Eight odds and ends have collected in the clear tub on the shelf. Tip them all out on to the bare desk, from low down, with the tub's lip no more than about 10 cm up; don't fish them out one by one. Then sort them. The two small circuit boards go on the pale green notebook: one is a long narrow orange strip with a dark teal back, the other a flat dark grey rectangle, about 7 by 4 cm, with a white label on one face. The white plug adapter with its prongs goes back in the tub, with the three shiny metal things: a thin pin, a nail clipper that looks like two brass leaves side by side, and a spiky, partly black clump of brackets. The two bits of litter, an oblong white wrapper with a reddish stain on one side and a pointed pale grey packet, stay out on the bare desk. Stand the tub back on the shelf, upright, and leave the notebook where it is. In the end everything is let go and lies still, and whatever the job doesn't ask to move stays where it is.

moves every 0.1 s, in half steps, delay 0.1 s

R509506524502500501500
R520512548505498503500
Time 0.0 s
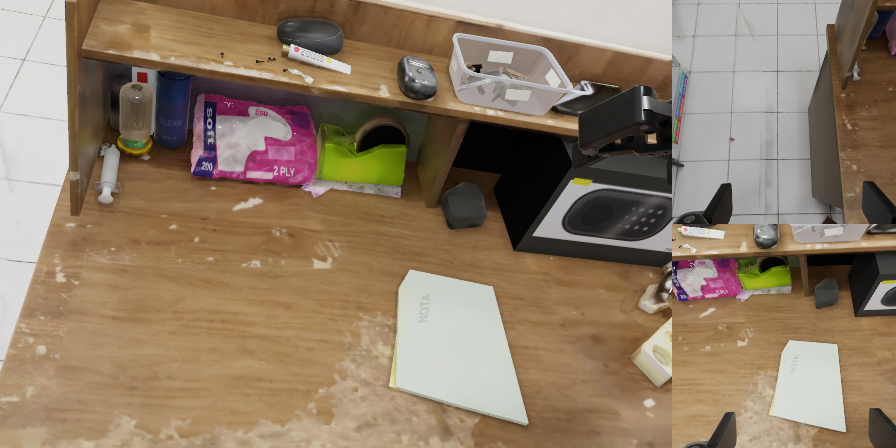C545 R576573346496587549600501506088 L410577335498589545600499506088

R534522584508498506488
R547532614511498509488
R558538639513496511480
R567544656514496513480
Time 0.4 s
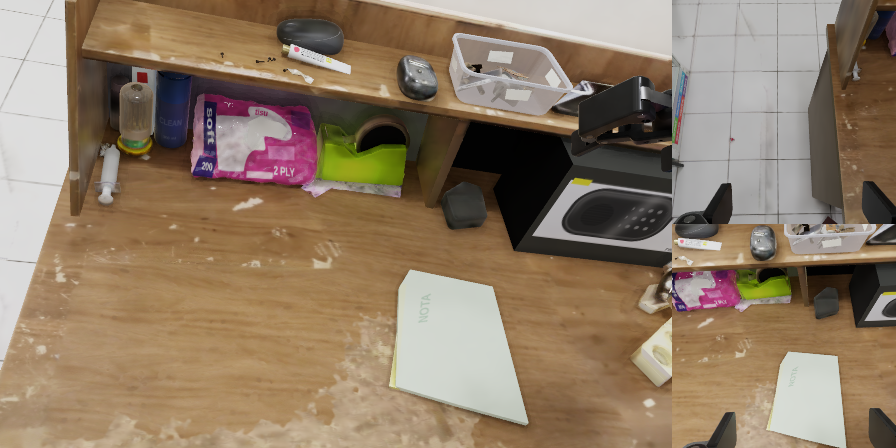C545 R579575354494585552600503507083 L410577335498589545600499506088

R572546667516496514481
R576548672516496514484
R577546676518496513481
R579548677518496513483
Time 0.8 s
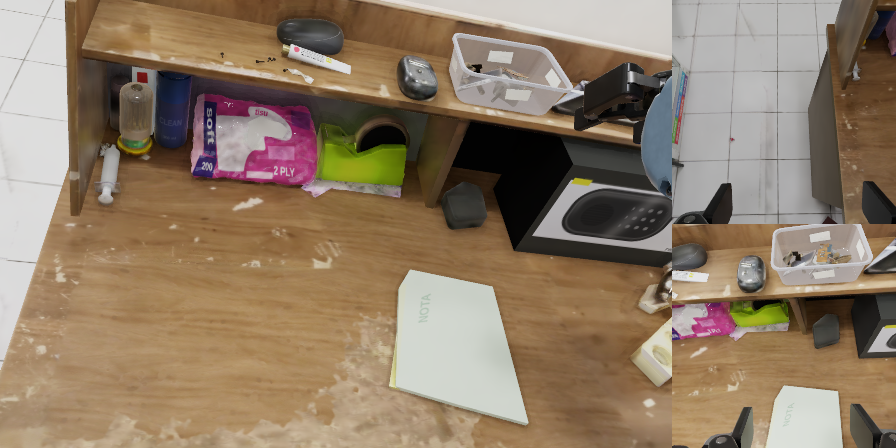C545 R587580373488582557599509509065 L410577335498589545600499506088

R577548678518496513481
R577548678518496513483
R576546672518496513481
R573546669516496514483
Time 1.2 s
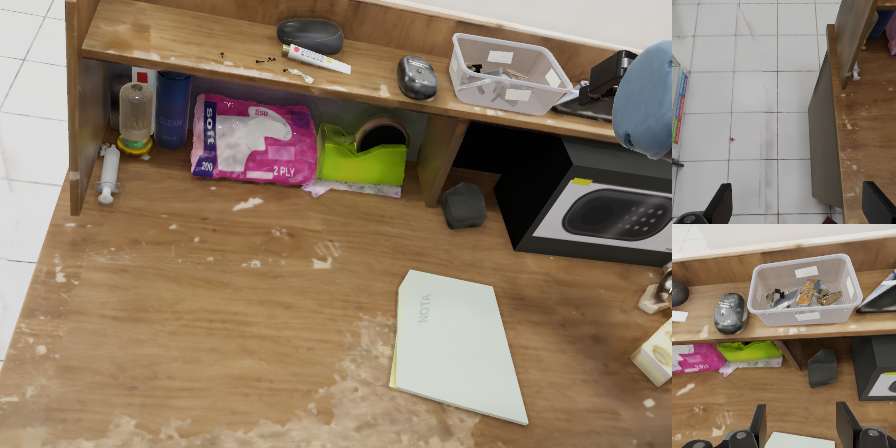C545 R597586397482576563598514512045 L410577335498589545600499506088

R565540650516496512486
R559536633513496511488
R543526594510496507494
R528518561505498505500
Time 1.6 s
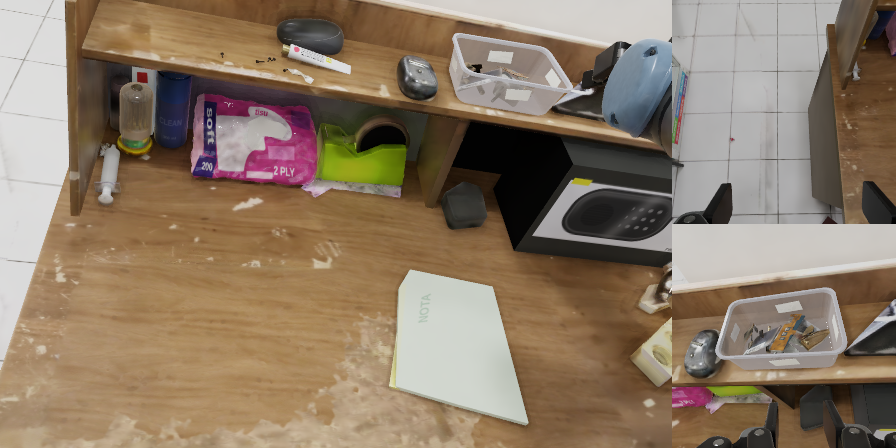C545 R604591415477571567597518514032 L410577335498589545600499506088

R516510535
R509504516
R505502509
R504500505
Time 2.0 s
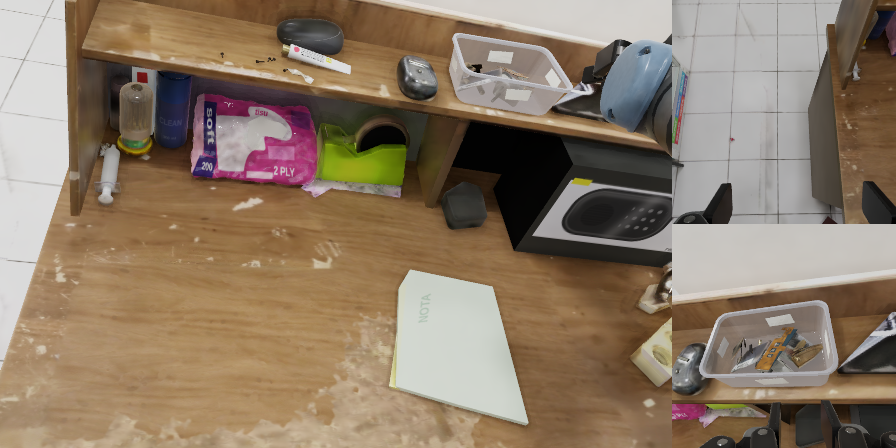C545 R606592419476570567597519515031 L410577335498589545600499506088

hold
hold
hold
hold
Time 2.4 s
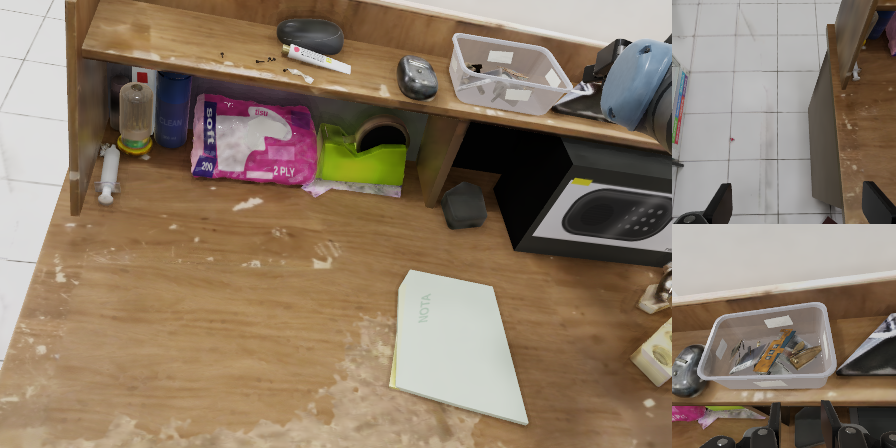C545 R606592419476570568597519515031 L410577335498589545600499506088

hold
R504508522
R508518543
R514530579
R518542609
R521552627
R520560638
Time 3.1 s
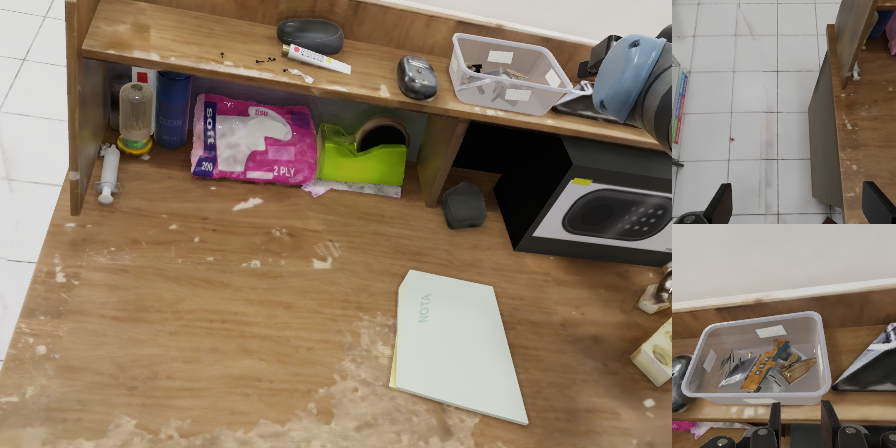C545 R608595427476570568597519515031 L410577335498589545600499506088

R514568629
R506574617
R496576595
R488574574
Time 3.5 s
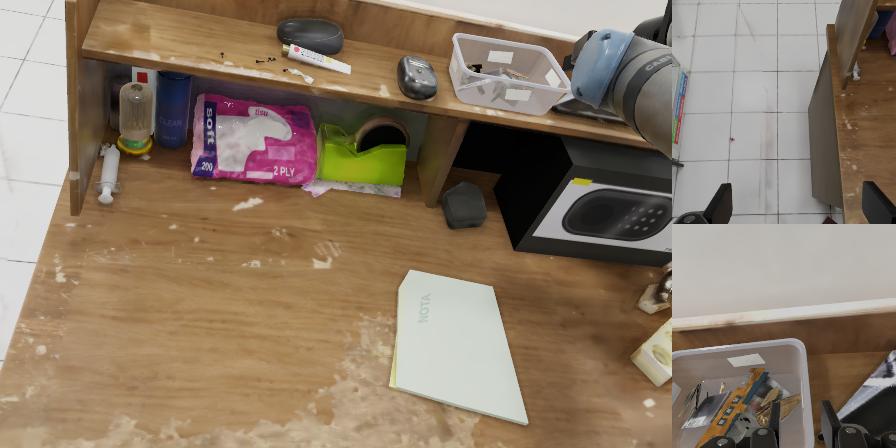C545 R610603443476570568597519515031 L410577335498589545600499506088

R486564554
R484554540
R488536524
R490524515
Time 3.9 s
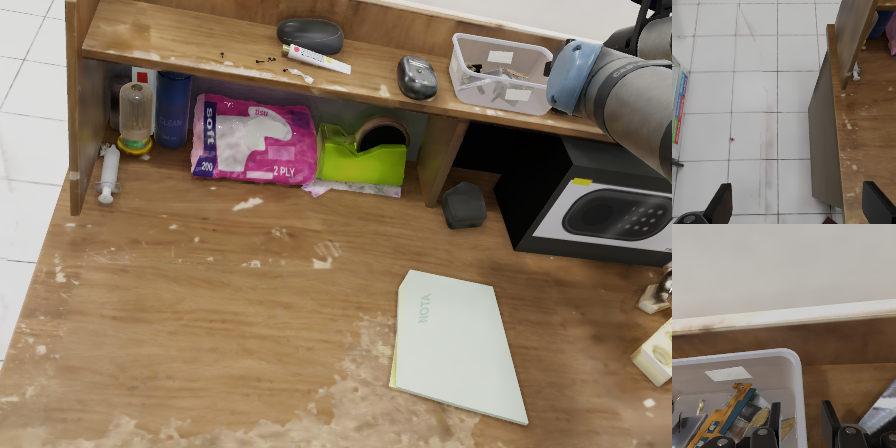C545 R609611450476570568597519515031 L410577335498589545600499506088

R494514508
R495508504
R497504503
R496502501
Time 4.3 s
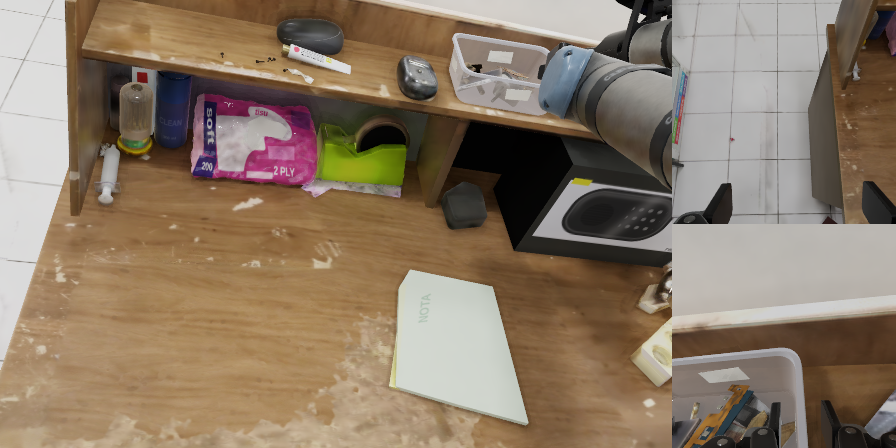C545 R609613451476570568597519515031 L410577335498589545600499506088

R496502501
hold
R498500501500500500470
R500500500500500500470
R500500500500500500470
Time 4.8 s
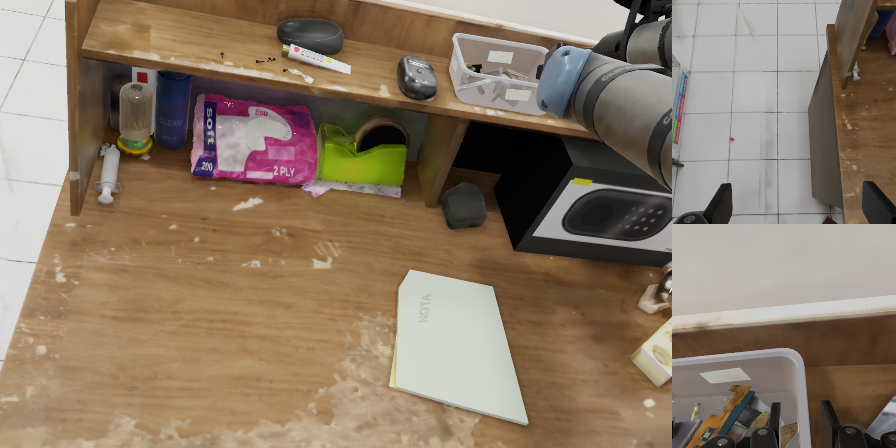C545 R608613451476570568597519515031 L410577335498589545600499506088

hold
R500500500500500500483
R500498500
R500492500
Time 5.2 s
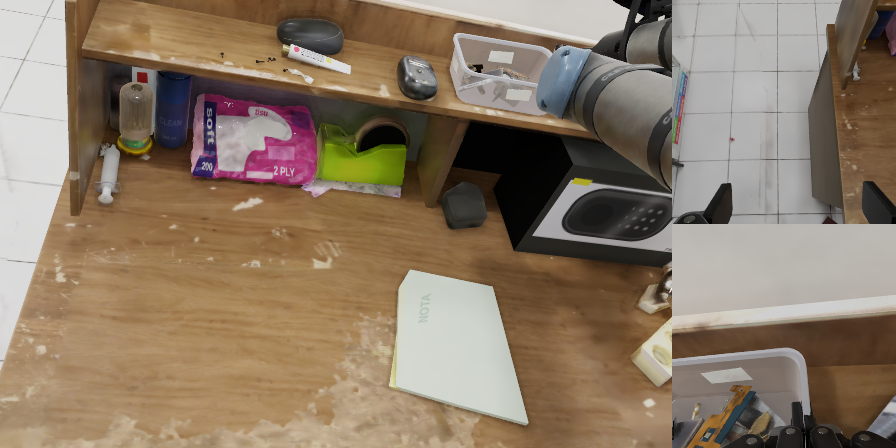C545 R608613452476570568597519515003 L410577335498589545600499506088

R500484500
R500474500
R500464500
R500466500
R499474498
R499482498
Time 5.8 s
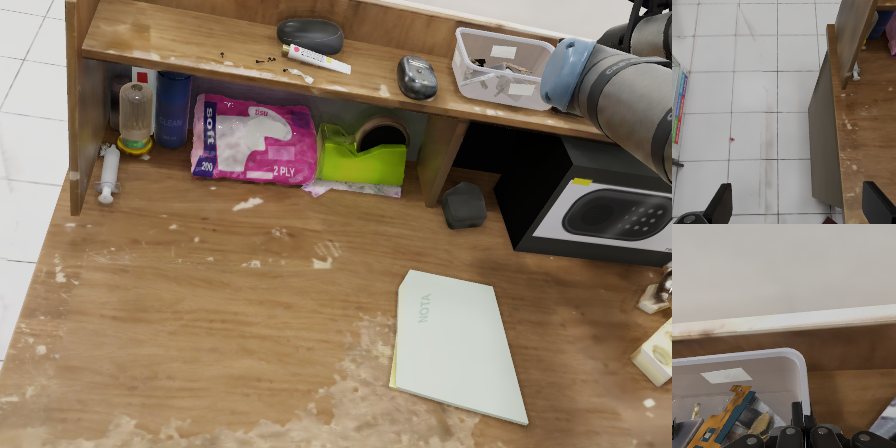C545 R608610452476570567597519515003 L410577335498589545600499506088

R499488498
R500490500
R500492500
R500492500
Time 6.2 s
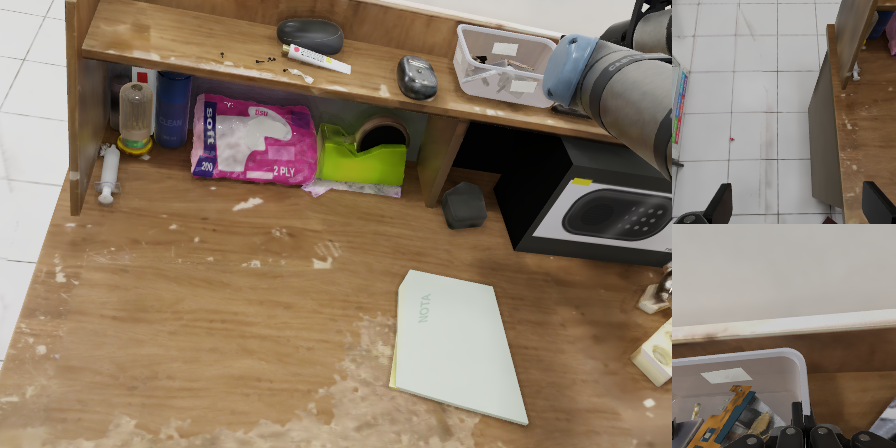C545 R608609452476570567597519515003 L410577335498589545600499506088

R500496500
hold
hold
R499498473
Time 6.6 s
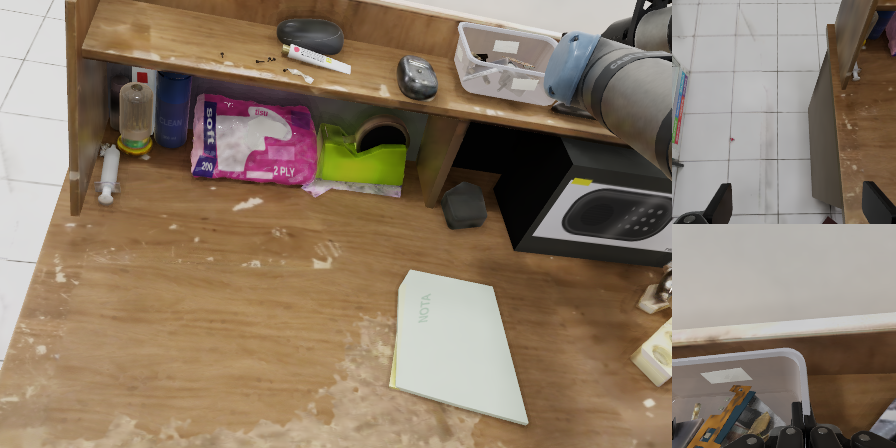C545 R608608451476570568597519515003 L410577335498589545600499506088

R500496448
R498494411
R498492384
R496494355
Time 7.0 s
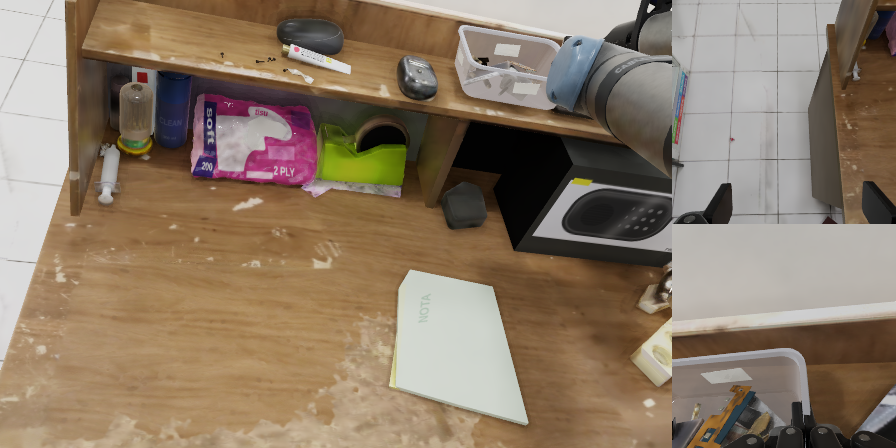C545 R607607445476570568597519515003 L410577335498589545600499506088

R491496338498502501498
R478510327492508502498
R466524322487514506498
R448546324479524508498
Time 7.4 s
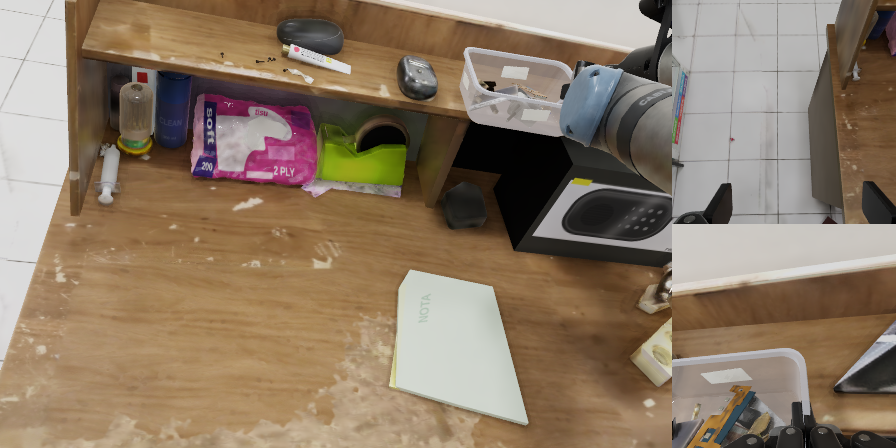C545 R606607426477571567597520513003 L410577335498589545600499506088

R428566327472532510498
R411584332466540512498
R399598335460544513498
R391610336456548514498
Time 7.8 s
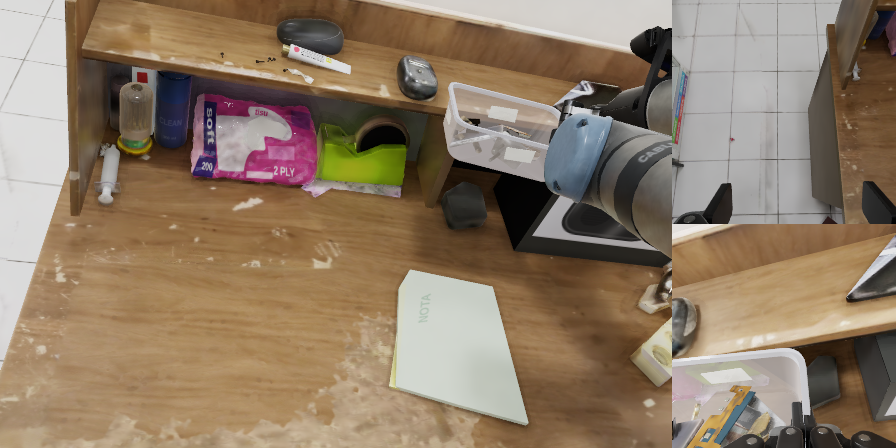C545 R598613408481576562597524500003 L410577335498589545600499506088

R389614336454550515498
R387616337454552515498
R385616337454552515498
R385616337454552515498
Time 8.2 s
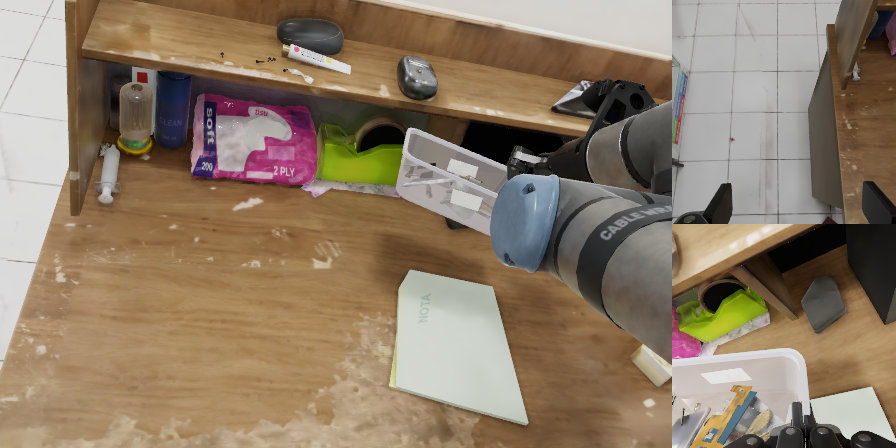C545 R584626388487586550593528475003 L410577335498589545600499506088

R385616337452552516498
R386616339452552516498
R386614341452552516498
R391606356451548518498
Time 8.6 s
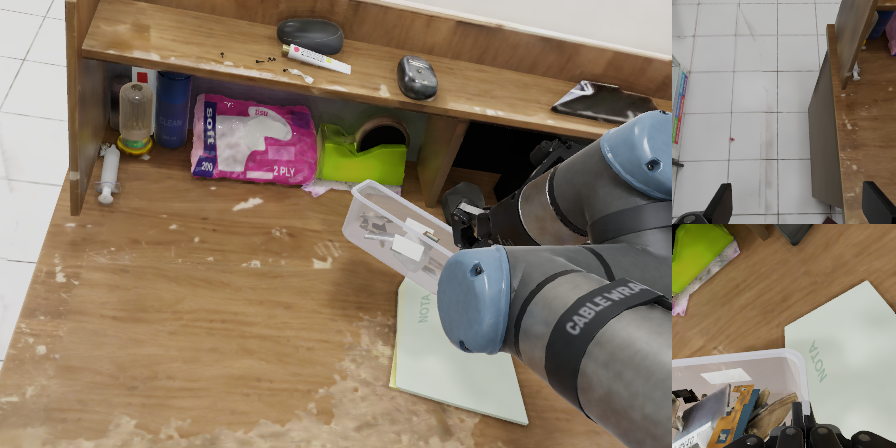C545 R570639369490593535583527451003 L410577335498589545600499506088

R396596369450544522498
R403580394448538529498
R412564417447532534498
R420548444446526542498
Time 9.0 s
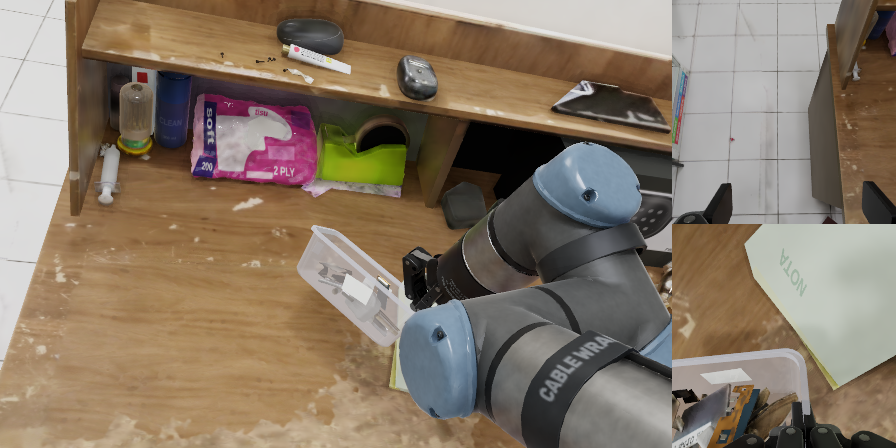C545 R556651353485598516568522430003 L410577335498589545600499506088

R426534467445522547498
R433522484444520553498
R436514495445518555498
R438512501446516557498
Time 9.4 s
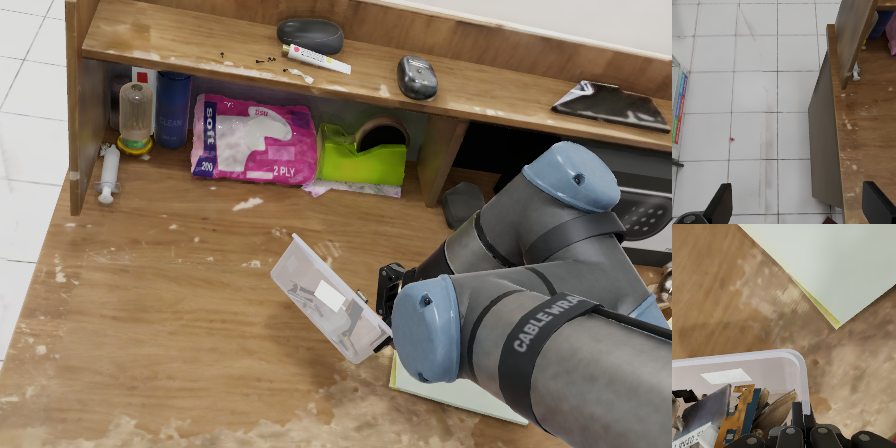C545 R548655348469595498558518421003 L410577335498589545600499506088

R439510505446514557498
R435510506449512556498
R433510506451510555498
R421510506456508550498
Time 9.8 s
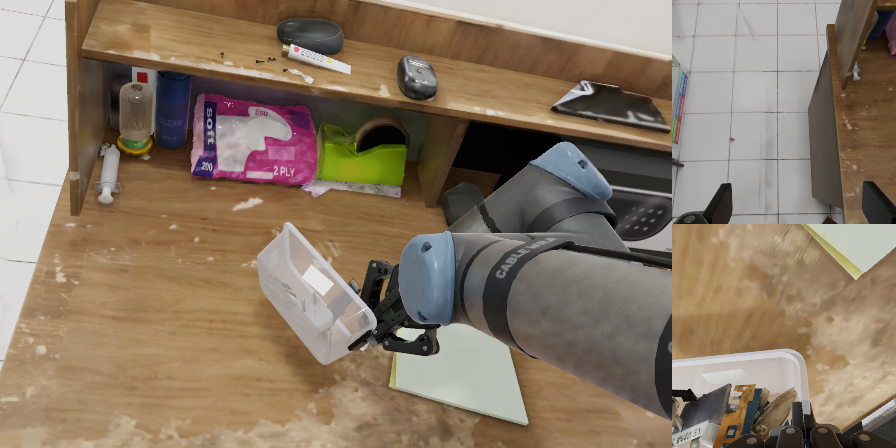C545 R540656349447583480550512414003 L410577335498589545600499506088

R410510505461506546498
R392508501465504539498
R379506499472502535498
R363502495477500527498
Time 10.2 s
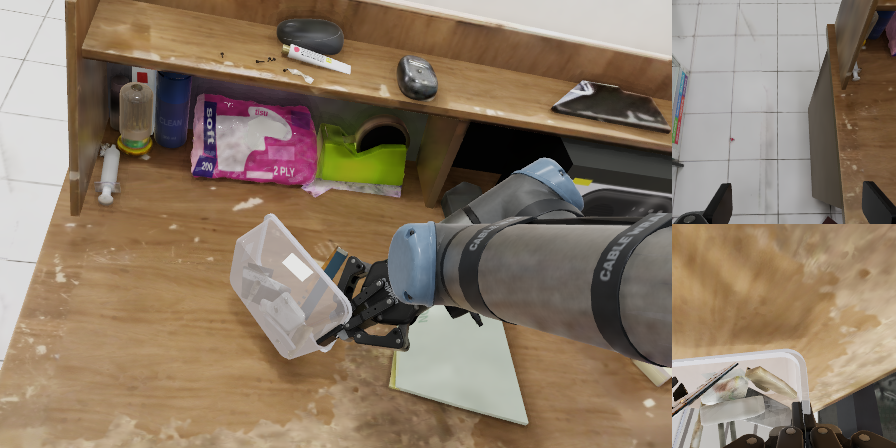C545 R530657349432567470546507412003 L410577335498589545600499506088

R353498494480500524498
R346496494481500522498
R342496491483500519498
R346494492483500519498
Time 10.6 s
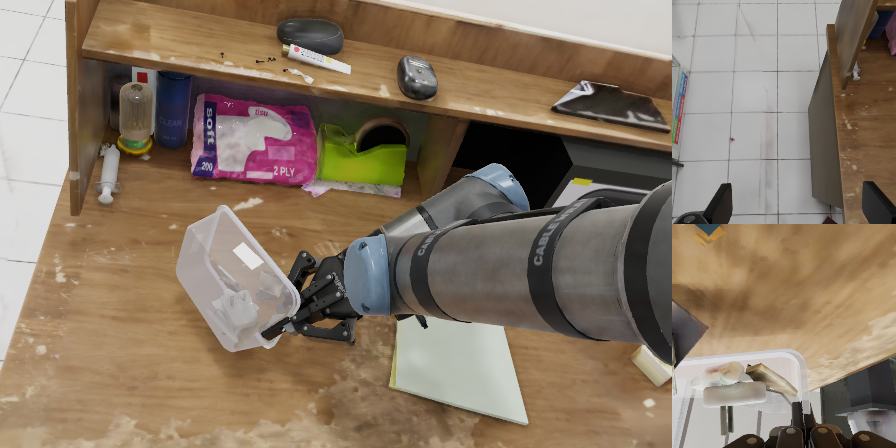C545 R513657349425556464545504411003 L410577335498589545600499506088

R350494491485500519498
R365490493483500521498
R377488493483500521498
R401486495483500521498
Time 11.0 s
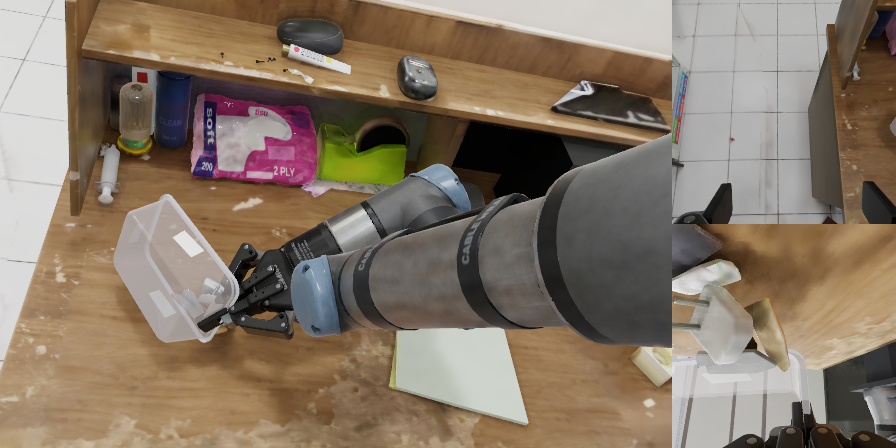C545 R493655348420546461545502411003 L410577335498589545600499506088

R420484496483500521498
R439484497485500519498
R452486499484500517498
R468490499489500512498
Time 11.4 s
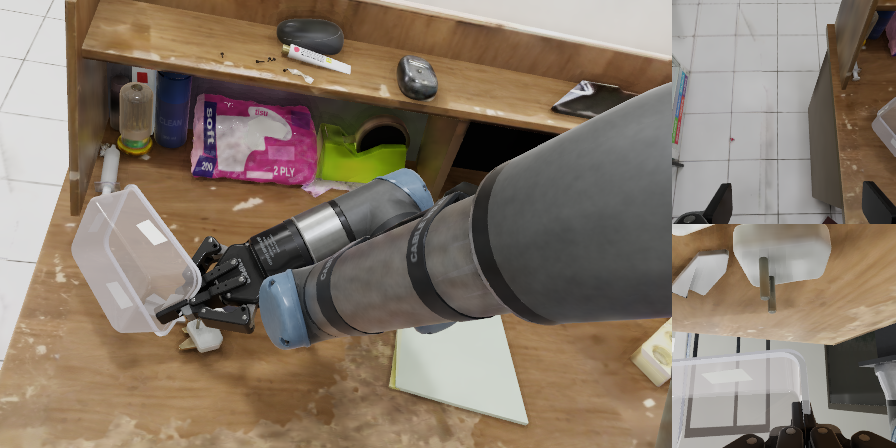C545 R484653348417538459545500411003 L410577335498589545600499506088

R481494499492500509498
R489498499495500505498
R496502499
hold
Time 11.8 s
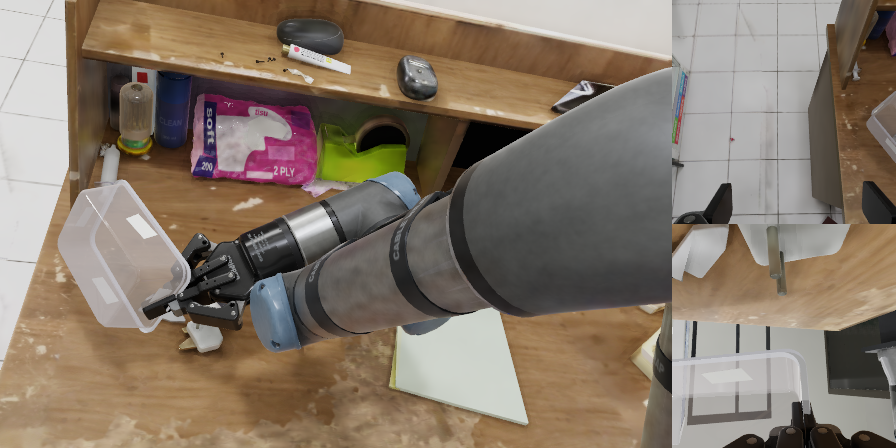C545 R481652348416532457545499411003 L410577335498589545600499506088

hold
hold
hold
hold
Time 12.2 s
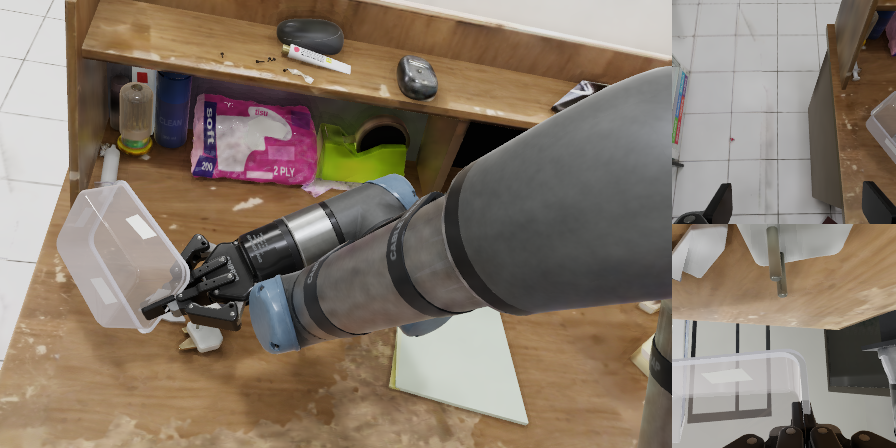C545 R481652348415532457545498411003 L410577335498589545600499506088

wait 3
R503484497509500487498
R507470494516500477498
R524450497531498464498
R540434503543496454498
R575428522555490451498
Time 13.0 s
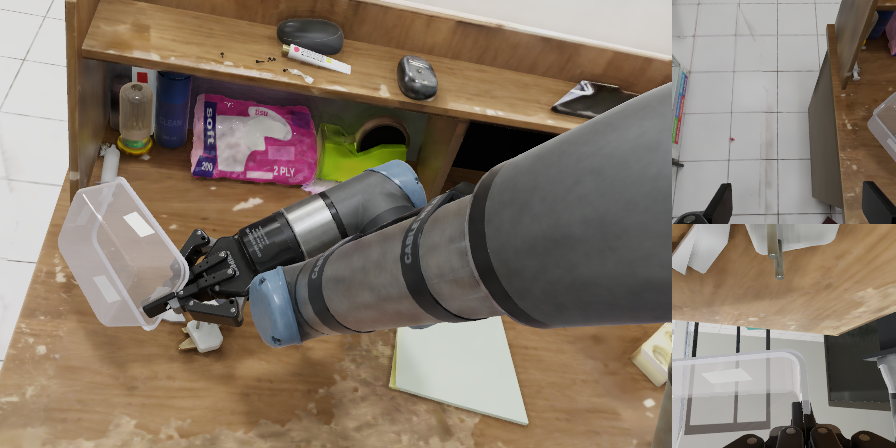C545 R482650348418541459545500411003 L410577335498589545600499506088

R607426540563486451498
R643428565570480455498
R672430584574474460498
R692434597576470462498
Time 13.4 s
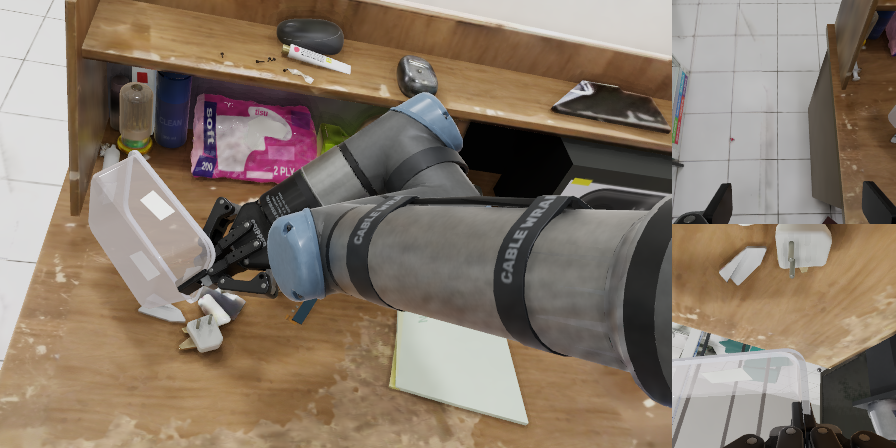C545 R495641353433568470552515416003 L410577335498589545600499506088

R702434605577468464498
R710436609577466464498
R712436610576466466498
R713436612576466466498
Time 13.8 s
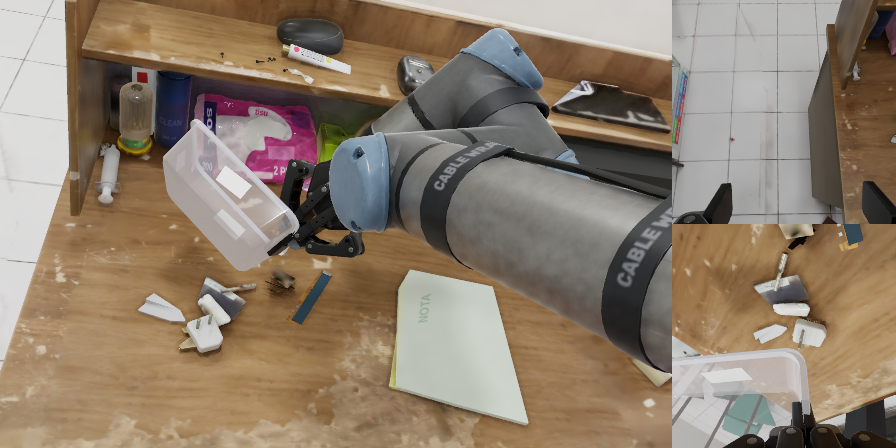C545 R516634364445582484564530429003 L410577335498589545600499506088

R713434612576466466498
R713434612578466466498
R711434613578468466498
R711432615578468466498
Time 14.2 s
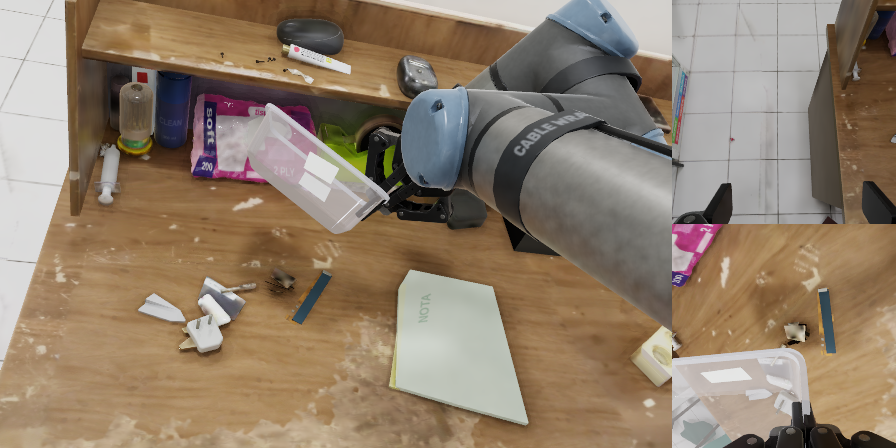C545 R544627379459591508579540454003 L410577335498589545600499506088

R711432615578468466498
R711432615578468466498
R711432615578466466498
R711432613578466466498
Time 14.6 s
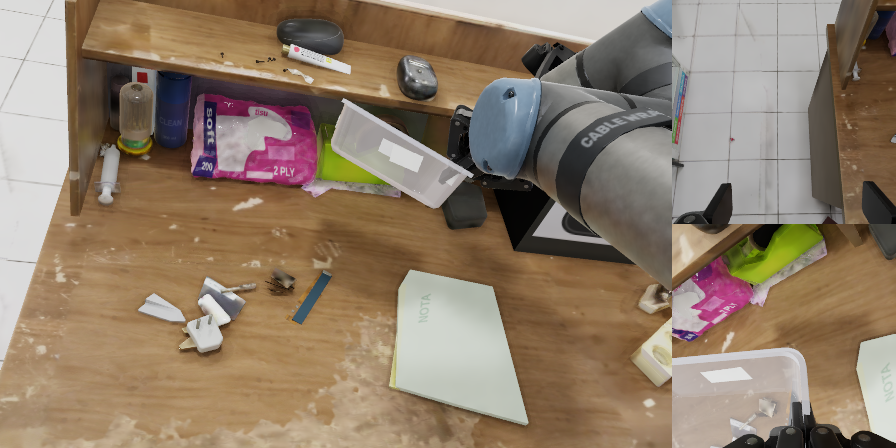C545 R565620392468590530588540476003 L410577335498589545600499506088

R711434613577466464498
R699438616574470467498
R685442618568472468498
R652454625555478474498
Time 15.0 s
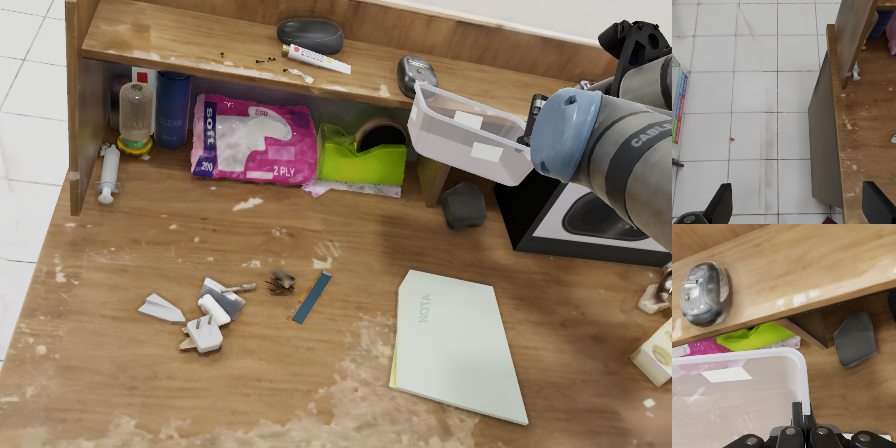C545 R590612406474581553595531500003 L410577335498589545600499506088

R623464633544482479498
R586478642529488485498
R556490653518492491498
R534498655509496495498
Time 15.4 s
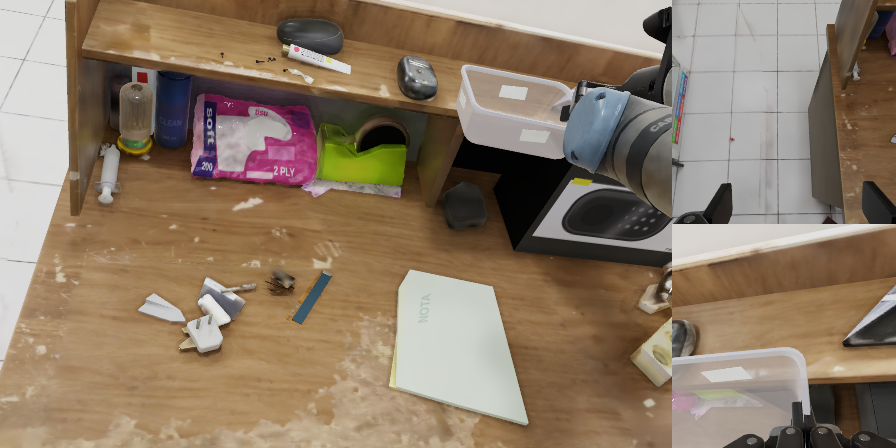C545 R606607424476571566597520514003 L410577335498589545600499506088

R521504656
R513512642
R507520627
R501526598
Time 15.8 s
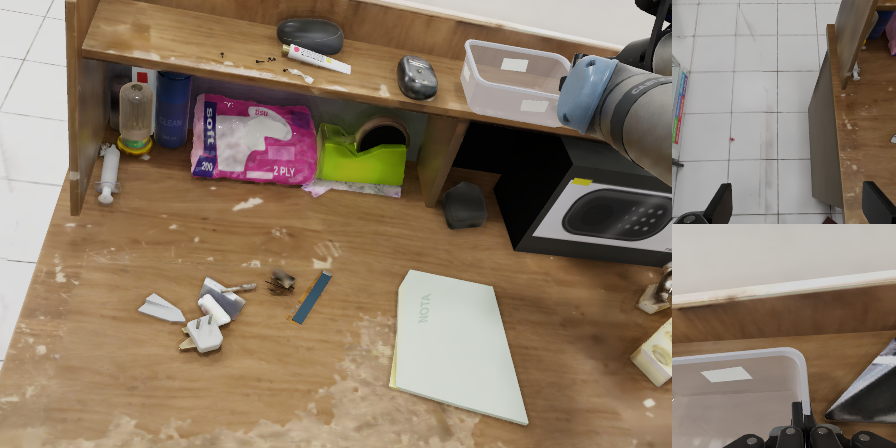C545 R608608440476570568597519515003 L410577335498589545600499506088

R500530573
R499528546
R500526529
R501518516
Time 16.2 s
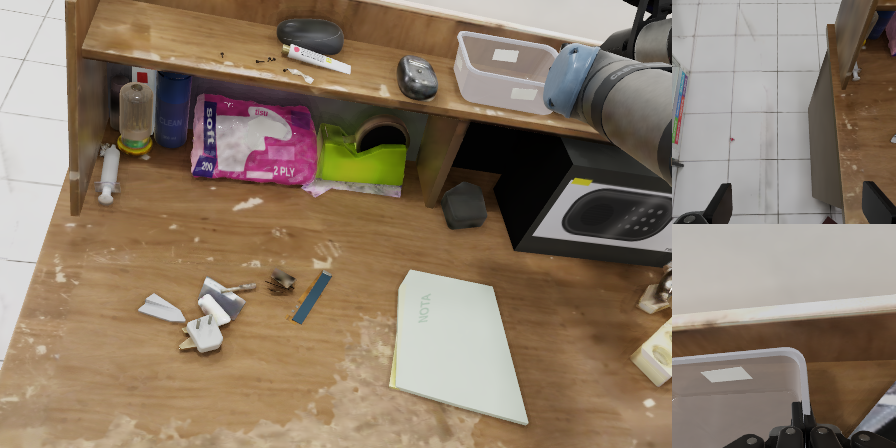C545 R608611449476570567597519515003 L410577335498589545600499506088

R500512508
R499506504
hold
hold
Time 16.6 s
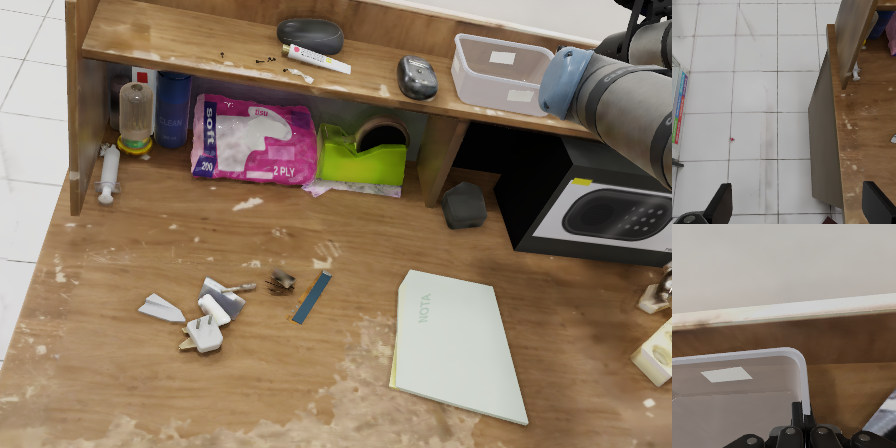C545 R608613451476570568597519515003 L410577335498589545600499506088

hold
R501500502500500500528
R501500502500500500528
R500500500500500500528
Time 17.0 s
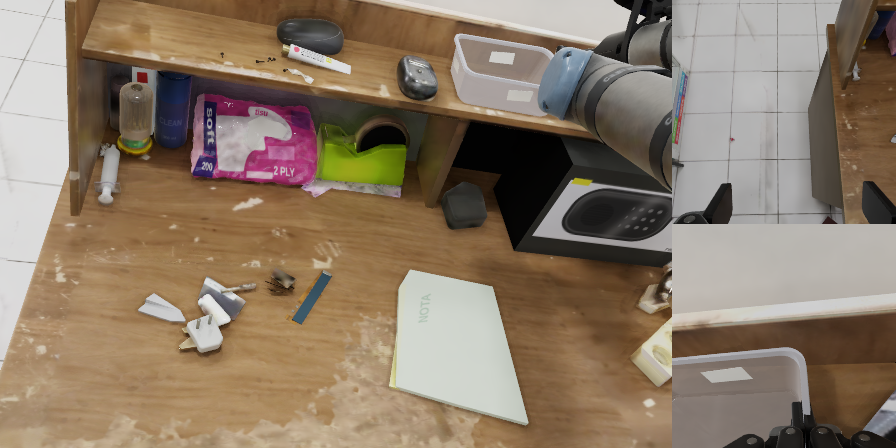C545 R608613451476570568597519515003 L410577335498589545600499506088

R500498500500500500528
R504484491500500500516
R507468481
R508448462
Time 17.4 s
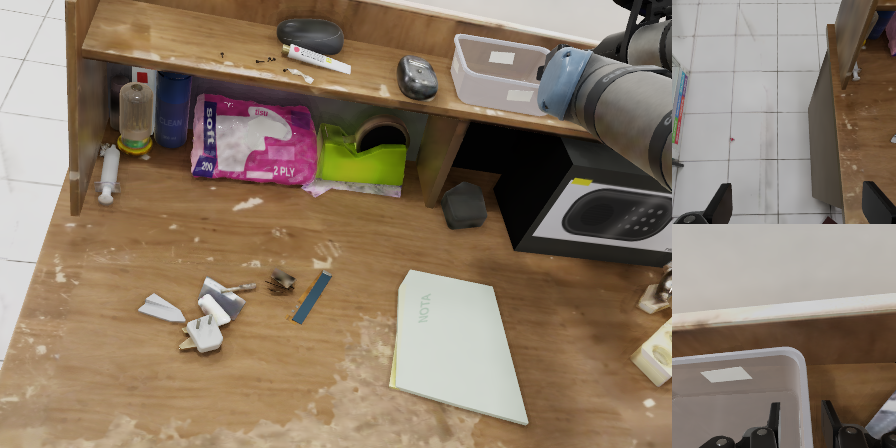C545 R608613451476570567597519515031 L410577335498589545600499506088

R509430445
R501430416
R491432394
R463450371498498499500
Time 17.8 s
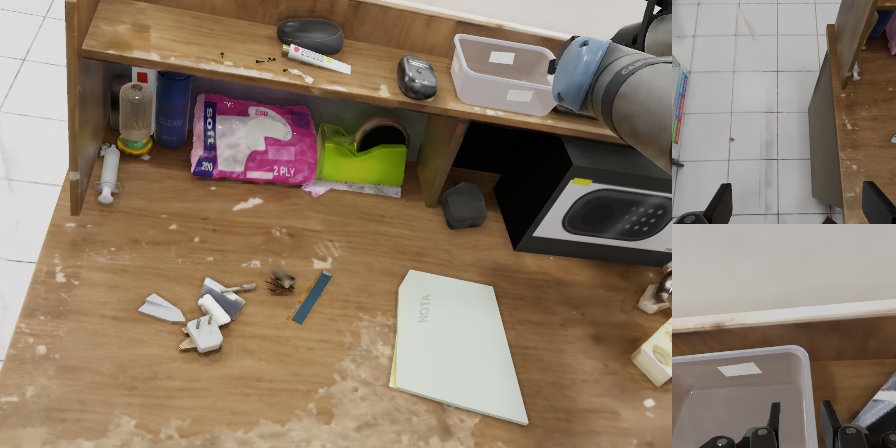C545 R609606445476570567597519515031 L410577335498589545600499506088

R440466353495496495500
R410492345487492491500
R384510342482488488500
R366530345477484486500
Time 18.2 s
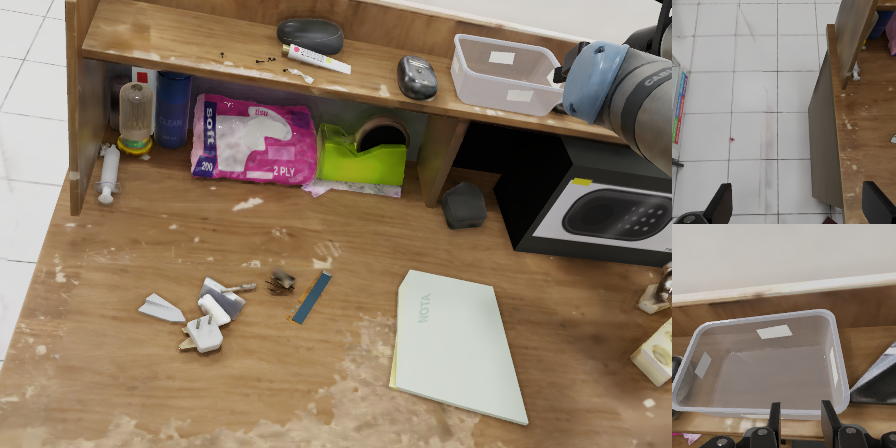C545 R601602427476572565597517517031 L410577335498589545600499506088

R355542348474482482500
R348558354474480480500
R344568361472480481500
R341582373472480481505
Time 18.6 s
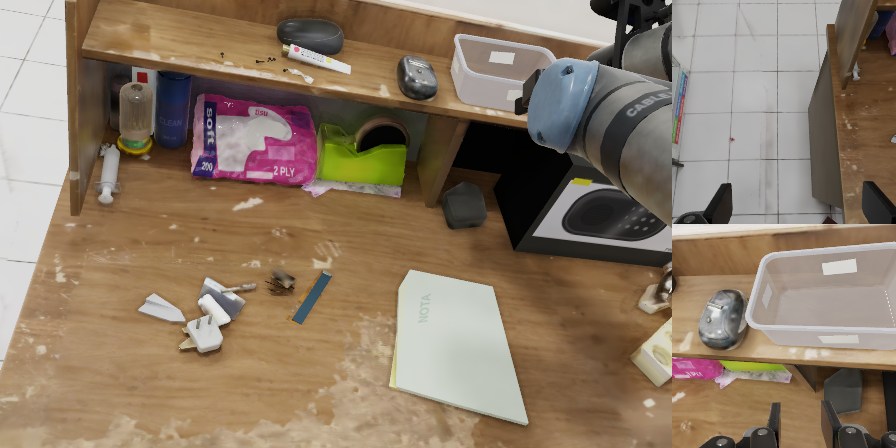C545 R585606411477580556597513522031 L410577335498589545600499506088

R341594379472480481505
R339602388471480479508
R338608392471480479508
R339610394471480479507
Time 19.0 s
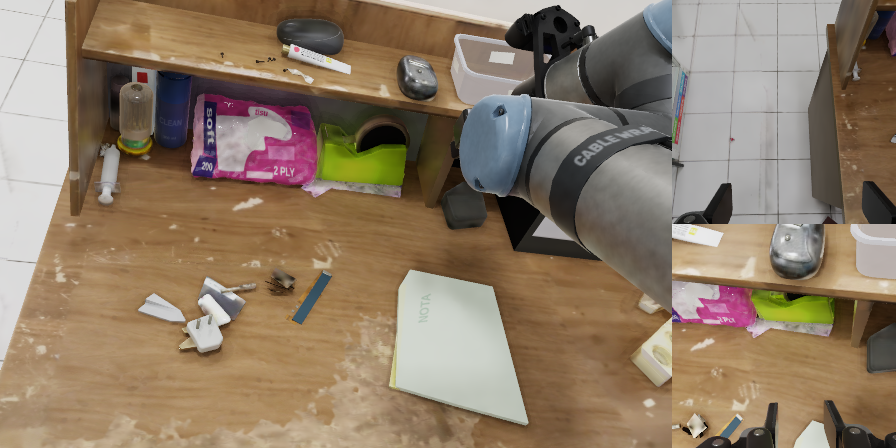C545 R563619396480588542595508529036 L410577335498589545600499506088

R337610395471480479506
R337610395469480480506
R338610396469480480506
R339612396469480480507
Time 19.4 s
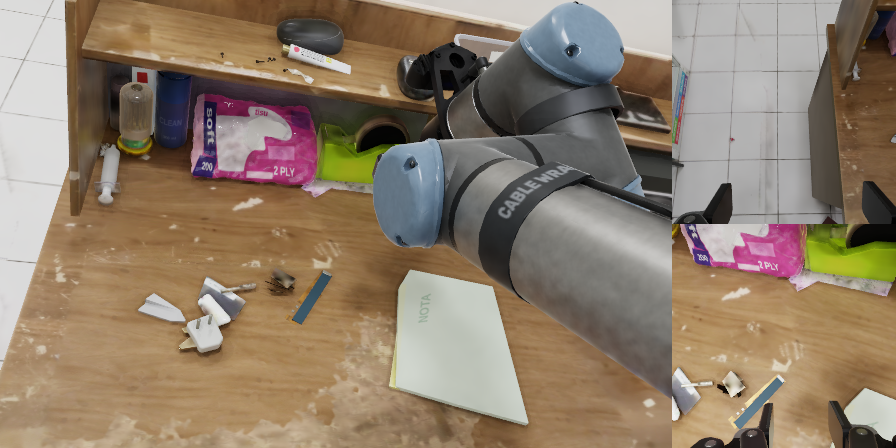C545 R543632383484594530593504536041 L410577335498589545600499506088

R339614396469480480506
R339614396471480479507
R339614396471480479506
R342610399472480481506
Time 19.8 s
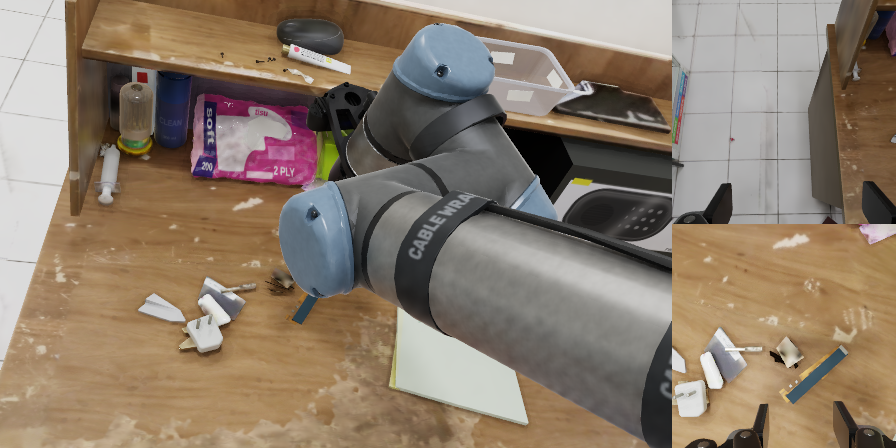C545 R524645372490598516590502544048 L410577335498589545600499506088

R347608400472480481505
R363596412474482482505
R376584421477484486500
R411560444485488490500
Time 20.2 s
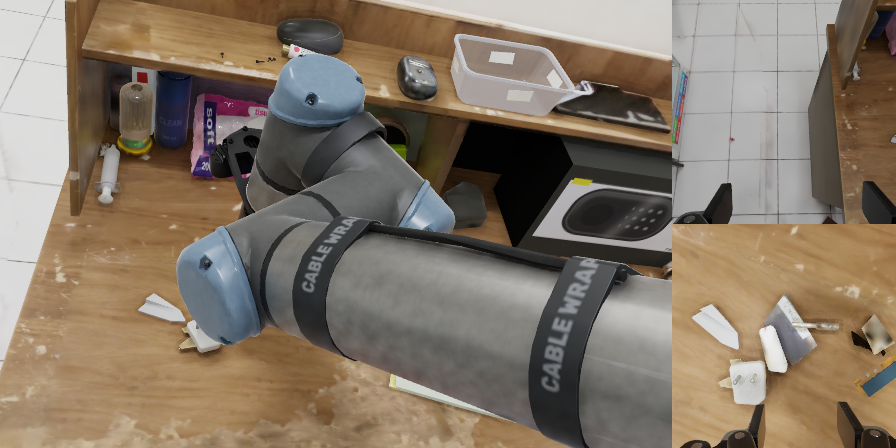C545 R508657362496600506587500550052 L410577335498589545600499506088

R443538462490492493500
R469522478495496495500
R484510488
R492504494
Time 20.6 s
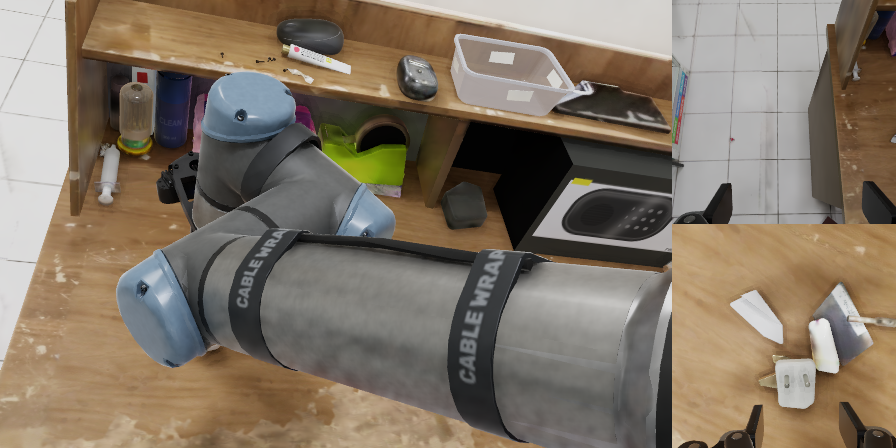C545 R499662356500600501585500553054 L410577335498589545600499506088

R497502497
hold
hold
hold
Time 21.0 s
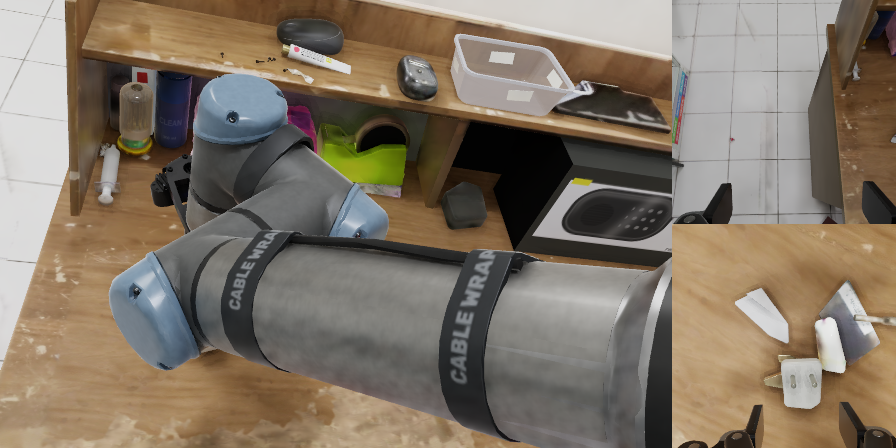C545 R499663356501600500585499553054 L410577335498589545600499506088

hold
R501516504
R500532508501502502500
R499552511501504502500
R499566513
R501566512
R501564510
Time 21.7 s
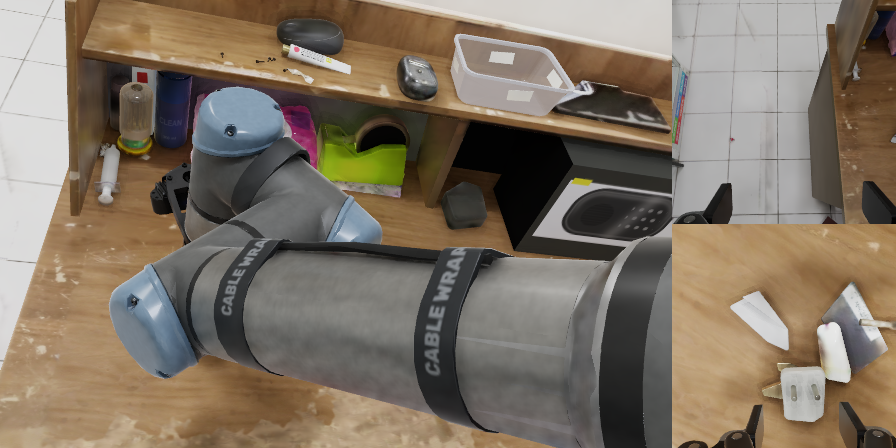C545 R498668357500600500585500553054 L410577335498589545600499506088

R502552506
R503540503
R502526501
R502516501
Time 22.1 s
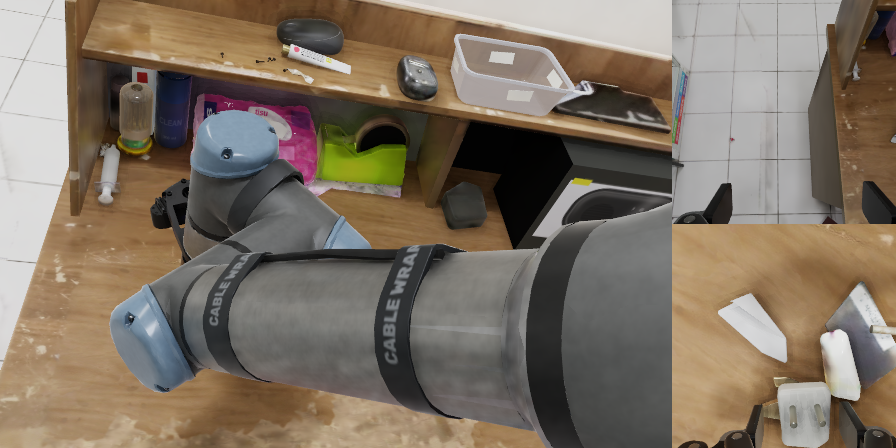C545 R498674357500600500585500552054 L410577335498589545600499506088

R502510501
R502506501
hold
hold
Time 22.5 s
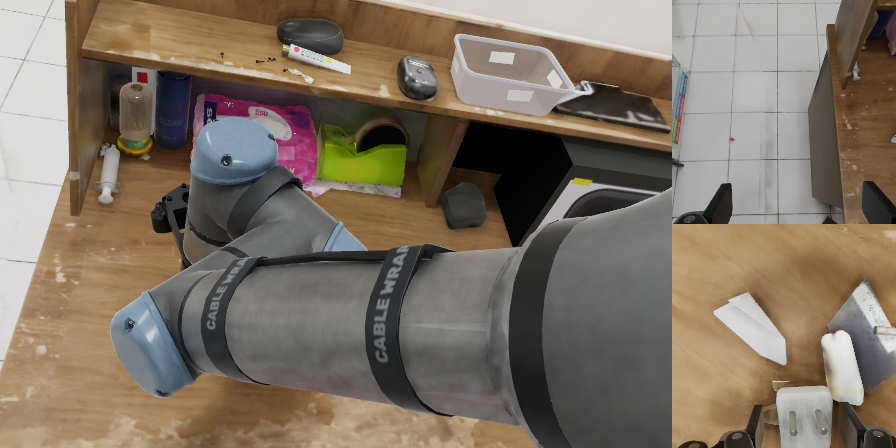C545 R498676357500600500585500552054 L410577335498589545600499506088

hold
hold
R500498500500502500460
R500498500500502500460
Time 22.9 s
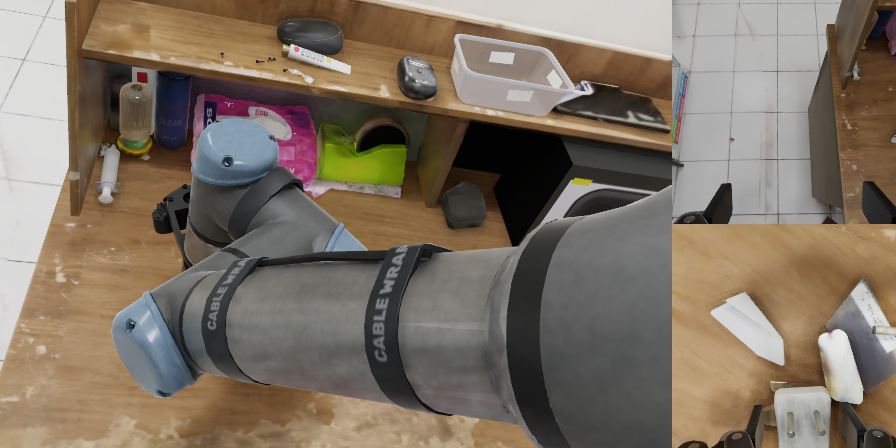C545 R498676357500600500586500552054 L410577335498589545600499506088

R500498500500502500460
hold
R502496499499500498460
R501492498499500498466
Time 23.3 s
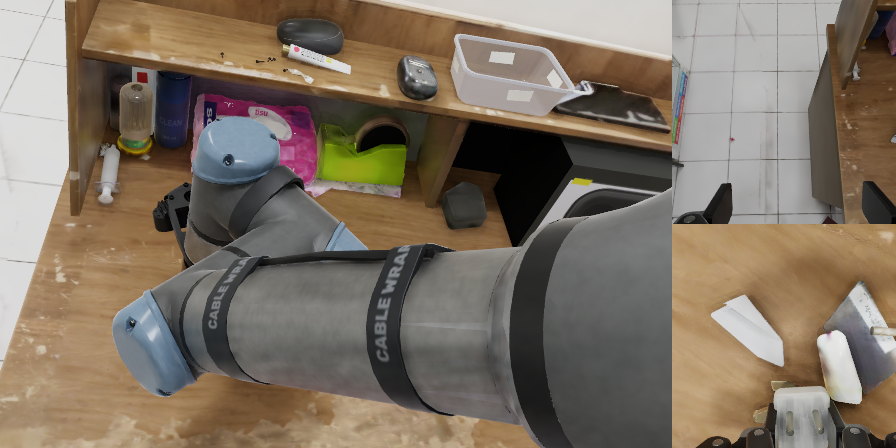C545 R498676358500600501586500551034 L410577335498589545600499506088

R501480498499500498466
R500468500500500500466
R498454501
R496446501
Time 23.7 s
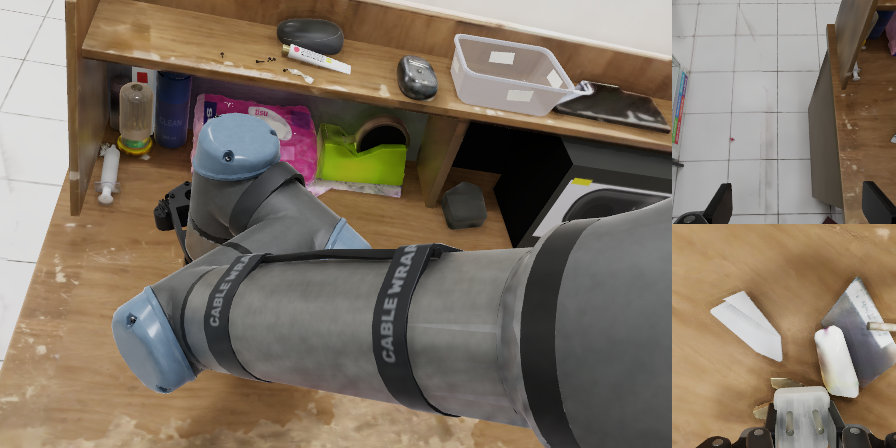C545 R499674357500600500586500551034 L410577335498589545600499506088

R496454501
R496466501
R498480501
R498488501
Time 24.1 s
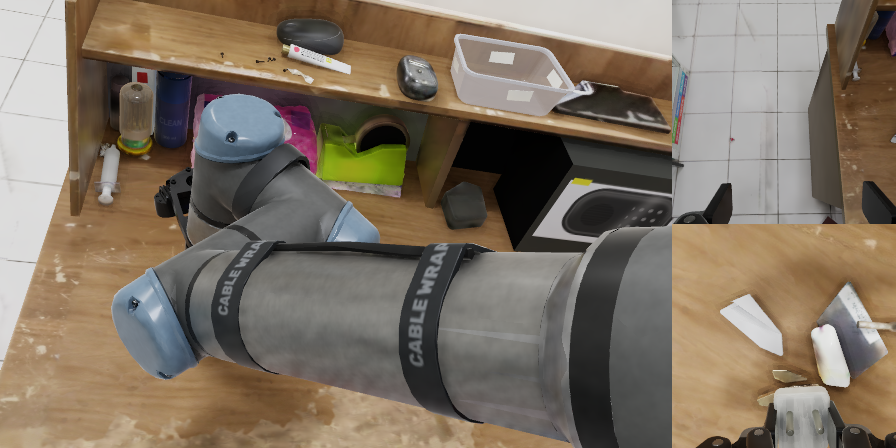C545 R499669357500600500586500551034 L410577335498589545600499506088

R498494501
R498496501
hold
hold
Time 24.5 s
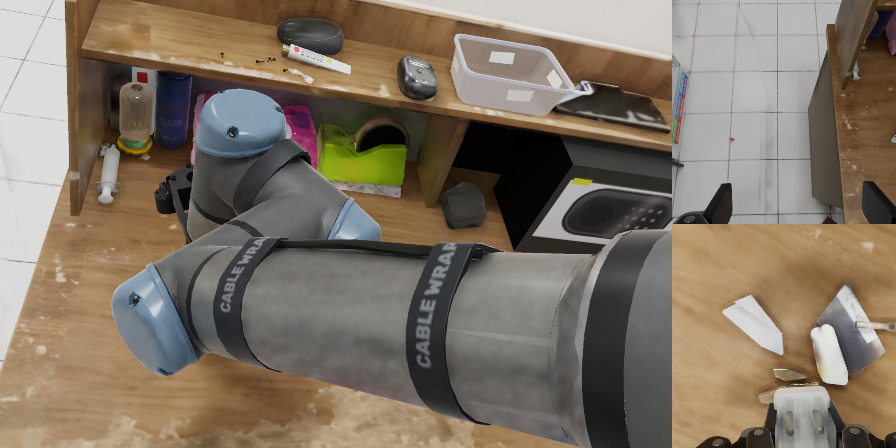C545 R499668357500600500586500551034 L410577335498589545600499506088

R513484511
R529466521502502499490
R557440540504506501490
R581418558507510502490
R605400576509514502490
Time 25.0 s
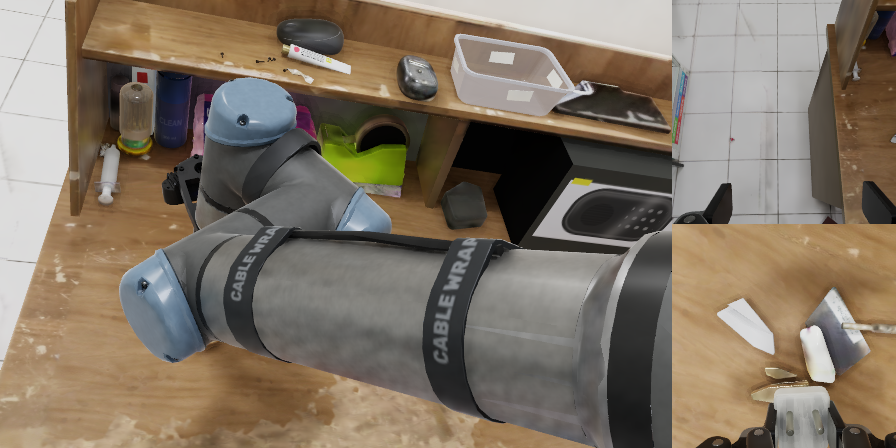C545 R501664360500600501586500550034 L410577335498589545600499506088

R623386588511518503490
R635378595513520502490
R642374599514522504490
R645372602516524504490
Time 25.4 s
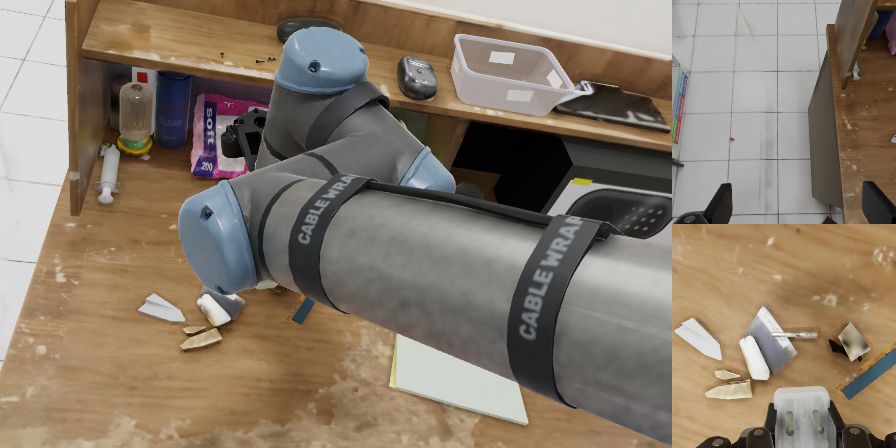C545 R514651369498600505589499545034 L410577335498589545600499506088

R648372604516524504490
R648372604516524504490
R650370603516524504490
R650370603516524504490
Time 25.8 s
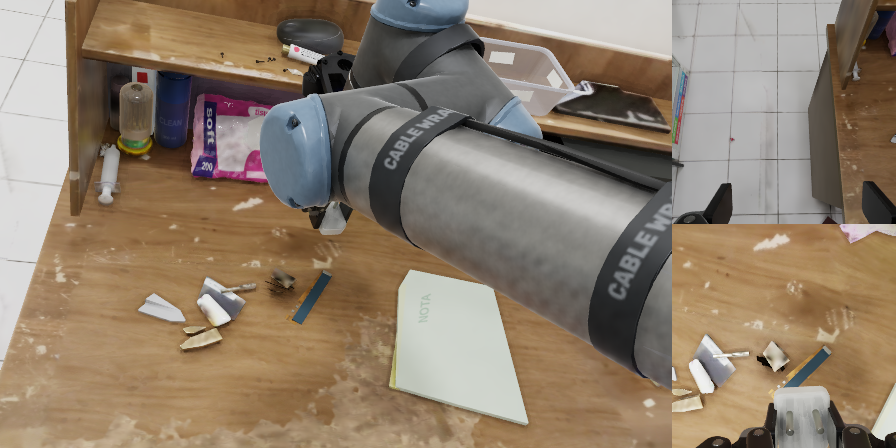C545 R531636382497599512593498536034 L410577335498589545600499506088

R650370603516524504490
R648374610516524504490
R647378614516524504490
R641390624514524504490
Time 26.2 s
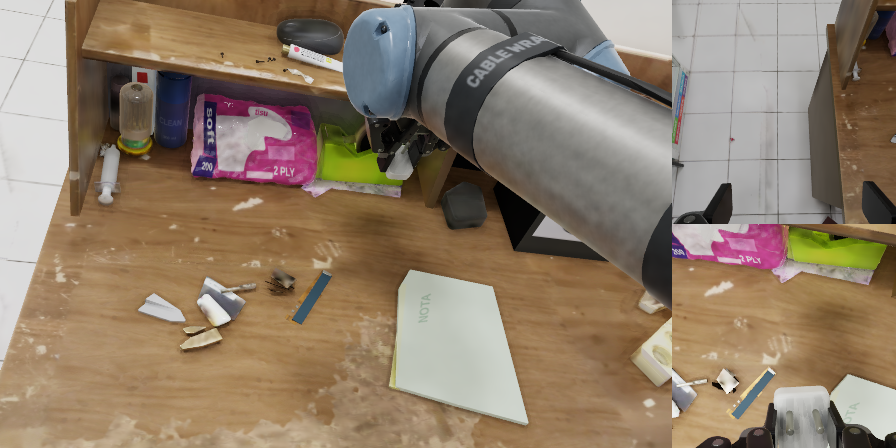C545 R551618396497598520597498525034 L410577335498589545600499506088

R638396633514522504490
R630408644514522504490
R625416654514522504490
R610434660511520503490
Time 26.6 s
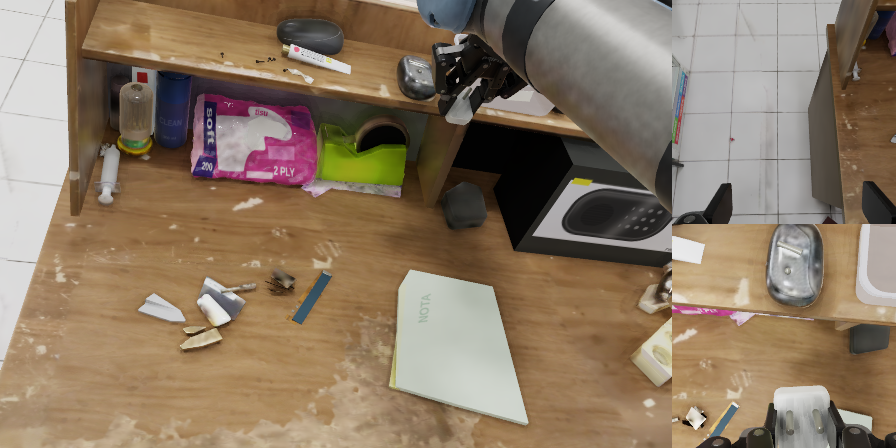C545 R567605413497597526599499516034 L410577335498589545600499506088

R598450663509516504490
R579476662507512502490
R564496659504508501490
R546524641
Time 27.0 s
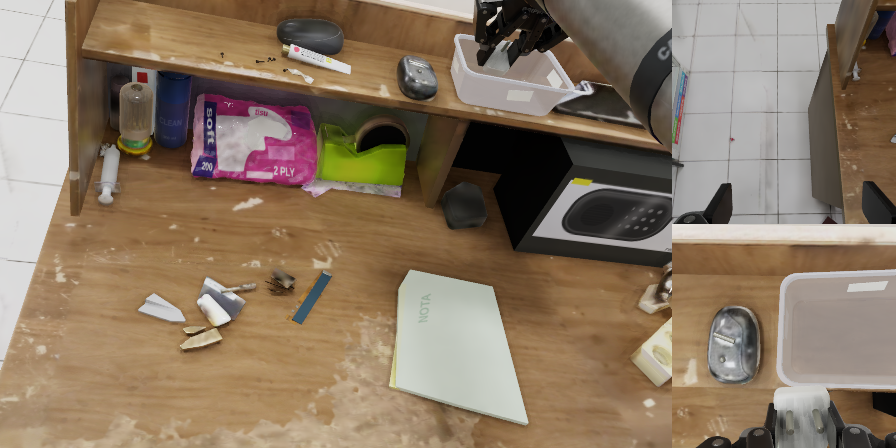C545 R577599432498595530600499510034 L410577335498589545600499506088

R533544624
R521564596
R514580571
R508582550
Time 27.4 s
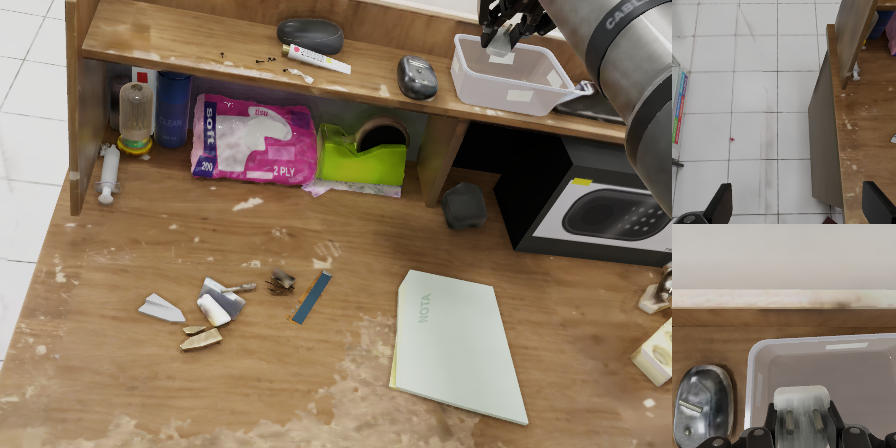C545 R581603445498595530600499509034 L410577335498589545600499506088

R505582534
R504570522
R503562512
R504544505
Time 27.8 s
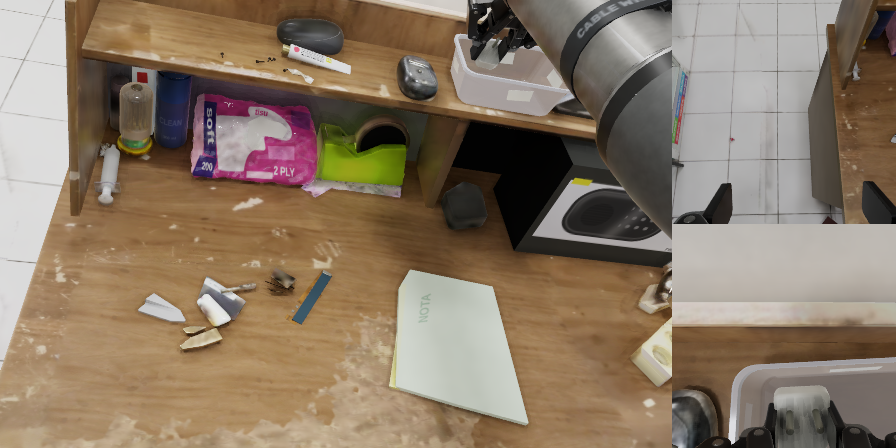C545 R581612450498595531600499509034 L410577335498589545600499506088

R503532503
R502520501
R502514501
R502512501
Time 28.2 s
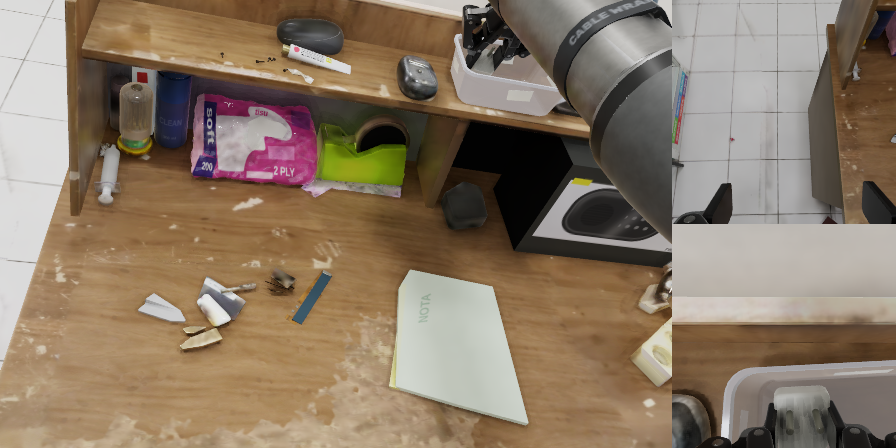C545 R581615450498595531600499509034 L410577335498589545600499506088

R502510501
R502510501
R502506499
R502504499
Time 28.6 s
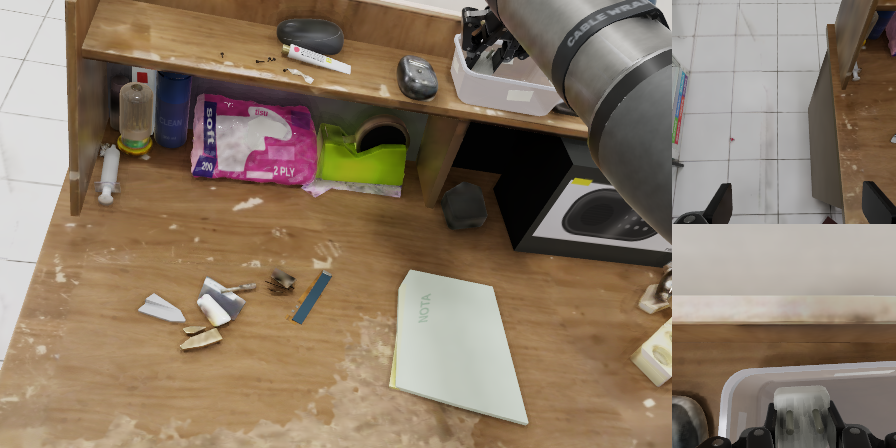C545 R581615450498595530600499508034 L410577335498589545600499506088

hold
hold
hold
hold
R500498500501500502514
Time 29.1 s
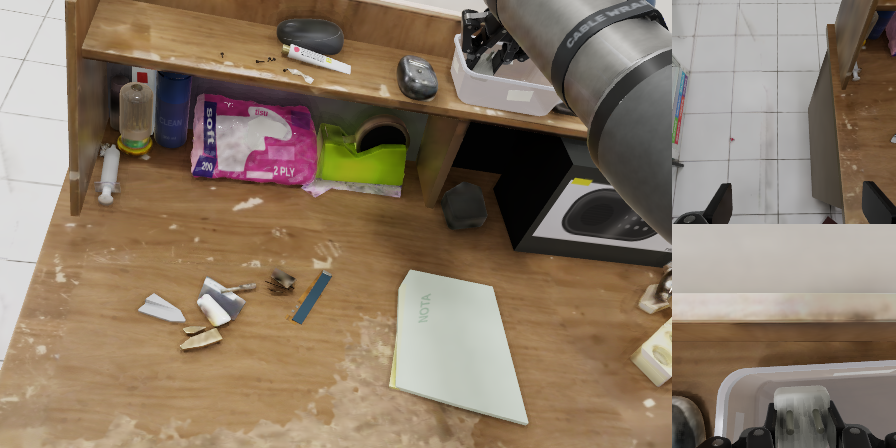C545 R582616450498595530600499508034 L410577335498589545600499506088

R500496500501500502509
R501478496500500500509
R500458492500500500509
R498434480500500500508
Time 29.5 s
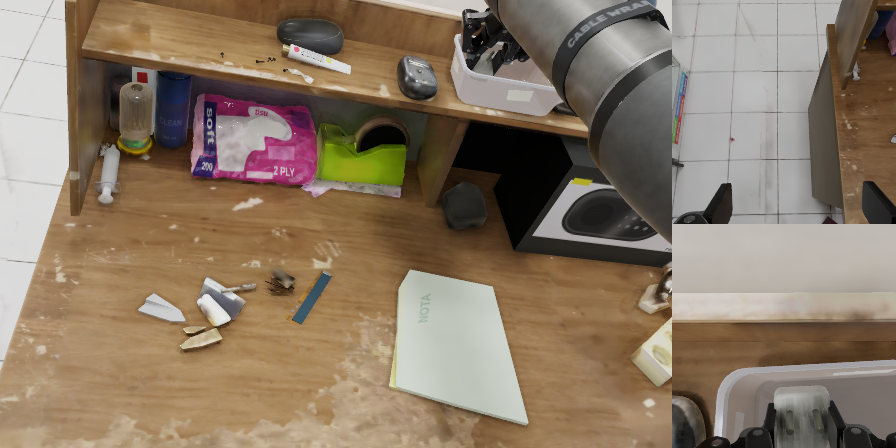C545 R582616450498595530600500508045 L410577335498589545600499506088

R497414468
R491414440
R487418416
R474446380498502501500
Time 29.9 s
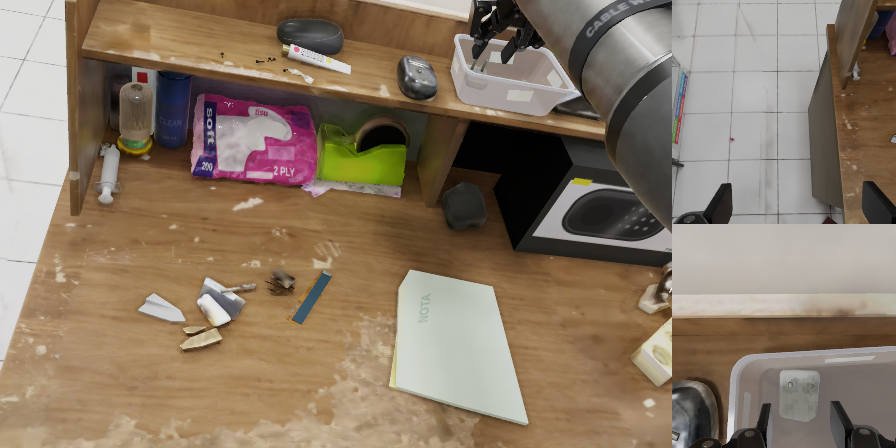C545 R582606445498595530600500508043 L410577335498589545600499506088

R464472352496504499500
R452506333494510500500
R441530321492514500500
R431556322488518501500
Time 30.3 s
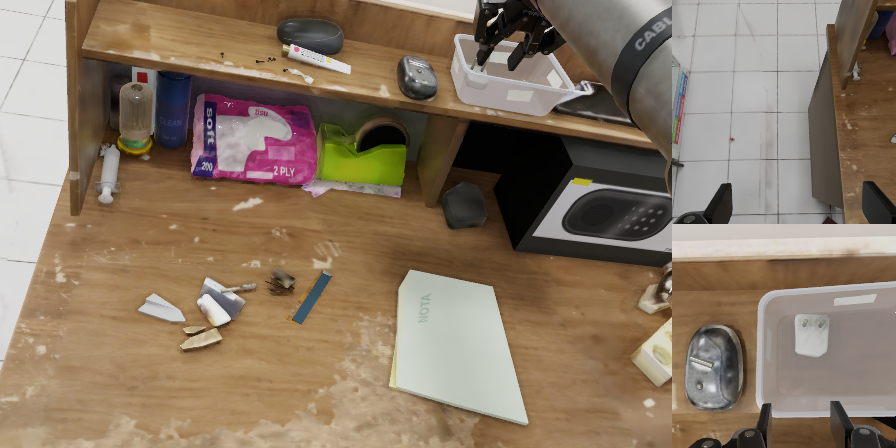C545 R577604428498596528600500505043 L410577335498589545600499506088

R421574325486520502500
R408594343482522503500
R398608361482524501500
R384624383482526501500
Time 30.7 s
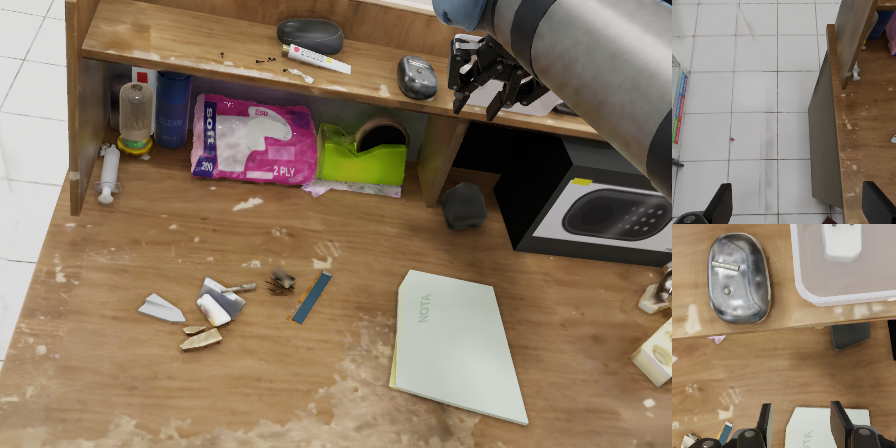C545 R567613408499598522600502496043 L410577335498589545600499506088

R375634403482526501500
R366642417482526501507
R361648427482526501507
R358652432480526502509
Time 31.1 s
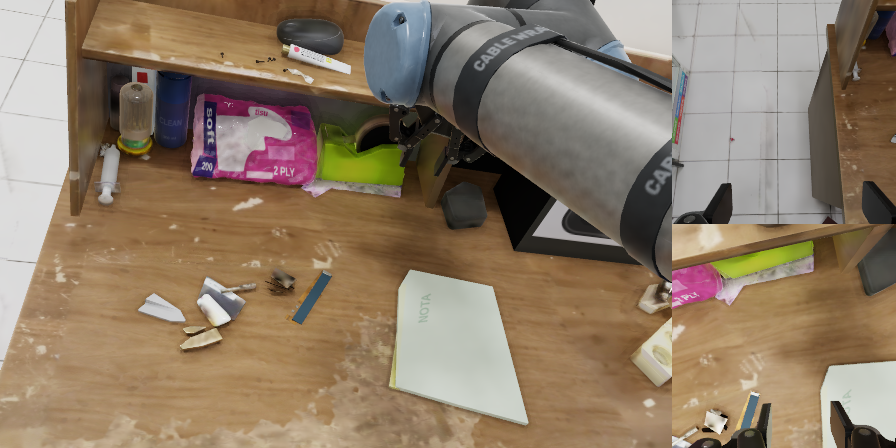C545 R552629396500599514599502485043 L410577335498589545600499506088

R357656435480526502509
R359652436480526502506
R364648437482524503500
R378632443484522502500
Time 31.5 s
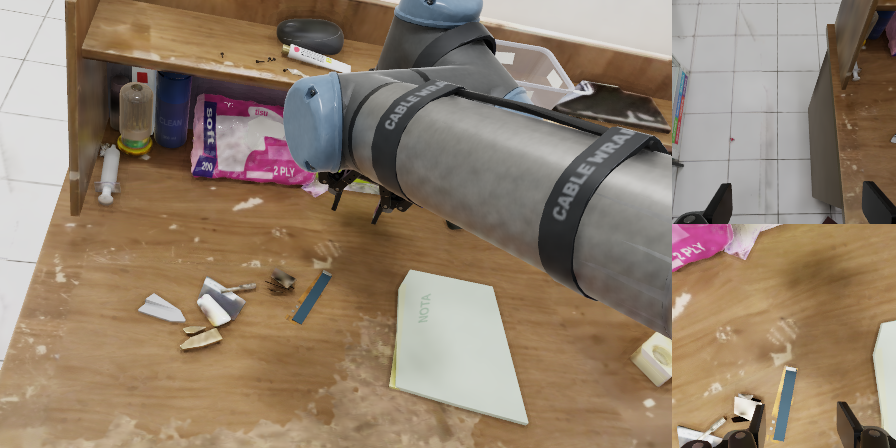C545 R535647389501600506597501474052 L410577335498589545600499506088

R390618450486520502500
R421584462490514501500
R447556475492508500500
R471532485496504499500
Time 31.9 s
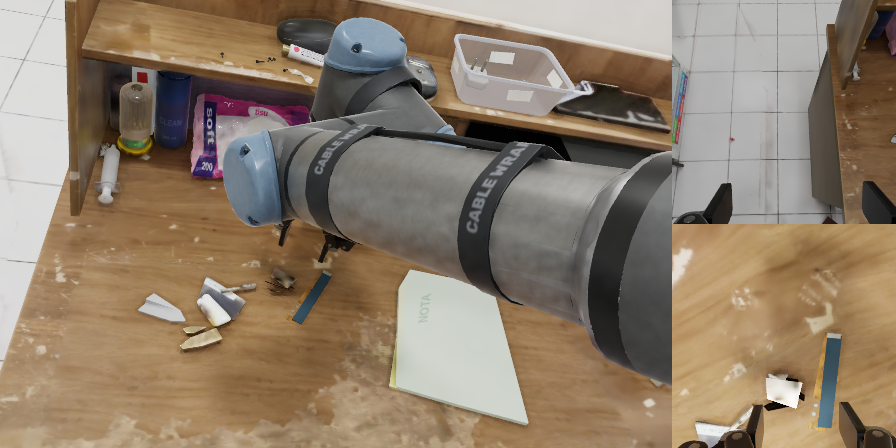C545 R524660384500600501594500467054 L410577335498589545600499506088

R485516492
R493508496
R495504497
R496502499
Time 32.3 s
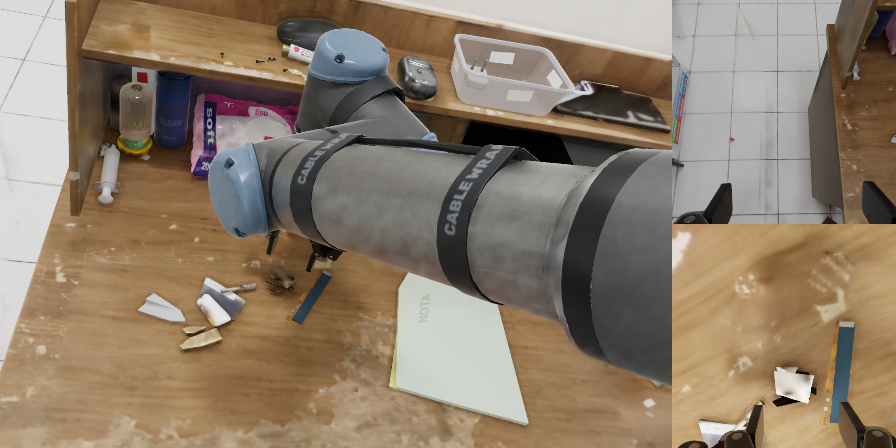C545 R522662383500600500594500466054 L410577335498589545600499506088

hold
hold
hold
hold
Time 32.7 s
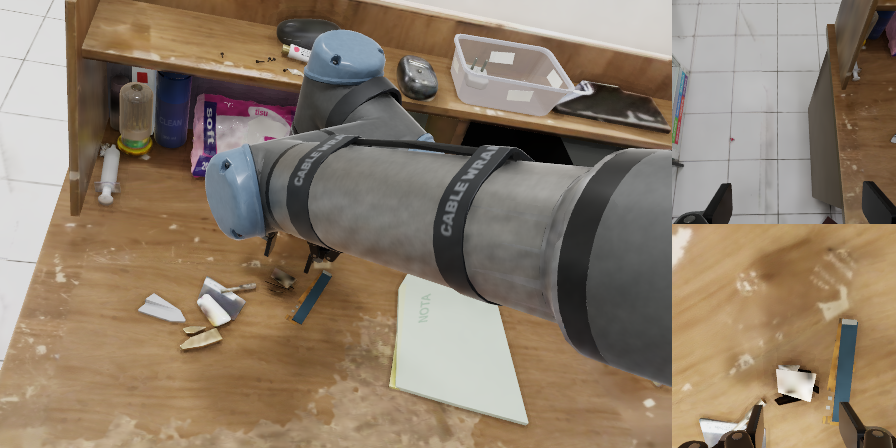C545 R522663383500600499594499466054 L410577335498589545600499506088

hold
R501516504500504500500
R502536506500508500500
R500558508500510500500
R502574508500512500500
R502576506500510500500
R503572503500508500500
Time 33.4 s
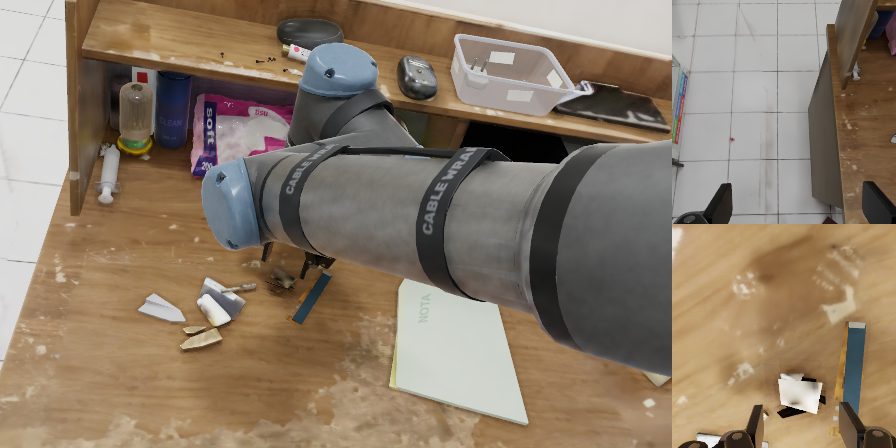C545 R521669384500600500593500463054 L410577335498589545600499506088

R502560501
R504546499
R504532499
R504520499
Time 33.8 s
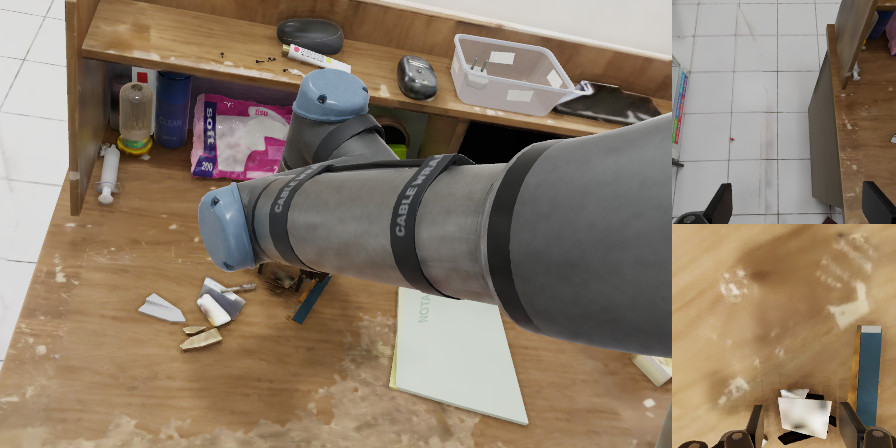C545 R521676384500600500592500461054 L410577335498589545600499506088

R504512499
R504506499
R504504499
R504502499
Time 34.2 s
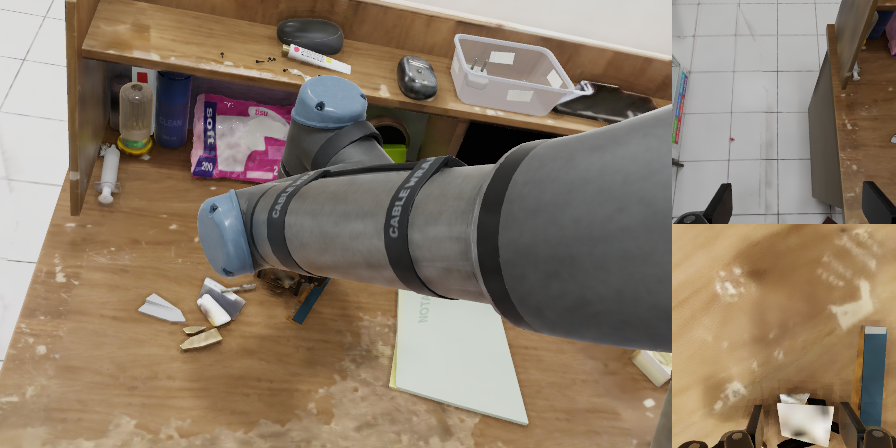C545 R521677384500600500592500461054 L410577335498589545600499506088

hold
hold
hold
hold
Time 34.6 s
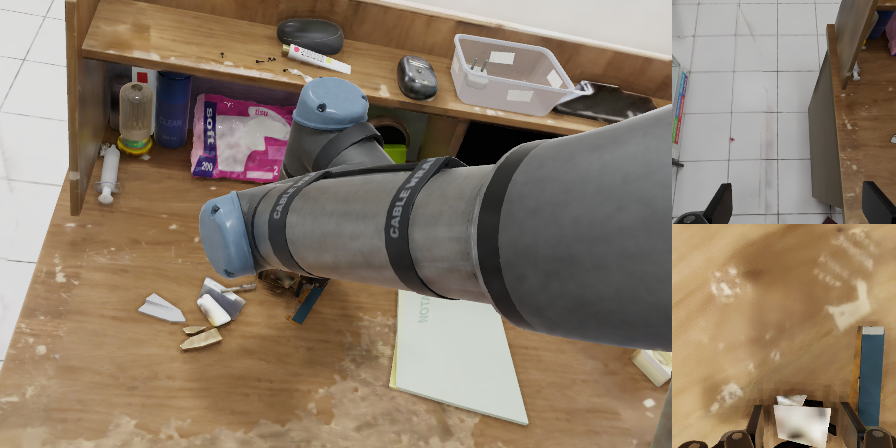C545 R522677384500600500592499461054 L410577335498589545600499506088

R498500501500500500460
R498500501500500500460
R498498501500500500460
hold
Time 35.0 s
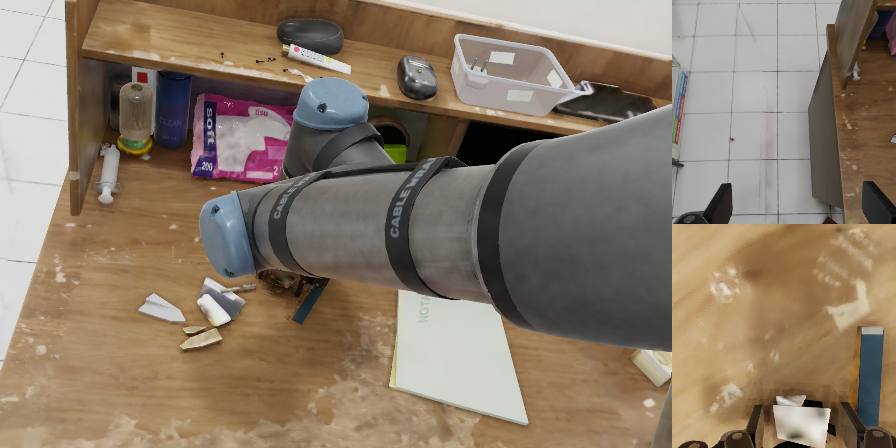C545 R522677384500600500592499460048 L410577335498589545600499506088

R498496501500500500460
R498494501500500500461
R498482501500500500461
R498470501501500502461
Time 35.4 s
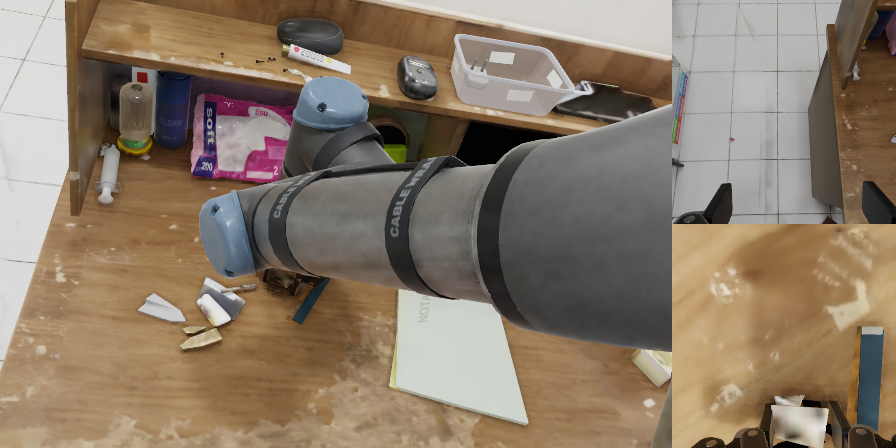C545 R522677384501600499592499460040 L410577335498589545600499506088

R498456501
R498446501
R500454500
R500466500
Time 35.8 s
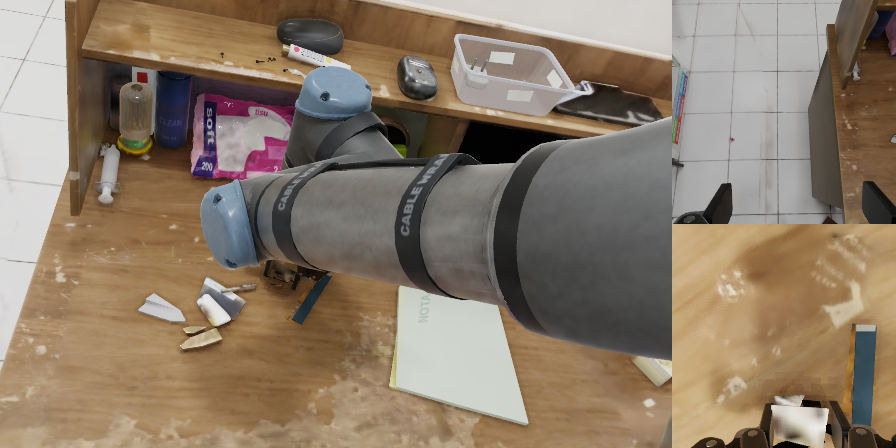C545 R521672384500600499592500460040 L410577335498589545600499506088

R501480502
R501488502
R501494502
R501496502
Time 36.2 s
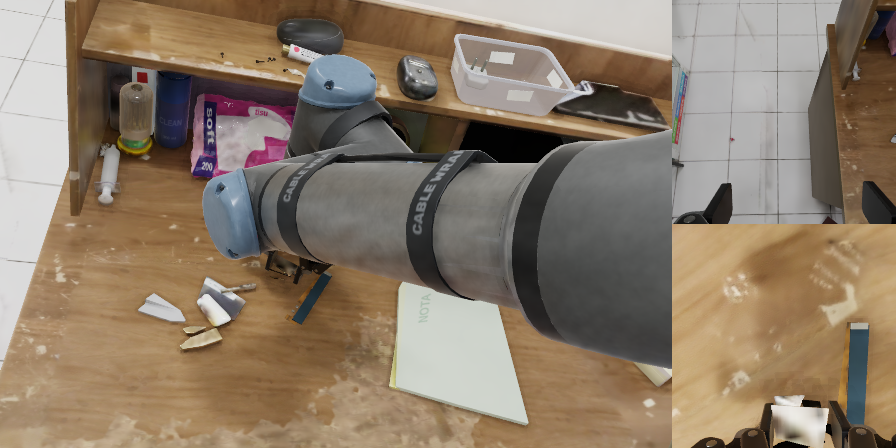C545 R521670384500600500592500460040 L410577335498589545600499506088

hold
hold
R511480503500498500490
R525460507
R551428517504492499490
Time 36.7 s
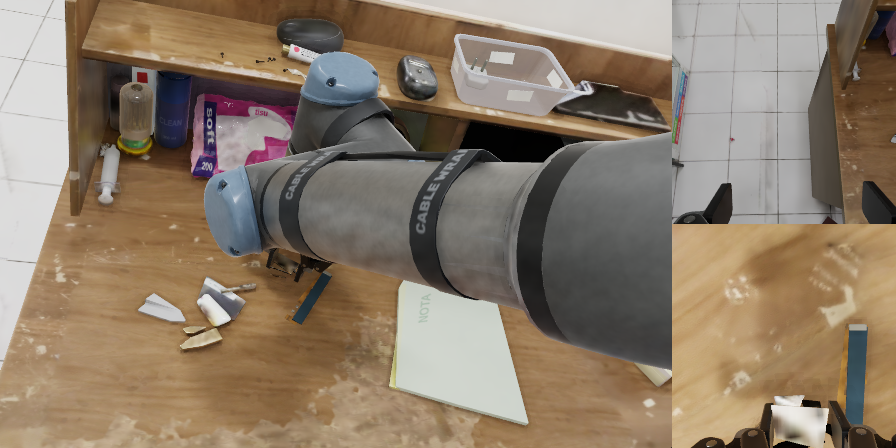C545 R522669384500600500592500461040 L410577335498589545600499506088

R573402523506490498490
R601380534510484497490
R622366542513480496490
R638358546515476496490
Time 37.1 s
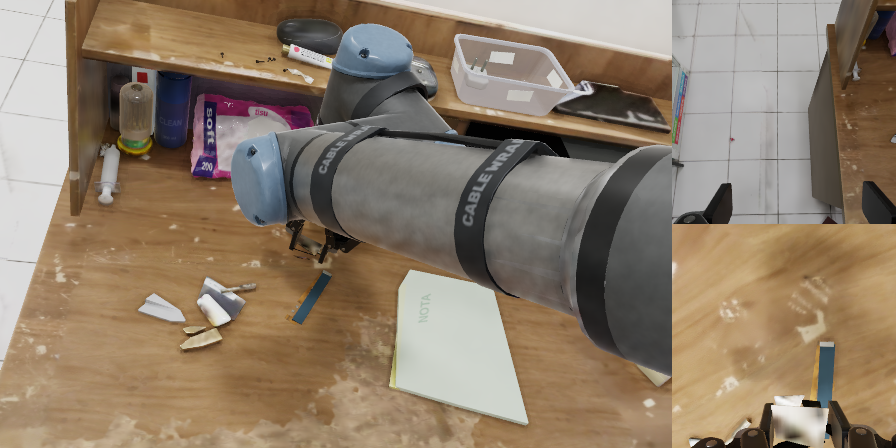C545 R530658387500600502593501464040 L410577335498589545600499506088

R649352549517474495490
R654350552518472497490
R658348551518472497490
R658348553518472497490
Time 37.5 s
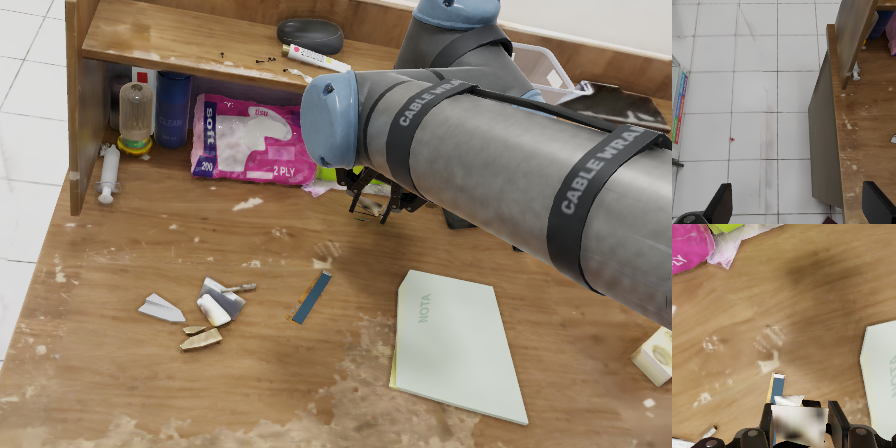C545 R547641393501600509597502474040 L410577335498589545600499506088

R658348553520472496490
R656352560520472496490
R653356569519472495490
R644366590519472495490
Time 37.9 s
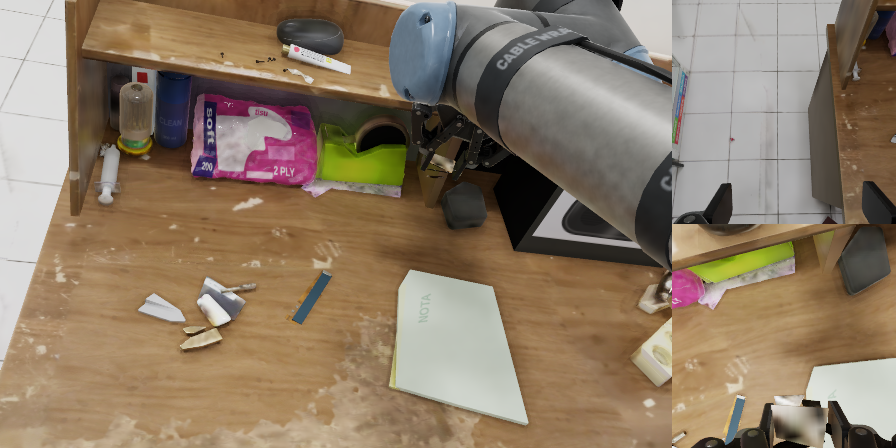C545 R565623400500599517599502486040 L410577335498589545600499506088

R637376609517472495490
R625394631518472497490
R615408648516474498490
R600428661514476498490
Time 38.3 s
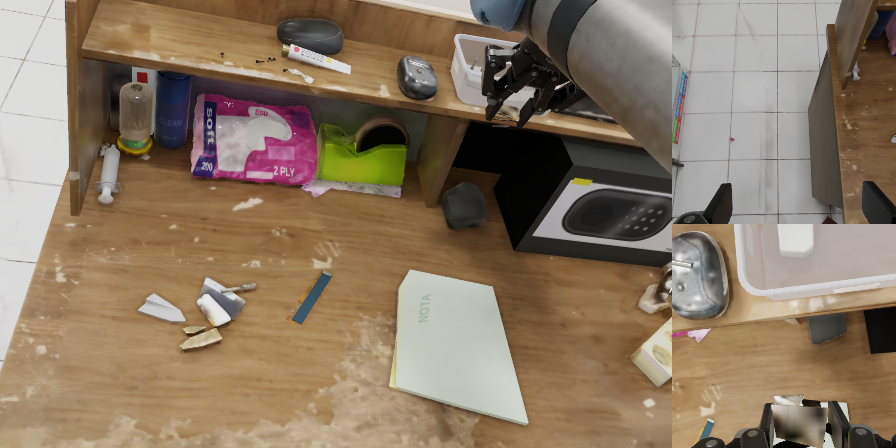C545 R584605414499597525600501499040 L410577335498589545600499506088

R587446669512480497490
R570474667508486498490
R555498663506490498490
R538526643
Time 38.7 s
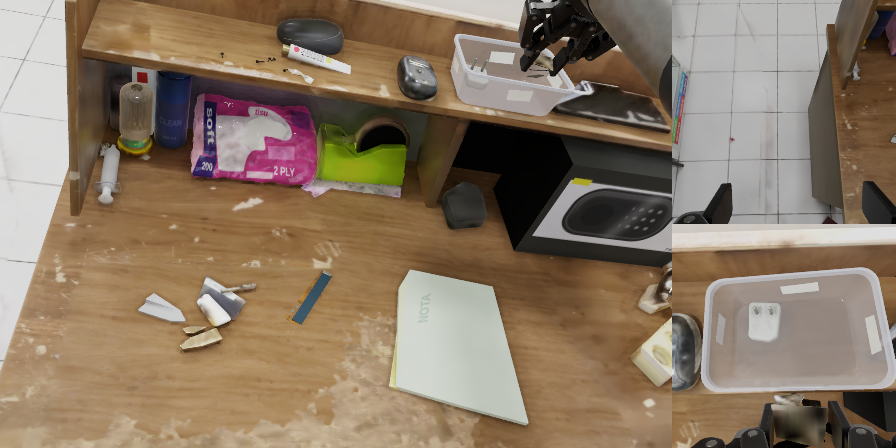C545 R593599432498595530600500507040 L410577335498589545600499506088

R527548623
R516570593
R509586570
R505588548
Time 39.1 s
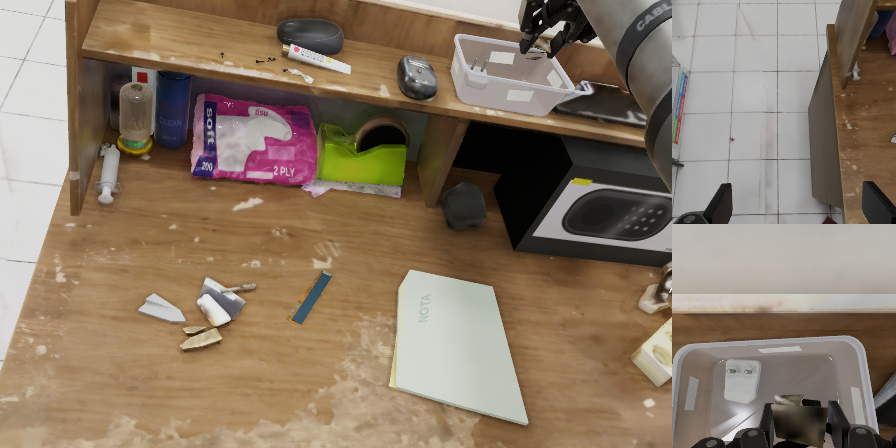C545 R596603447498595531600500509040 L410577335498589545600499506088

R503588532
R502574520
R499564511
R500546506
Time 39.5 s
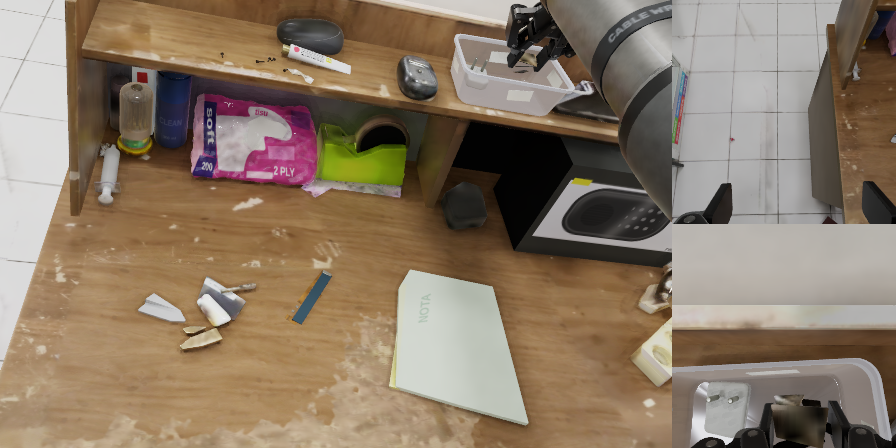C545 R597613452498595531600500509040 L410577335498589545600499506088

R499532504
R499522502
R499516502
R498512501
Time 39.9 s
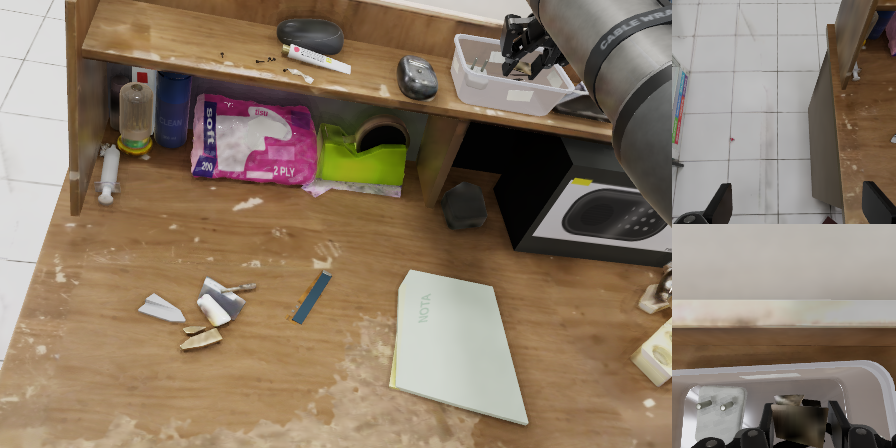C545 R597615452498595531600500509040 L410577335498589545600499506088

R498510501
R498510501
R498506501
R498504501
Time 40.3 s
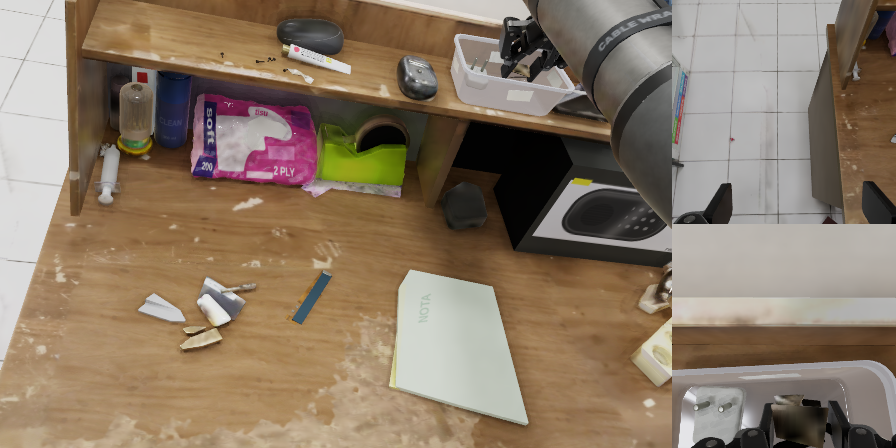C545 R597616452498595531600500509040 L410577335498589545600499506088

hold
hold
hold
hold
R500498500500500500514
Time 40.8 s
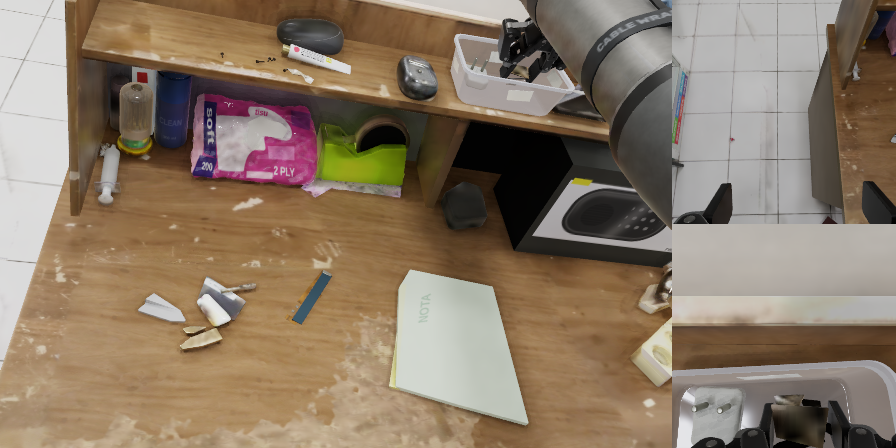C545 R597617452498595531600500509040 L410577335498589545600499506088

R500498500500500500509
R501478496500500500509
R502458491500500500509
R501432481500500500508
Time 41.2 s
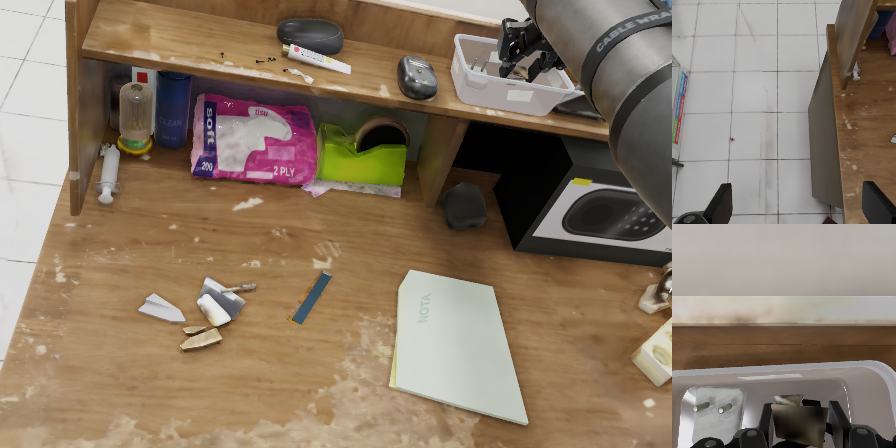C545 R597617452498595530600500509050 L410577335498589545600499506088

R500408469
R496406441
R491412415
R478438379498504501500
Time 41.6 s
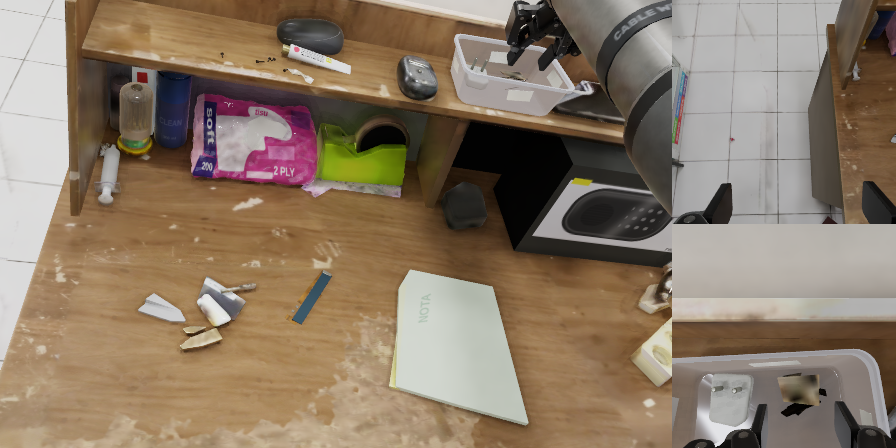C545 R596606447497595530600500509049 L410577335498589545600499506088

R468468351496506501500
R454500330494512500500
R444526316492516500500
R429554316488522501500
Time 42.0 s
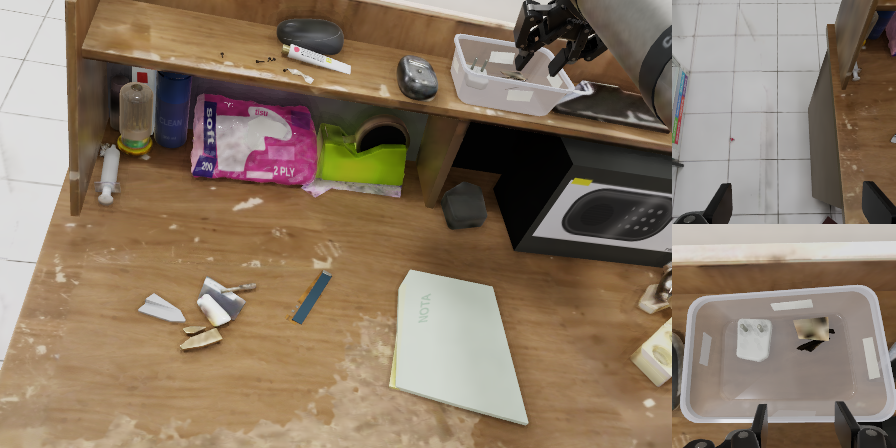C545 R592603430498596528600500505049 L410577335498589545600499506088

R420574319484526502500
R404594336482528503500
R394608353482530503500
R380622376482532503500
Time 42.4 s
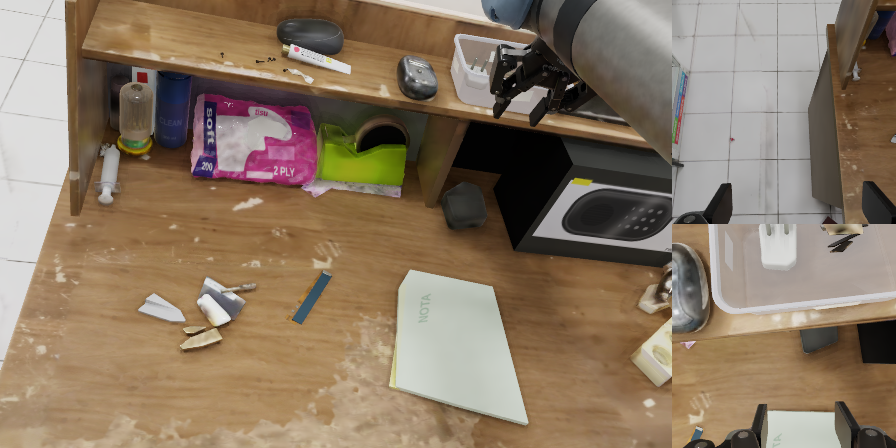C545 R583611411500597523600501496049 L410577335498589545600499506088

R369634396482532503500
R360642411482532503494
R355646421482532503494
R354648425480532504492
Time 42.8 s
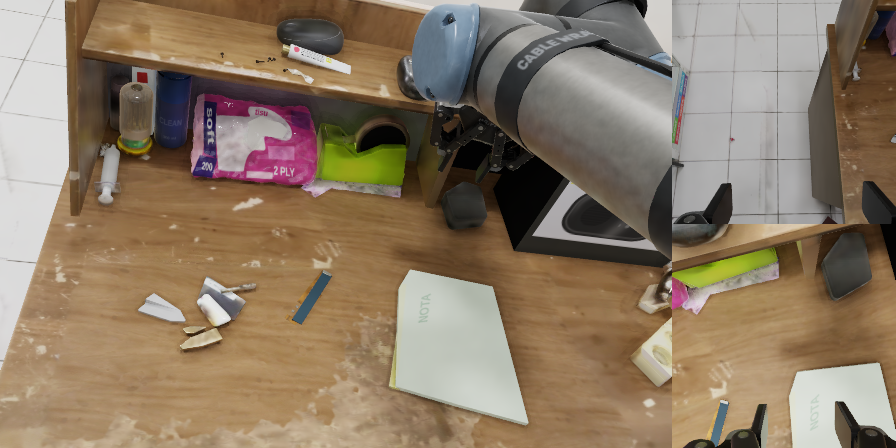C545 R565629397501599514598502481049 L410577335498589545600499506088

R353652428480532504490
R353650429480532504494
R356648431480530504500
R370632439482528503500
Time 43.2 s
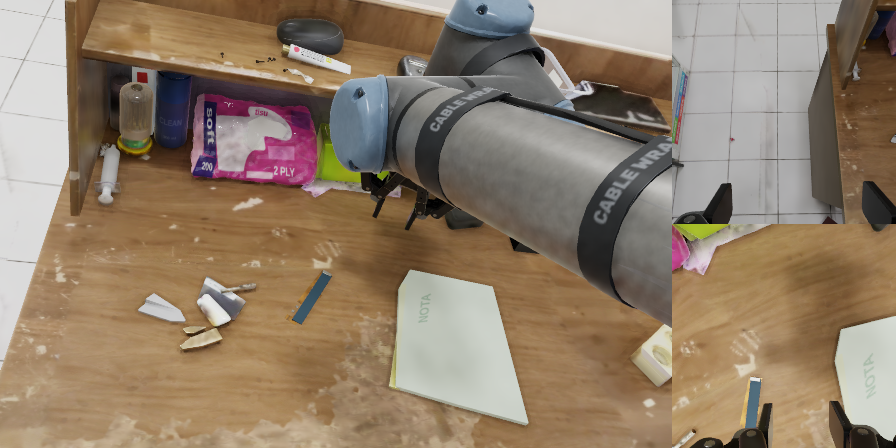C545 R548647388501600506595501468040 L410577335498589545600499506088

R385618445484524502500
R418584461490518501500
R447556474494512502500
R471532485496506501500
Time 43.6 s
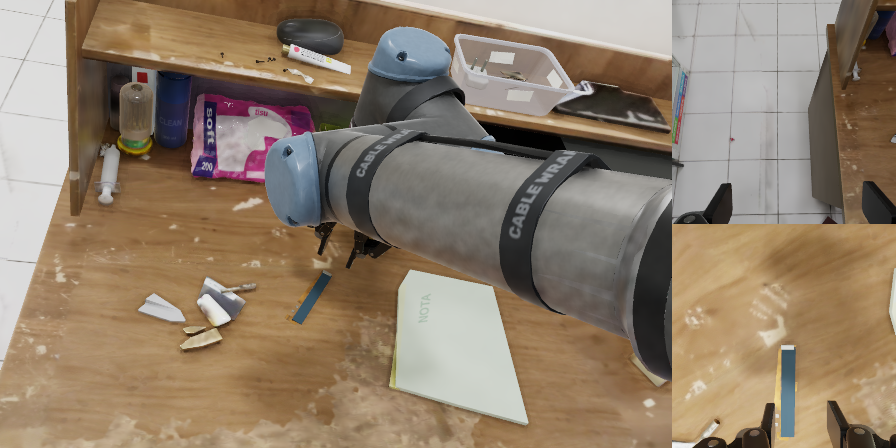C545 R536659383500600501592500460039 L410577335498589545600499506088

R485516492
R495508495
R497504497
hold
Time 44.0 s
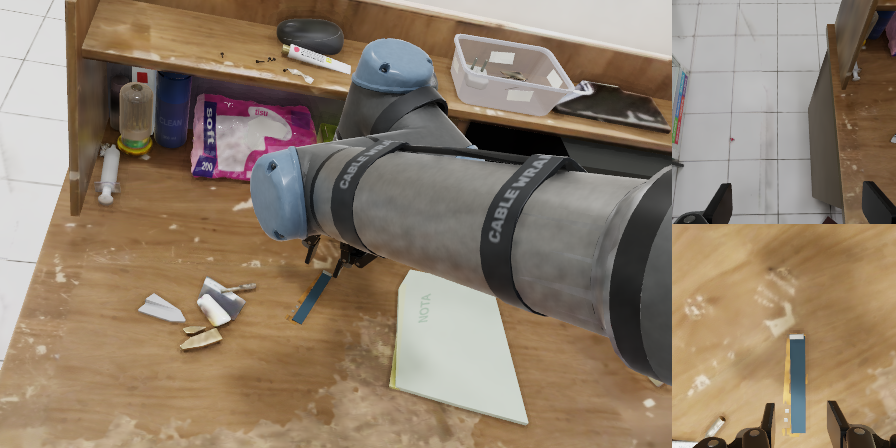C545 R533662382500600500591500458039 L410577335498589545600499506088

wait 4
R502514501
R502530501
R502548501
R502562501
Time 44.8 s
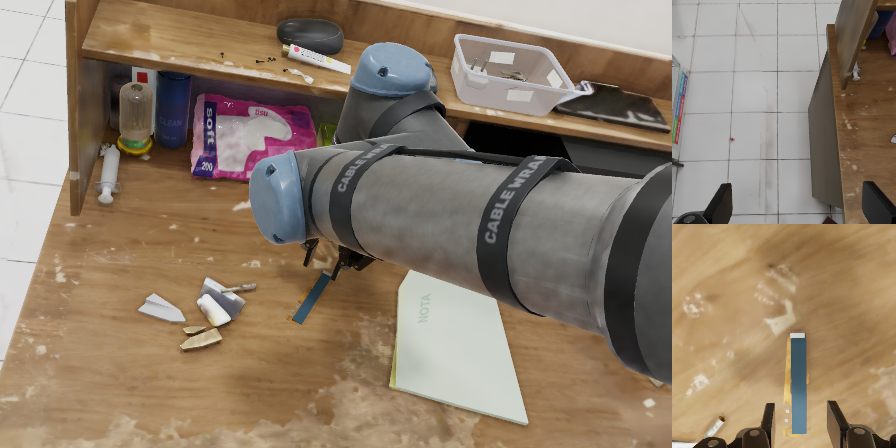C545 R533664381500600499591500459039 L410577335498589545600499506088

R504566501
R504568501
R504560501
R504554501
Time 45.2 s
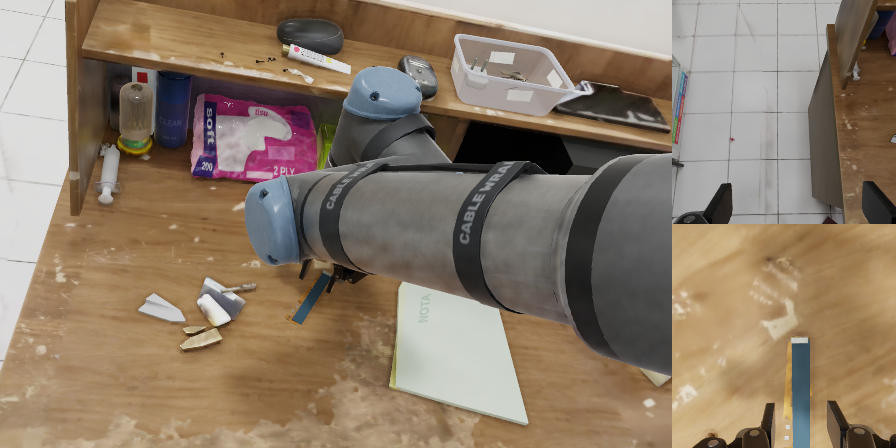C545 R533671381500600499591500459039 L410577335498589545600499506088

R502542501
R502532501
R502522501
R502514501
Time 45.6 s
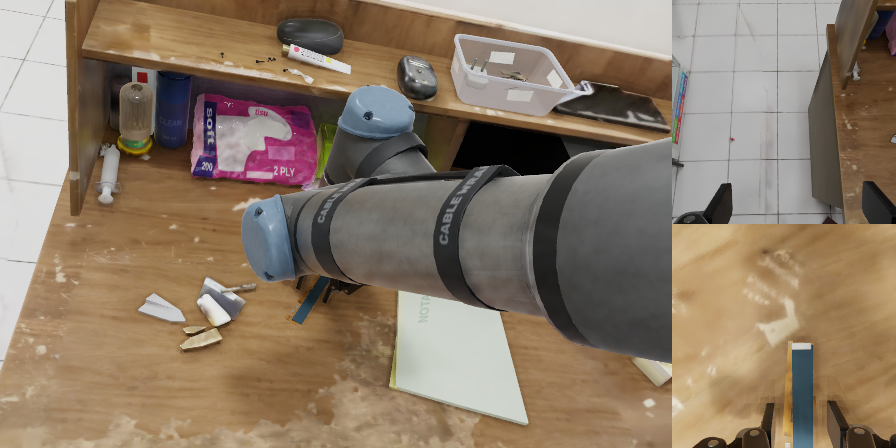C545 R533677382500600499591500459039 L410577335498589545600499506088

R502508501
R502504501
hold
hold
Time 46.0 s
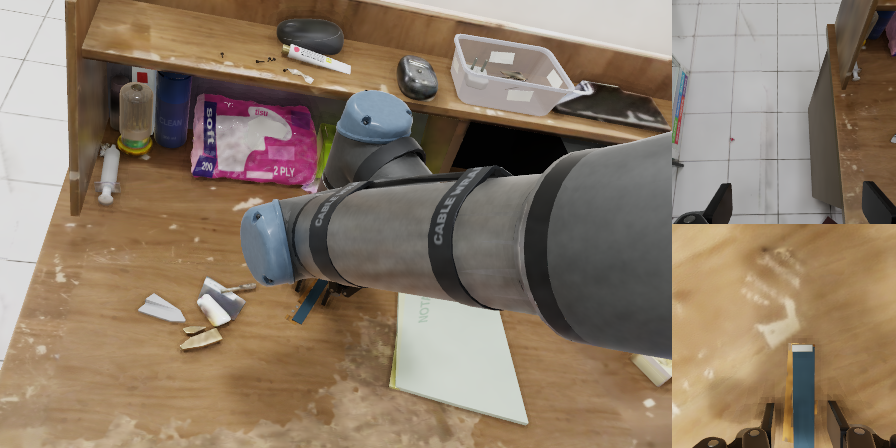C545 R533677382500600499591500459039 L410577335498589545600499506088

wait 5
R500500500500500500462
R499500498500500500462
R499500498500500500462
hold
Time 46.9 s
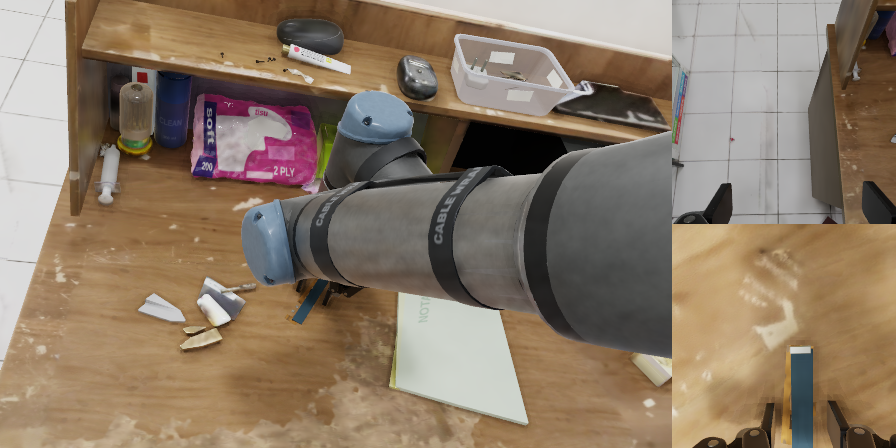C545 R534678382500600499591500458026 L410577335498589545600499506088

R500496500500500500475
R500494500500500500485
R500482500500500500485
R500470500500500500485
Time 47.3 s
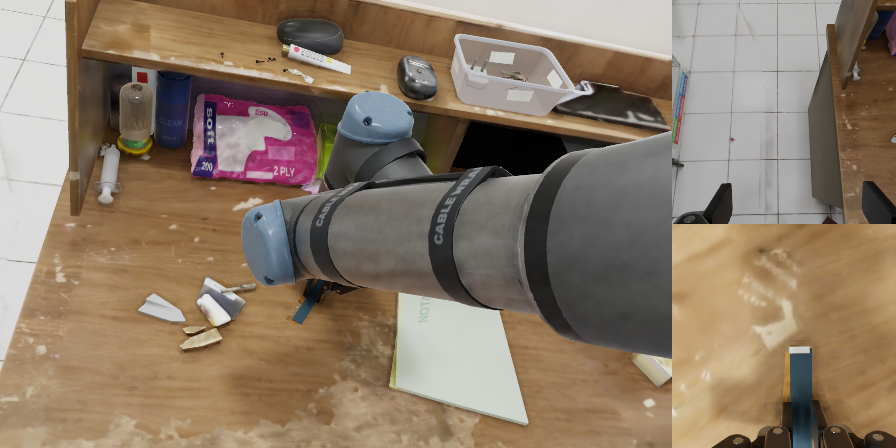C545 R534677381500600499591500458016 L410577335498589545600499506088

R498456501
R499446502
R499456502
R498468501
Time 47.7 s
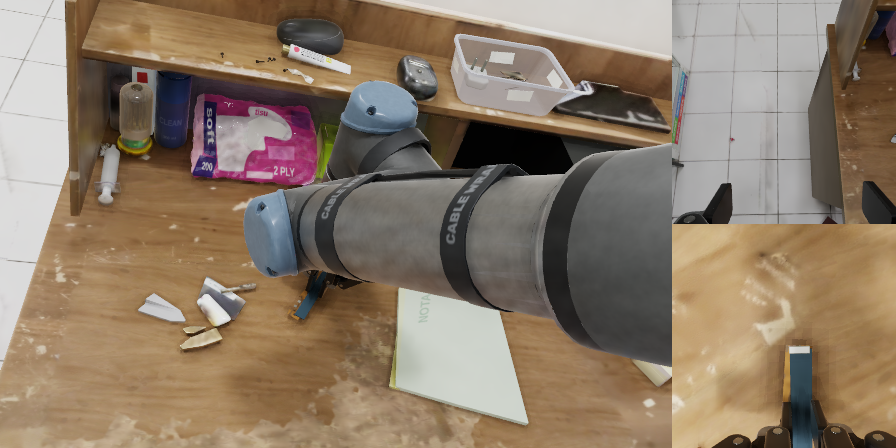C545 R534673381500600499591500458016 L410577335498589545600499506088

R498480501
R498488501
R499492502
R499494502
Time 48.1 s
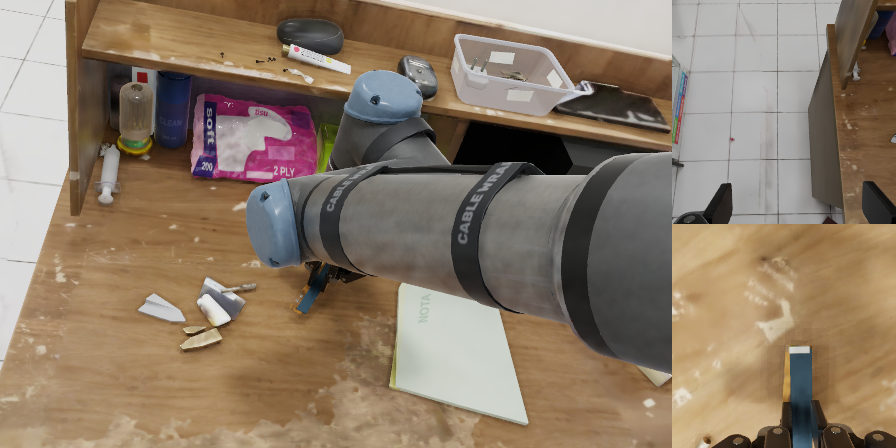C545 R534671381500600499591500458016 L410577335498589545600499506088

R499496502
hold
hold
R519486493
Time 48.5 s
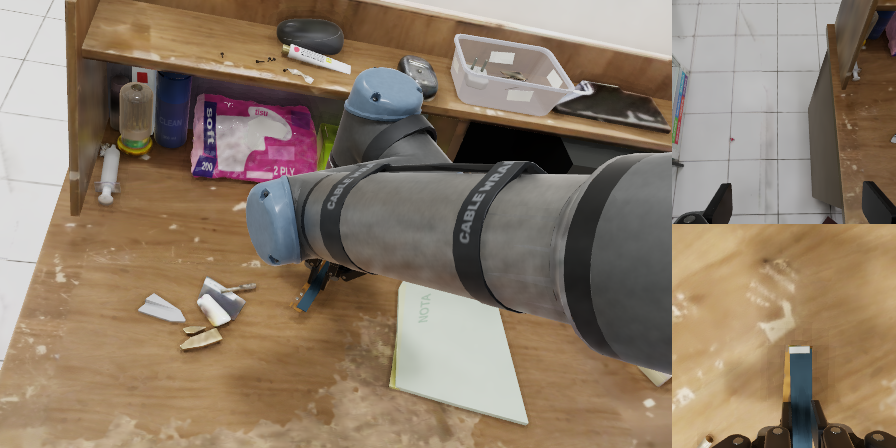C545 R534670382500600499591500458016 L410577335498589545600499506088

R540474487
R578458474
R612448462
R644448451
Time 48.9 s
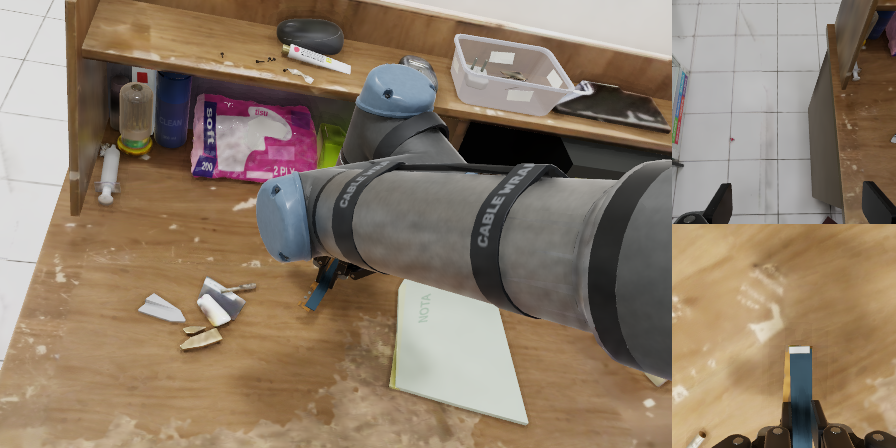C545 R539666380500600500591500459016 L410577335498589545600499506088

R669450442
R685468435
R695486432
R697512432
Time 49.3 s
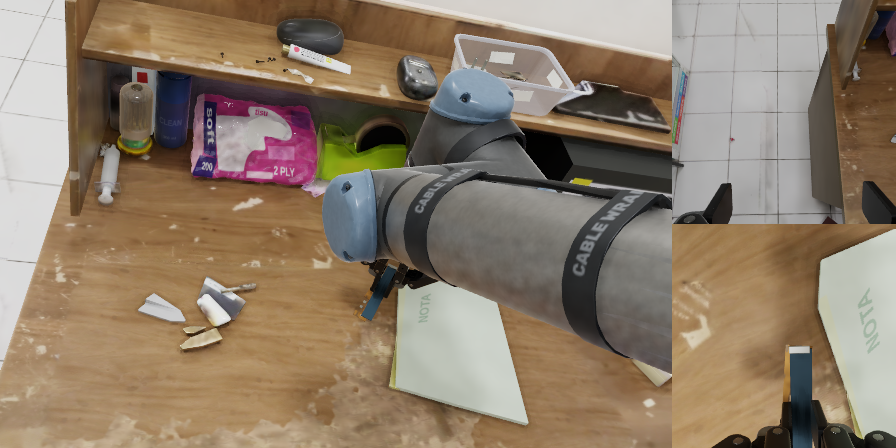C545 R559661374500600500591500459016 L410577335498589545600499506088

R695534432
R670552439
R647566448
R607570459
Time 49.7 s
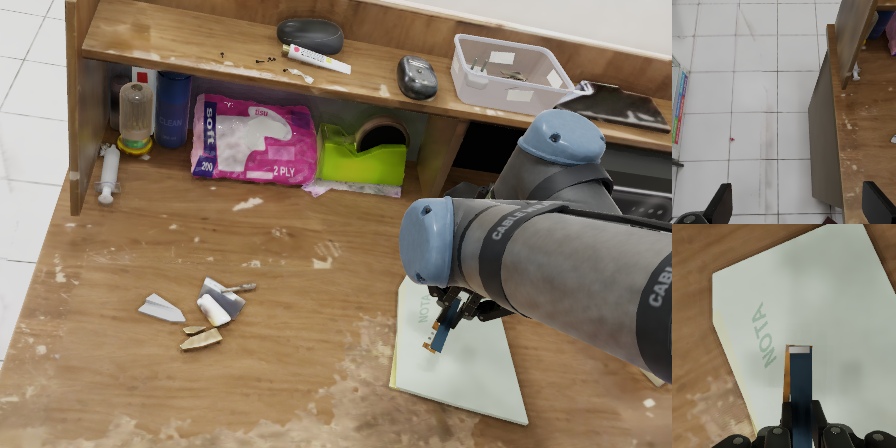C545 R581664366500600500591500459016 L410577335498589545600499506088

R575574470
R546564481
R526554489
R514538492
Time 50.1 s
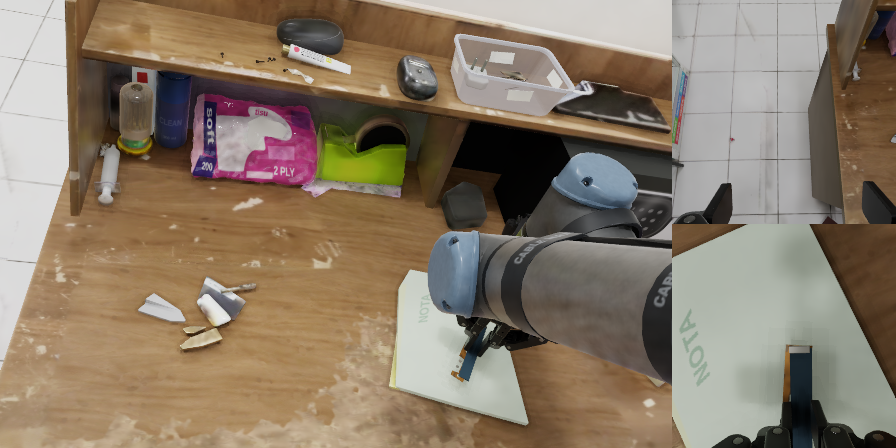C545 R589671363500600500591500459016 L410577335498589545600499506088

R507524496
R505516496
R503510497
R503506497
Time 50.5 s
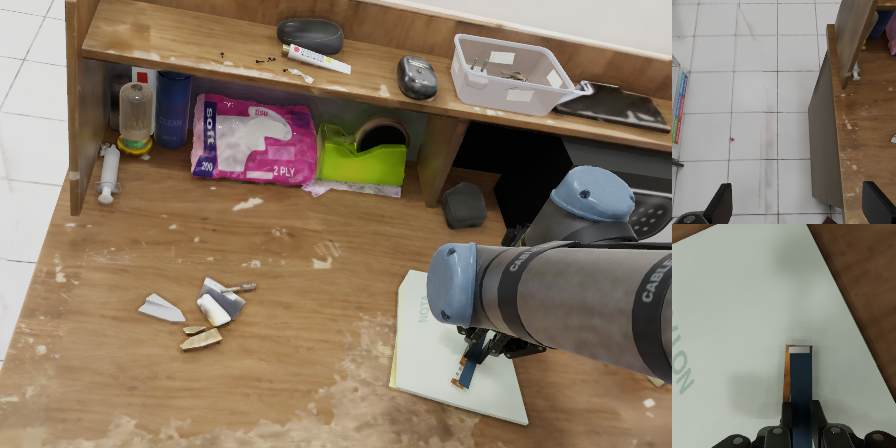C545 R590674363500600500591500459016 L410577335498589545600499506088

R503506495
R501504498
R501504498
hold
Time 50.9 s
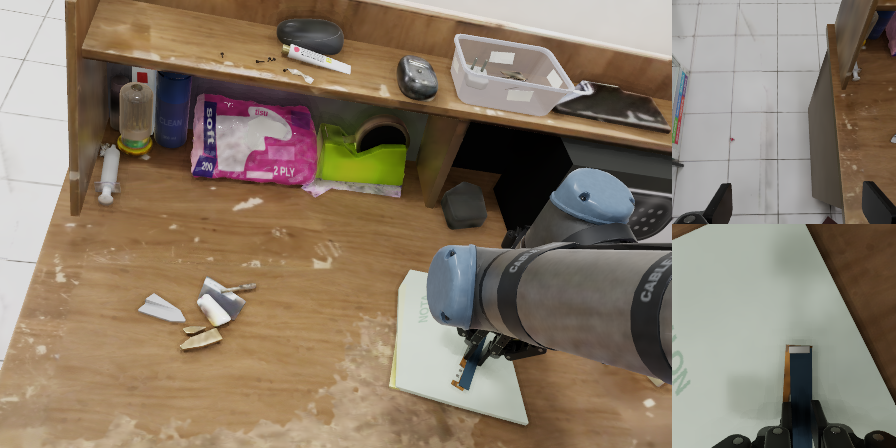C545 R591675363500600499591500458016 L410577335498589545600499506088

hold
hold
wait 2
R500498500500500500514
R500498500500500500512
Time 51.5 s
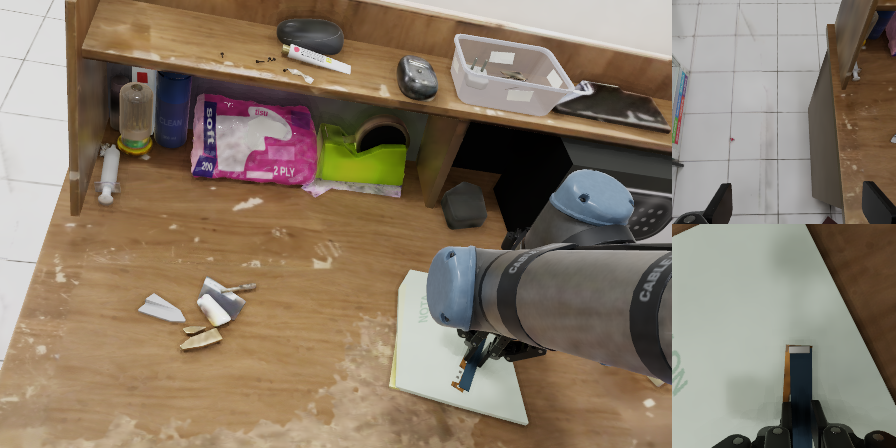C545 R591675363500600499591500458016 L410577335498589545600499506088

R500480500500500500512
R498464501500500500512
R485444504502502499508
R471430508502506499500
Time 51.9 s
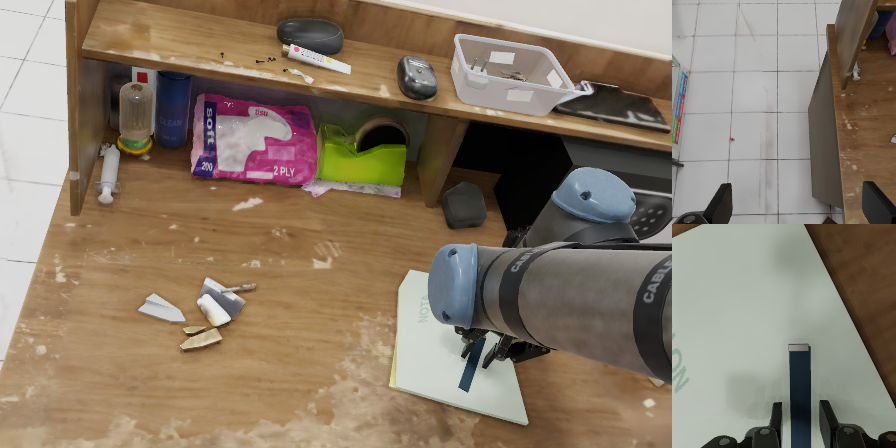C545 R591674362500600499591500458028 L410577335498589545600499506088

R438426516502514499500
R406428520500522500500
R369436529500532500500
R338446536500540500500
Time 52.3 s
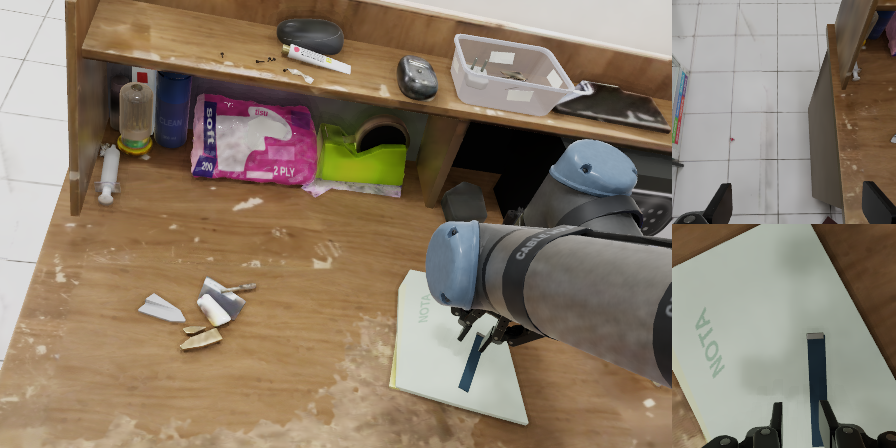C545 R583665364500600499588500452028 L410577335498589545600499506088

R316456540500546500500
R300462542500548500500
R294474542500550500500
R289484541500552500500
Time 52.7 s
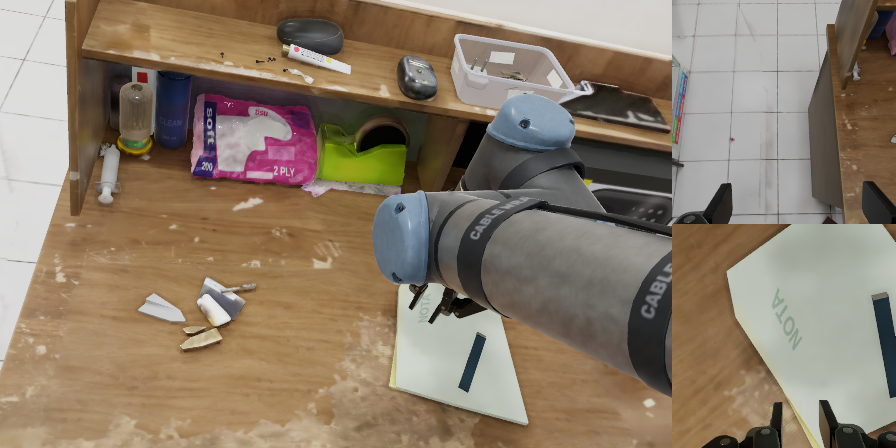C545 R564660369500600500579500439028 L410577335498589545600499506088

R287498542500552500500
R285506542500552500500
R291514541500550500500
R297518539500550500500
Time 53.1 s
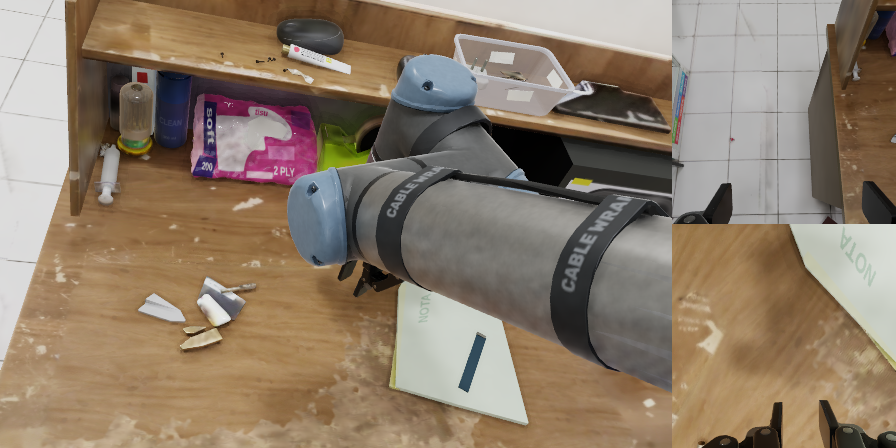C545 R536659375500600500562500421028 L410577335498589545600499506088

R319518535500544500500
R338518531500540500500
R383514521500528500500
R423510514500518500500
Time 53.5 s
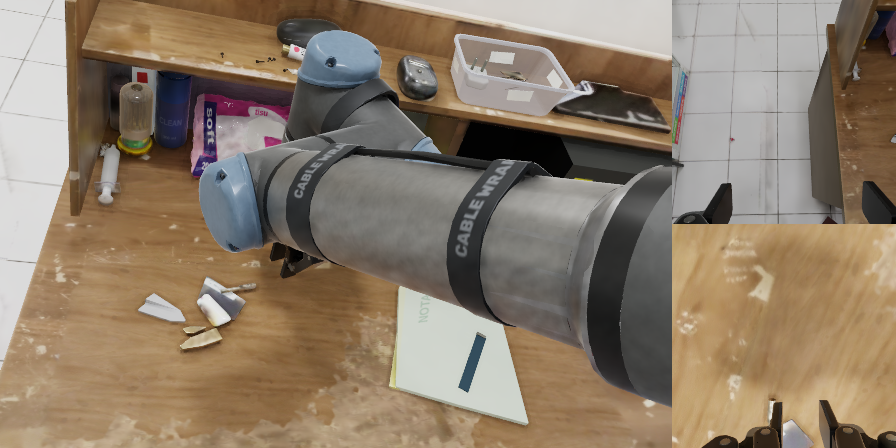C545 R517661379500600500548500412028 L410577335498589545600499506088

R456506506500510500500
R476502503
R488502501
R494500500
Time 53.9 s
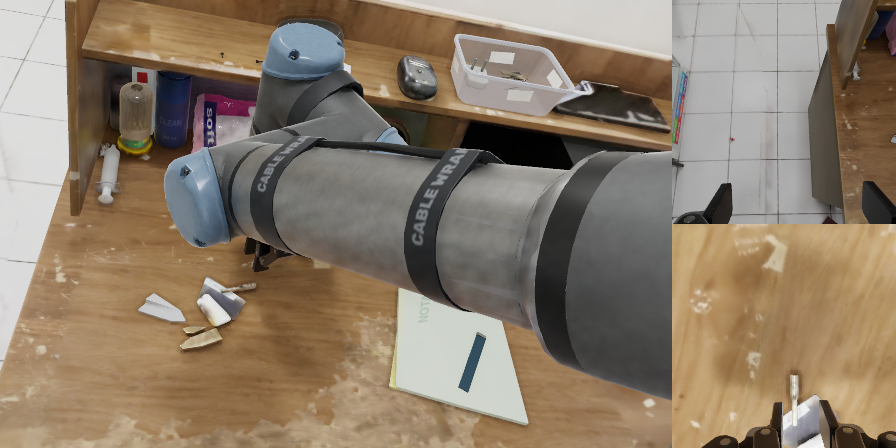C545 R511662380500600500543500410028 L410577335498589545600499506088

hold
hold
hold
hold
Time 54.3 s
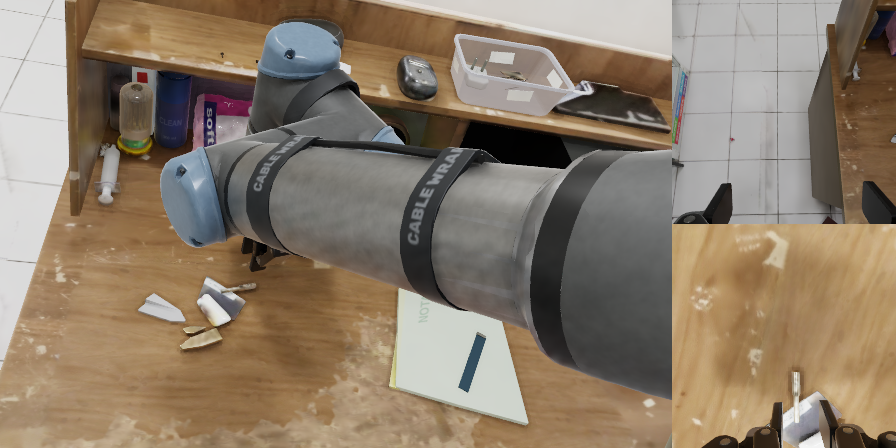C545 R510662380500600500542500409028 L410577335498589545600499506088

hold
R502516499500500500495
R502530501500500500495
R502550501500500500493
R502564501
R502568501
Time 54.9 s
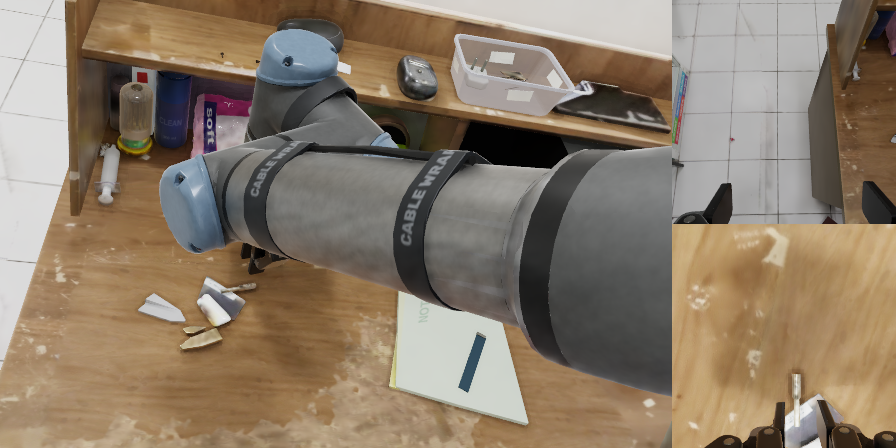C545 R510664380500600500543500409024 L410577335498589545600499506088

R502570501
R502562501
R502554501
R502542501
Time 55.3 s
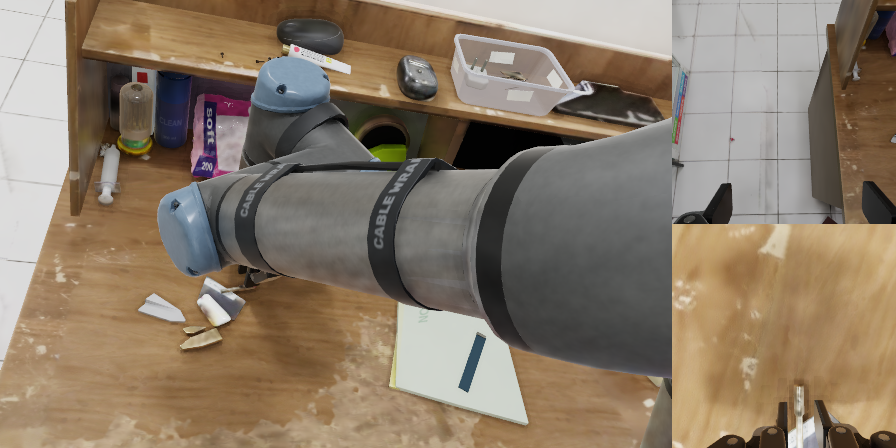C545 R510673380500600500543500410021 L410577335498589545600499506088

R502534501
R502522499
R502514499
R502508499
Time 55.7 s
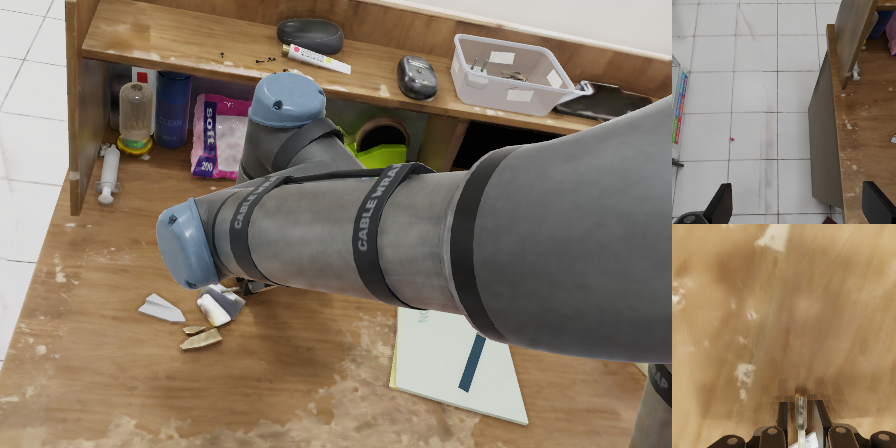C545 R510677380500600500543500410021 L410577335498589545600499506088

R502504499
R502504501
hold
hold
hold
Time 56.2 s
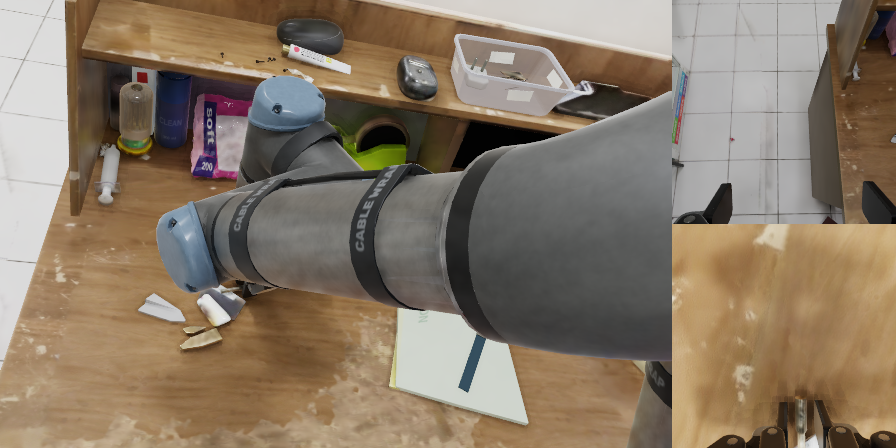C545 R510677380500600500543500410021 L410577335498589545600499506088

hold
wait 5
R499500498500500500480
R499500498500500500480
R499500498500500500480
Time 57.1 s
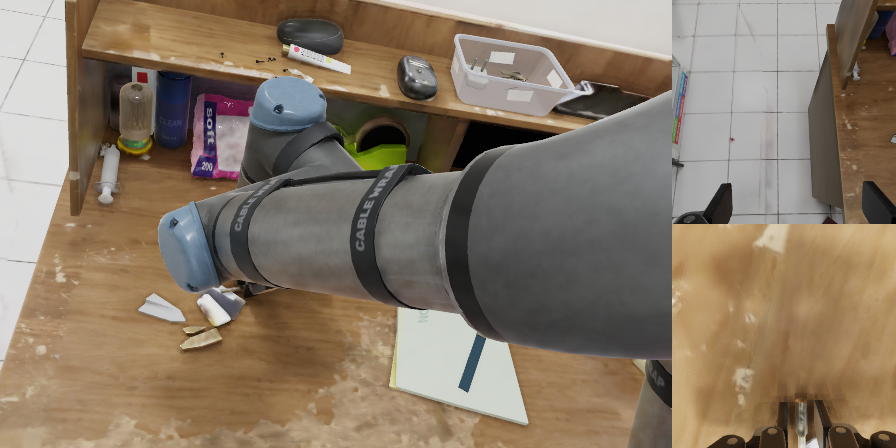C545 R510678380500600500542500409021 L410577335498589545600499506088

hold
R500496500500500500491
R500494500500500500494
R500482500500500500494
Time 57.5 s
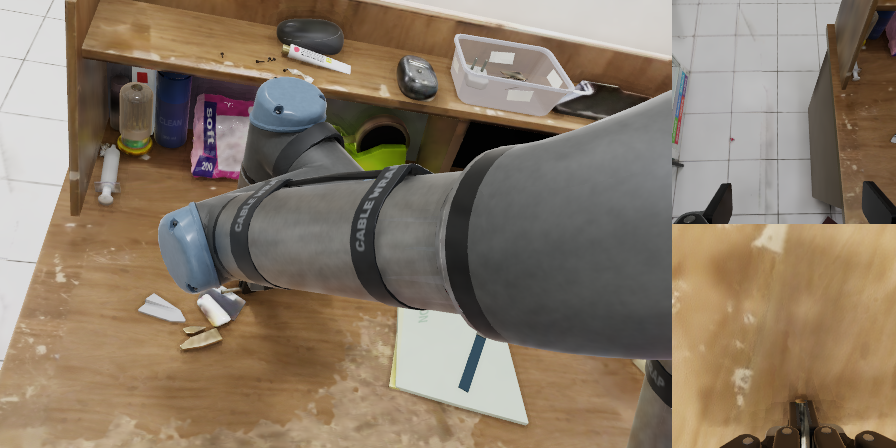C545 R510678380500600500542500409007 L410577335498589545600499506088

R498470501500500500494
R498456501
R499446502
R499456502
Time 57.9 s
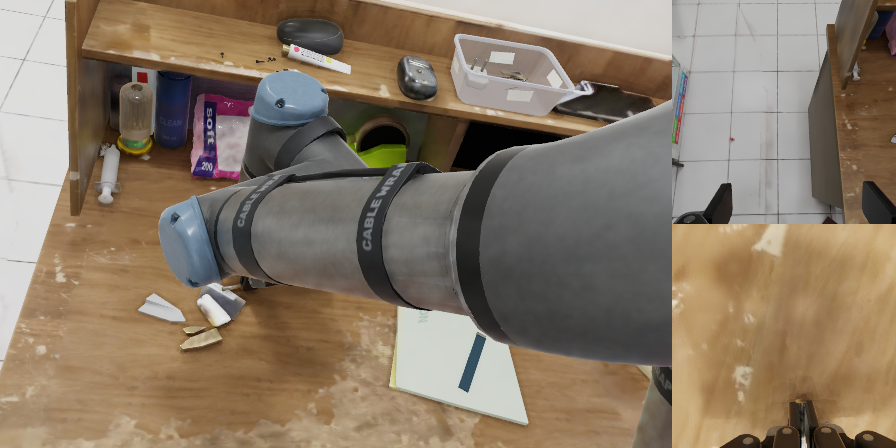C545 R510674380500600499542499409007 L410577335498589545600499506088

R498468501
R498480501
R498488501
R499492502
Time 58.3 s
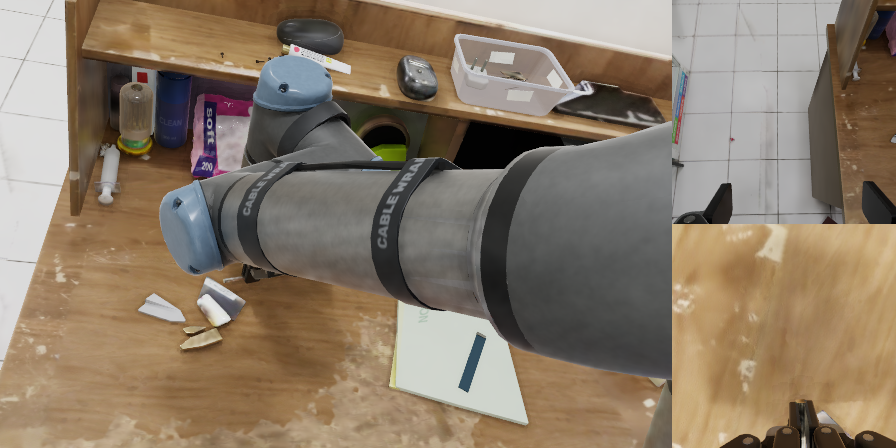C545 R510671380500600499542499409007 L410577335498589545600499506088

R499494502
R499496502
hold
hold
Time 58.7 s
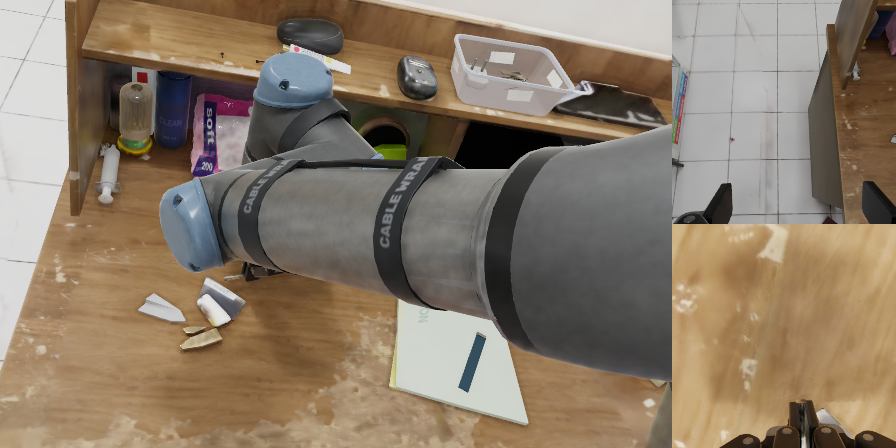C545 R510670380500600500542500409007 L410577335498589545600499506088

R512480505500496500494
R523458508502494499494
R553428518504484499494
R579402528505476496494
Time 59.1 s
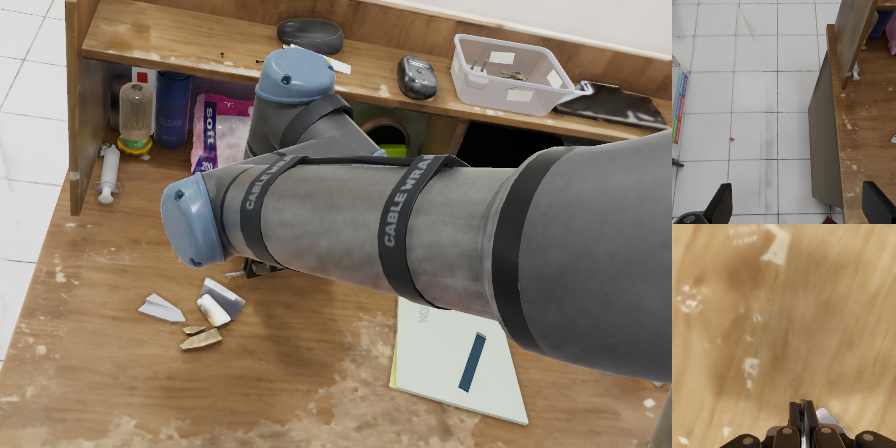C545 R512667381500600500544500410007 L410577335498589545600499506088

R608380538509462495494
R632366546512452492494
R648358552514442492494
R659354555516436491494
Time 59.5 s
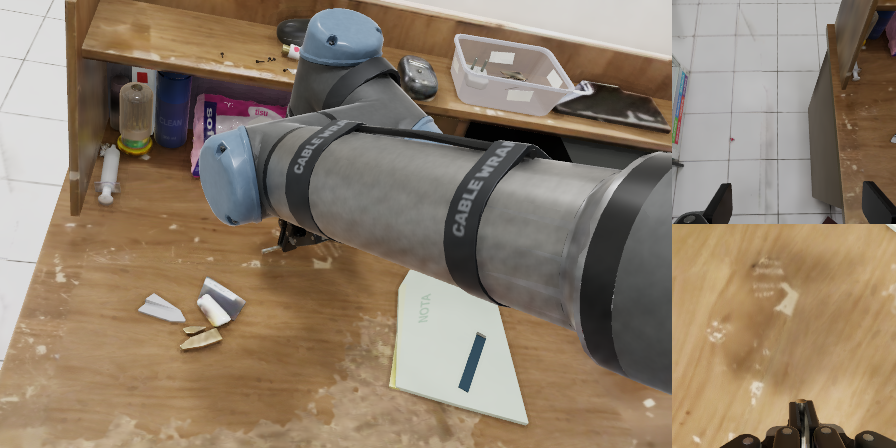C545 R522655385502600503556502417007 L410577335498589545600499506088

R664352557516434491494
R666352559516432489494
R668352558516432489494
R668352558516430489494
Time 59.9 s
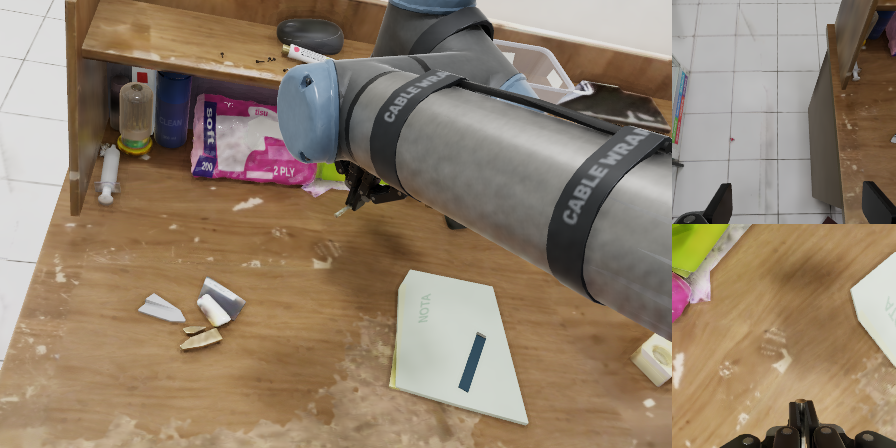C545 R541637392503599511576505435007 L410577335498589545600499506088

R668354565516430489494
R663358570518430489494
R656366589518430489494
R650376605518430489494
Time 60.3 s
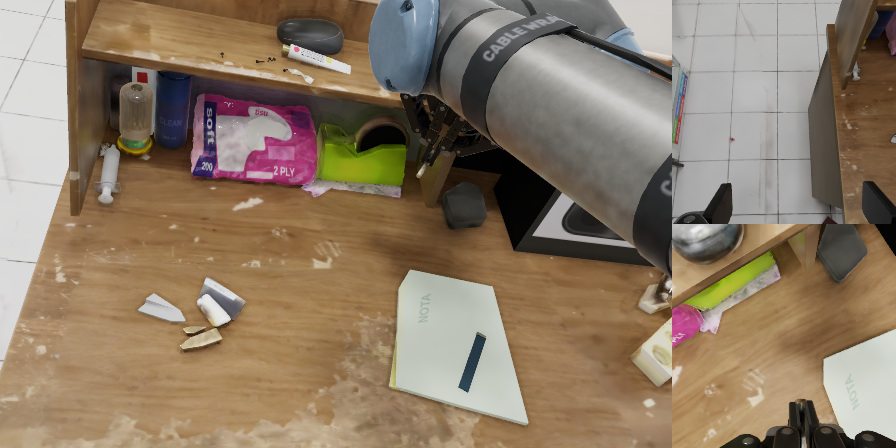C545 R563617401503598520593504464007 L410577335498589545600499506088

R639390629516432491494
R631404646516434489494
R614424661512442492494
R602442669510450493494
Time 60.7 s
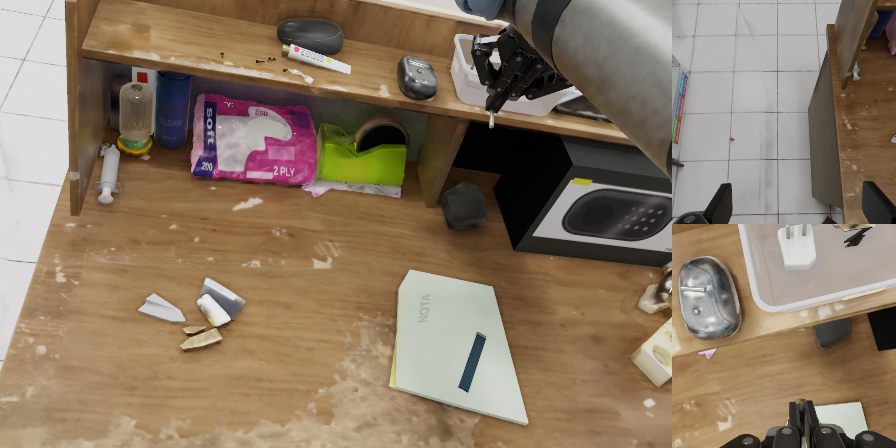C545 R579603417500596527600502492007 L410577335498589545600499506088

R582468670509464495494
R565490669505476496494
R546518653503486497494
R532540636502492499494
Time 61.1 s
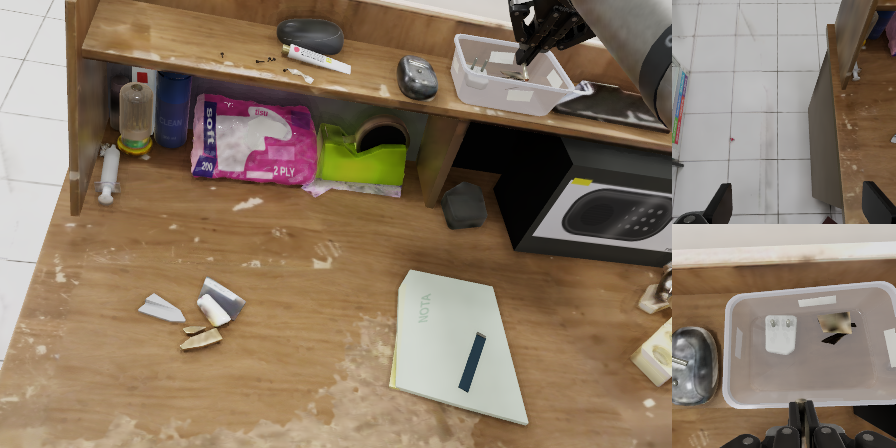C545 R587599435498595530600500506007 L410577335498589545600499506088

R522564606
R514582579
R509586554
R505586538
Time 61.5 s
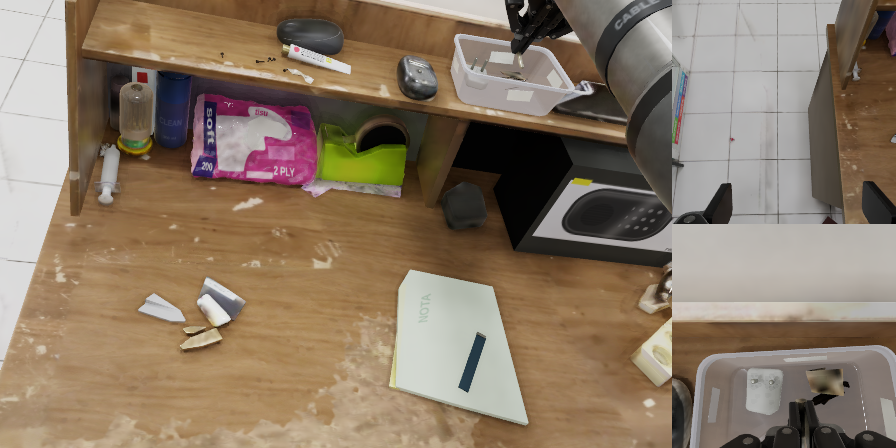C545 R590606449498595531600500509007 L410577335498589545600499506088

R503574524
R502566514
R502548508
R503534503
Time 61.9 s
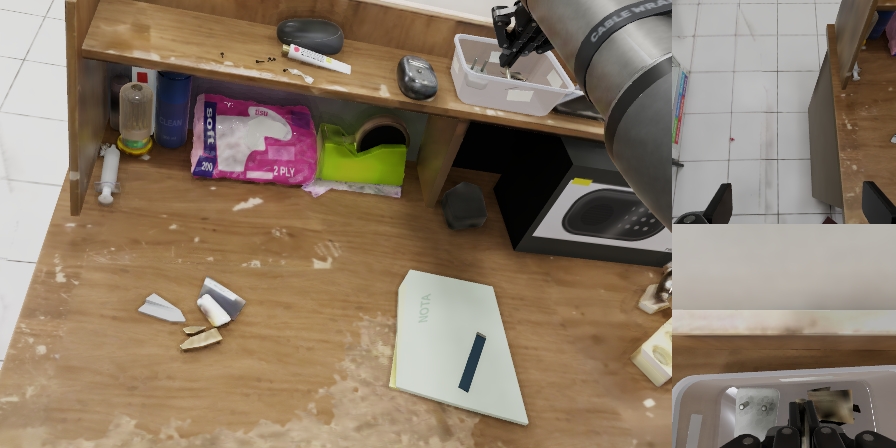C545 R590613452498595531600500509007 L410577335498589545600499506088

R502522501
R502516499
R502512499
R502510499
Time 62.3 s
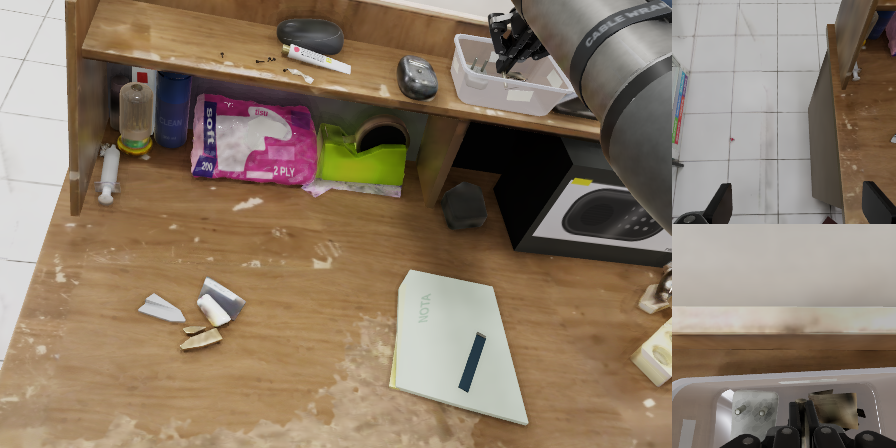C545 R590615452498595531600500509007 L410577335498589545600499506088

R502510499
R502506499
R502504499
hold
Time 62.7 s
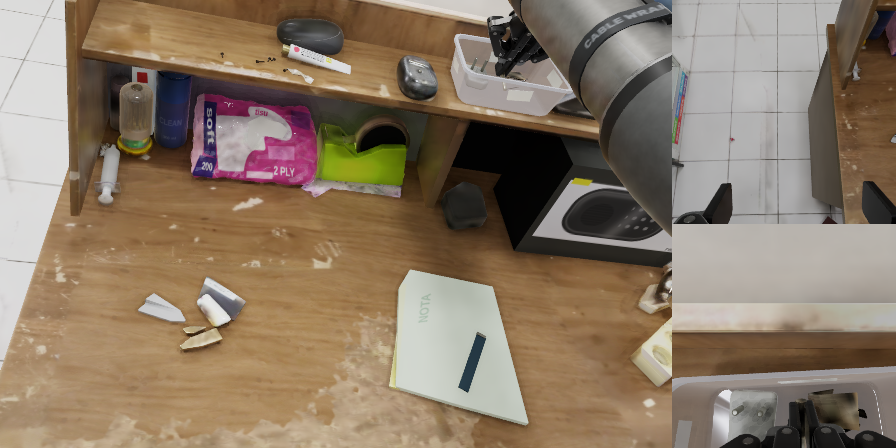C545 R591616452497595531600500509007 L410577335498589545600499506088

hold
hold
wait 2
R498498501500500500514
R498496501500500500509
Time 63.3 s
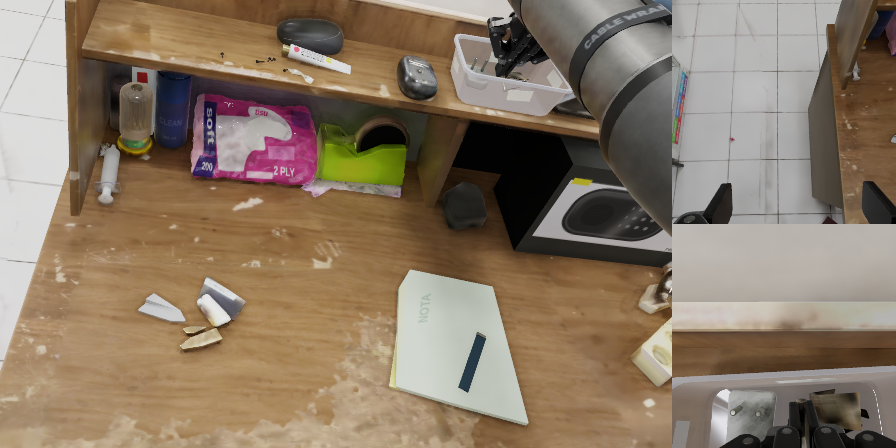C545 R591616452497595531600500508007 L410577335498589545600499506088

R499476496500500500509
R500456492500500500509
R498432478
R498410465
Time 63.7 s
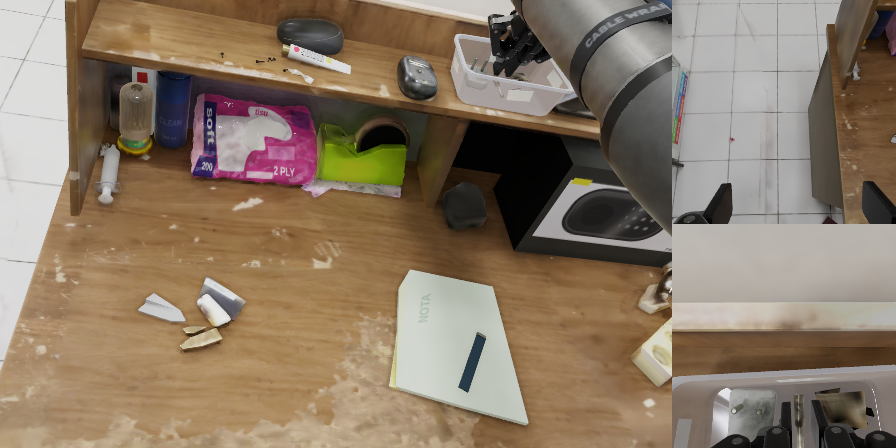C545 R591615452497595530600500508016 L410577335498589545600499506088

R492410434
R485416404
R469446369498502499500
R455474342496504499500
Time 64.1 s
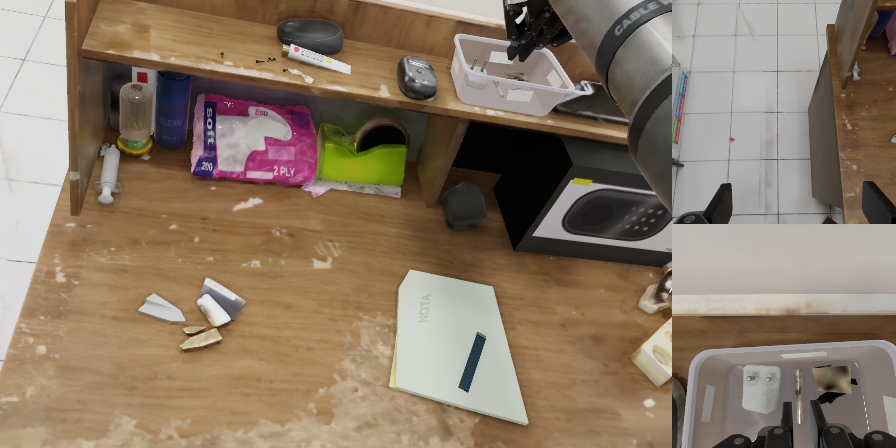C545 R590605445497595531600500508015 L410577335498589545600499506088

R434506325494508500500
R415530318492510500500
R397554321488514501500
R384570325486516502500
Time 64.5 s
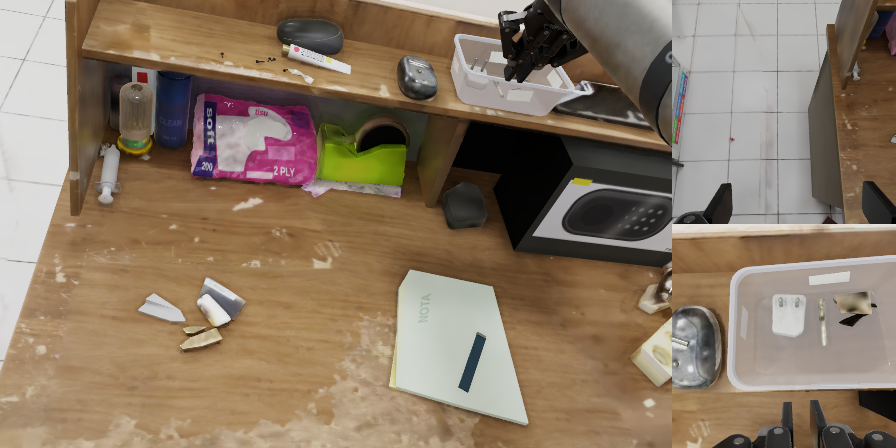C545 R582605423498596527600500505015 L410577335498589545600499506088

R370584342486516502507
R359594355484518501507
R346606375484518501517
R338614392484518501517
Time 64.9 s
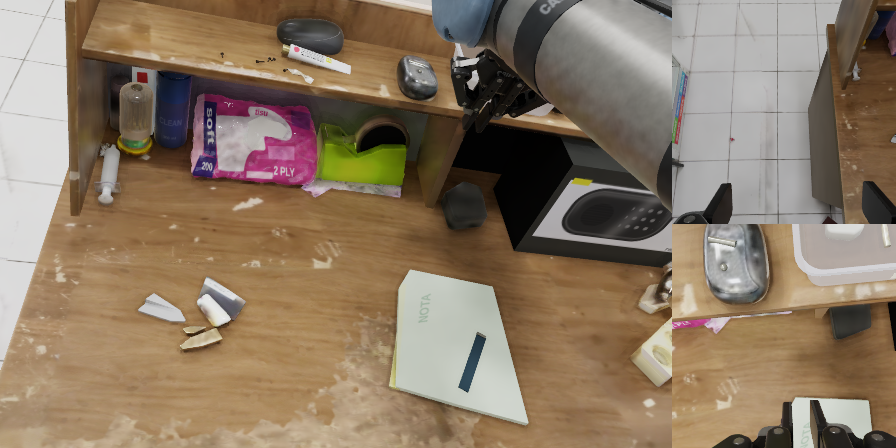C545 R566615404499598521600501497020 L410577335498589545600499506088

R332622406484518501521
R326626414484518501520
R323628419484518501522
R322630422484520501520
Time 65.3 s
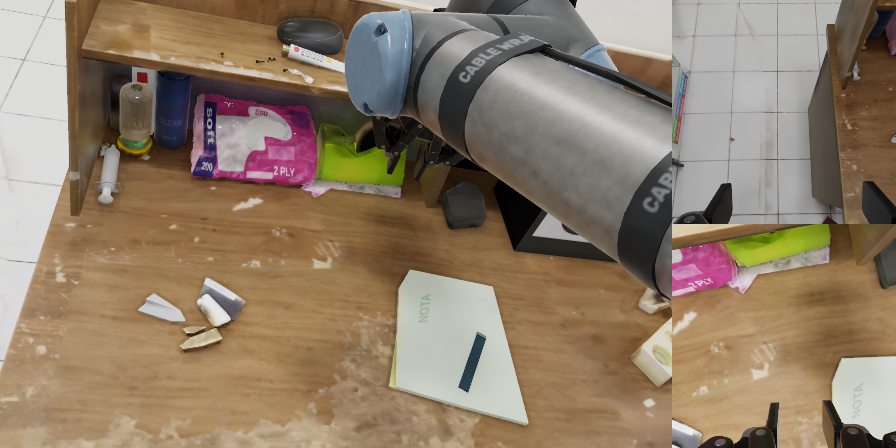C545 R546629393500599514599501490039 L410577335498589545600499506088

R322632424484520501523
R322632424484520502520
R325630425484518502522
R327628426484518502520
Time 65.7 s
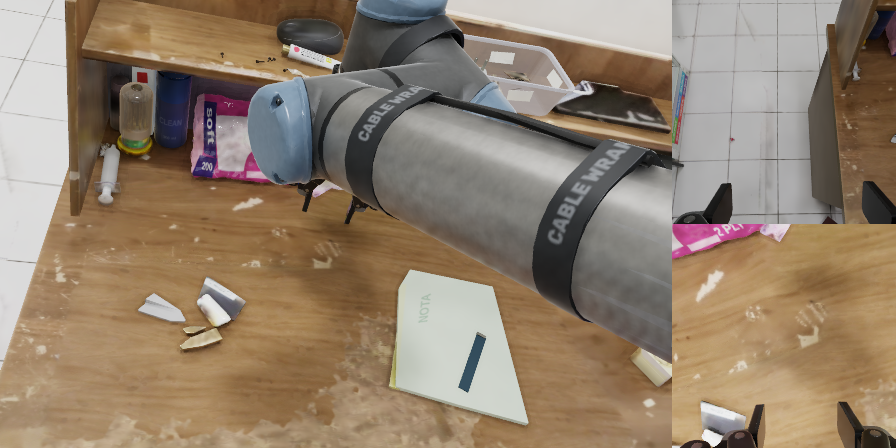C545 R524645385501600507598501481060 L410577335498589545600499506088

R345614432486516502517
R362602439486514502515
R402574455490510501507
R435548470494506500505
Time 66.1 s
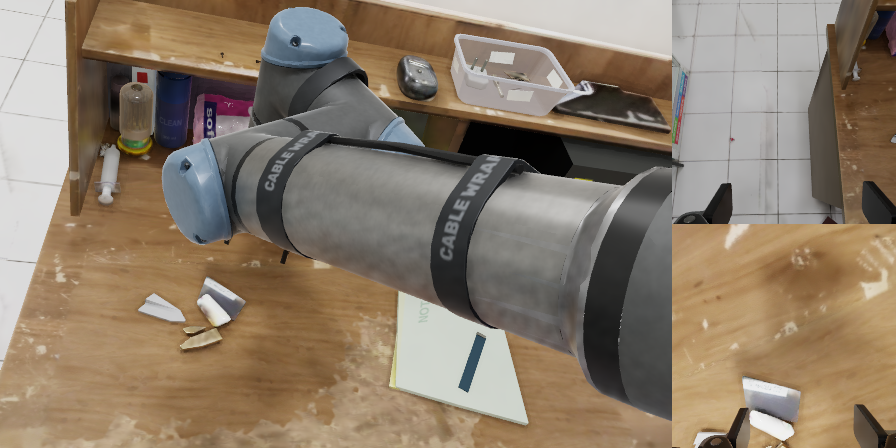C545 R506658377500600501597500475075 L410577335498589545600499506088

R464528483
R481514491
R490506494
R495504497
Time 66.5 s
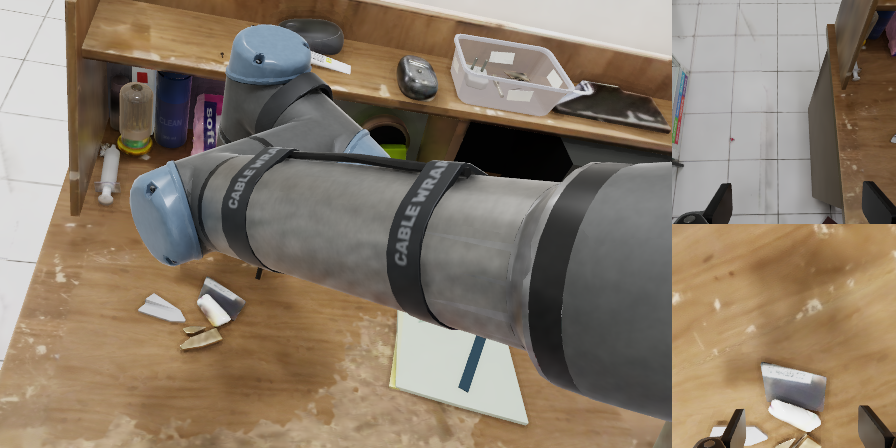C545 R503661375500600500596500473077 L410577335498589545600499506088

R498502499
hold
hold
hold
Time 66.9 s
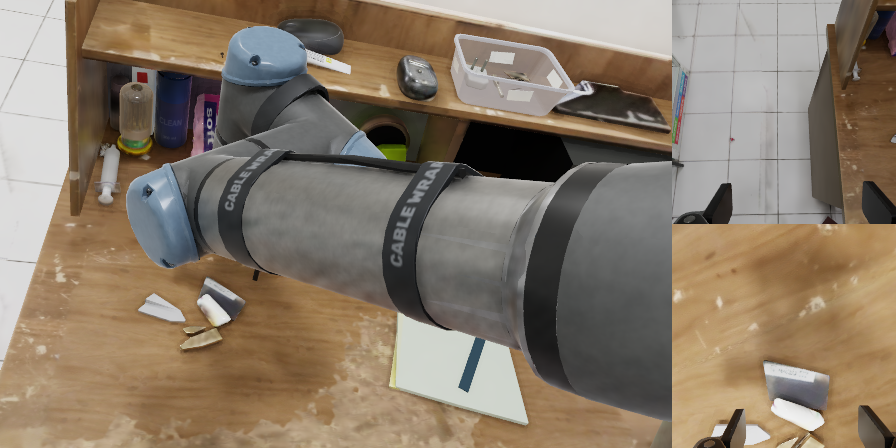C545 R502662375500600500596500474077 L410577335498589545600499506088

hold
R500516500
R502532499
R502552499
R501566498
R501572498
R499574498
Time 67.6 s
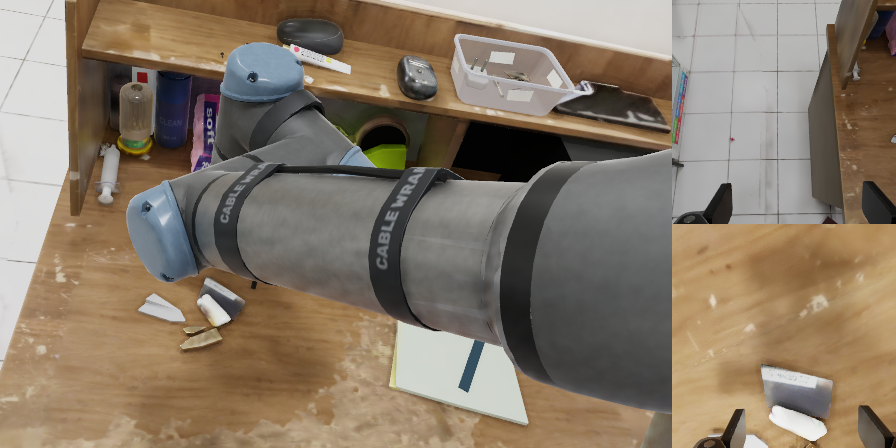C545 R502667375500600500596500474077 L410577335498589545600499506088

R500566500
R500558500
R500546500
R500536500
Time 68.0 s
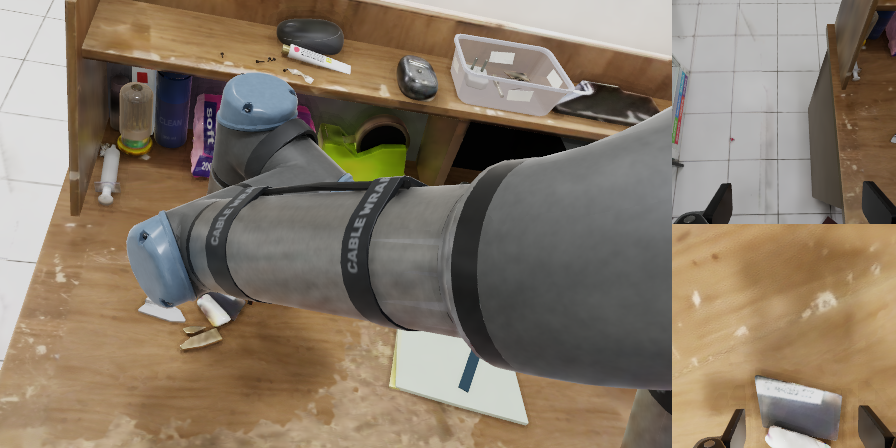C545 R502675375500600500596500474077 L410577335498589545600499506088

R500524500
R500514500
R500508500
hold
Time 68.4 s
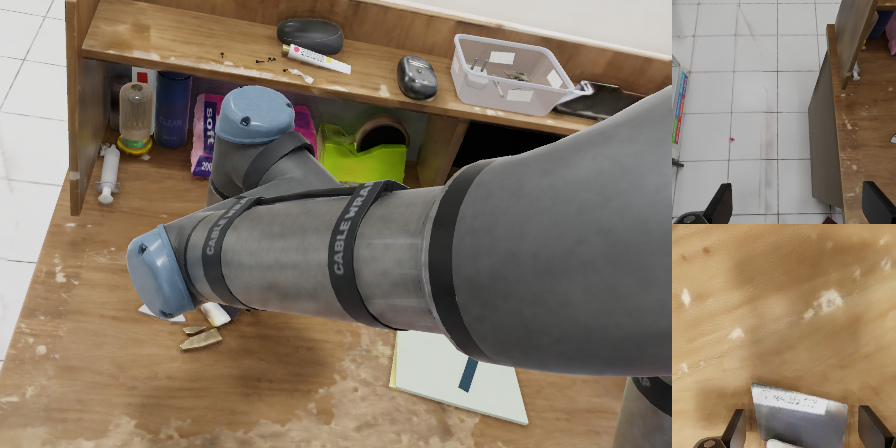C545 R502679375500600500596500474077 L410577335498589545600499506088

hold
hold
R500498500500500500460
R500498500500500500460
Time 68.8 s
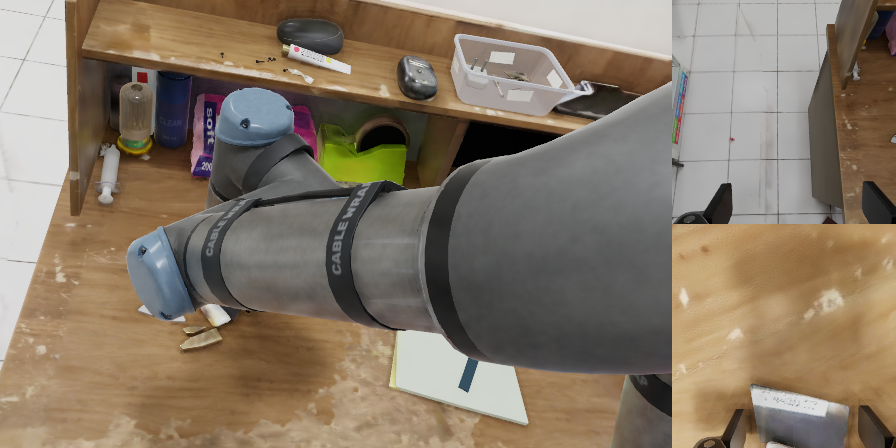C545 R502679375500600500596500474077 L410577335498589545600499506088

R500498500500500500460
hold
R501496502500500500460
R501494502500500500460
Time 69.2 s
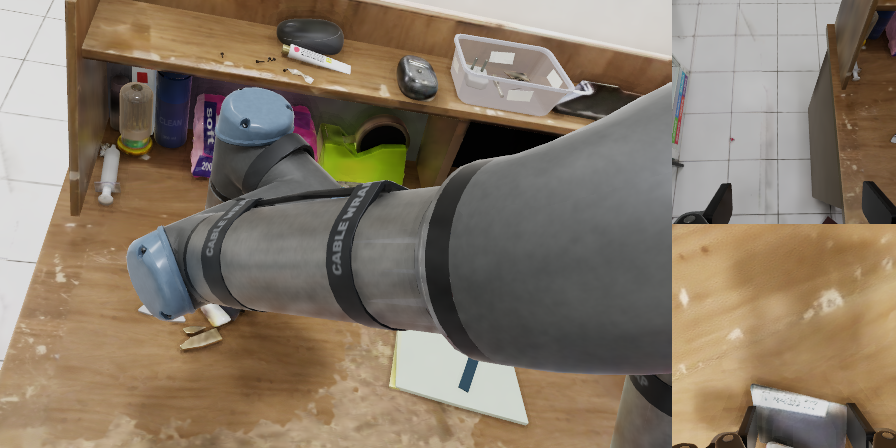C545 R502679375500600500596500474062 L410577335498589545600499506088

R504492507500500500460
R506490513500500500460
R507482519
R510476522
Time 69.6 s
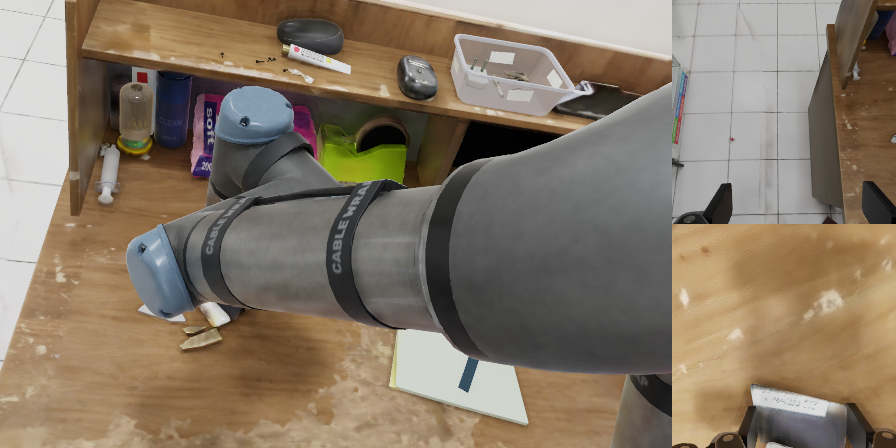C545 R502679375500600500596499474062 L410577335498589545600499506088

R510462520
R509448518
R508454514
R505464509
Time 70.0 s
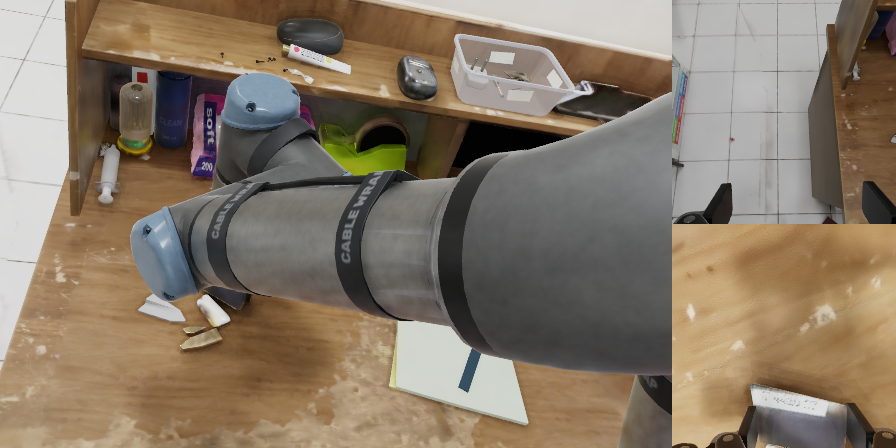C545 R503675377501600500596499474062 L410577335498589545600499506088

R504478507
R502486506
R501492504
R501494504
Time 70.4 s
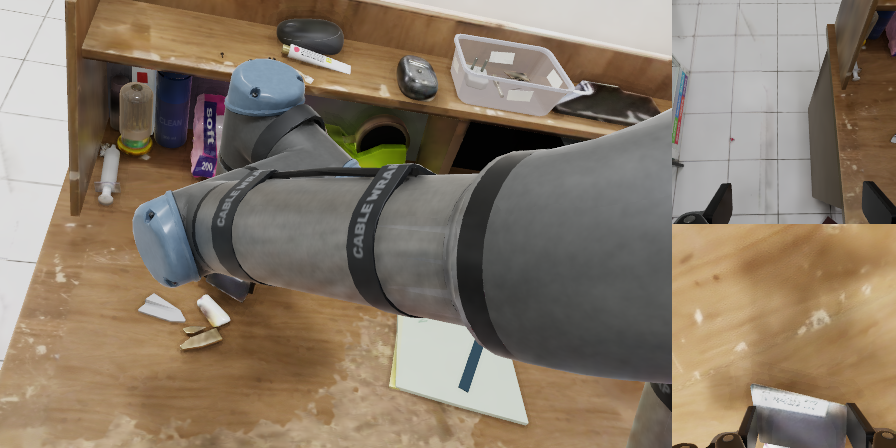C545 R504672378500600500596499474062 L410577335498589545600499506088

R501496502
hold
hold
R521486500
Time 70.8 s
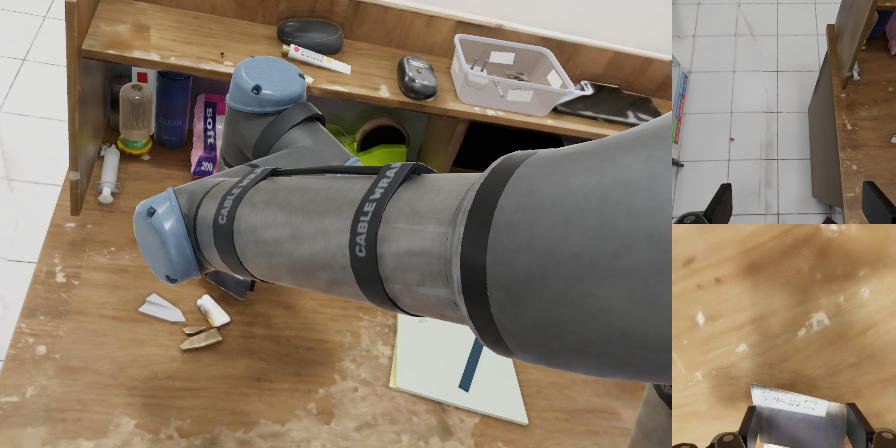C545 R504671378500600500596500474062 L410577335498589545600499506088

R540472501
R580456504
R616448505
R654448506
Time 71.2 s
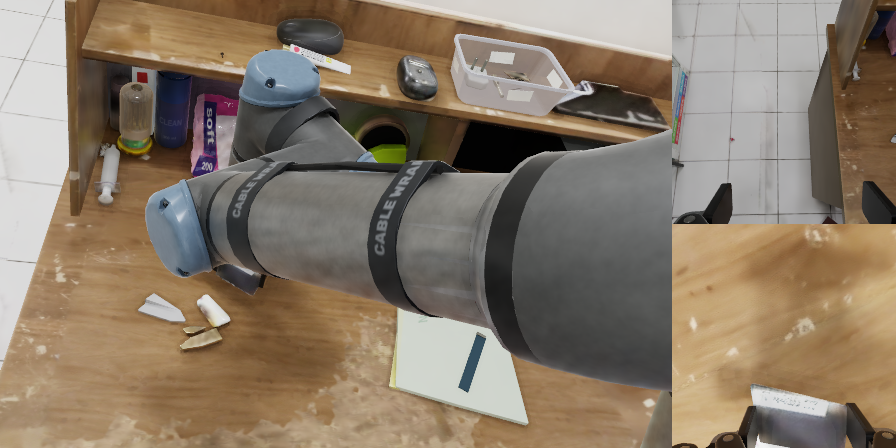C545 R510667379500600500596500474062 L410577335498589545600499506088

R683450506
R704462507
R716474507
R723494508
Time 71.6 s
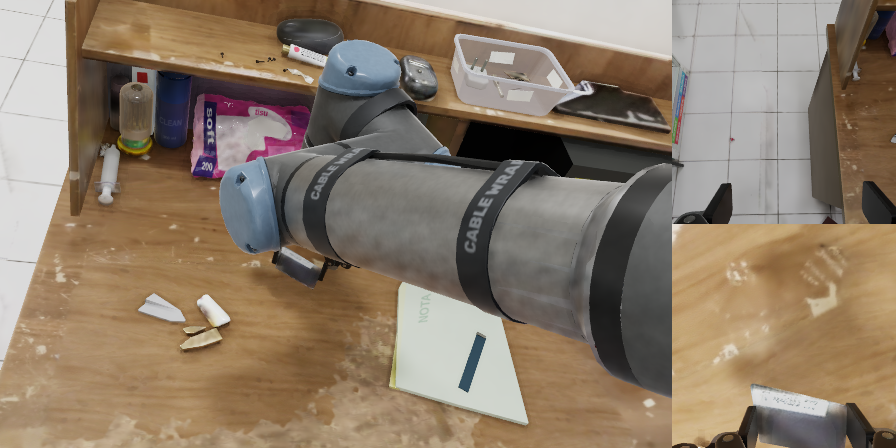C545 R532661380500600500596500474062 L410577335498589545600499506088

R724512507
R722528506
R718540507
R695554505
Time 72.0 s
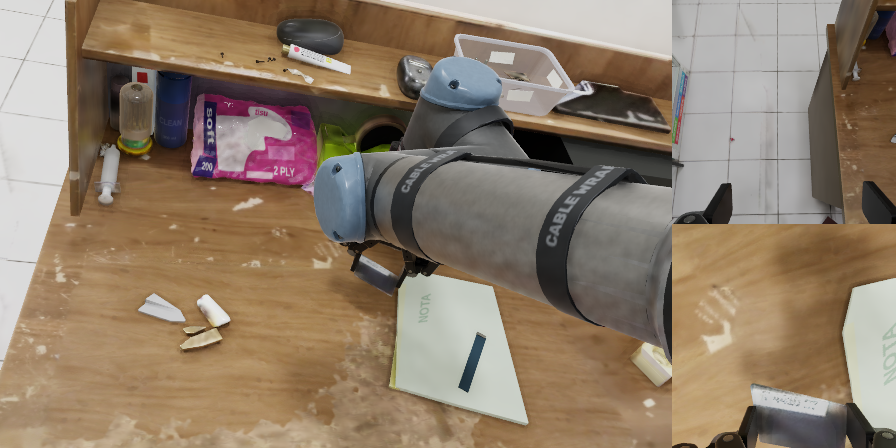C545 R555662381500600500596500474062 L410577335498589545600499506088

R671566503
R627572501
R590574502
R554564499
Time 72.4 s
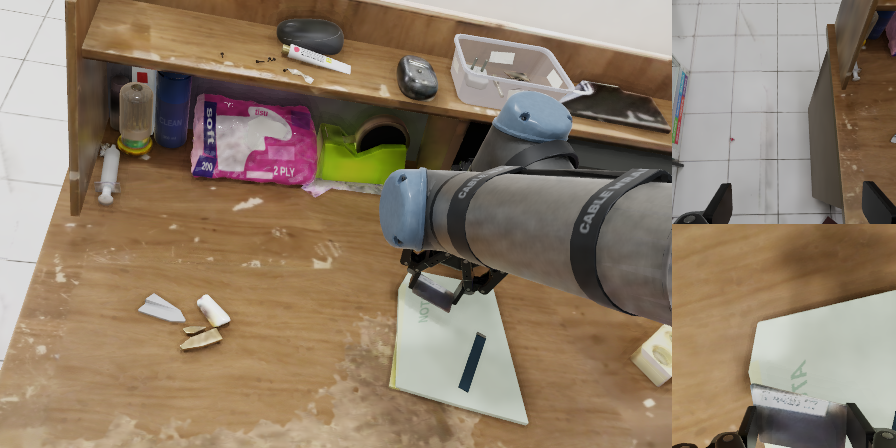C545 R576669382500600500596500474062 L410577335498589545600499506088

R529556500
R514540498
R508526498
R503516497
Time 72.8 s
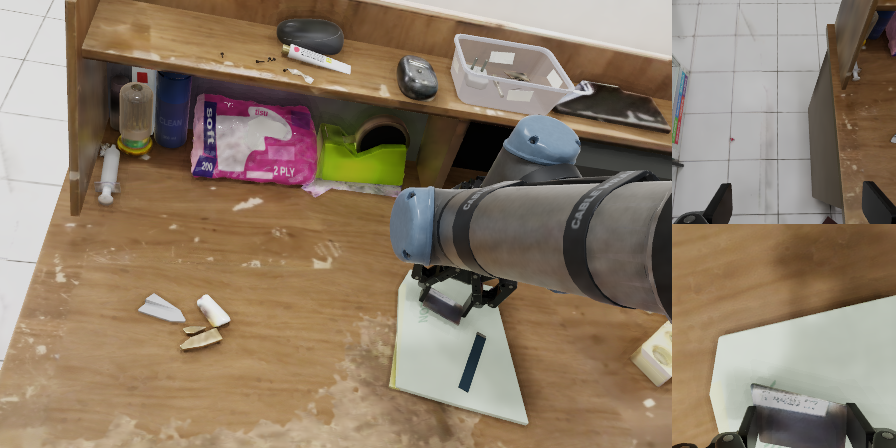C545 R581675382500600500596500474062 L410577335498589545600499506088

R501510498
R501508498
R499508498
R499506498
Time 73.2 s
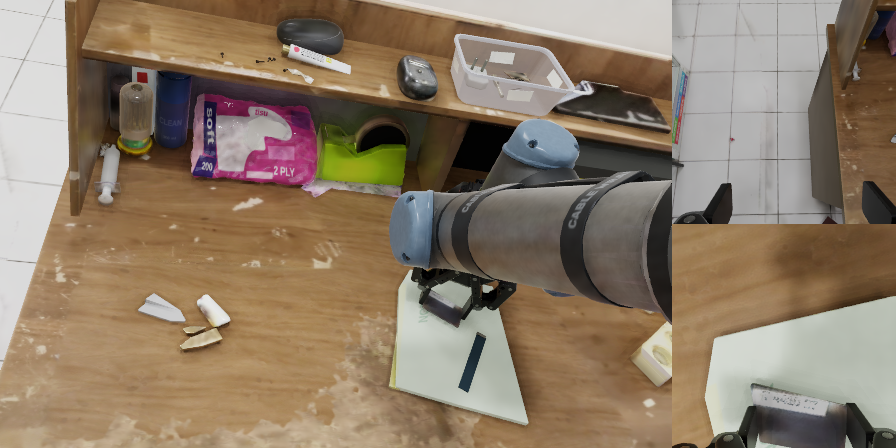C545 R581676382500600500596500474062 L410577335498589545600499506088

R499504498
hold
hold
hold
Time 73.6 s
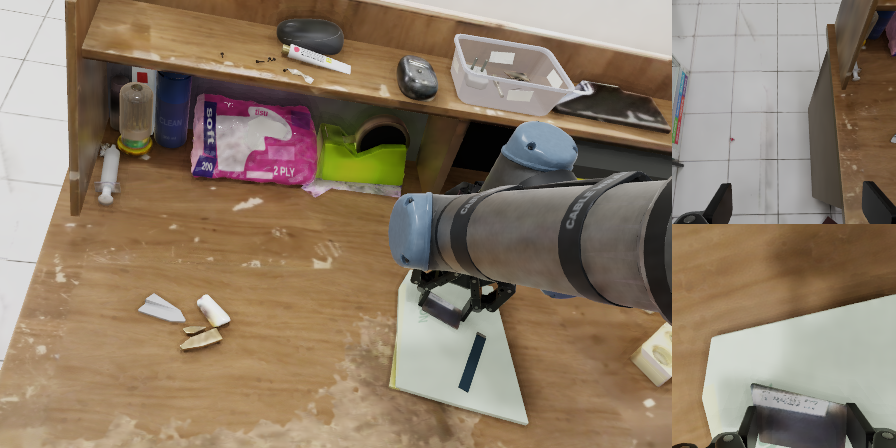C545 R581677382500600500596500474062 L410577335498589545600499506088

hold
R500498500500500500514
R500498500500500500512
R500480500500500500512
R498462501500500500512
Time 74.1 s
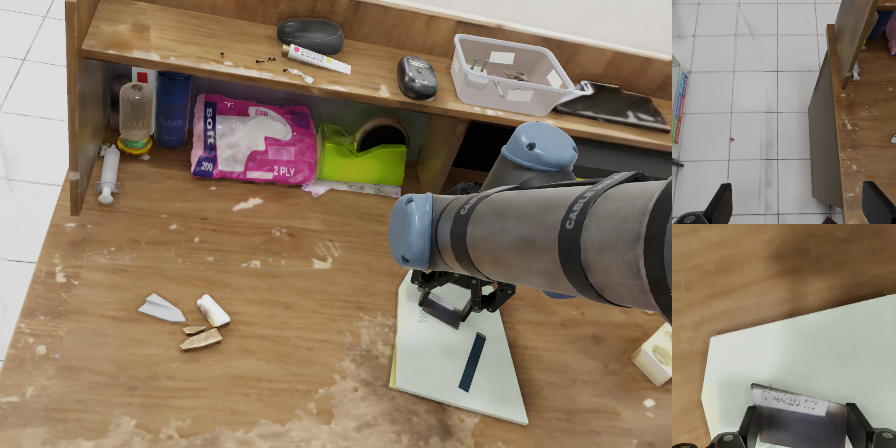C545 R581677382500600500596500473063 L410577335498589545600499506088

R482442497500496500510
R467426493500492500500
R430424480500482500500
R400424470500472500500
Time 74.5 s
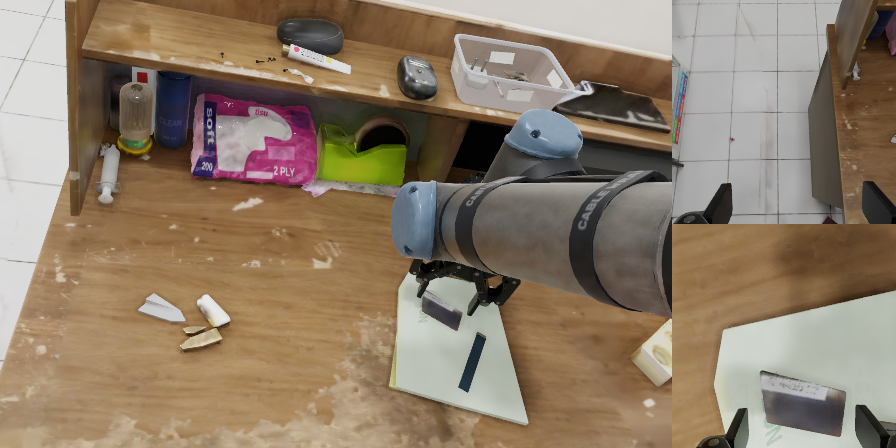C545 R580671381500600499597500475074 L410577335498589545600499506088

R361434456500462500500
R333444446500454500500
R312456437500448500500
R298462435500446500500
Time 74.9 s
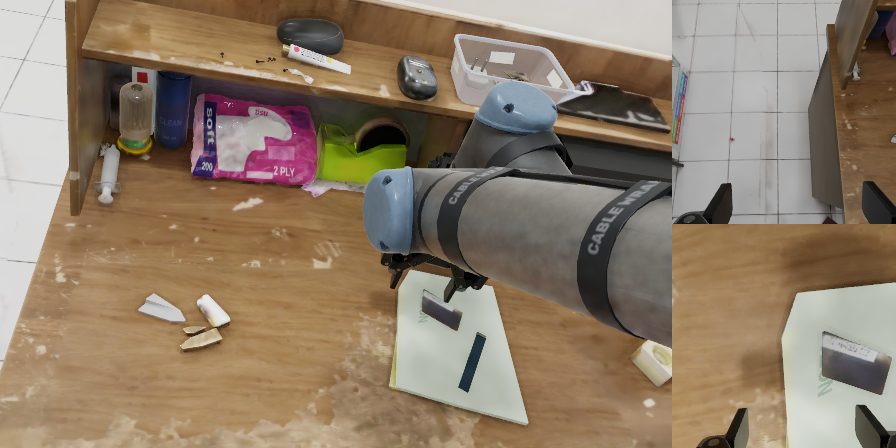C545 R565663377500600499599499489074 L410577335498589545600499506088

R294474432500444500500
R289482431500442500500
R289494429500442500500
R287502430500442500500
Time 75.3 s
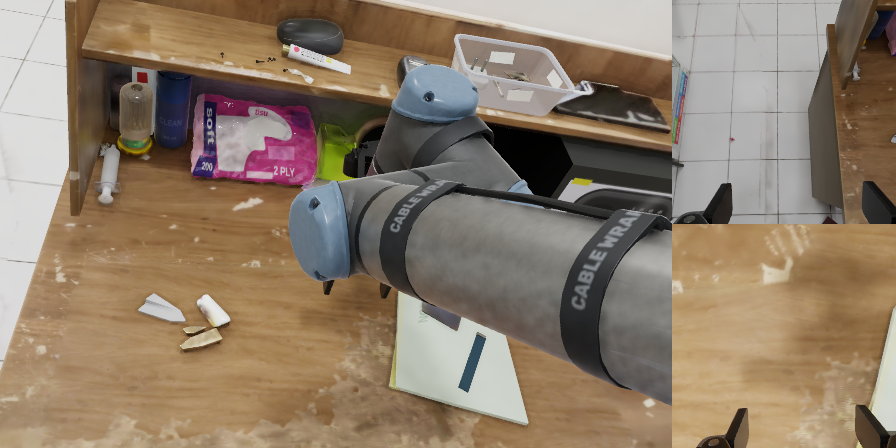C545 R540659370501600500599499512074 L410577335498589545600499506088

R291510430500444500500
R295512431501446502500
R317514440501450502495
R335514447501456502495
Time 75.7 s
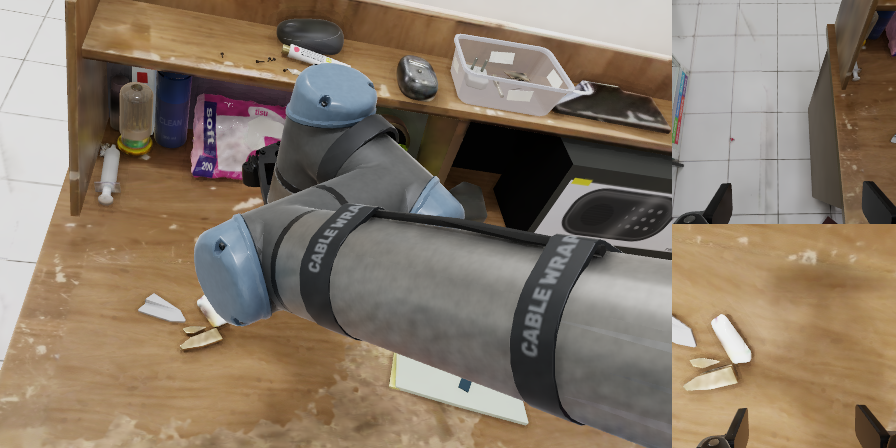C545 R512660360501600500593499537074 L410577335498589545600499506088

R381510461500468500495
R422506474500480500490
R456504485500488500500
R477502494
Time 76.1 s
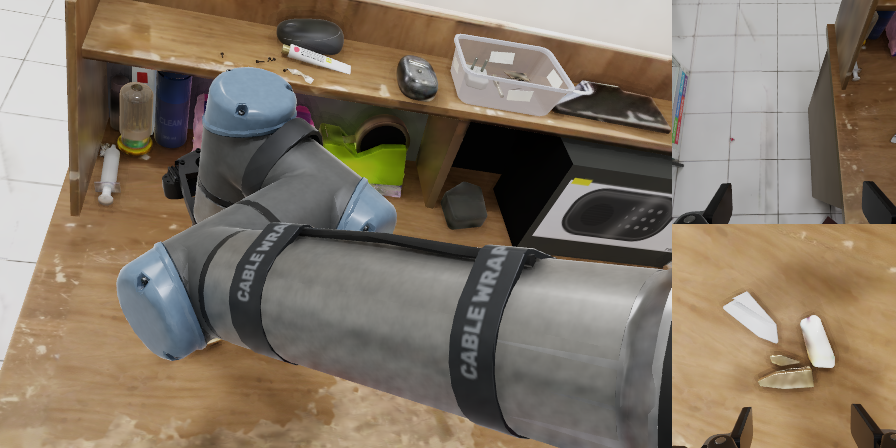C545 R499662356501600500588500548068 L410577335498589545600499506088

R489500497
R494500500500498500504
R496500501500500500505
R498500501500500500505
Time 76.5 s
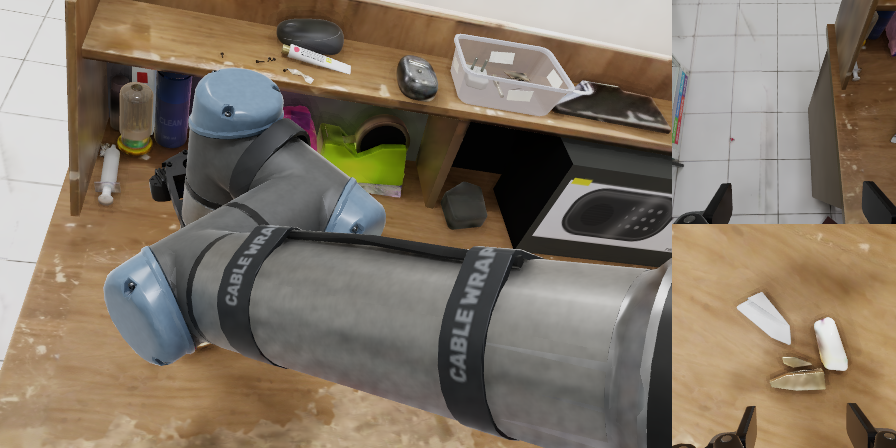C545 R497662355501600500587500549063 L410577335498589545600499506088

R501500502500500500505
hold
hold
hold
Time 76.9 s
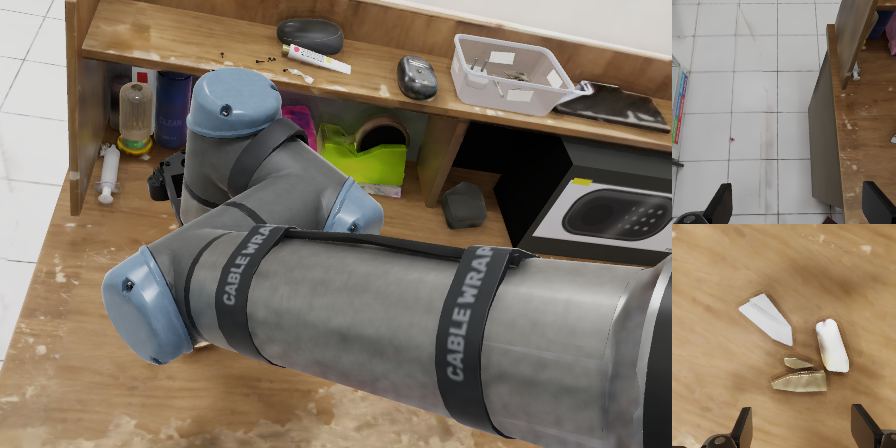C545 R497662356501600500587500550069 L410577335498589545600499506088

R504516501
R504532501
R504550501500498500500
R504566499
R502572499
R502574499
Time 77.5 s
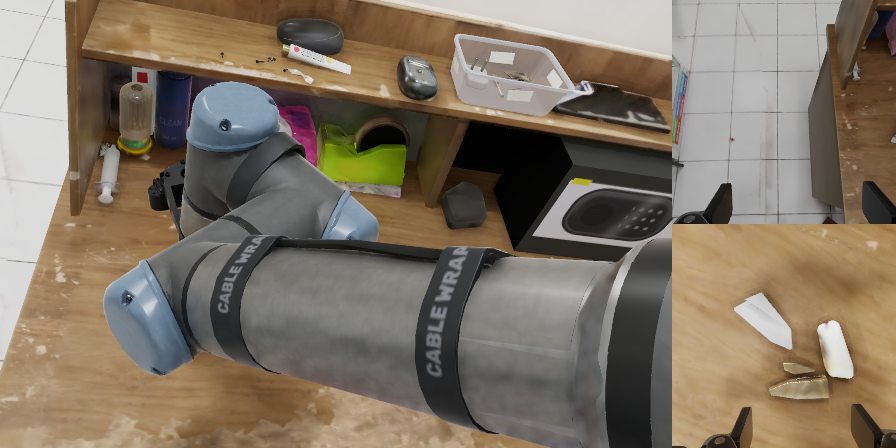C545 R497667356500600500586500550069 L410577335498589545600499506088

R502566499
R502556499
R502544499
R502534499
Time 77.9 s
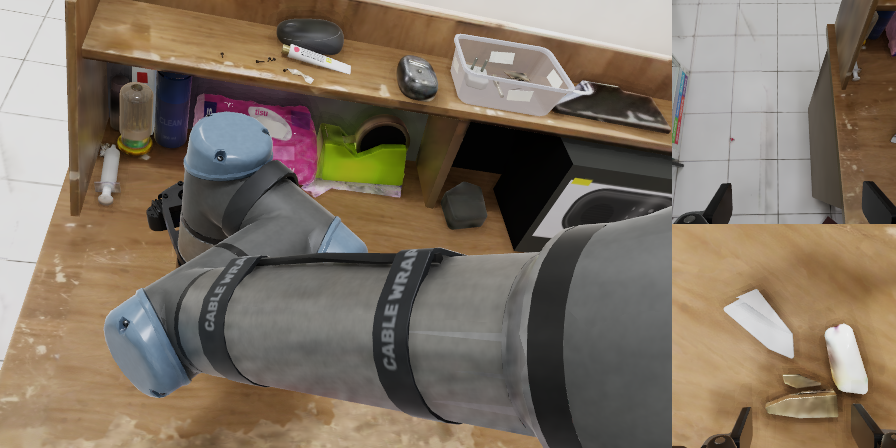C545 R497675356500600500586500551069 L410577335498589545600499506088

R502522499
R502514499
R502508499
R502504499
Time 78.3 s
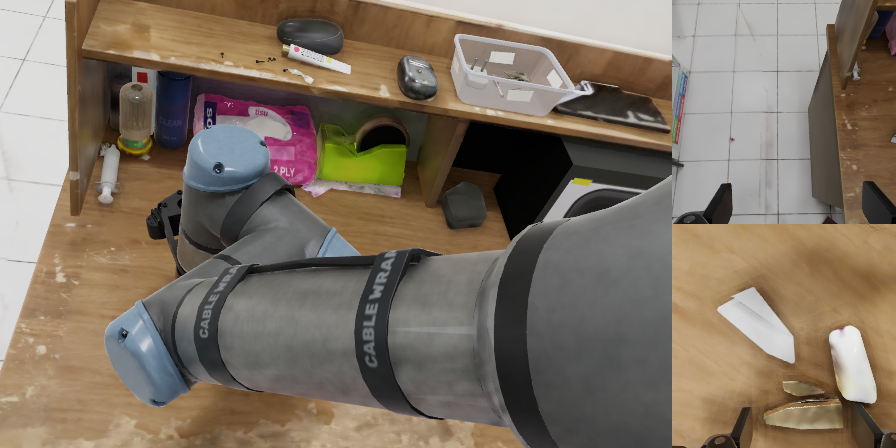C545 R497678356500600500586500551069 L410577335498589545600499506088

R502504499
hold
hold
hold
R502500499500500500460
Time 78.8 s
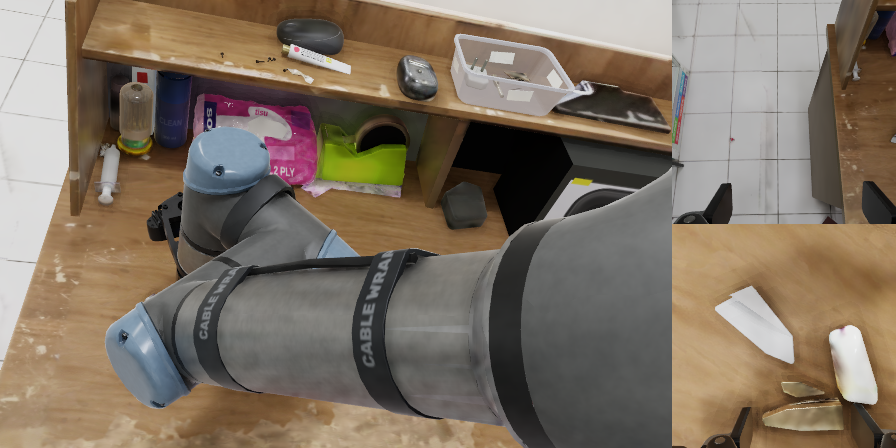C545 R497678356501600500586500551069 L410577335498589545600499506088

R500500500500500500460
R500500500500500500460
hold
R500496500500498500460
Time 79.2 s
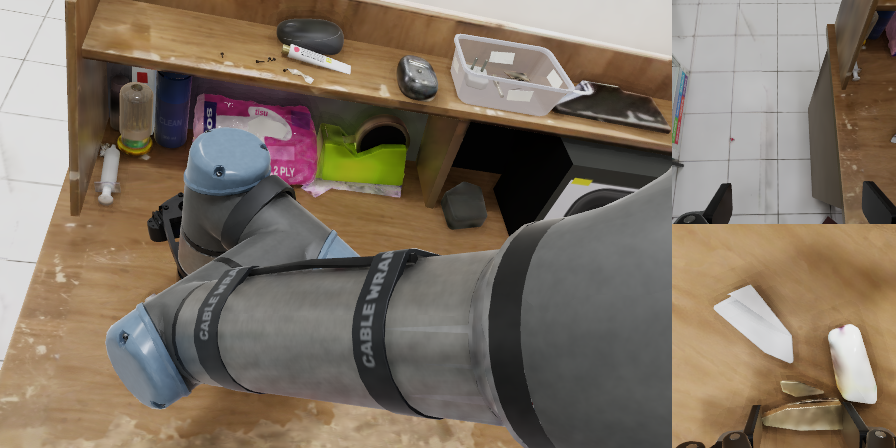C545 R498678356501600500586500550055 L410577335498589545600499506088

R500494500500498500460
R500482500500500500460
R500470500500500500460
R498456501
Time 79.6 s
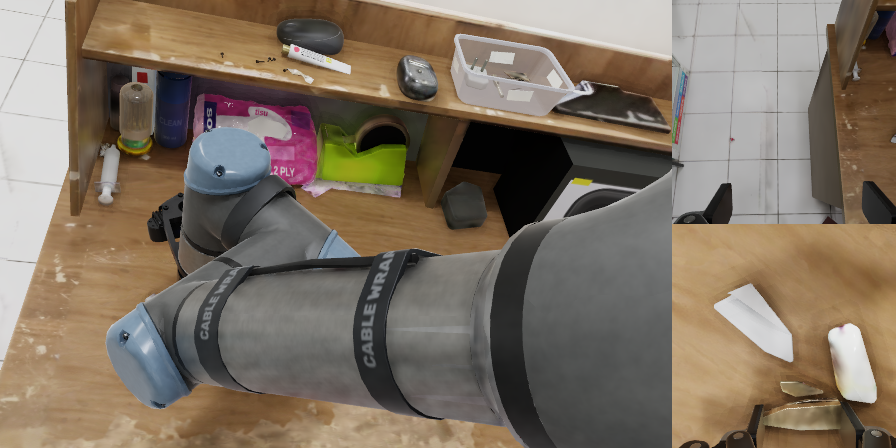C545 R498678356501600500586500551053 L410577335498589545600499506088

R498446501
R498454501
R498466501
R498478501
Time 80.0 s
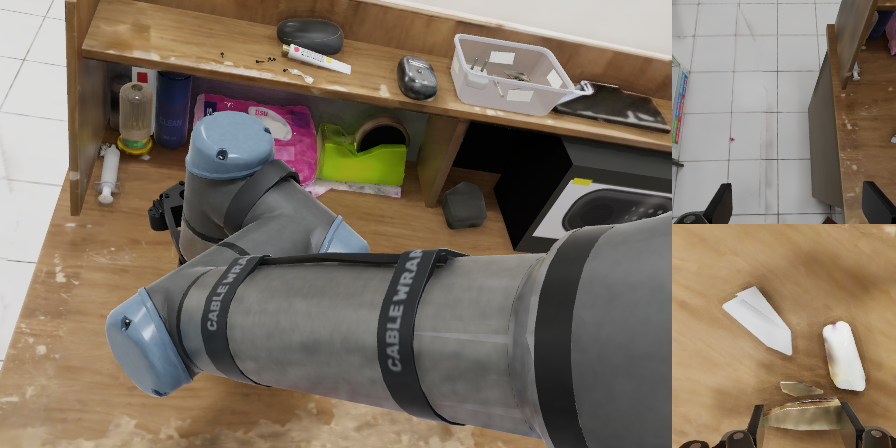C545 R498673356501600500586500551053 L410577335498589545600499506088

R498488501
R498492501
R498496501
hold
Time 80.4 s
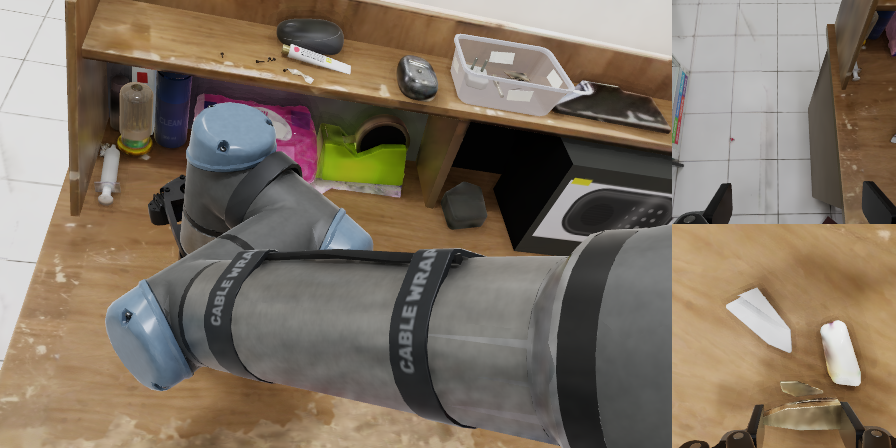C545 R498671356501600500586500551053 L410577335498589545600499506088

hold
R510480507
R521462515
R549432532502504501490
R571412546505508503490
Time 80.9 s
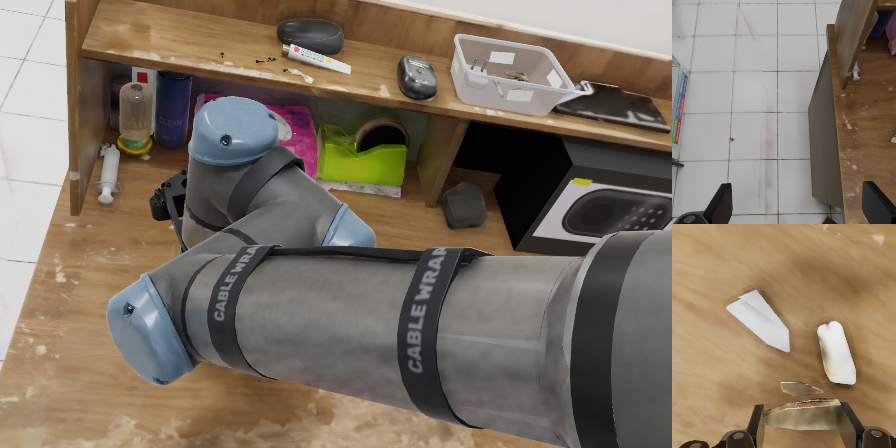C545 R498669356500600500586500551053 L410577335498589545600499506088

R602394565509512504490
R622384580511516503490
R640380591514518504490
R653376598514520504490
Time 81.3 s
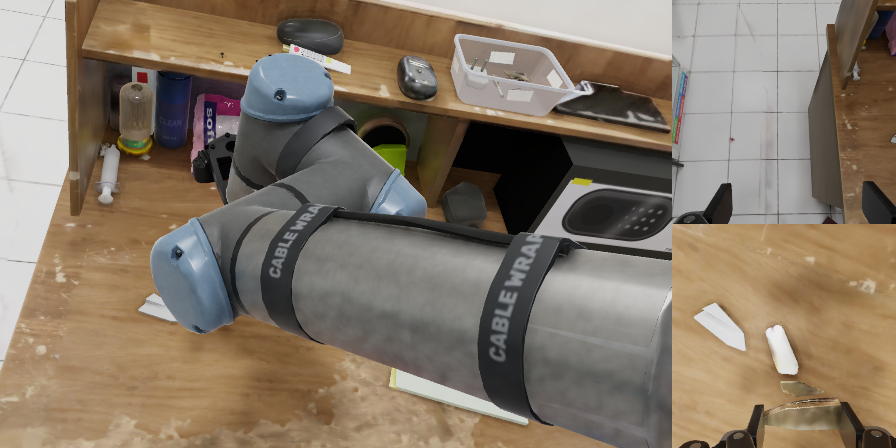C545 R511655365499600504589499546053 L410577335498589545600499506088

R658376603514522504490
R661376604514522504490
R662376604514522504490
R662376604514522504490
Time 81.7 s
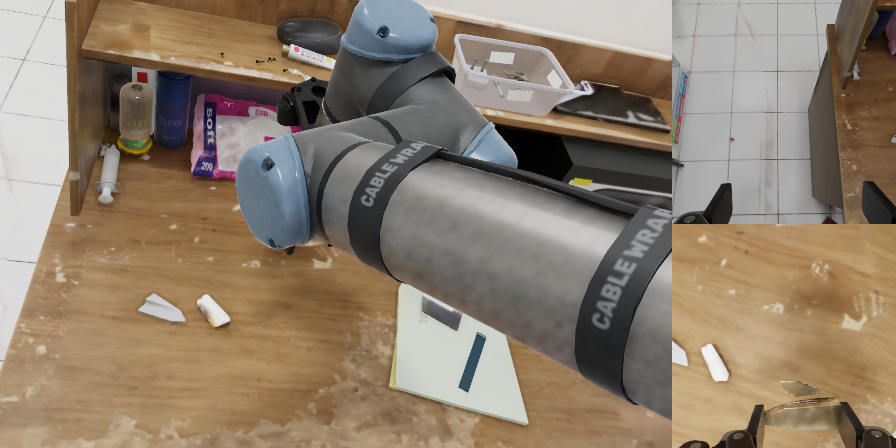C545 R529640377498600510593499538053 L410577335498589545600499506088

R664376603516522504490
R665374605516522504490
R664376607516522504490
R662378608516522504490
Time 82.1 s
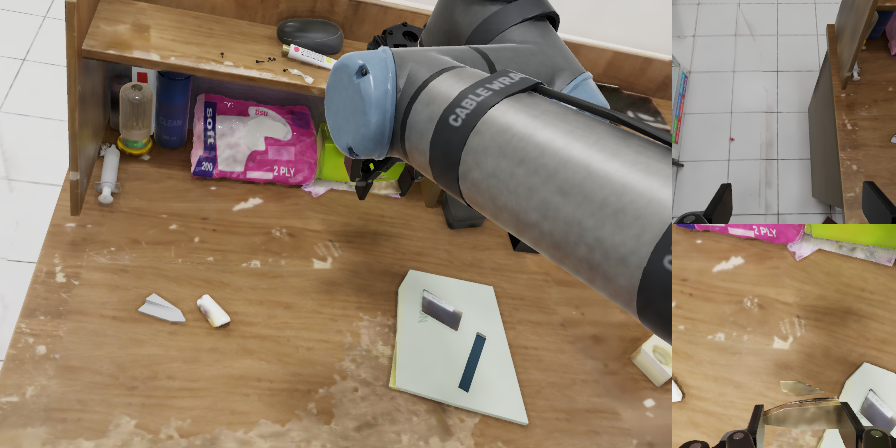C545 R548625390497599516596498529053 L410577335498589545600499506088

R660386617514522504490
R656392624514522504490
R651400636514522504490
R647408645514522504490
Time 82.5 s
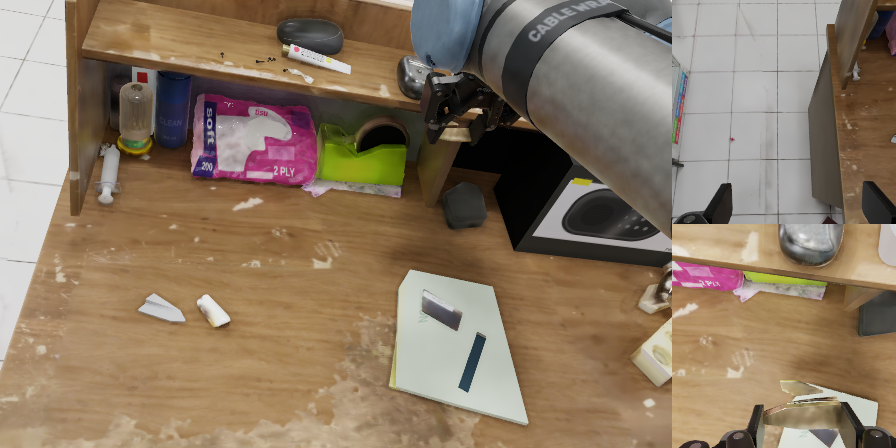C545 R565612402497597522598498521053 L410577335498589545600499506088

R637422652514520504490
R628436659512518505490
R609460658509514504490
R593480659507512502490
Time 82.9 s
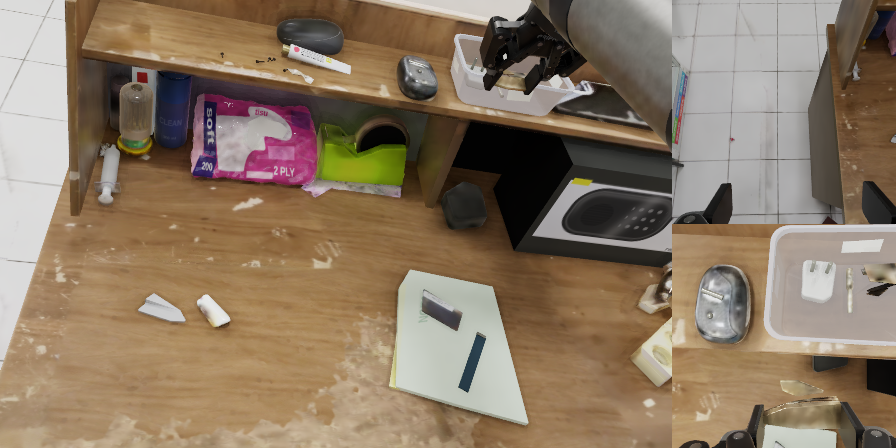C545 R583601423497596529599499512053 L410577335498589545600499506088

R570512638504508501490
R552538618
R534564582
R522582554
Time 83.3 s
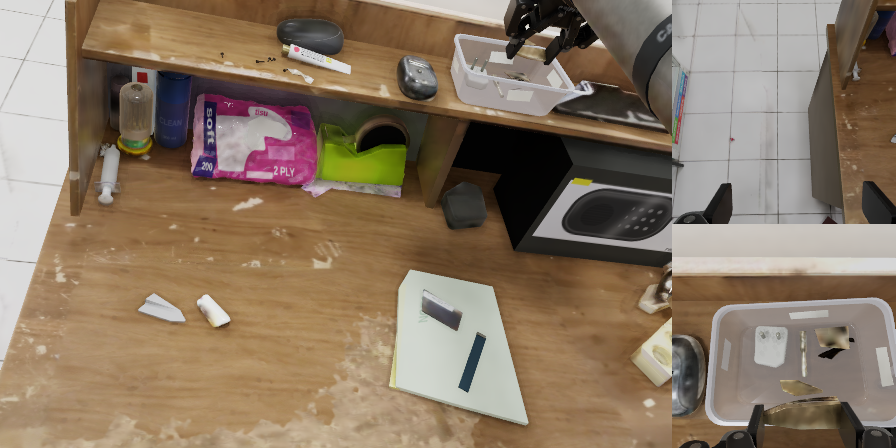C545 R591602439498595530600499509053 L410577335498589545600499506088

R513588530
R508588514
R505578505
R504566501
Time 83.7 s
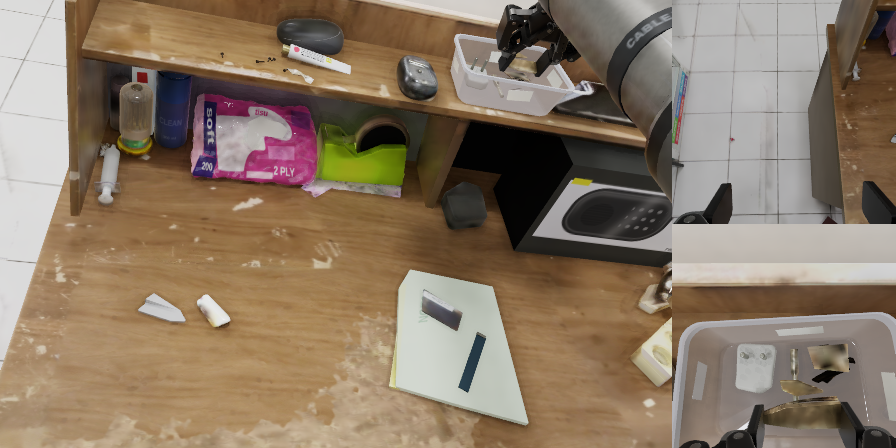C545 R592610442498595531600499508053 L410577335498589545600499506088

R502546499
R502532499
R502522499
R502514499
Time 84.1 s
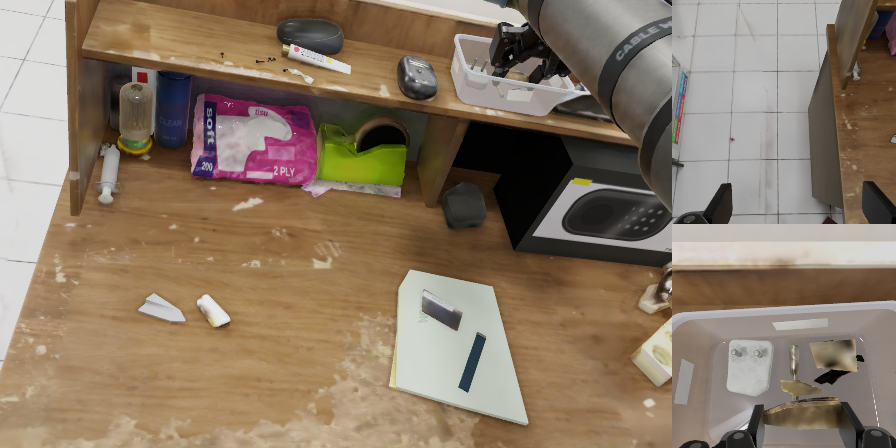C545 R592615442498595531600499508053 L410577335498589545600499506088

R502512499
R502510499
R500506500
hold
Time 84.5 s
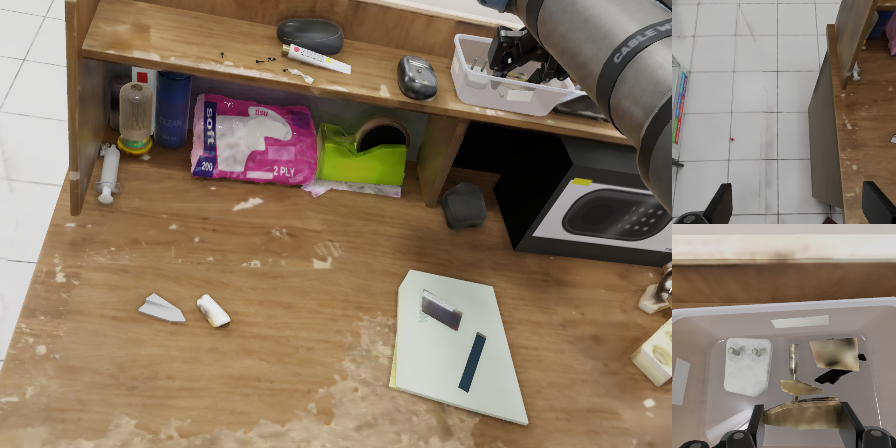C545 R592616442498595531600499508053 L410577335498589545600499506088

hold
hold
hold
hold
R500496500500500500514
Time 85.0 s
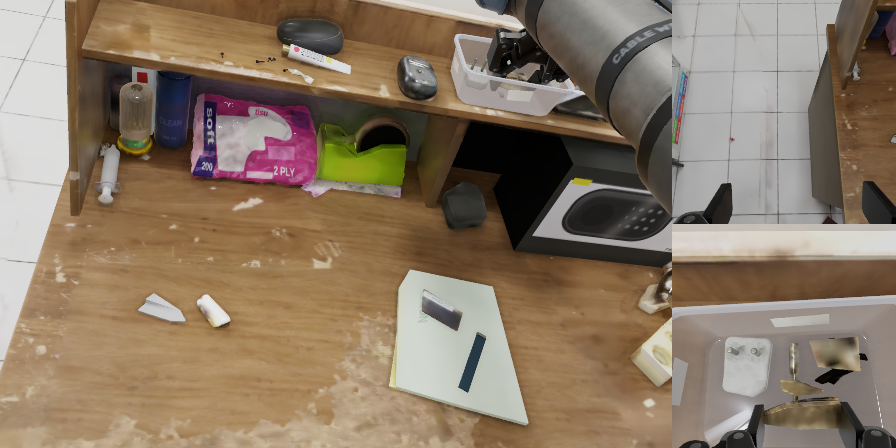C545 R592617442498595530600499508053 L410577335498589545600499506088

R500496500500500500509
R501476502500500500509
R499456504500500500509
R498428499500500500508
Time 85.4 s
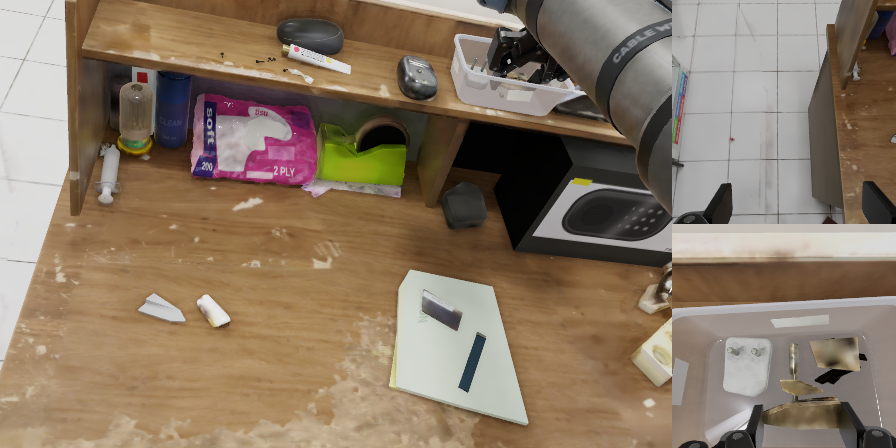C545 R592616442498595530600499508063 L410577335498589545600499506088

R495406491
R488396466
R482394443
R476408422
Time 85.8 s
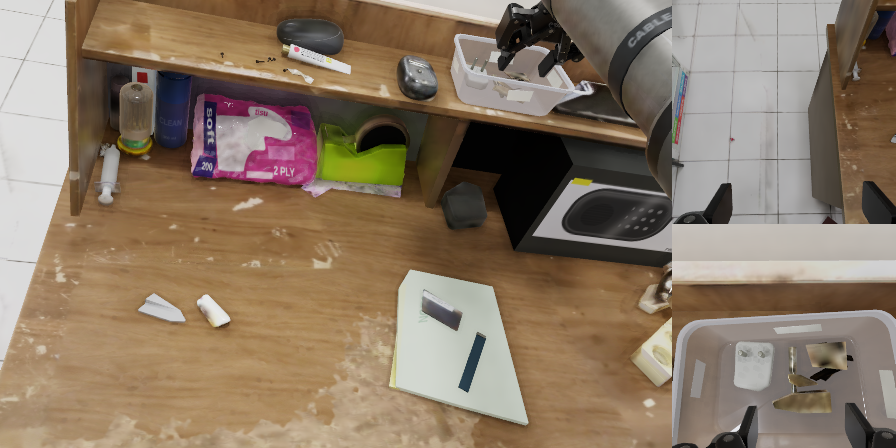C545 R592607441498595530600500508062 L410577335498589545600499506088

R474422408
R478450423
R485468446
R491484467
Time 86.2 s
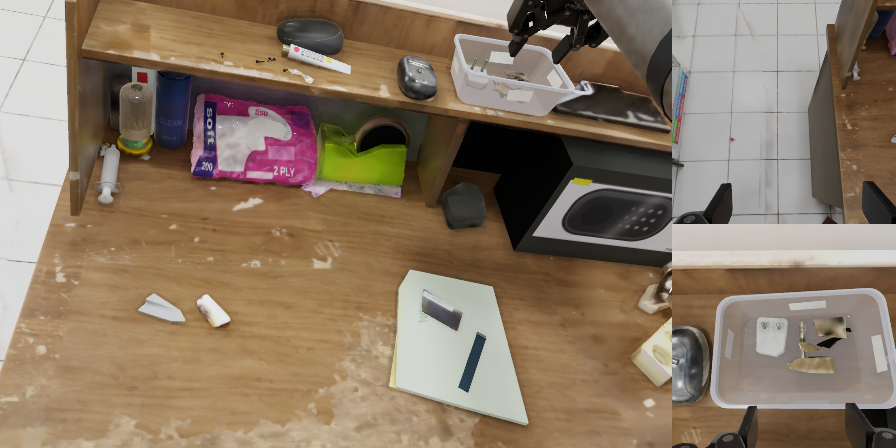C545 R589596431498595530600500508062 L410577335498589545600499506088

R493492483
R495496491
R496498495
hold
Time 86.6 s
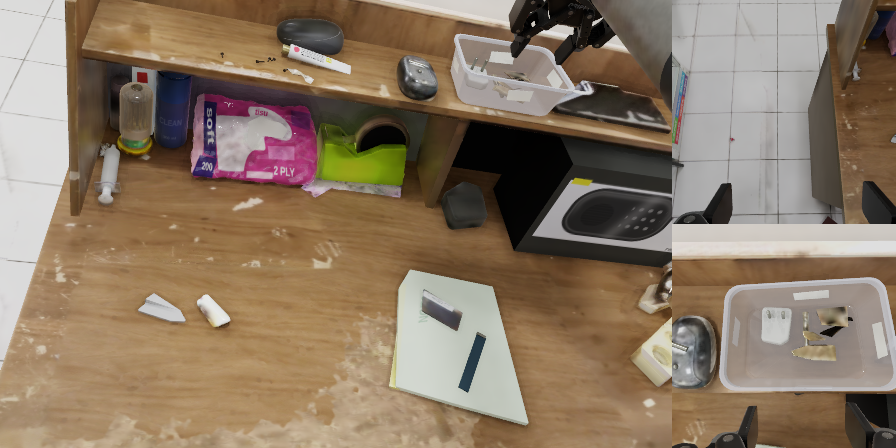C545 R589596429498595530600500508062 L410577335498589545600499506088

hold
hold
hold
hold
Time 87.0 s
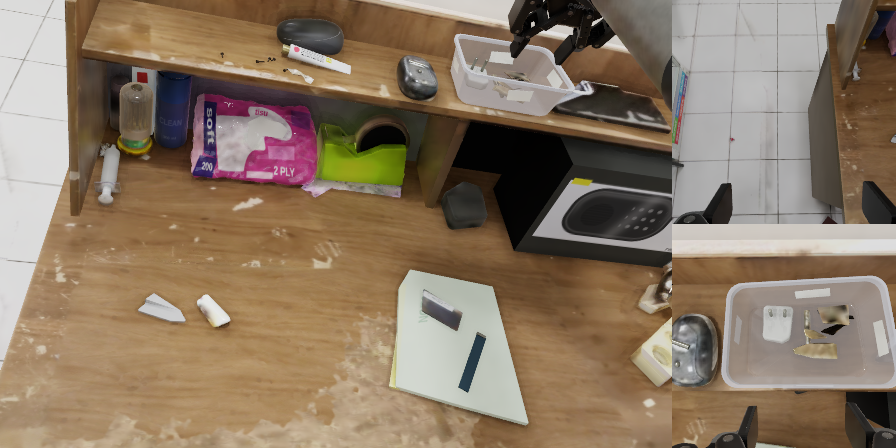C545 R588595429498595530600499508062 L410577335498589545600499506088

hold
hold
hold
hold
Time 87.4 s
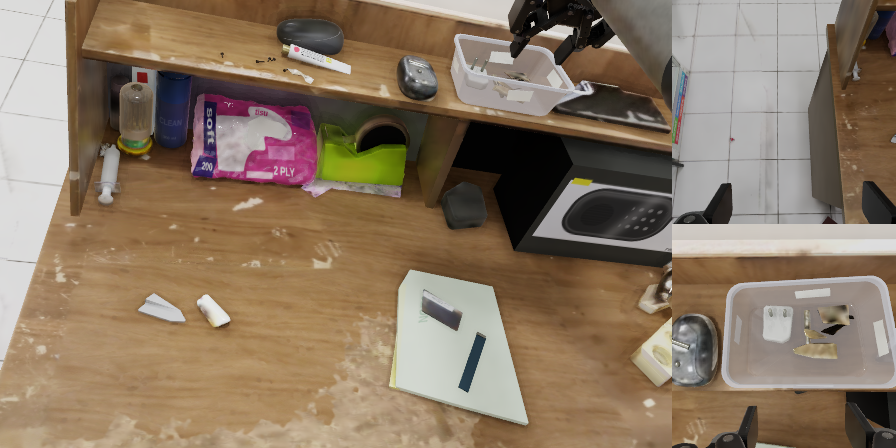C545 R588595429498595530600499508062 L410577335498589545600499506088

hold
hold
hold
hold
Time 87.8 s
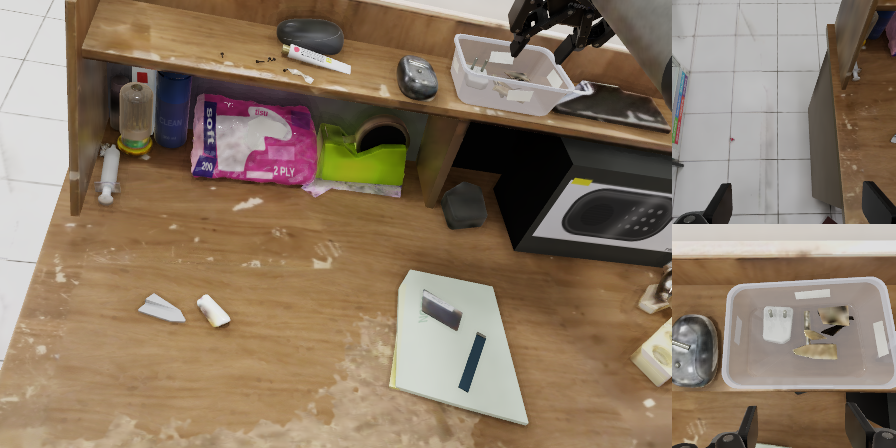C545 R588595429498595530600499508062 L410577335498589545600499506088

hold
hold
hold
hold
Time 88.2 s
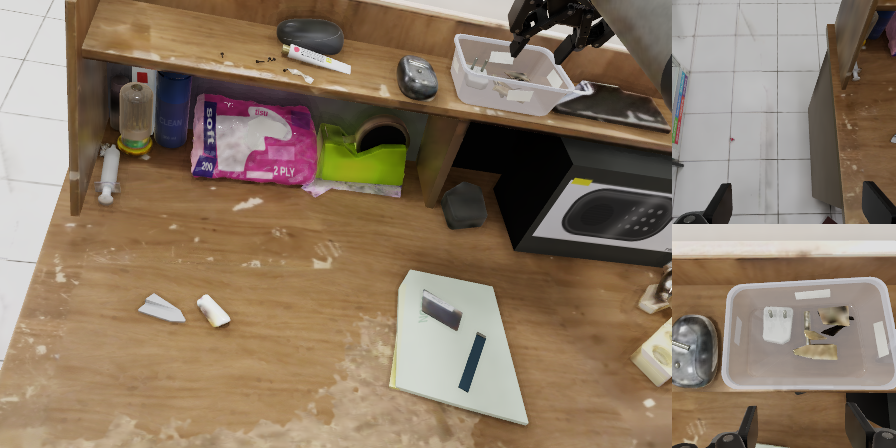C545 R588595429498595530600499508062 L410577335498589545600499506088

done
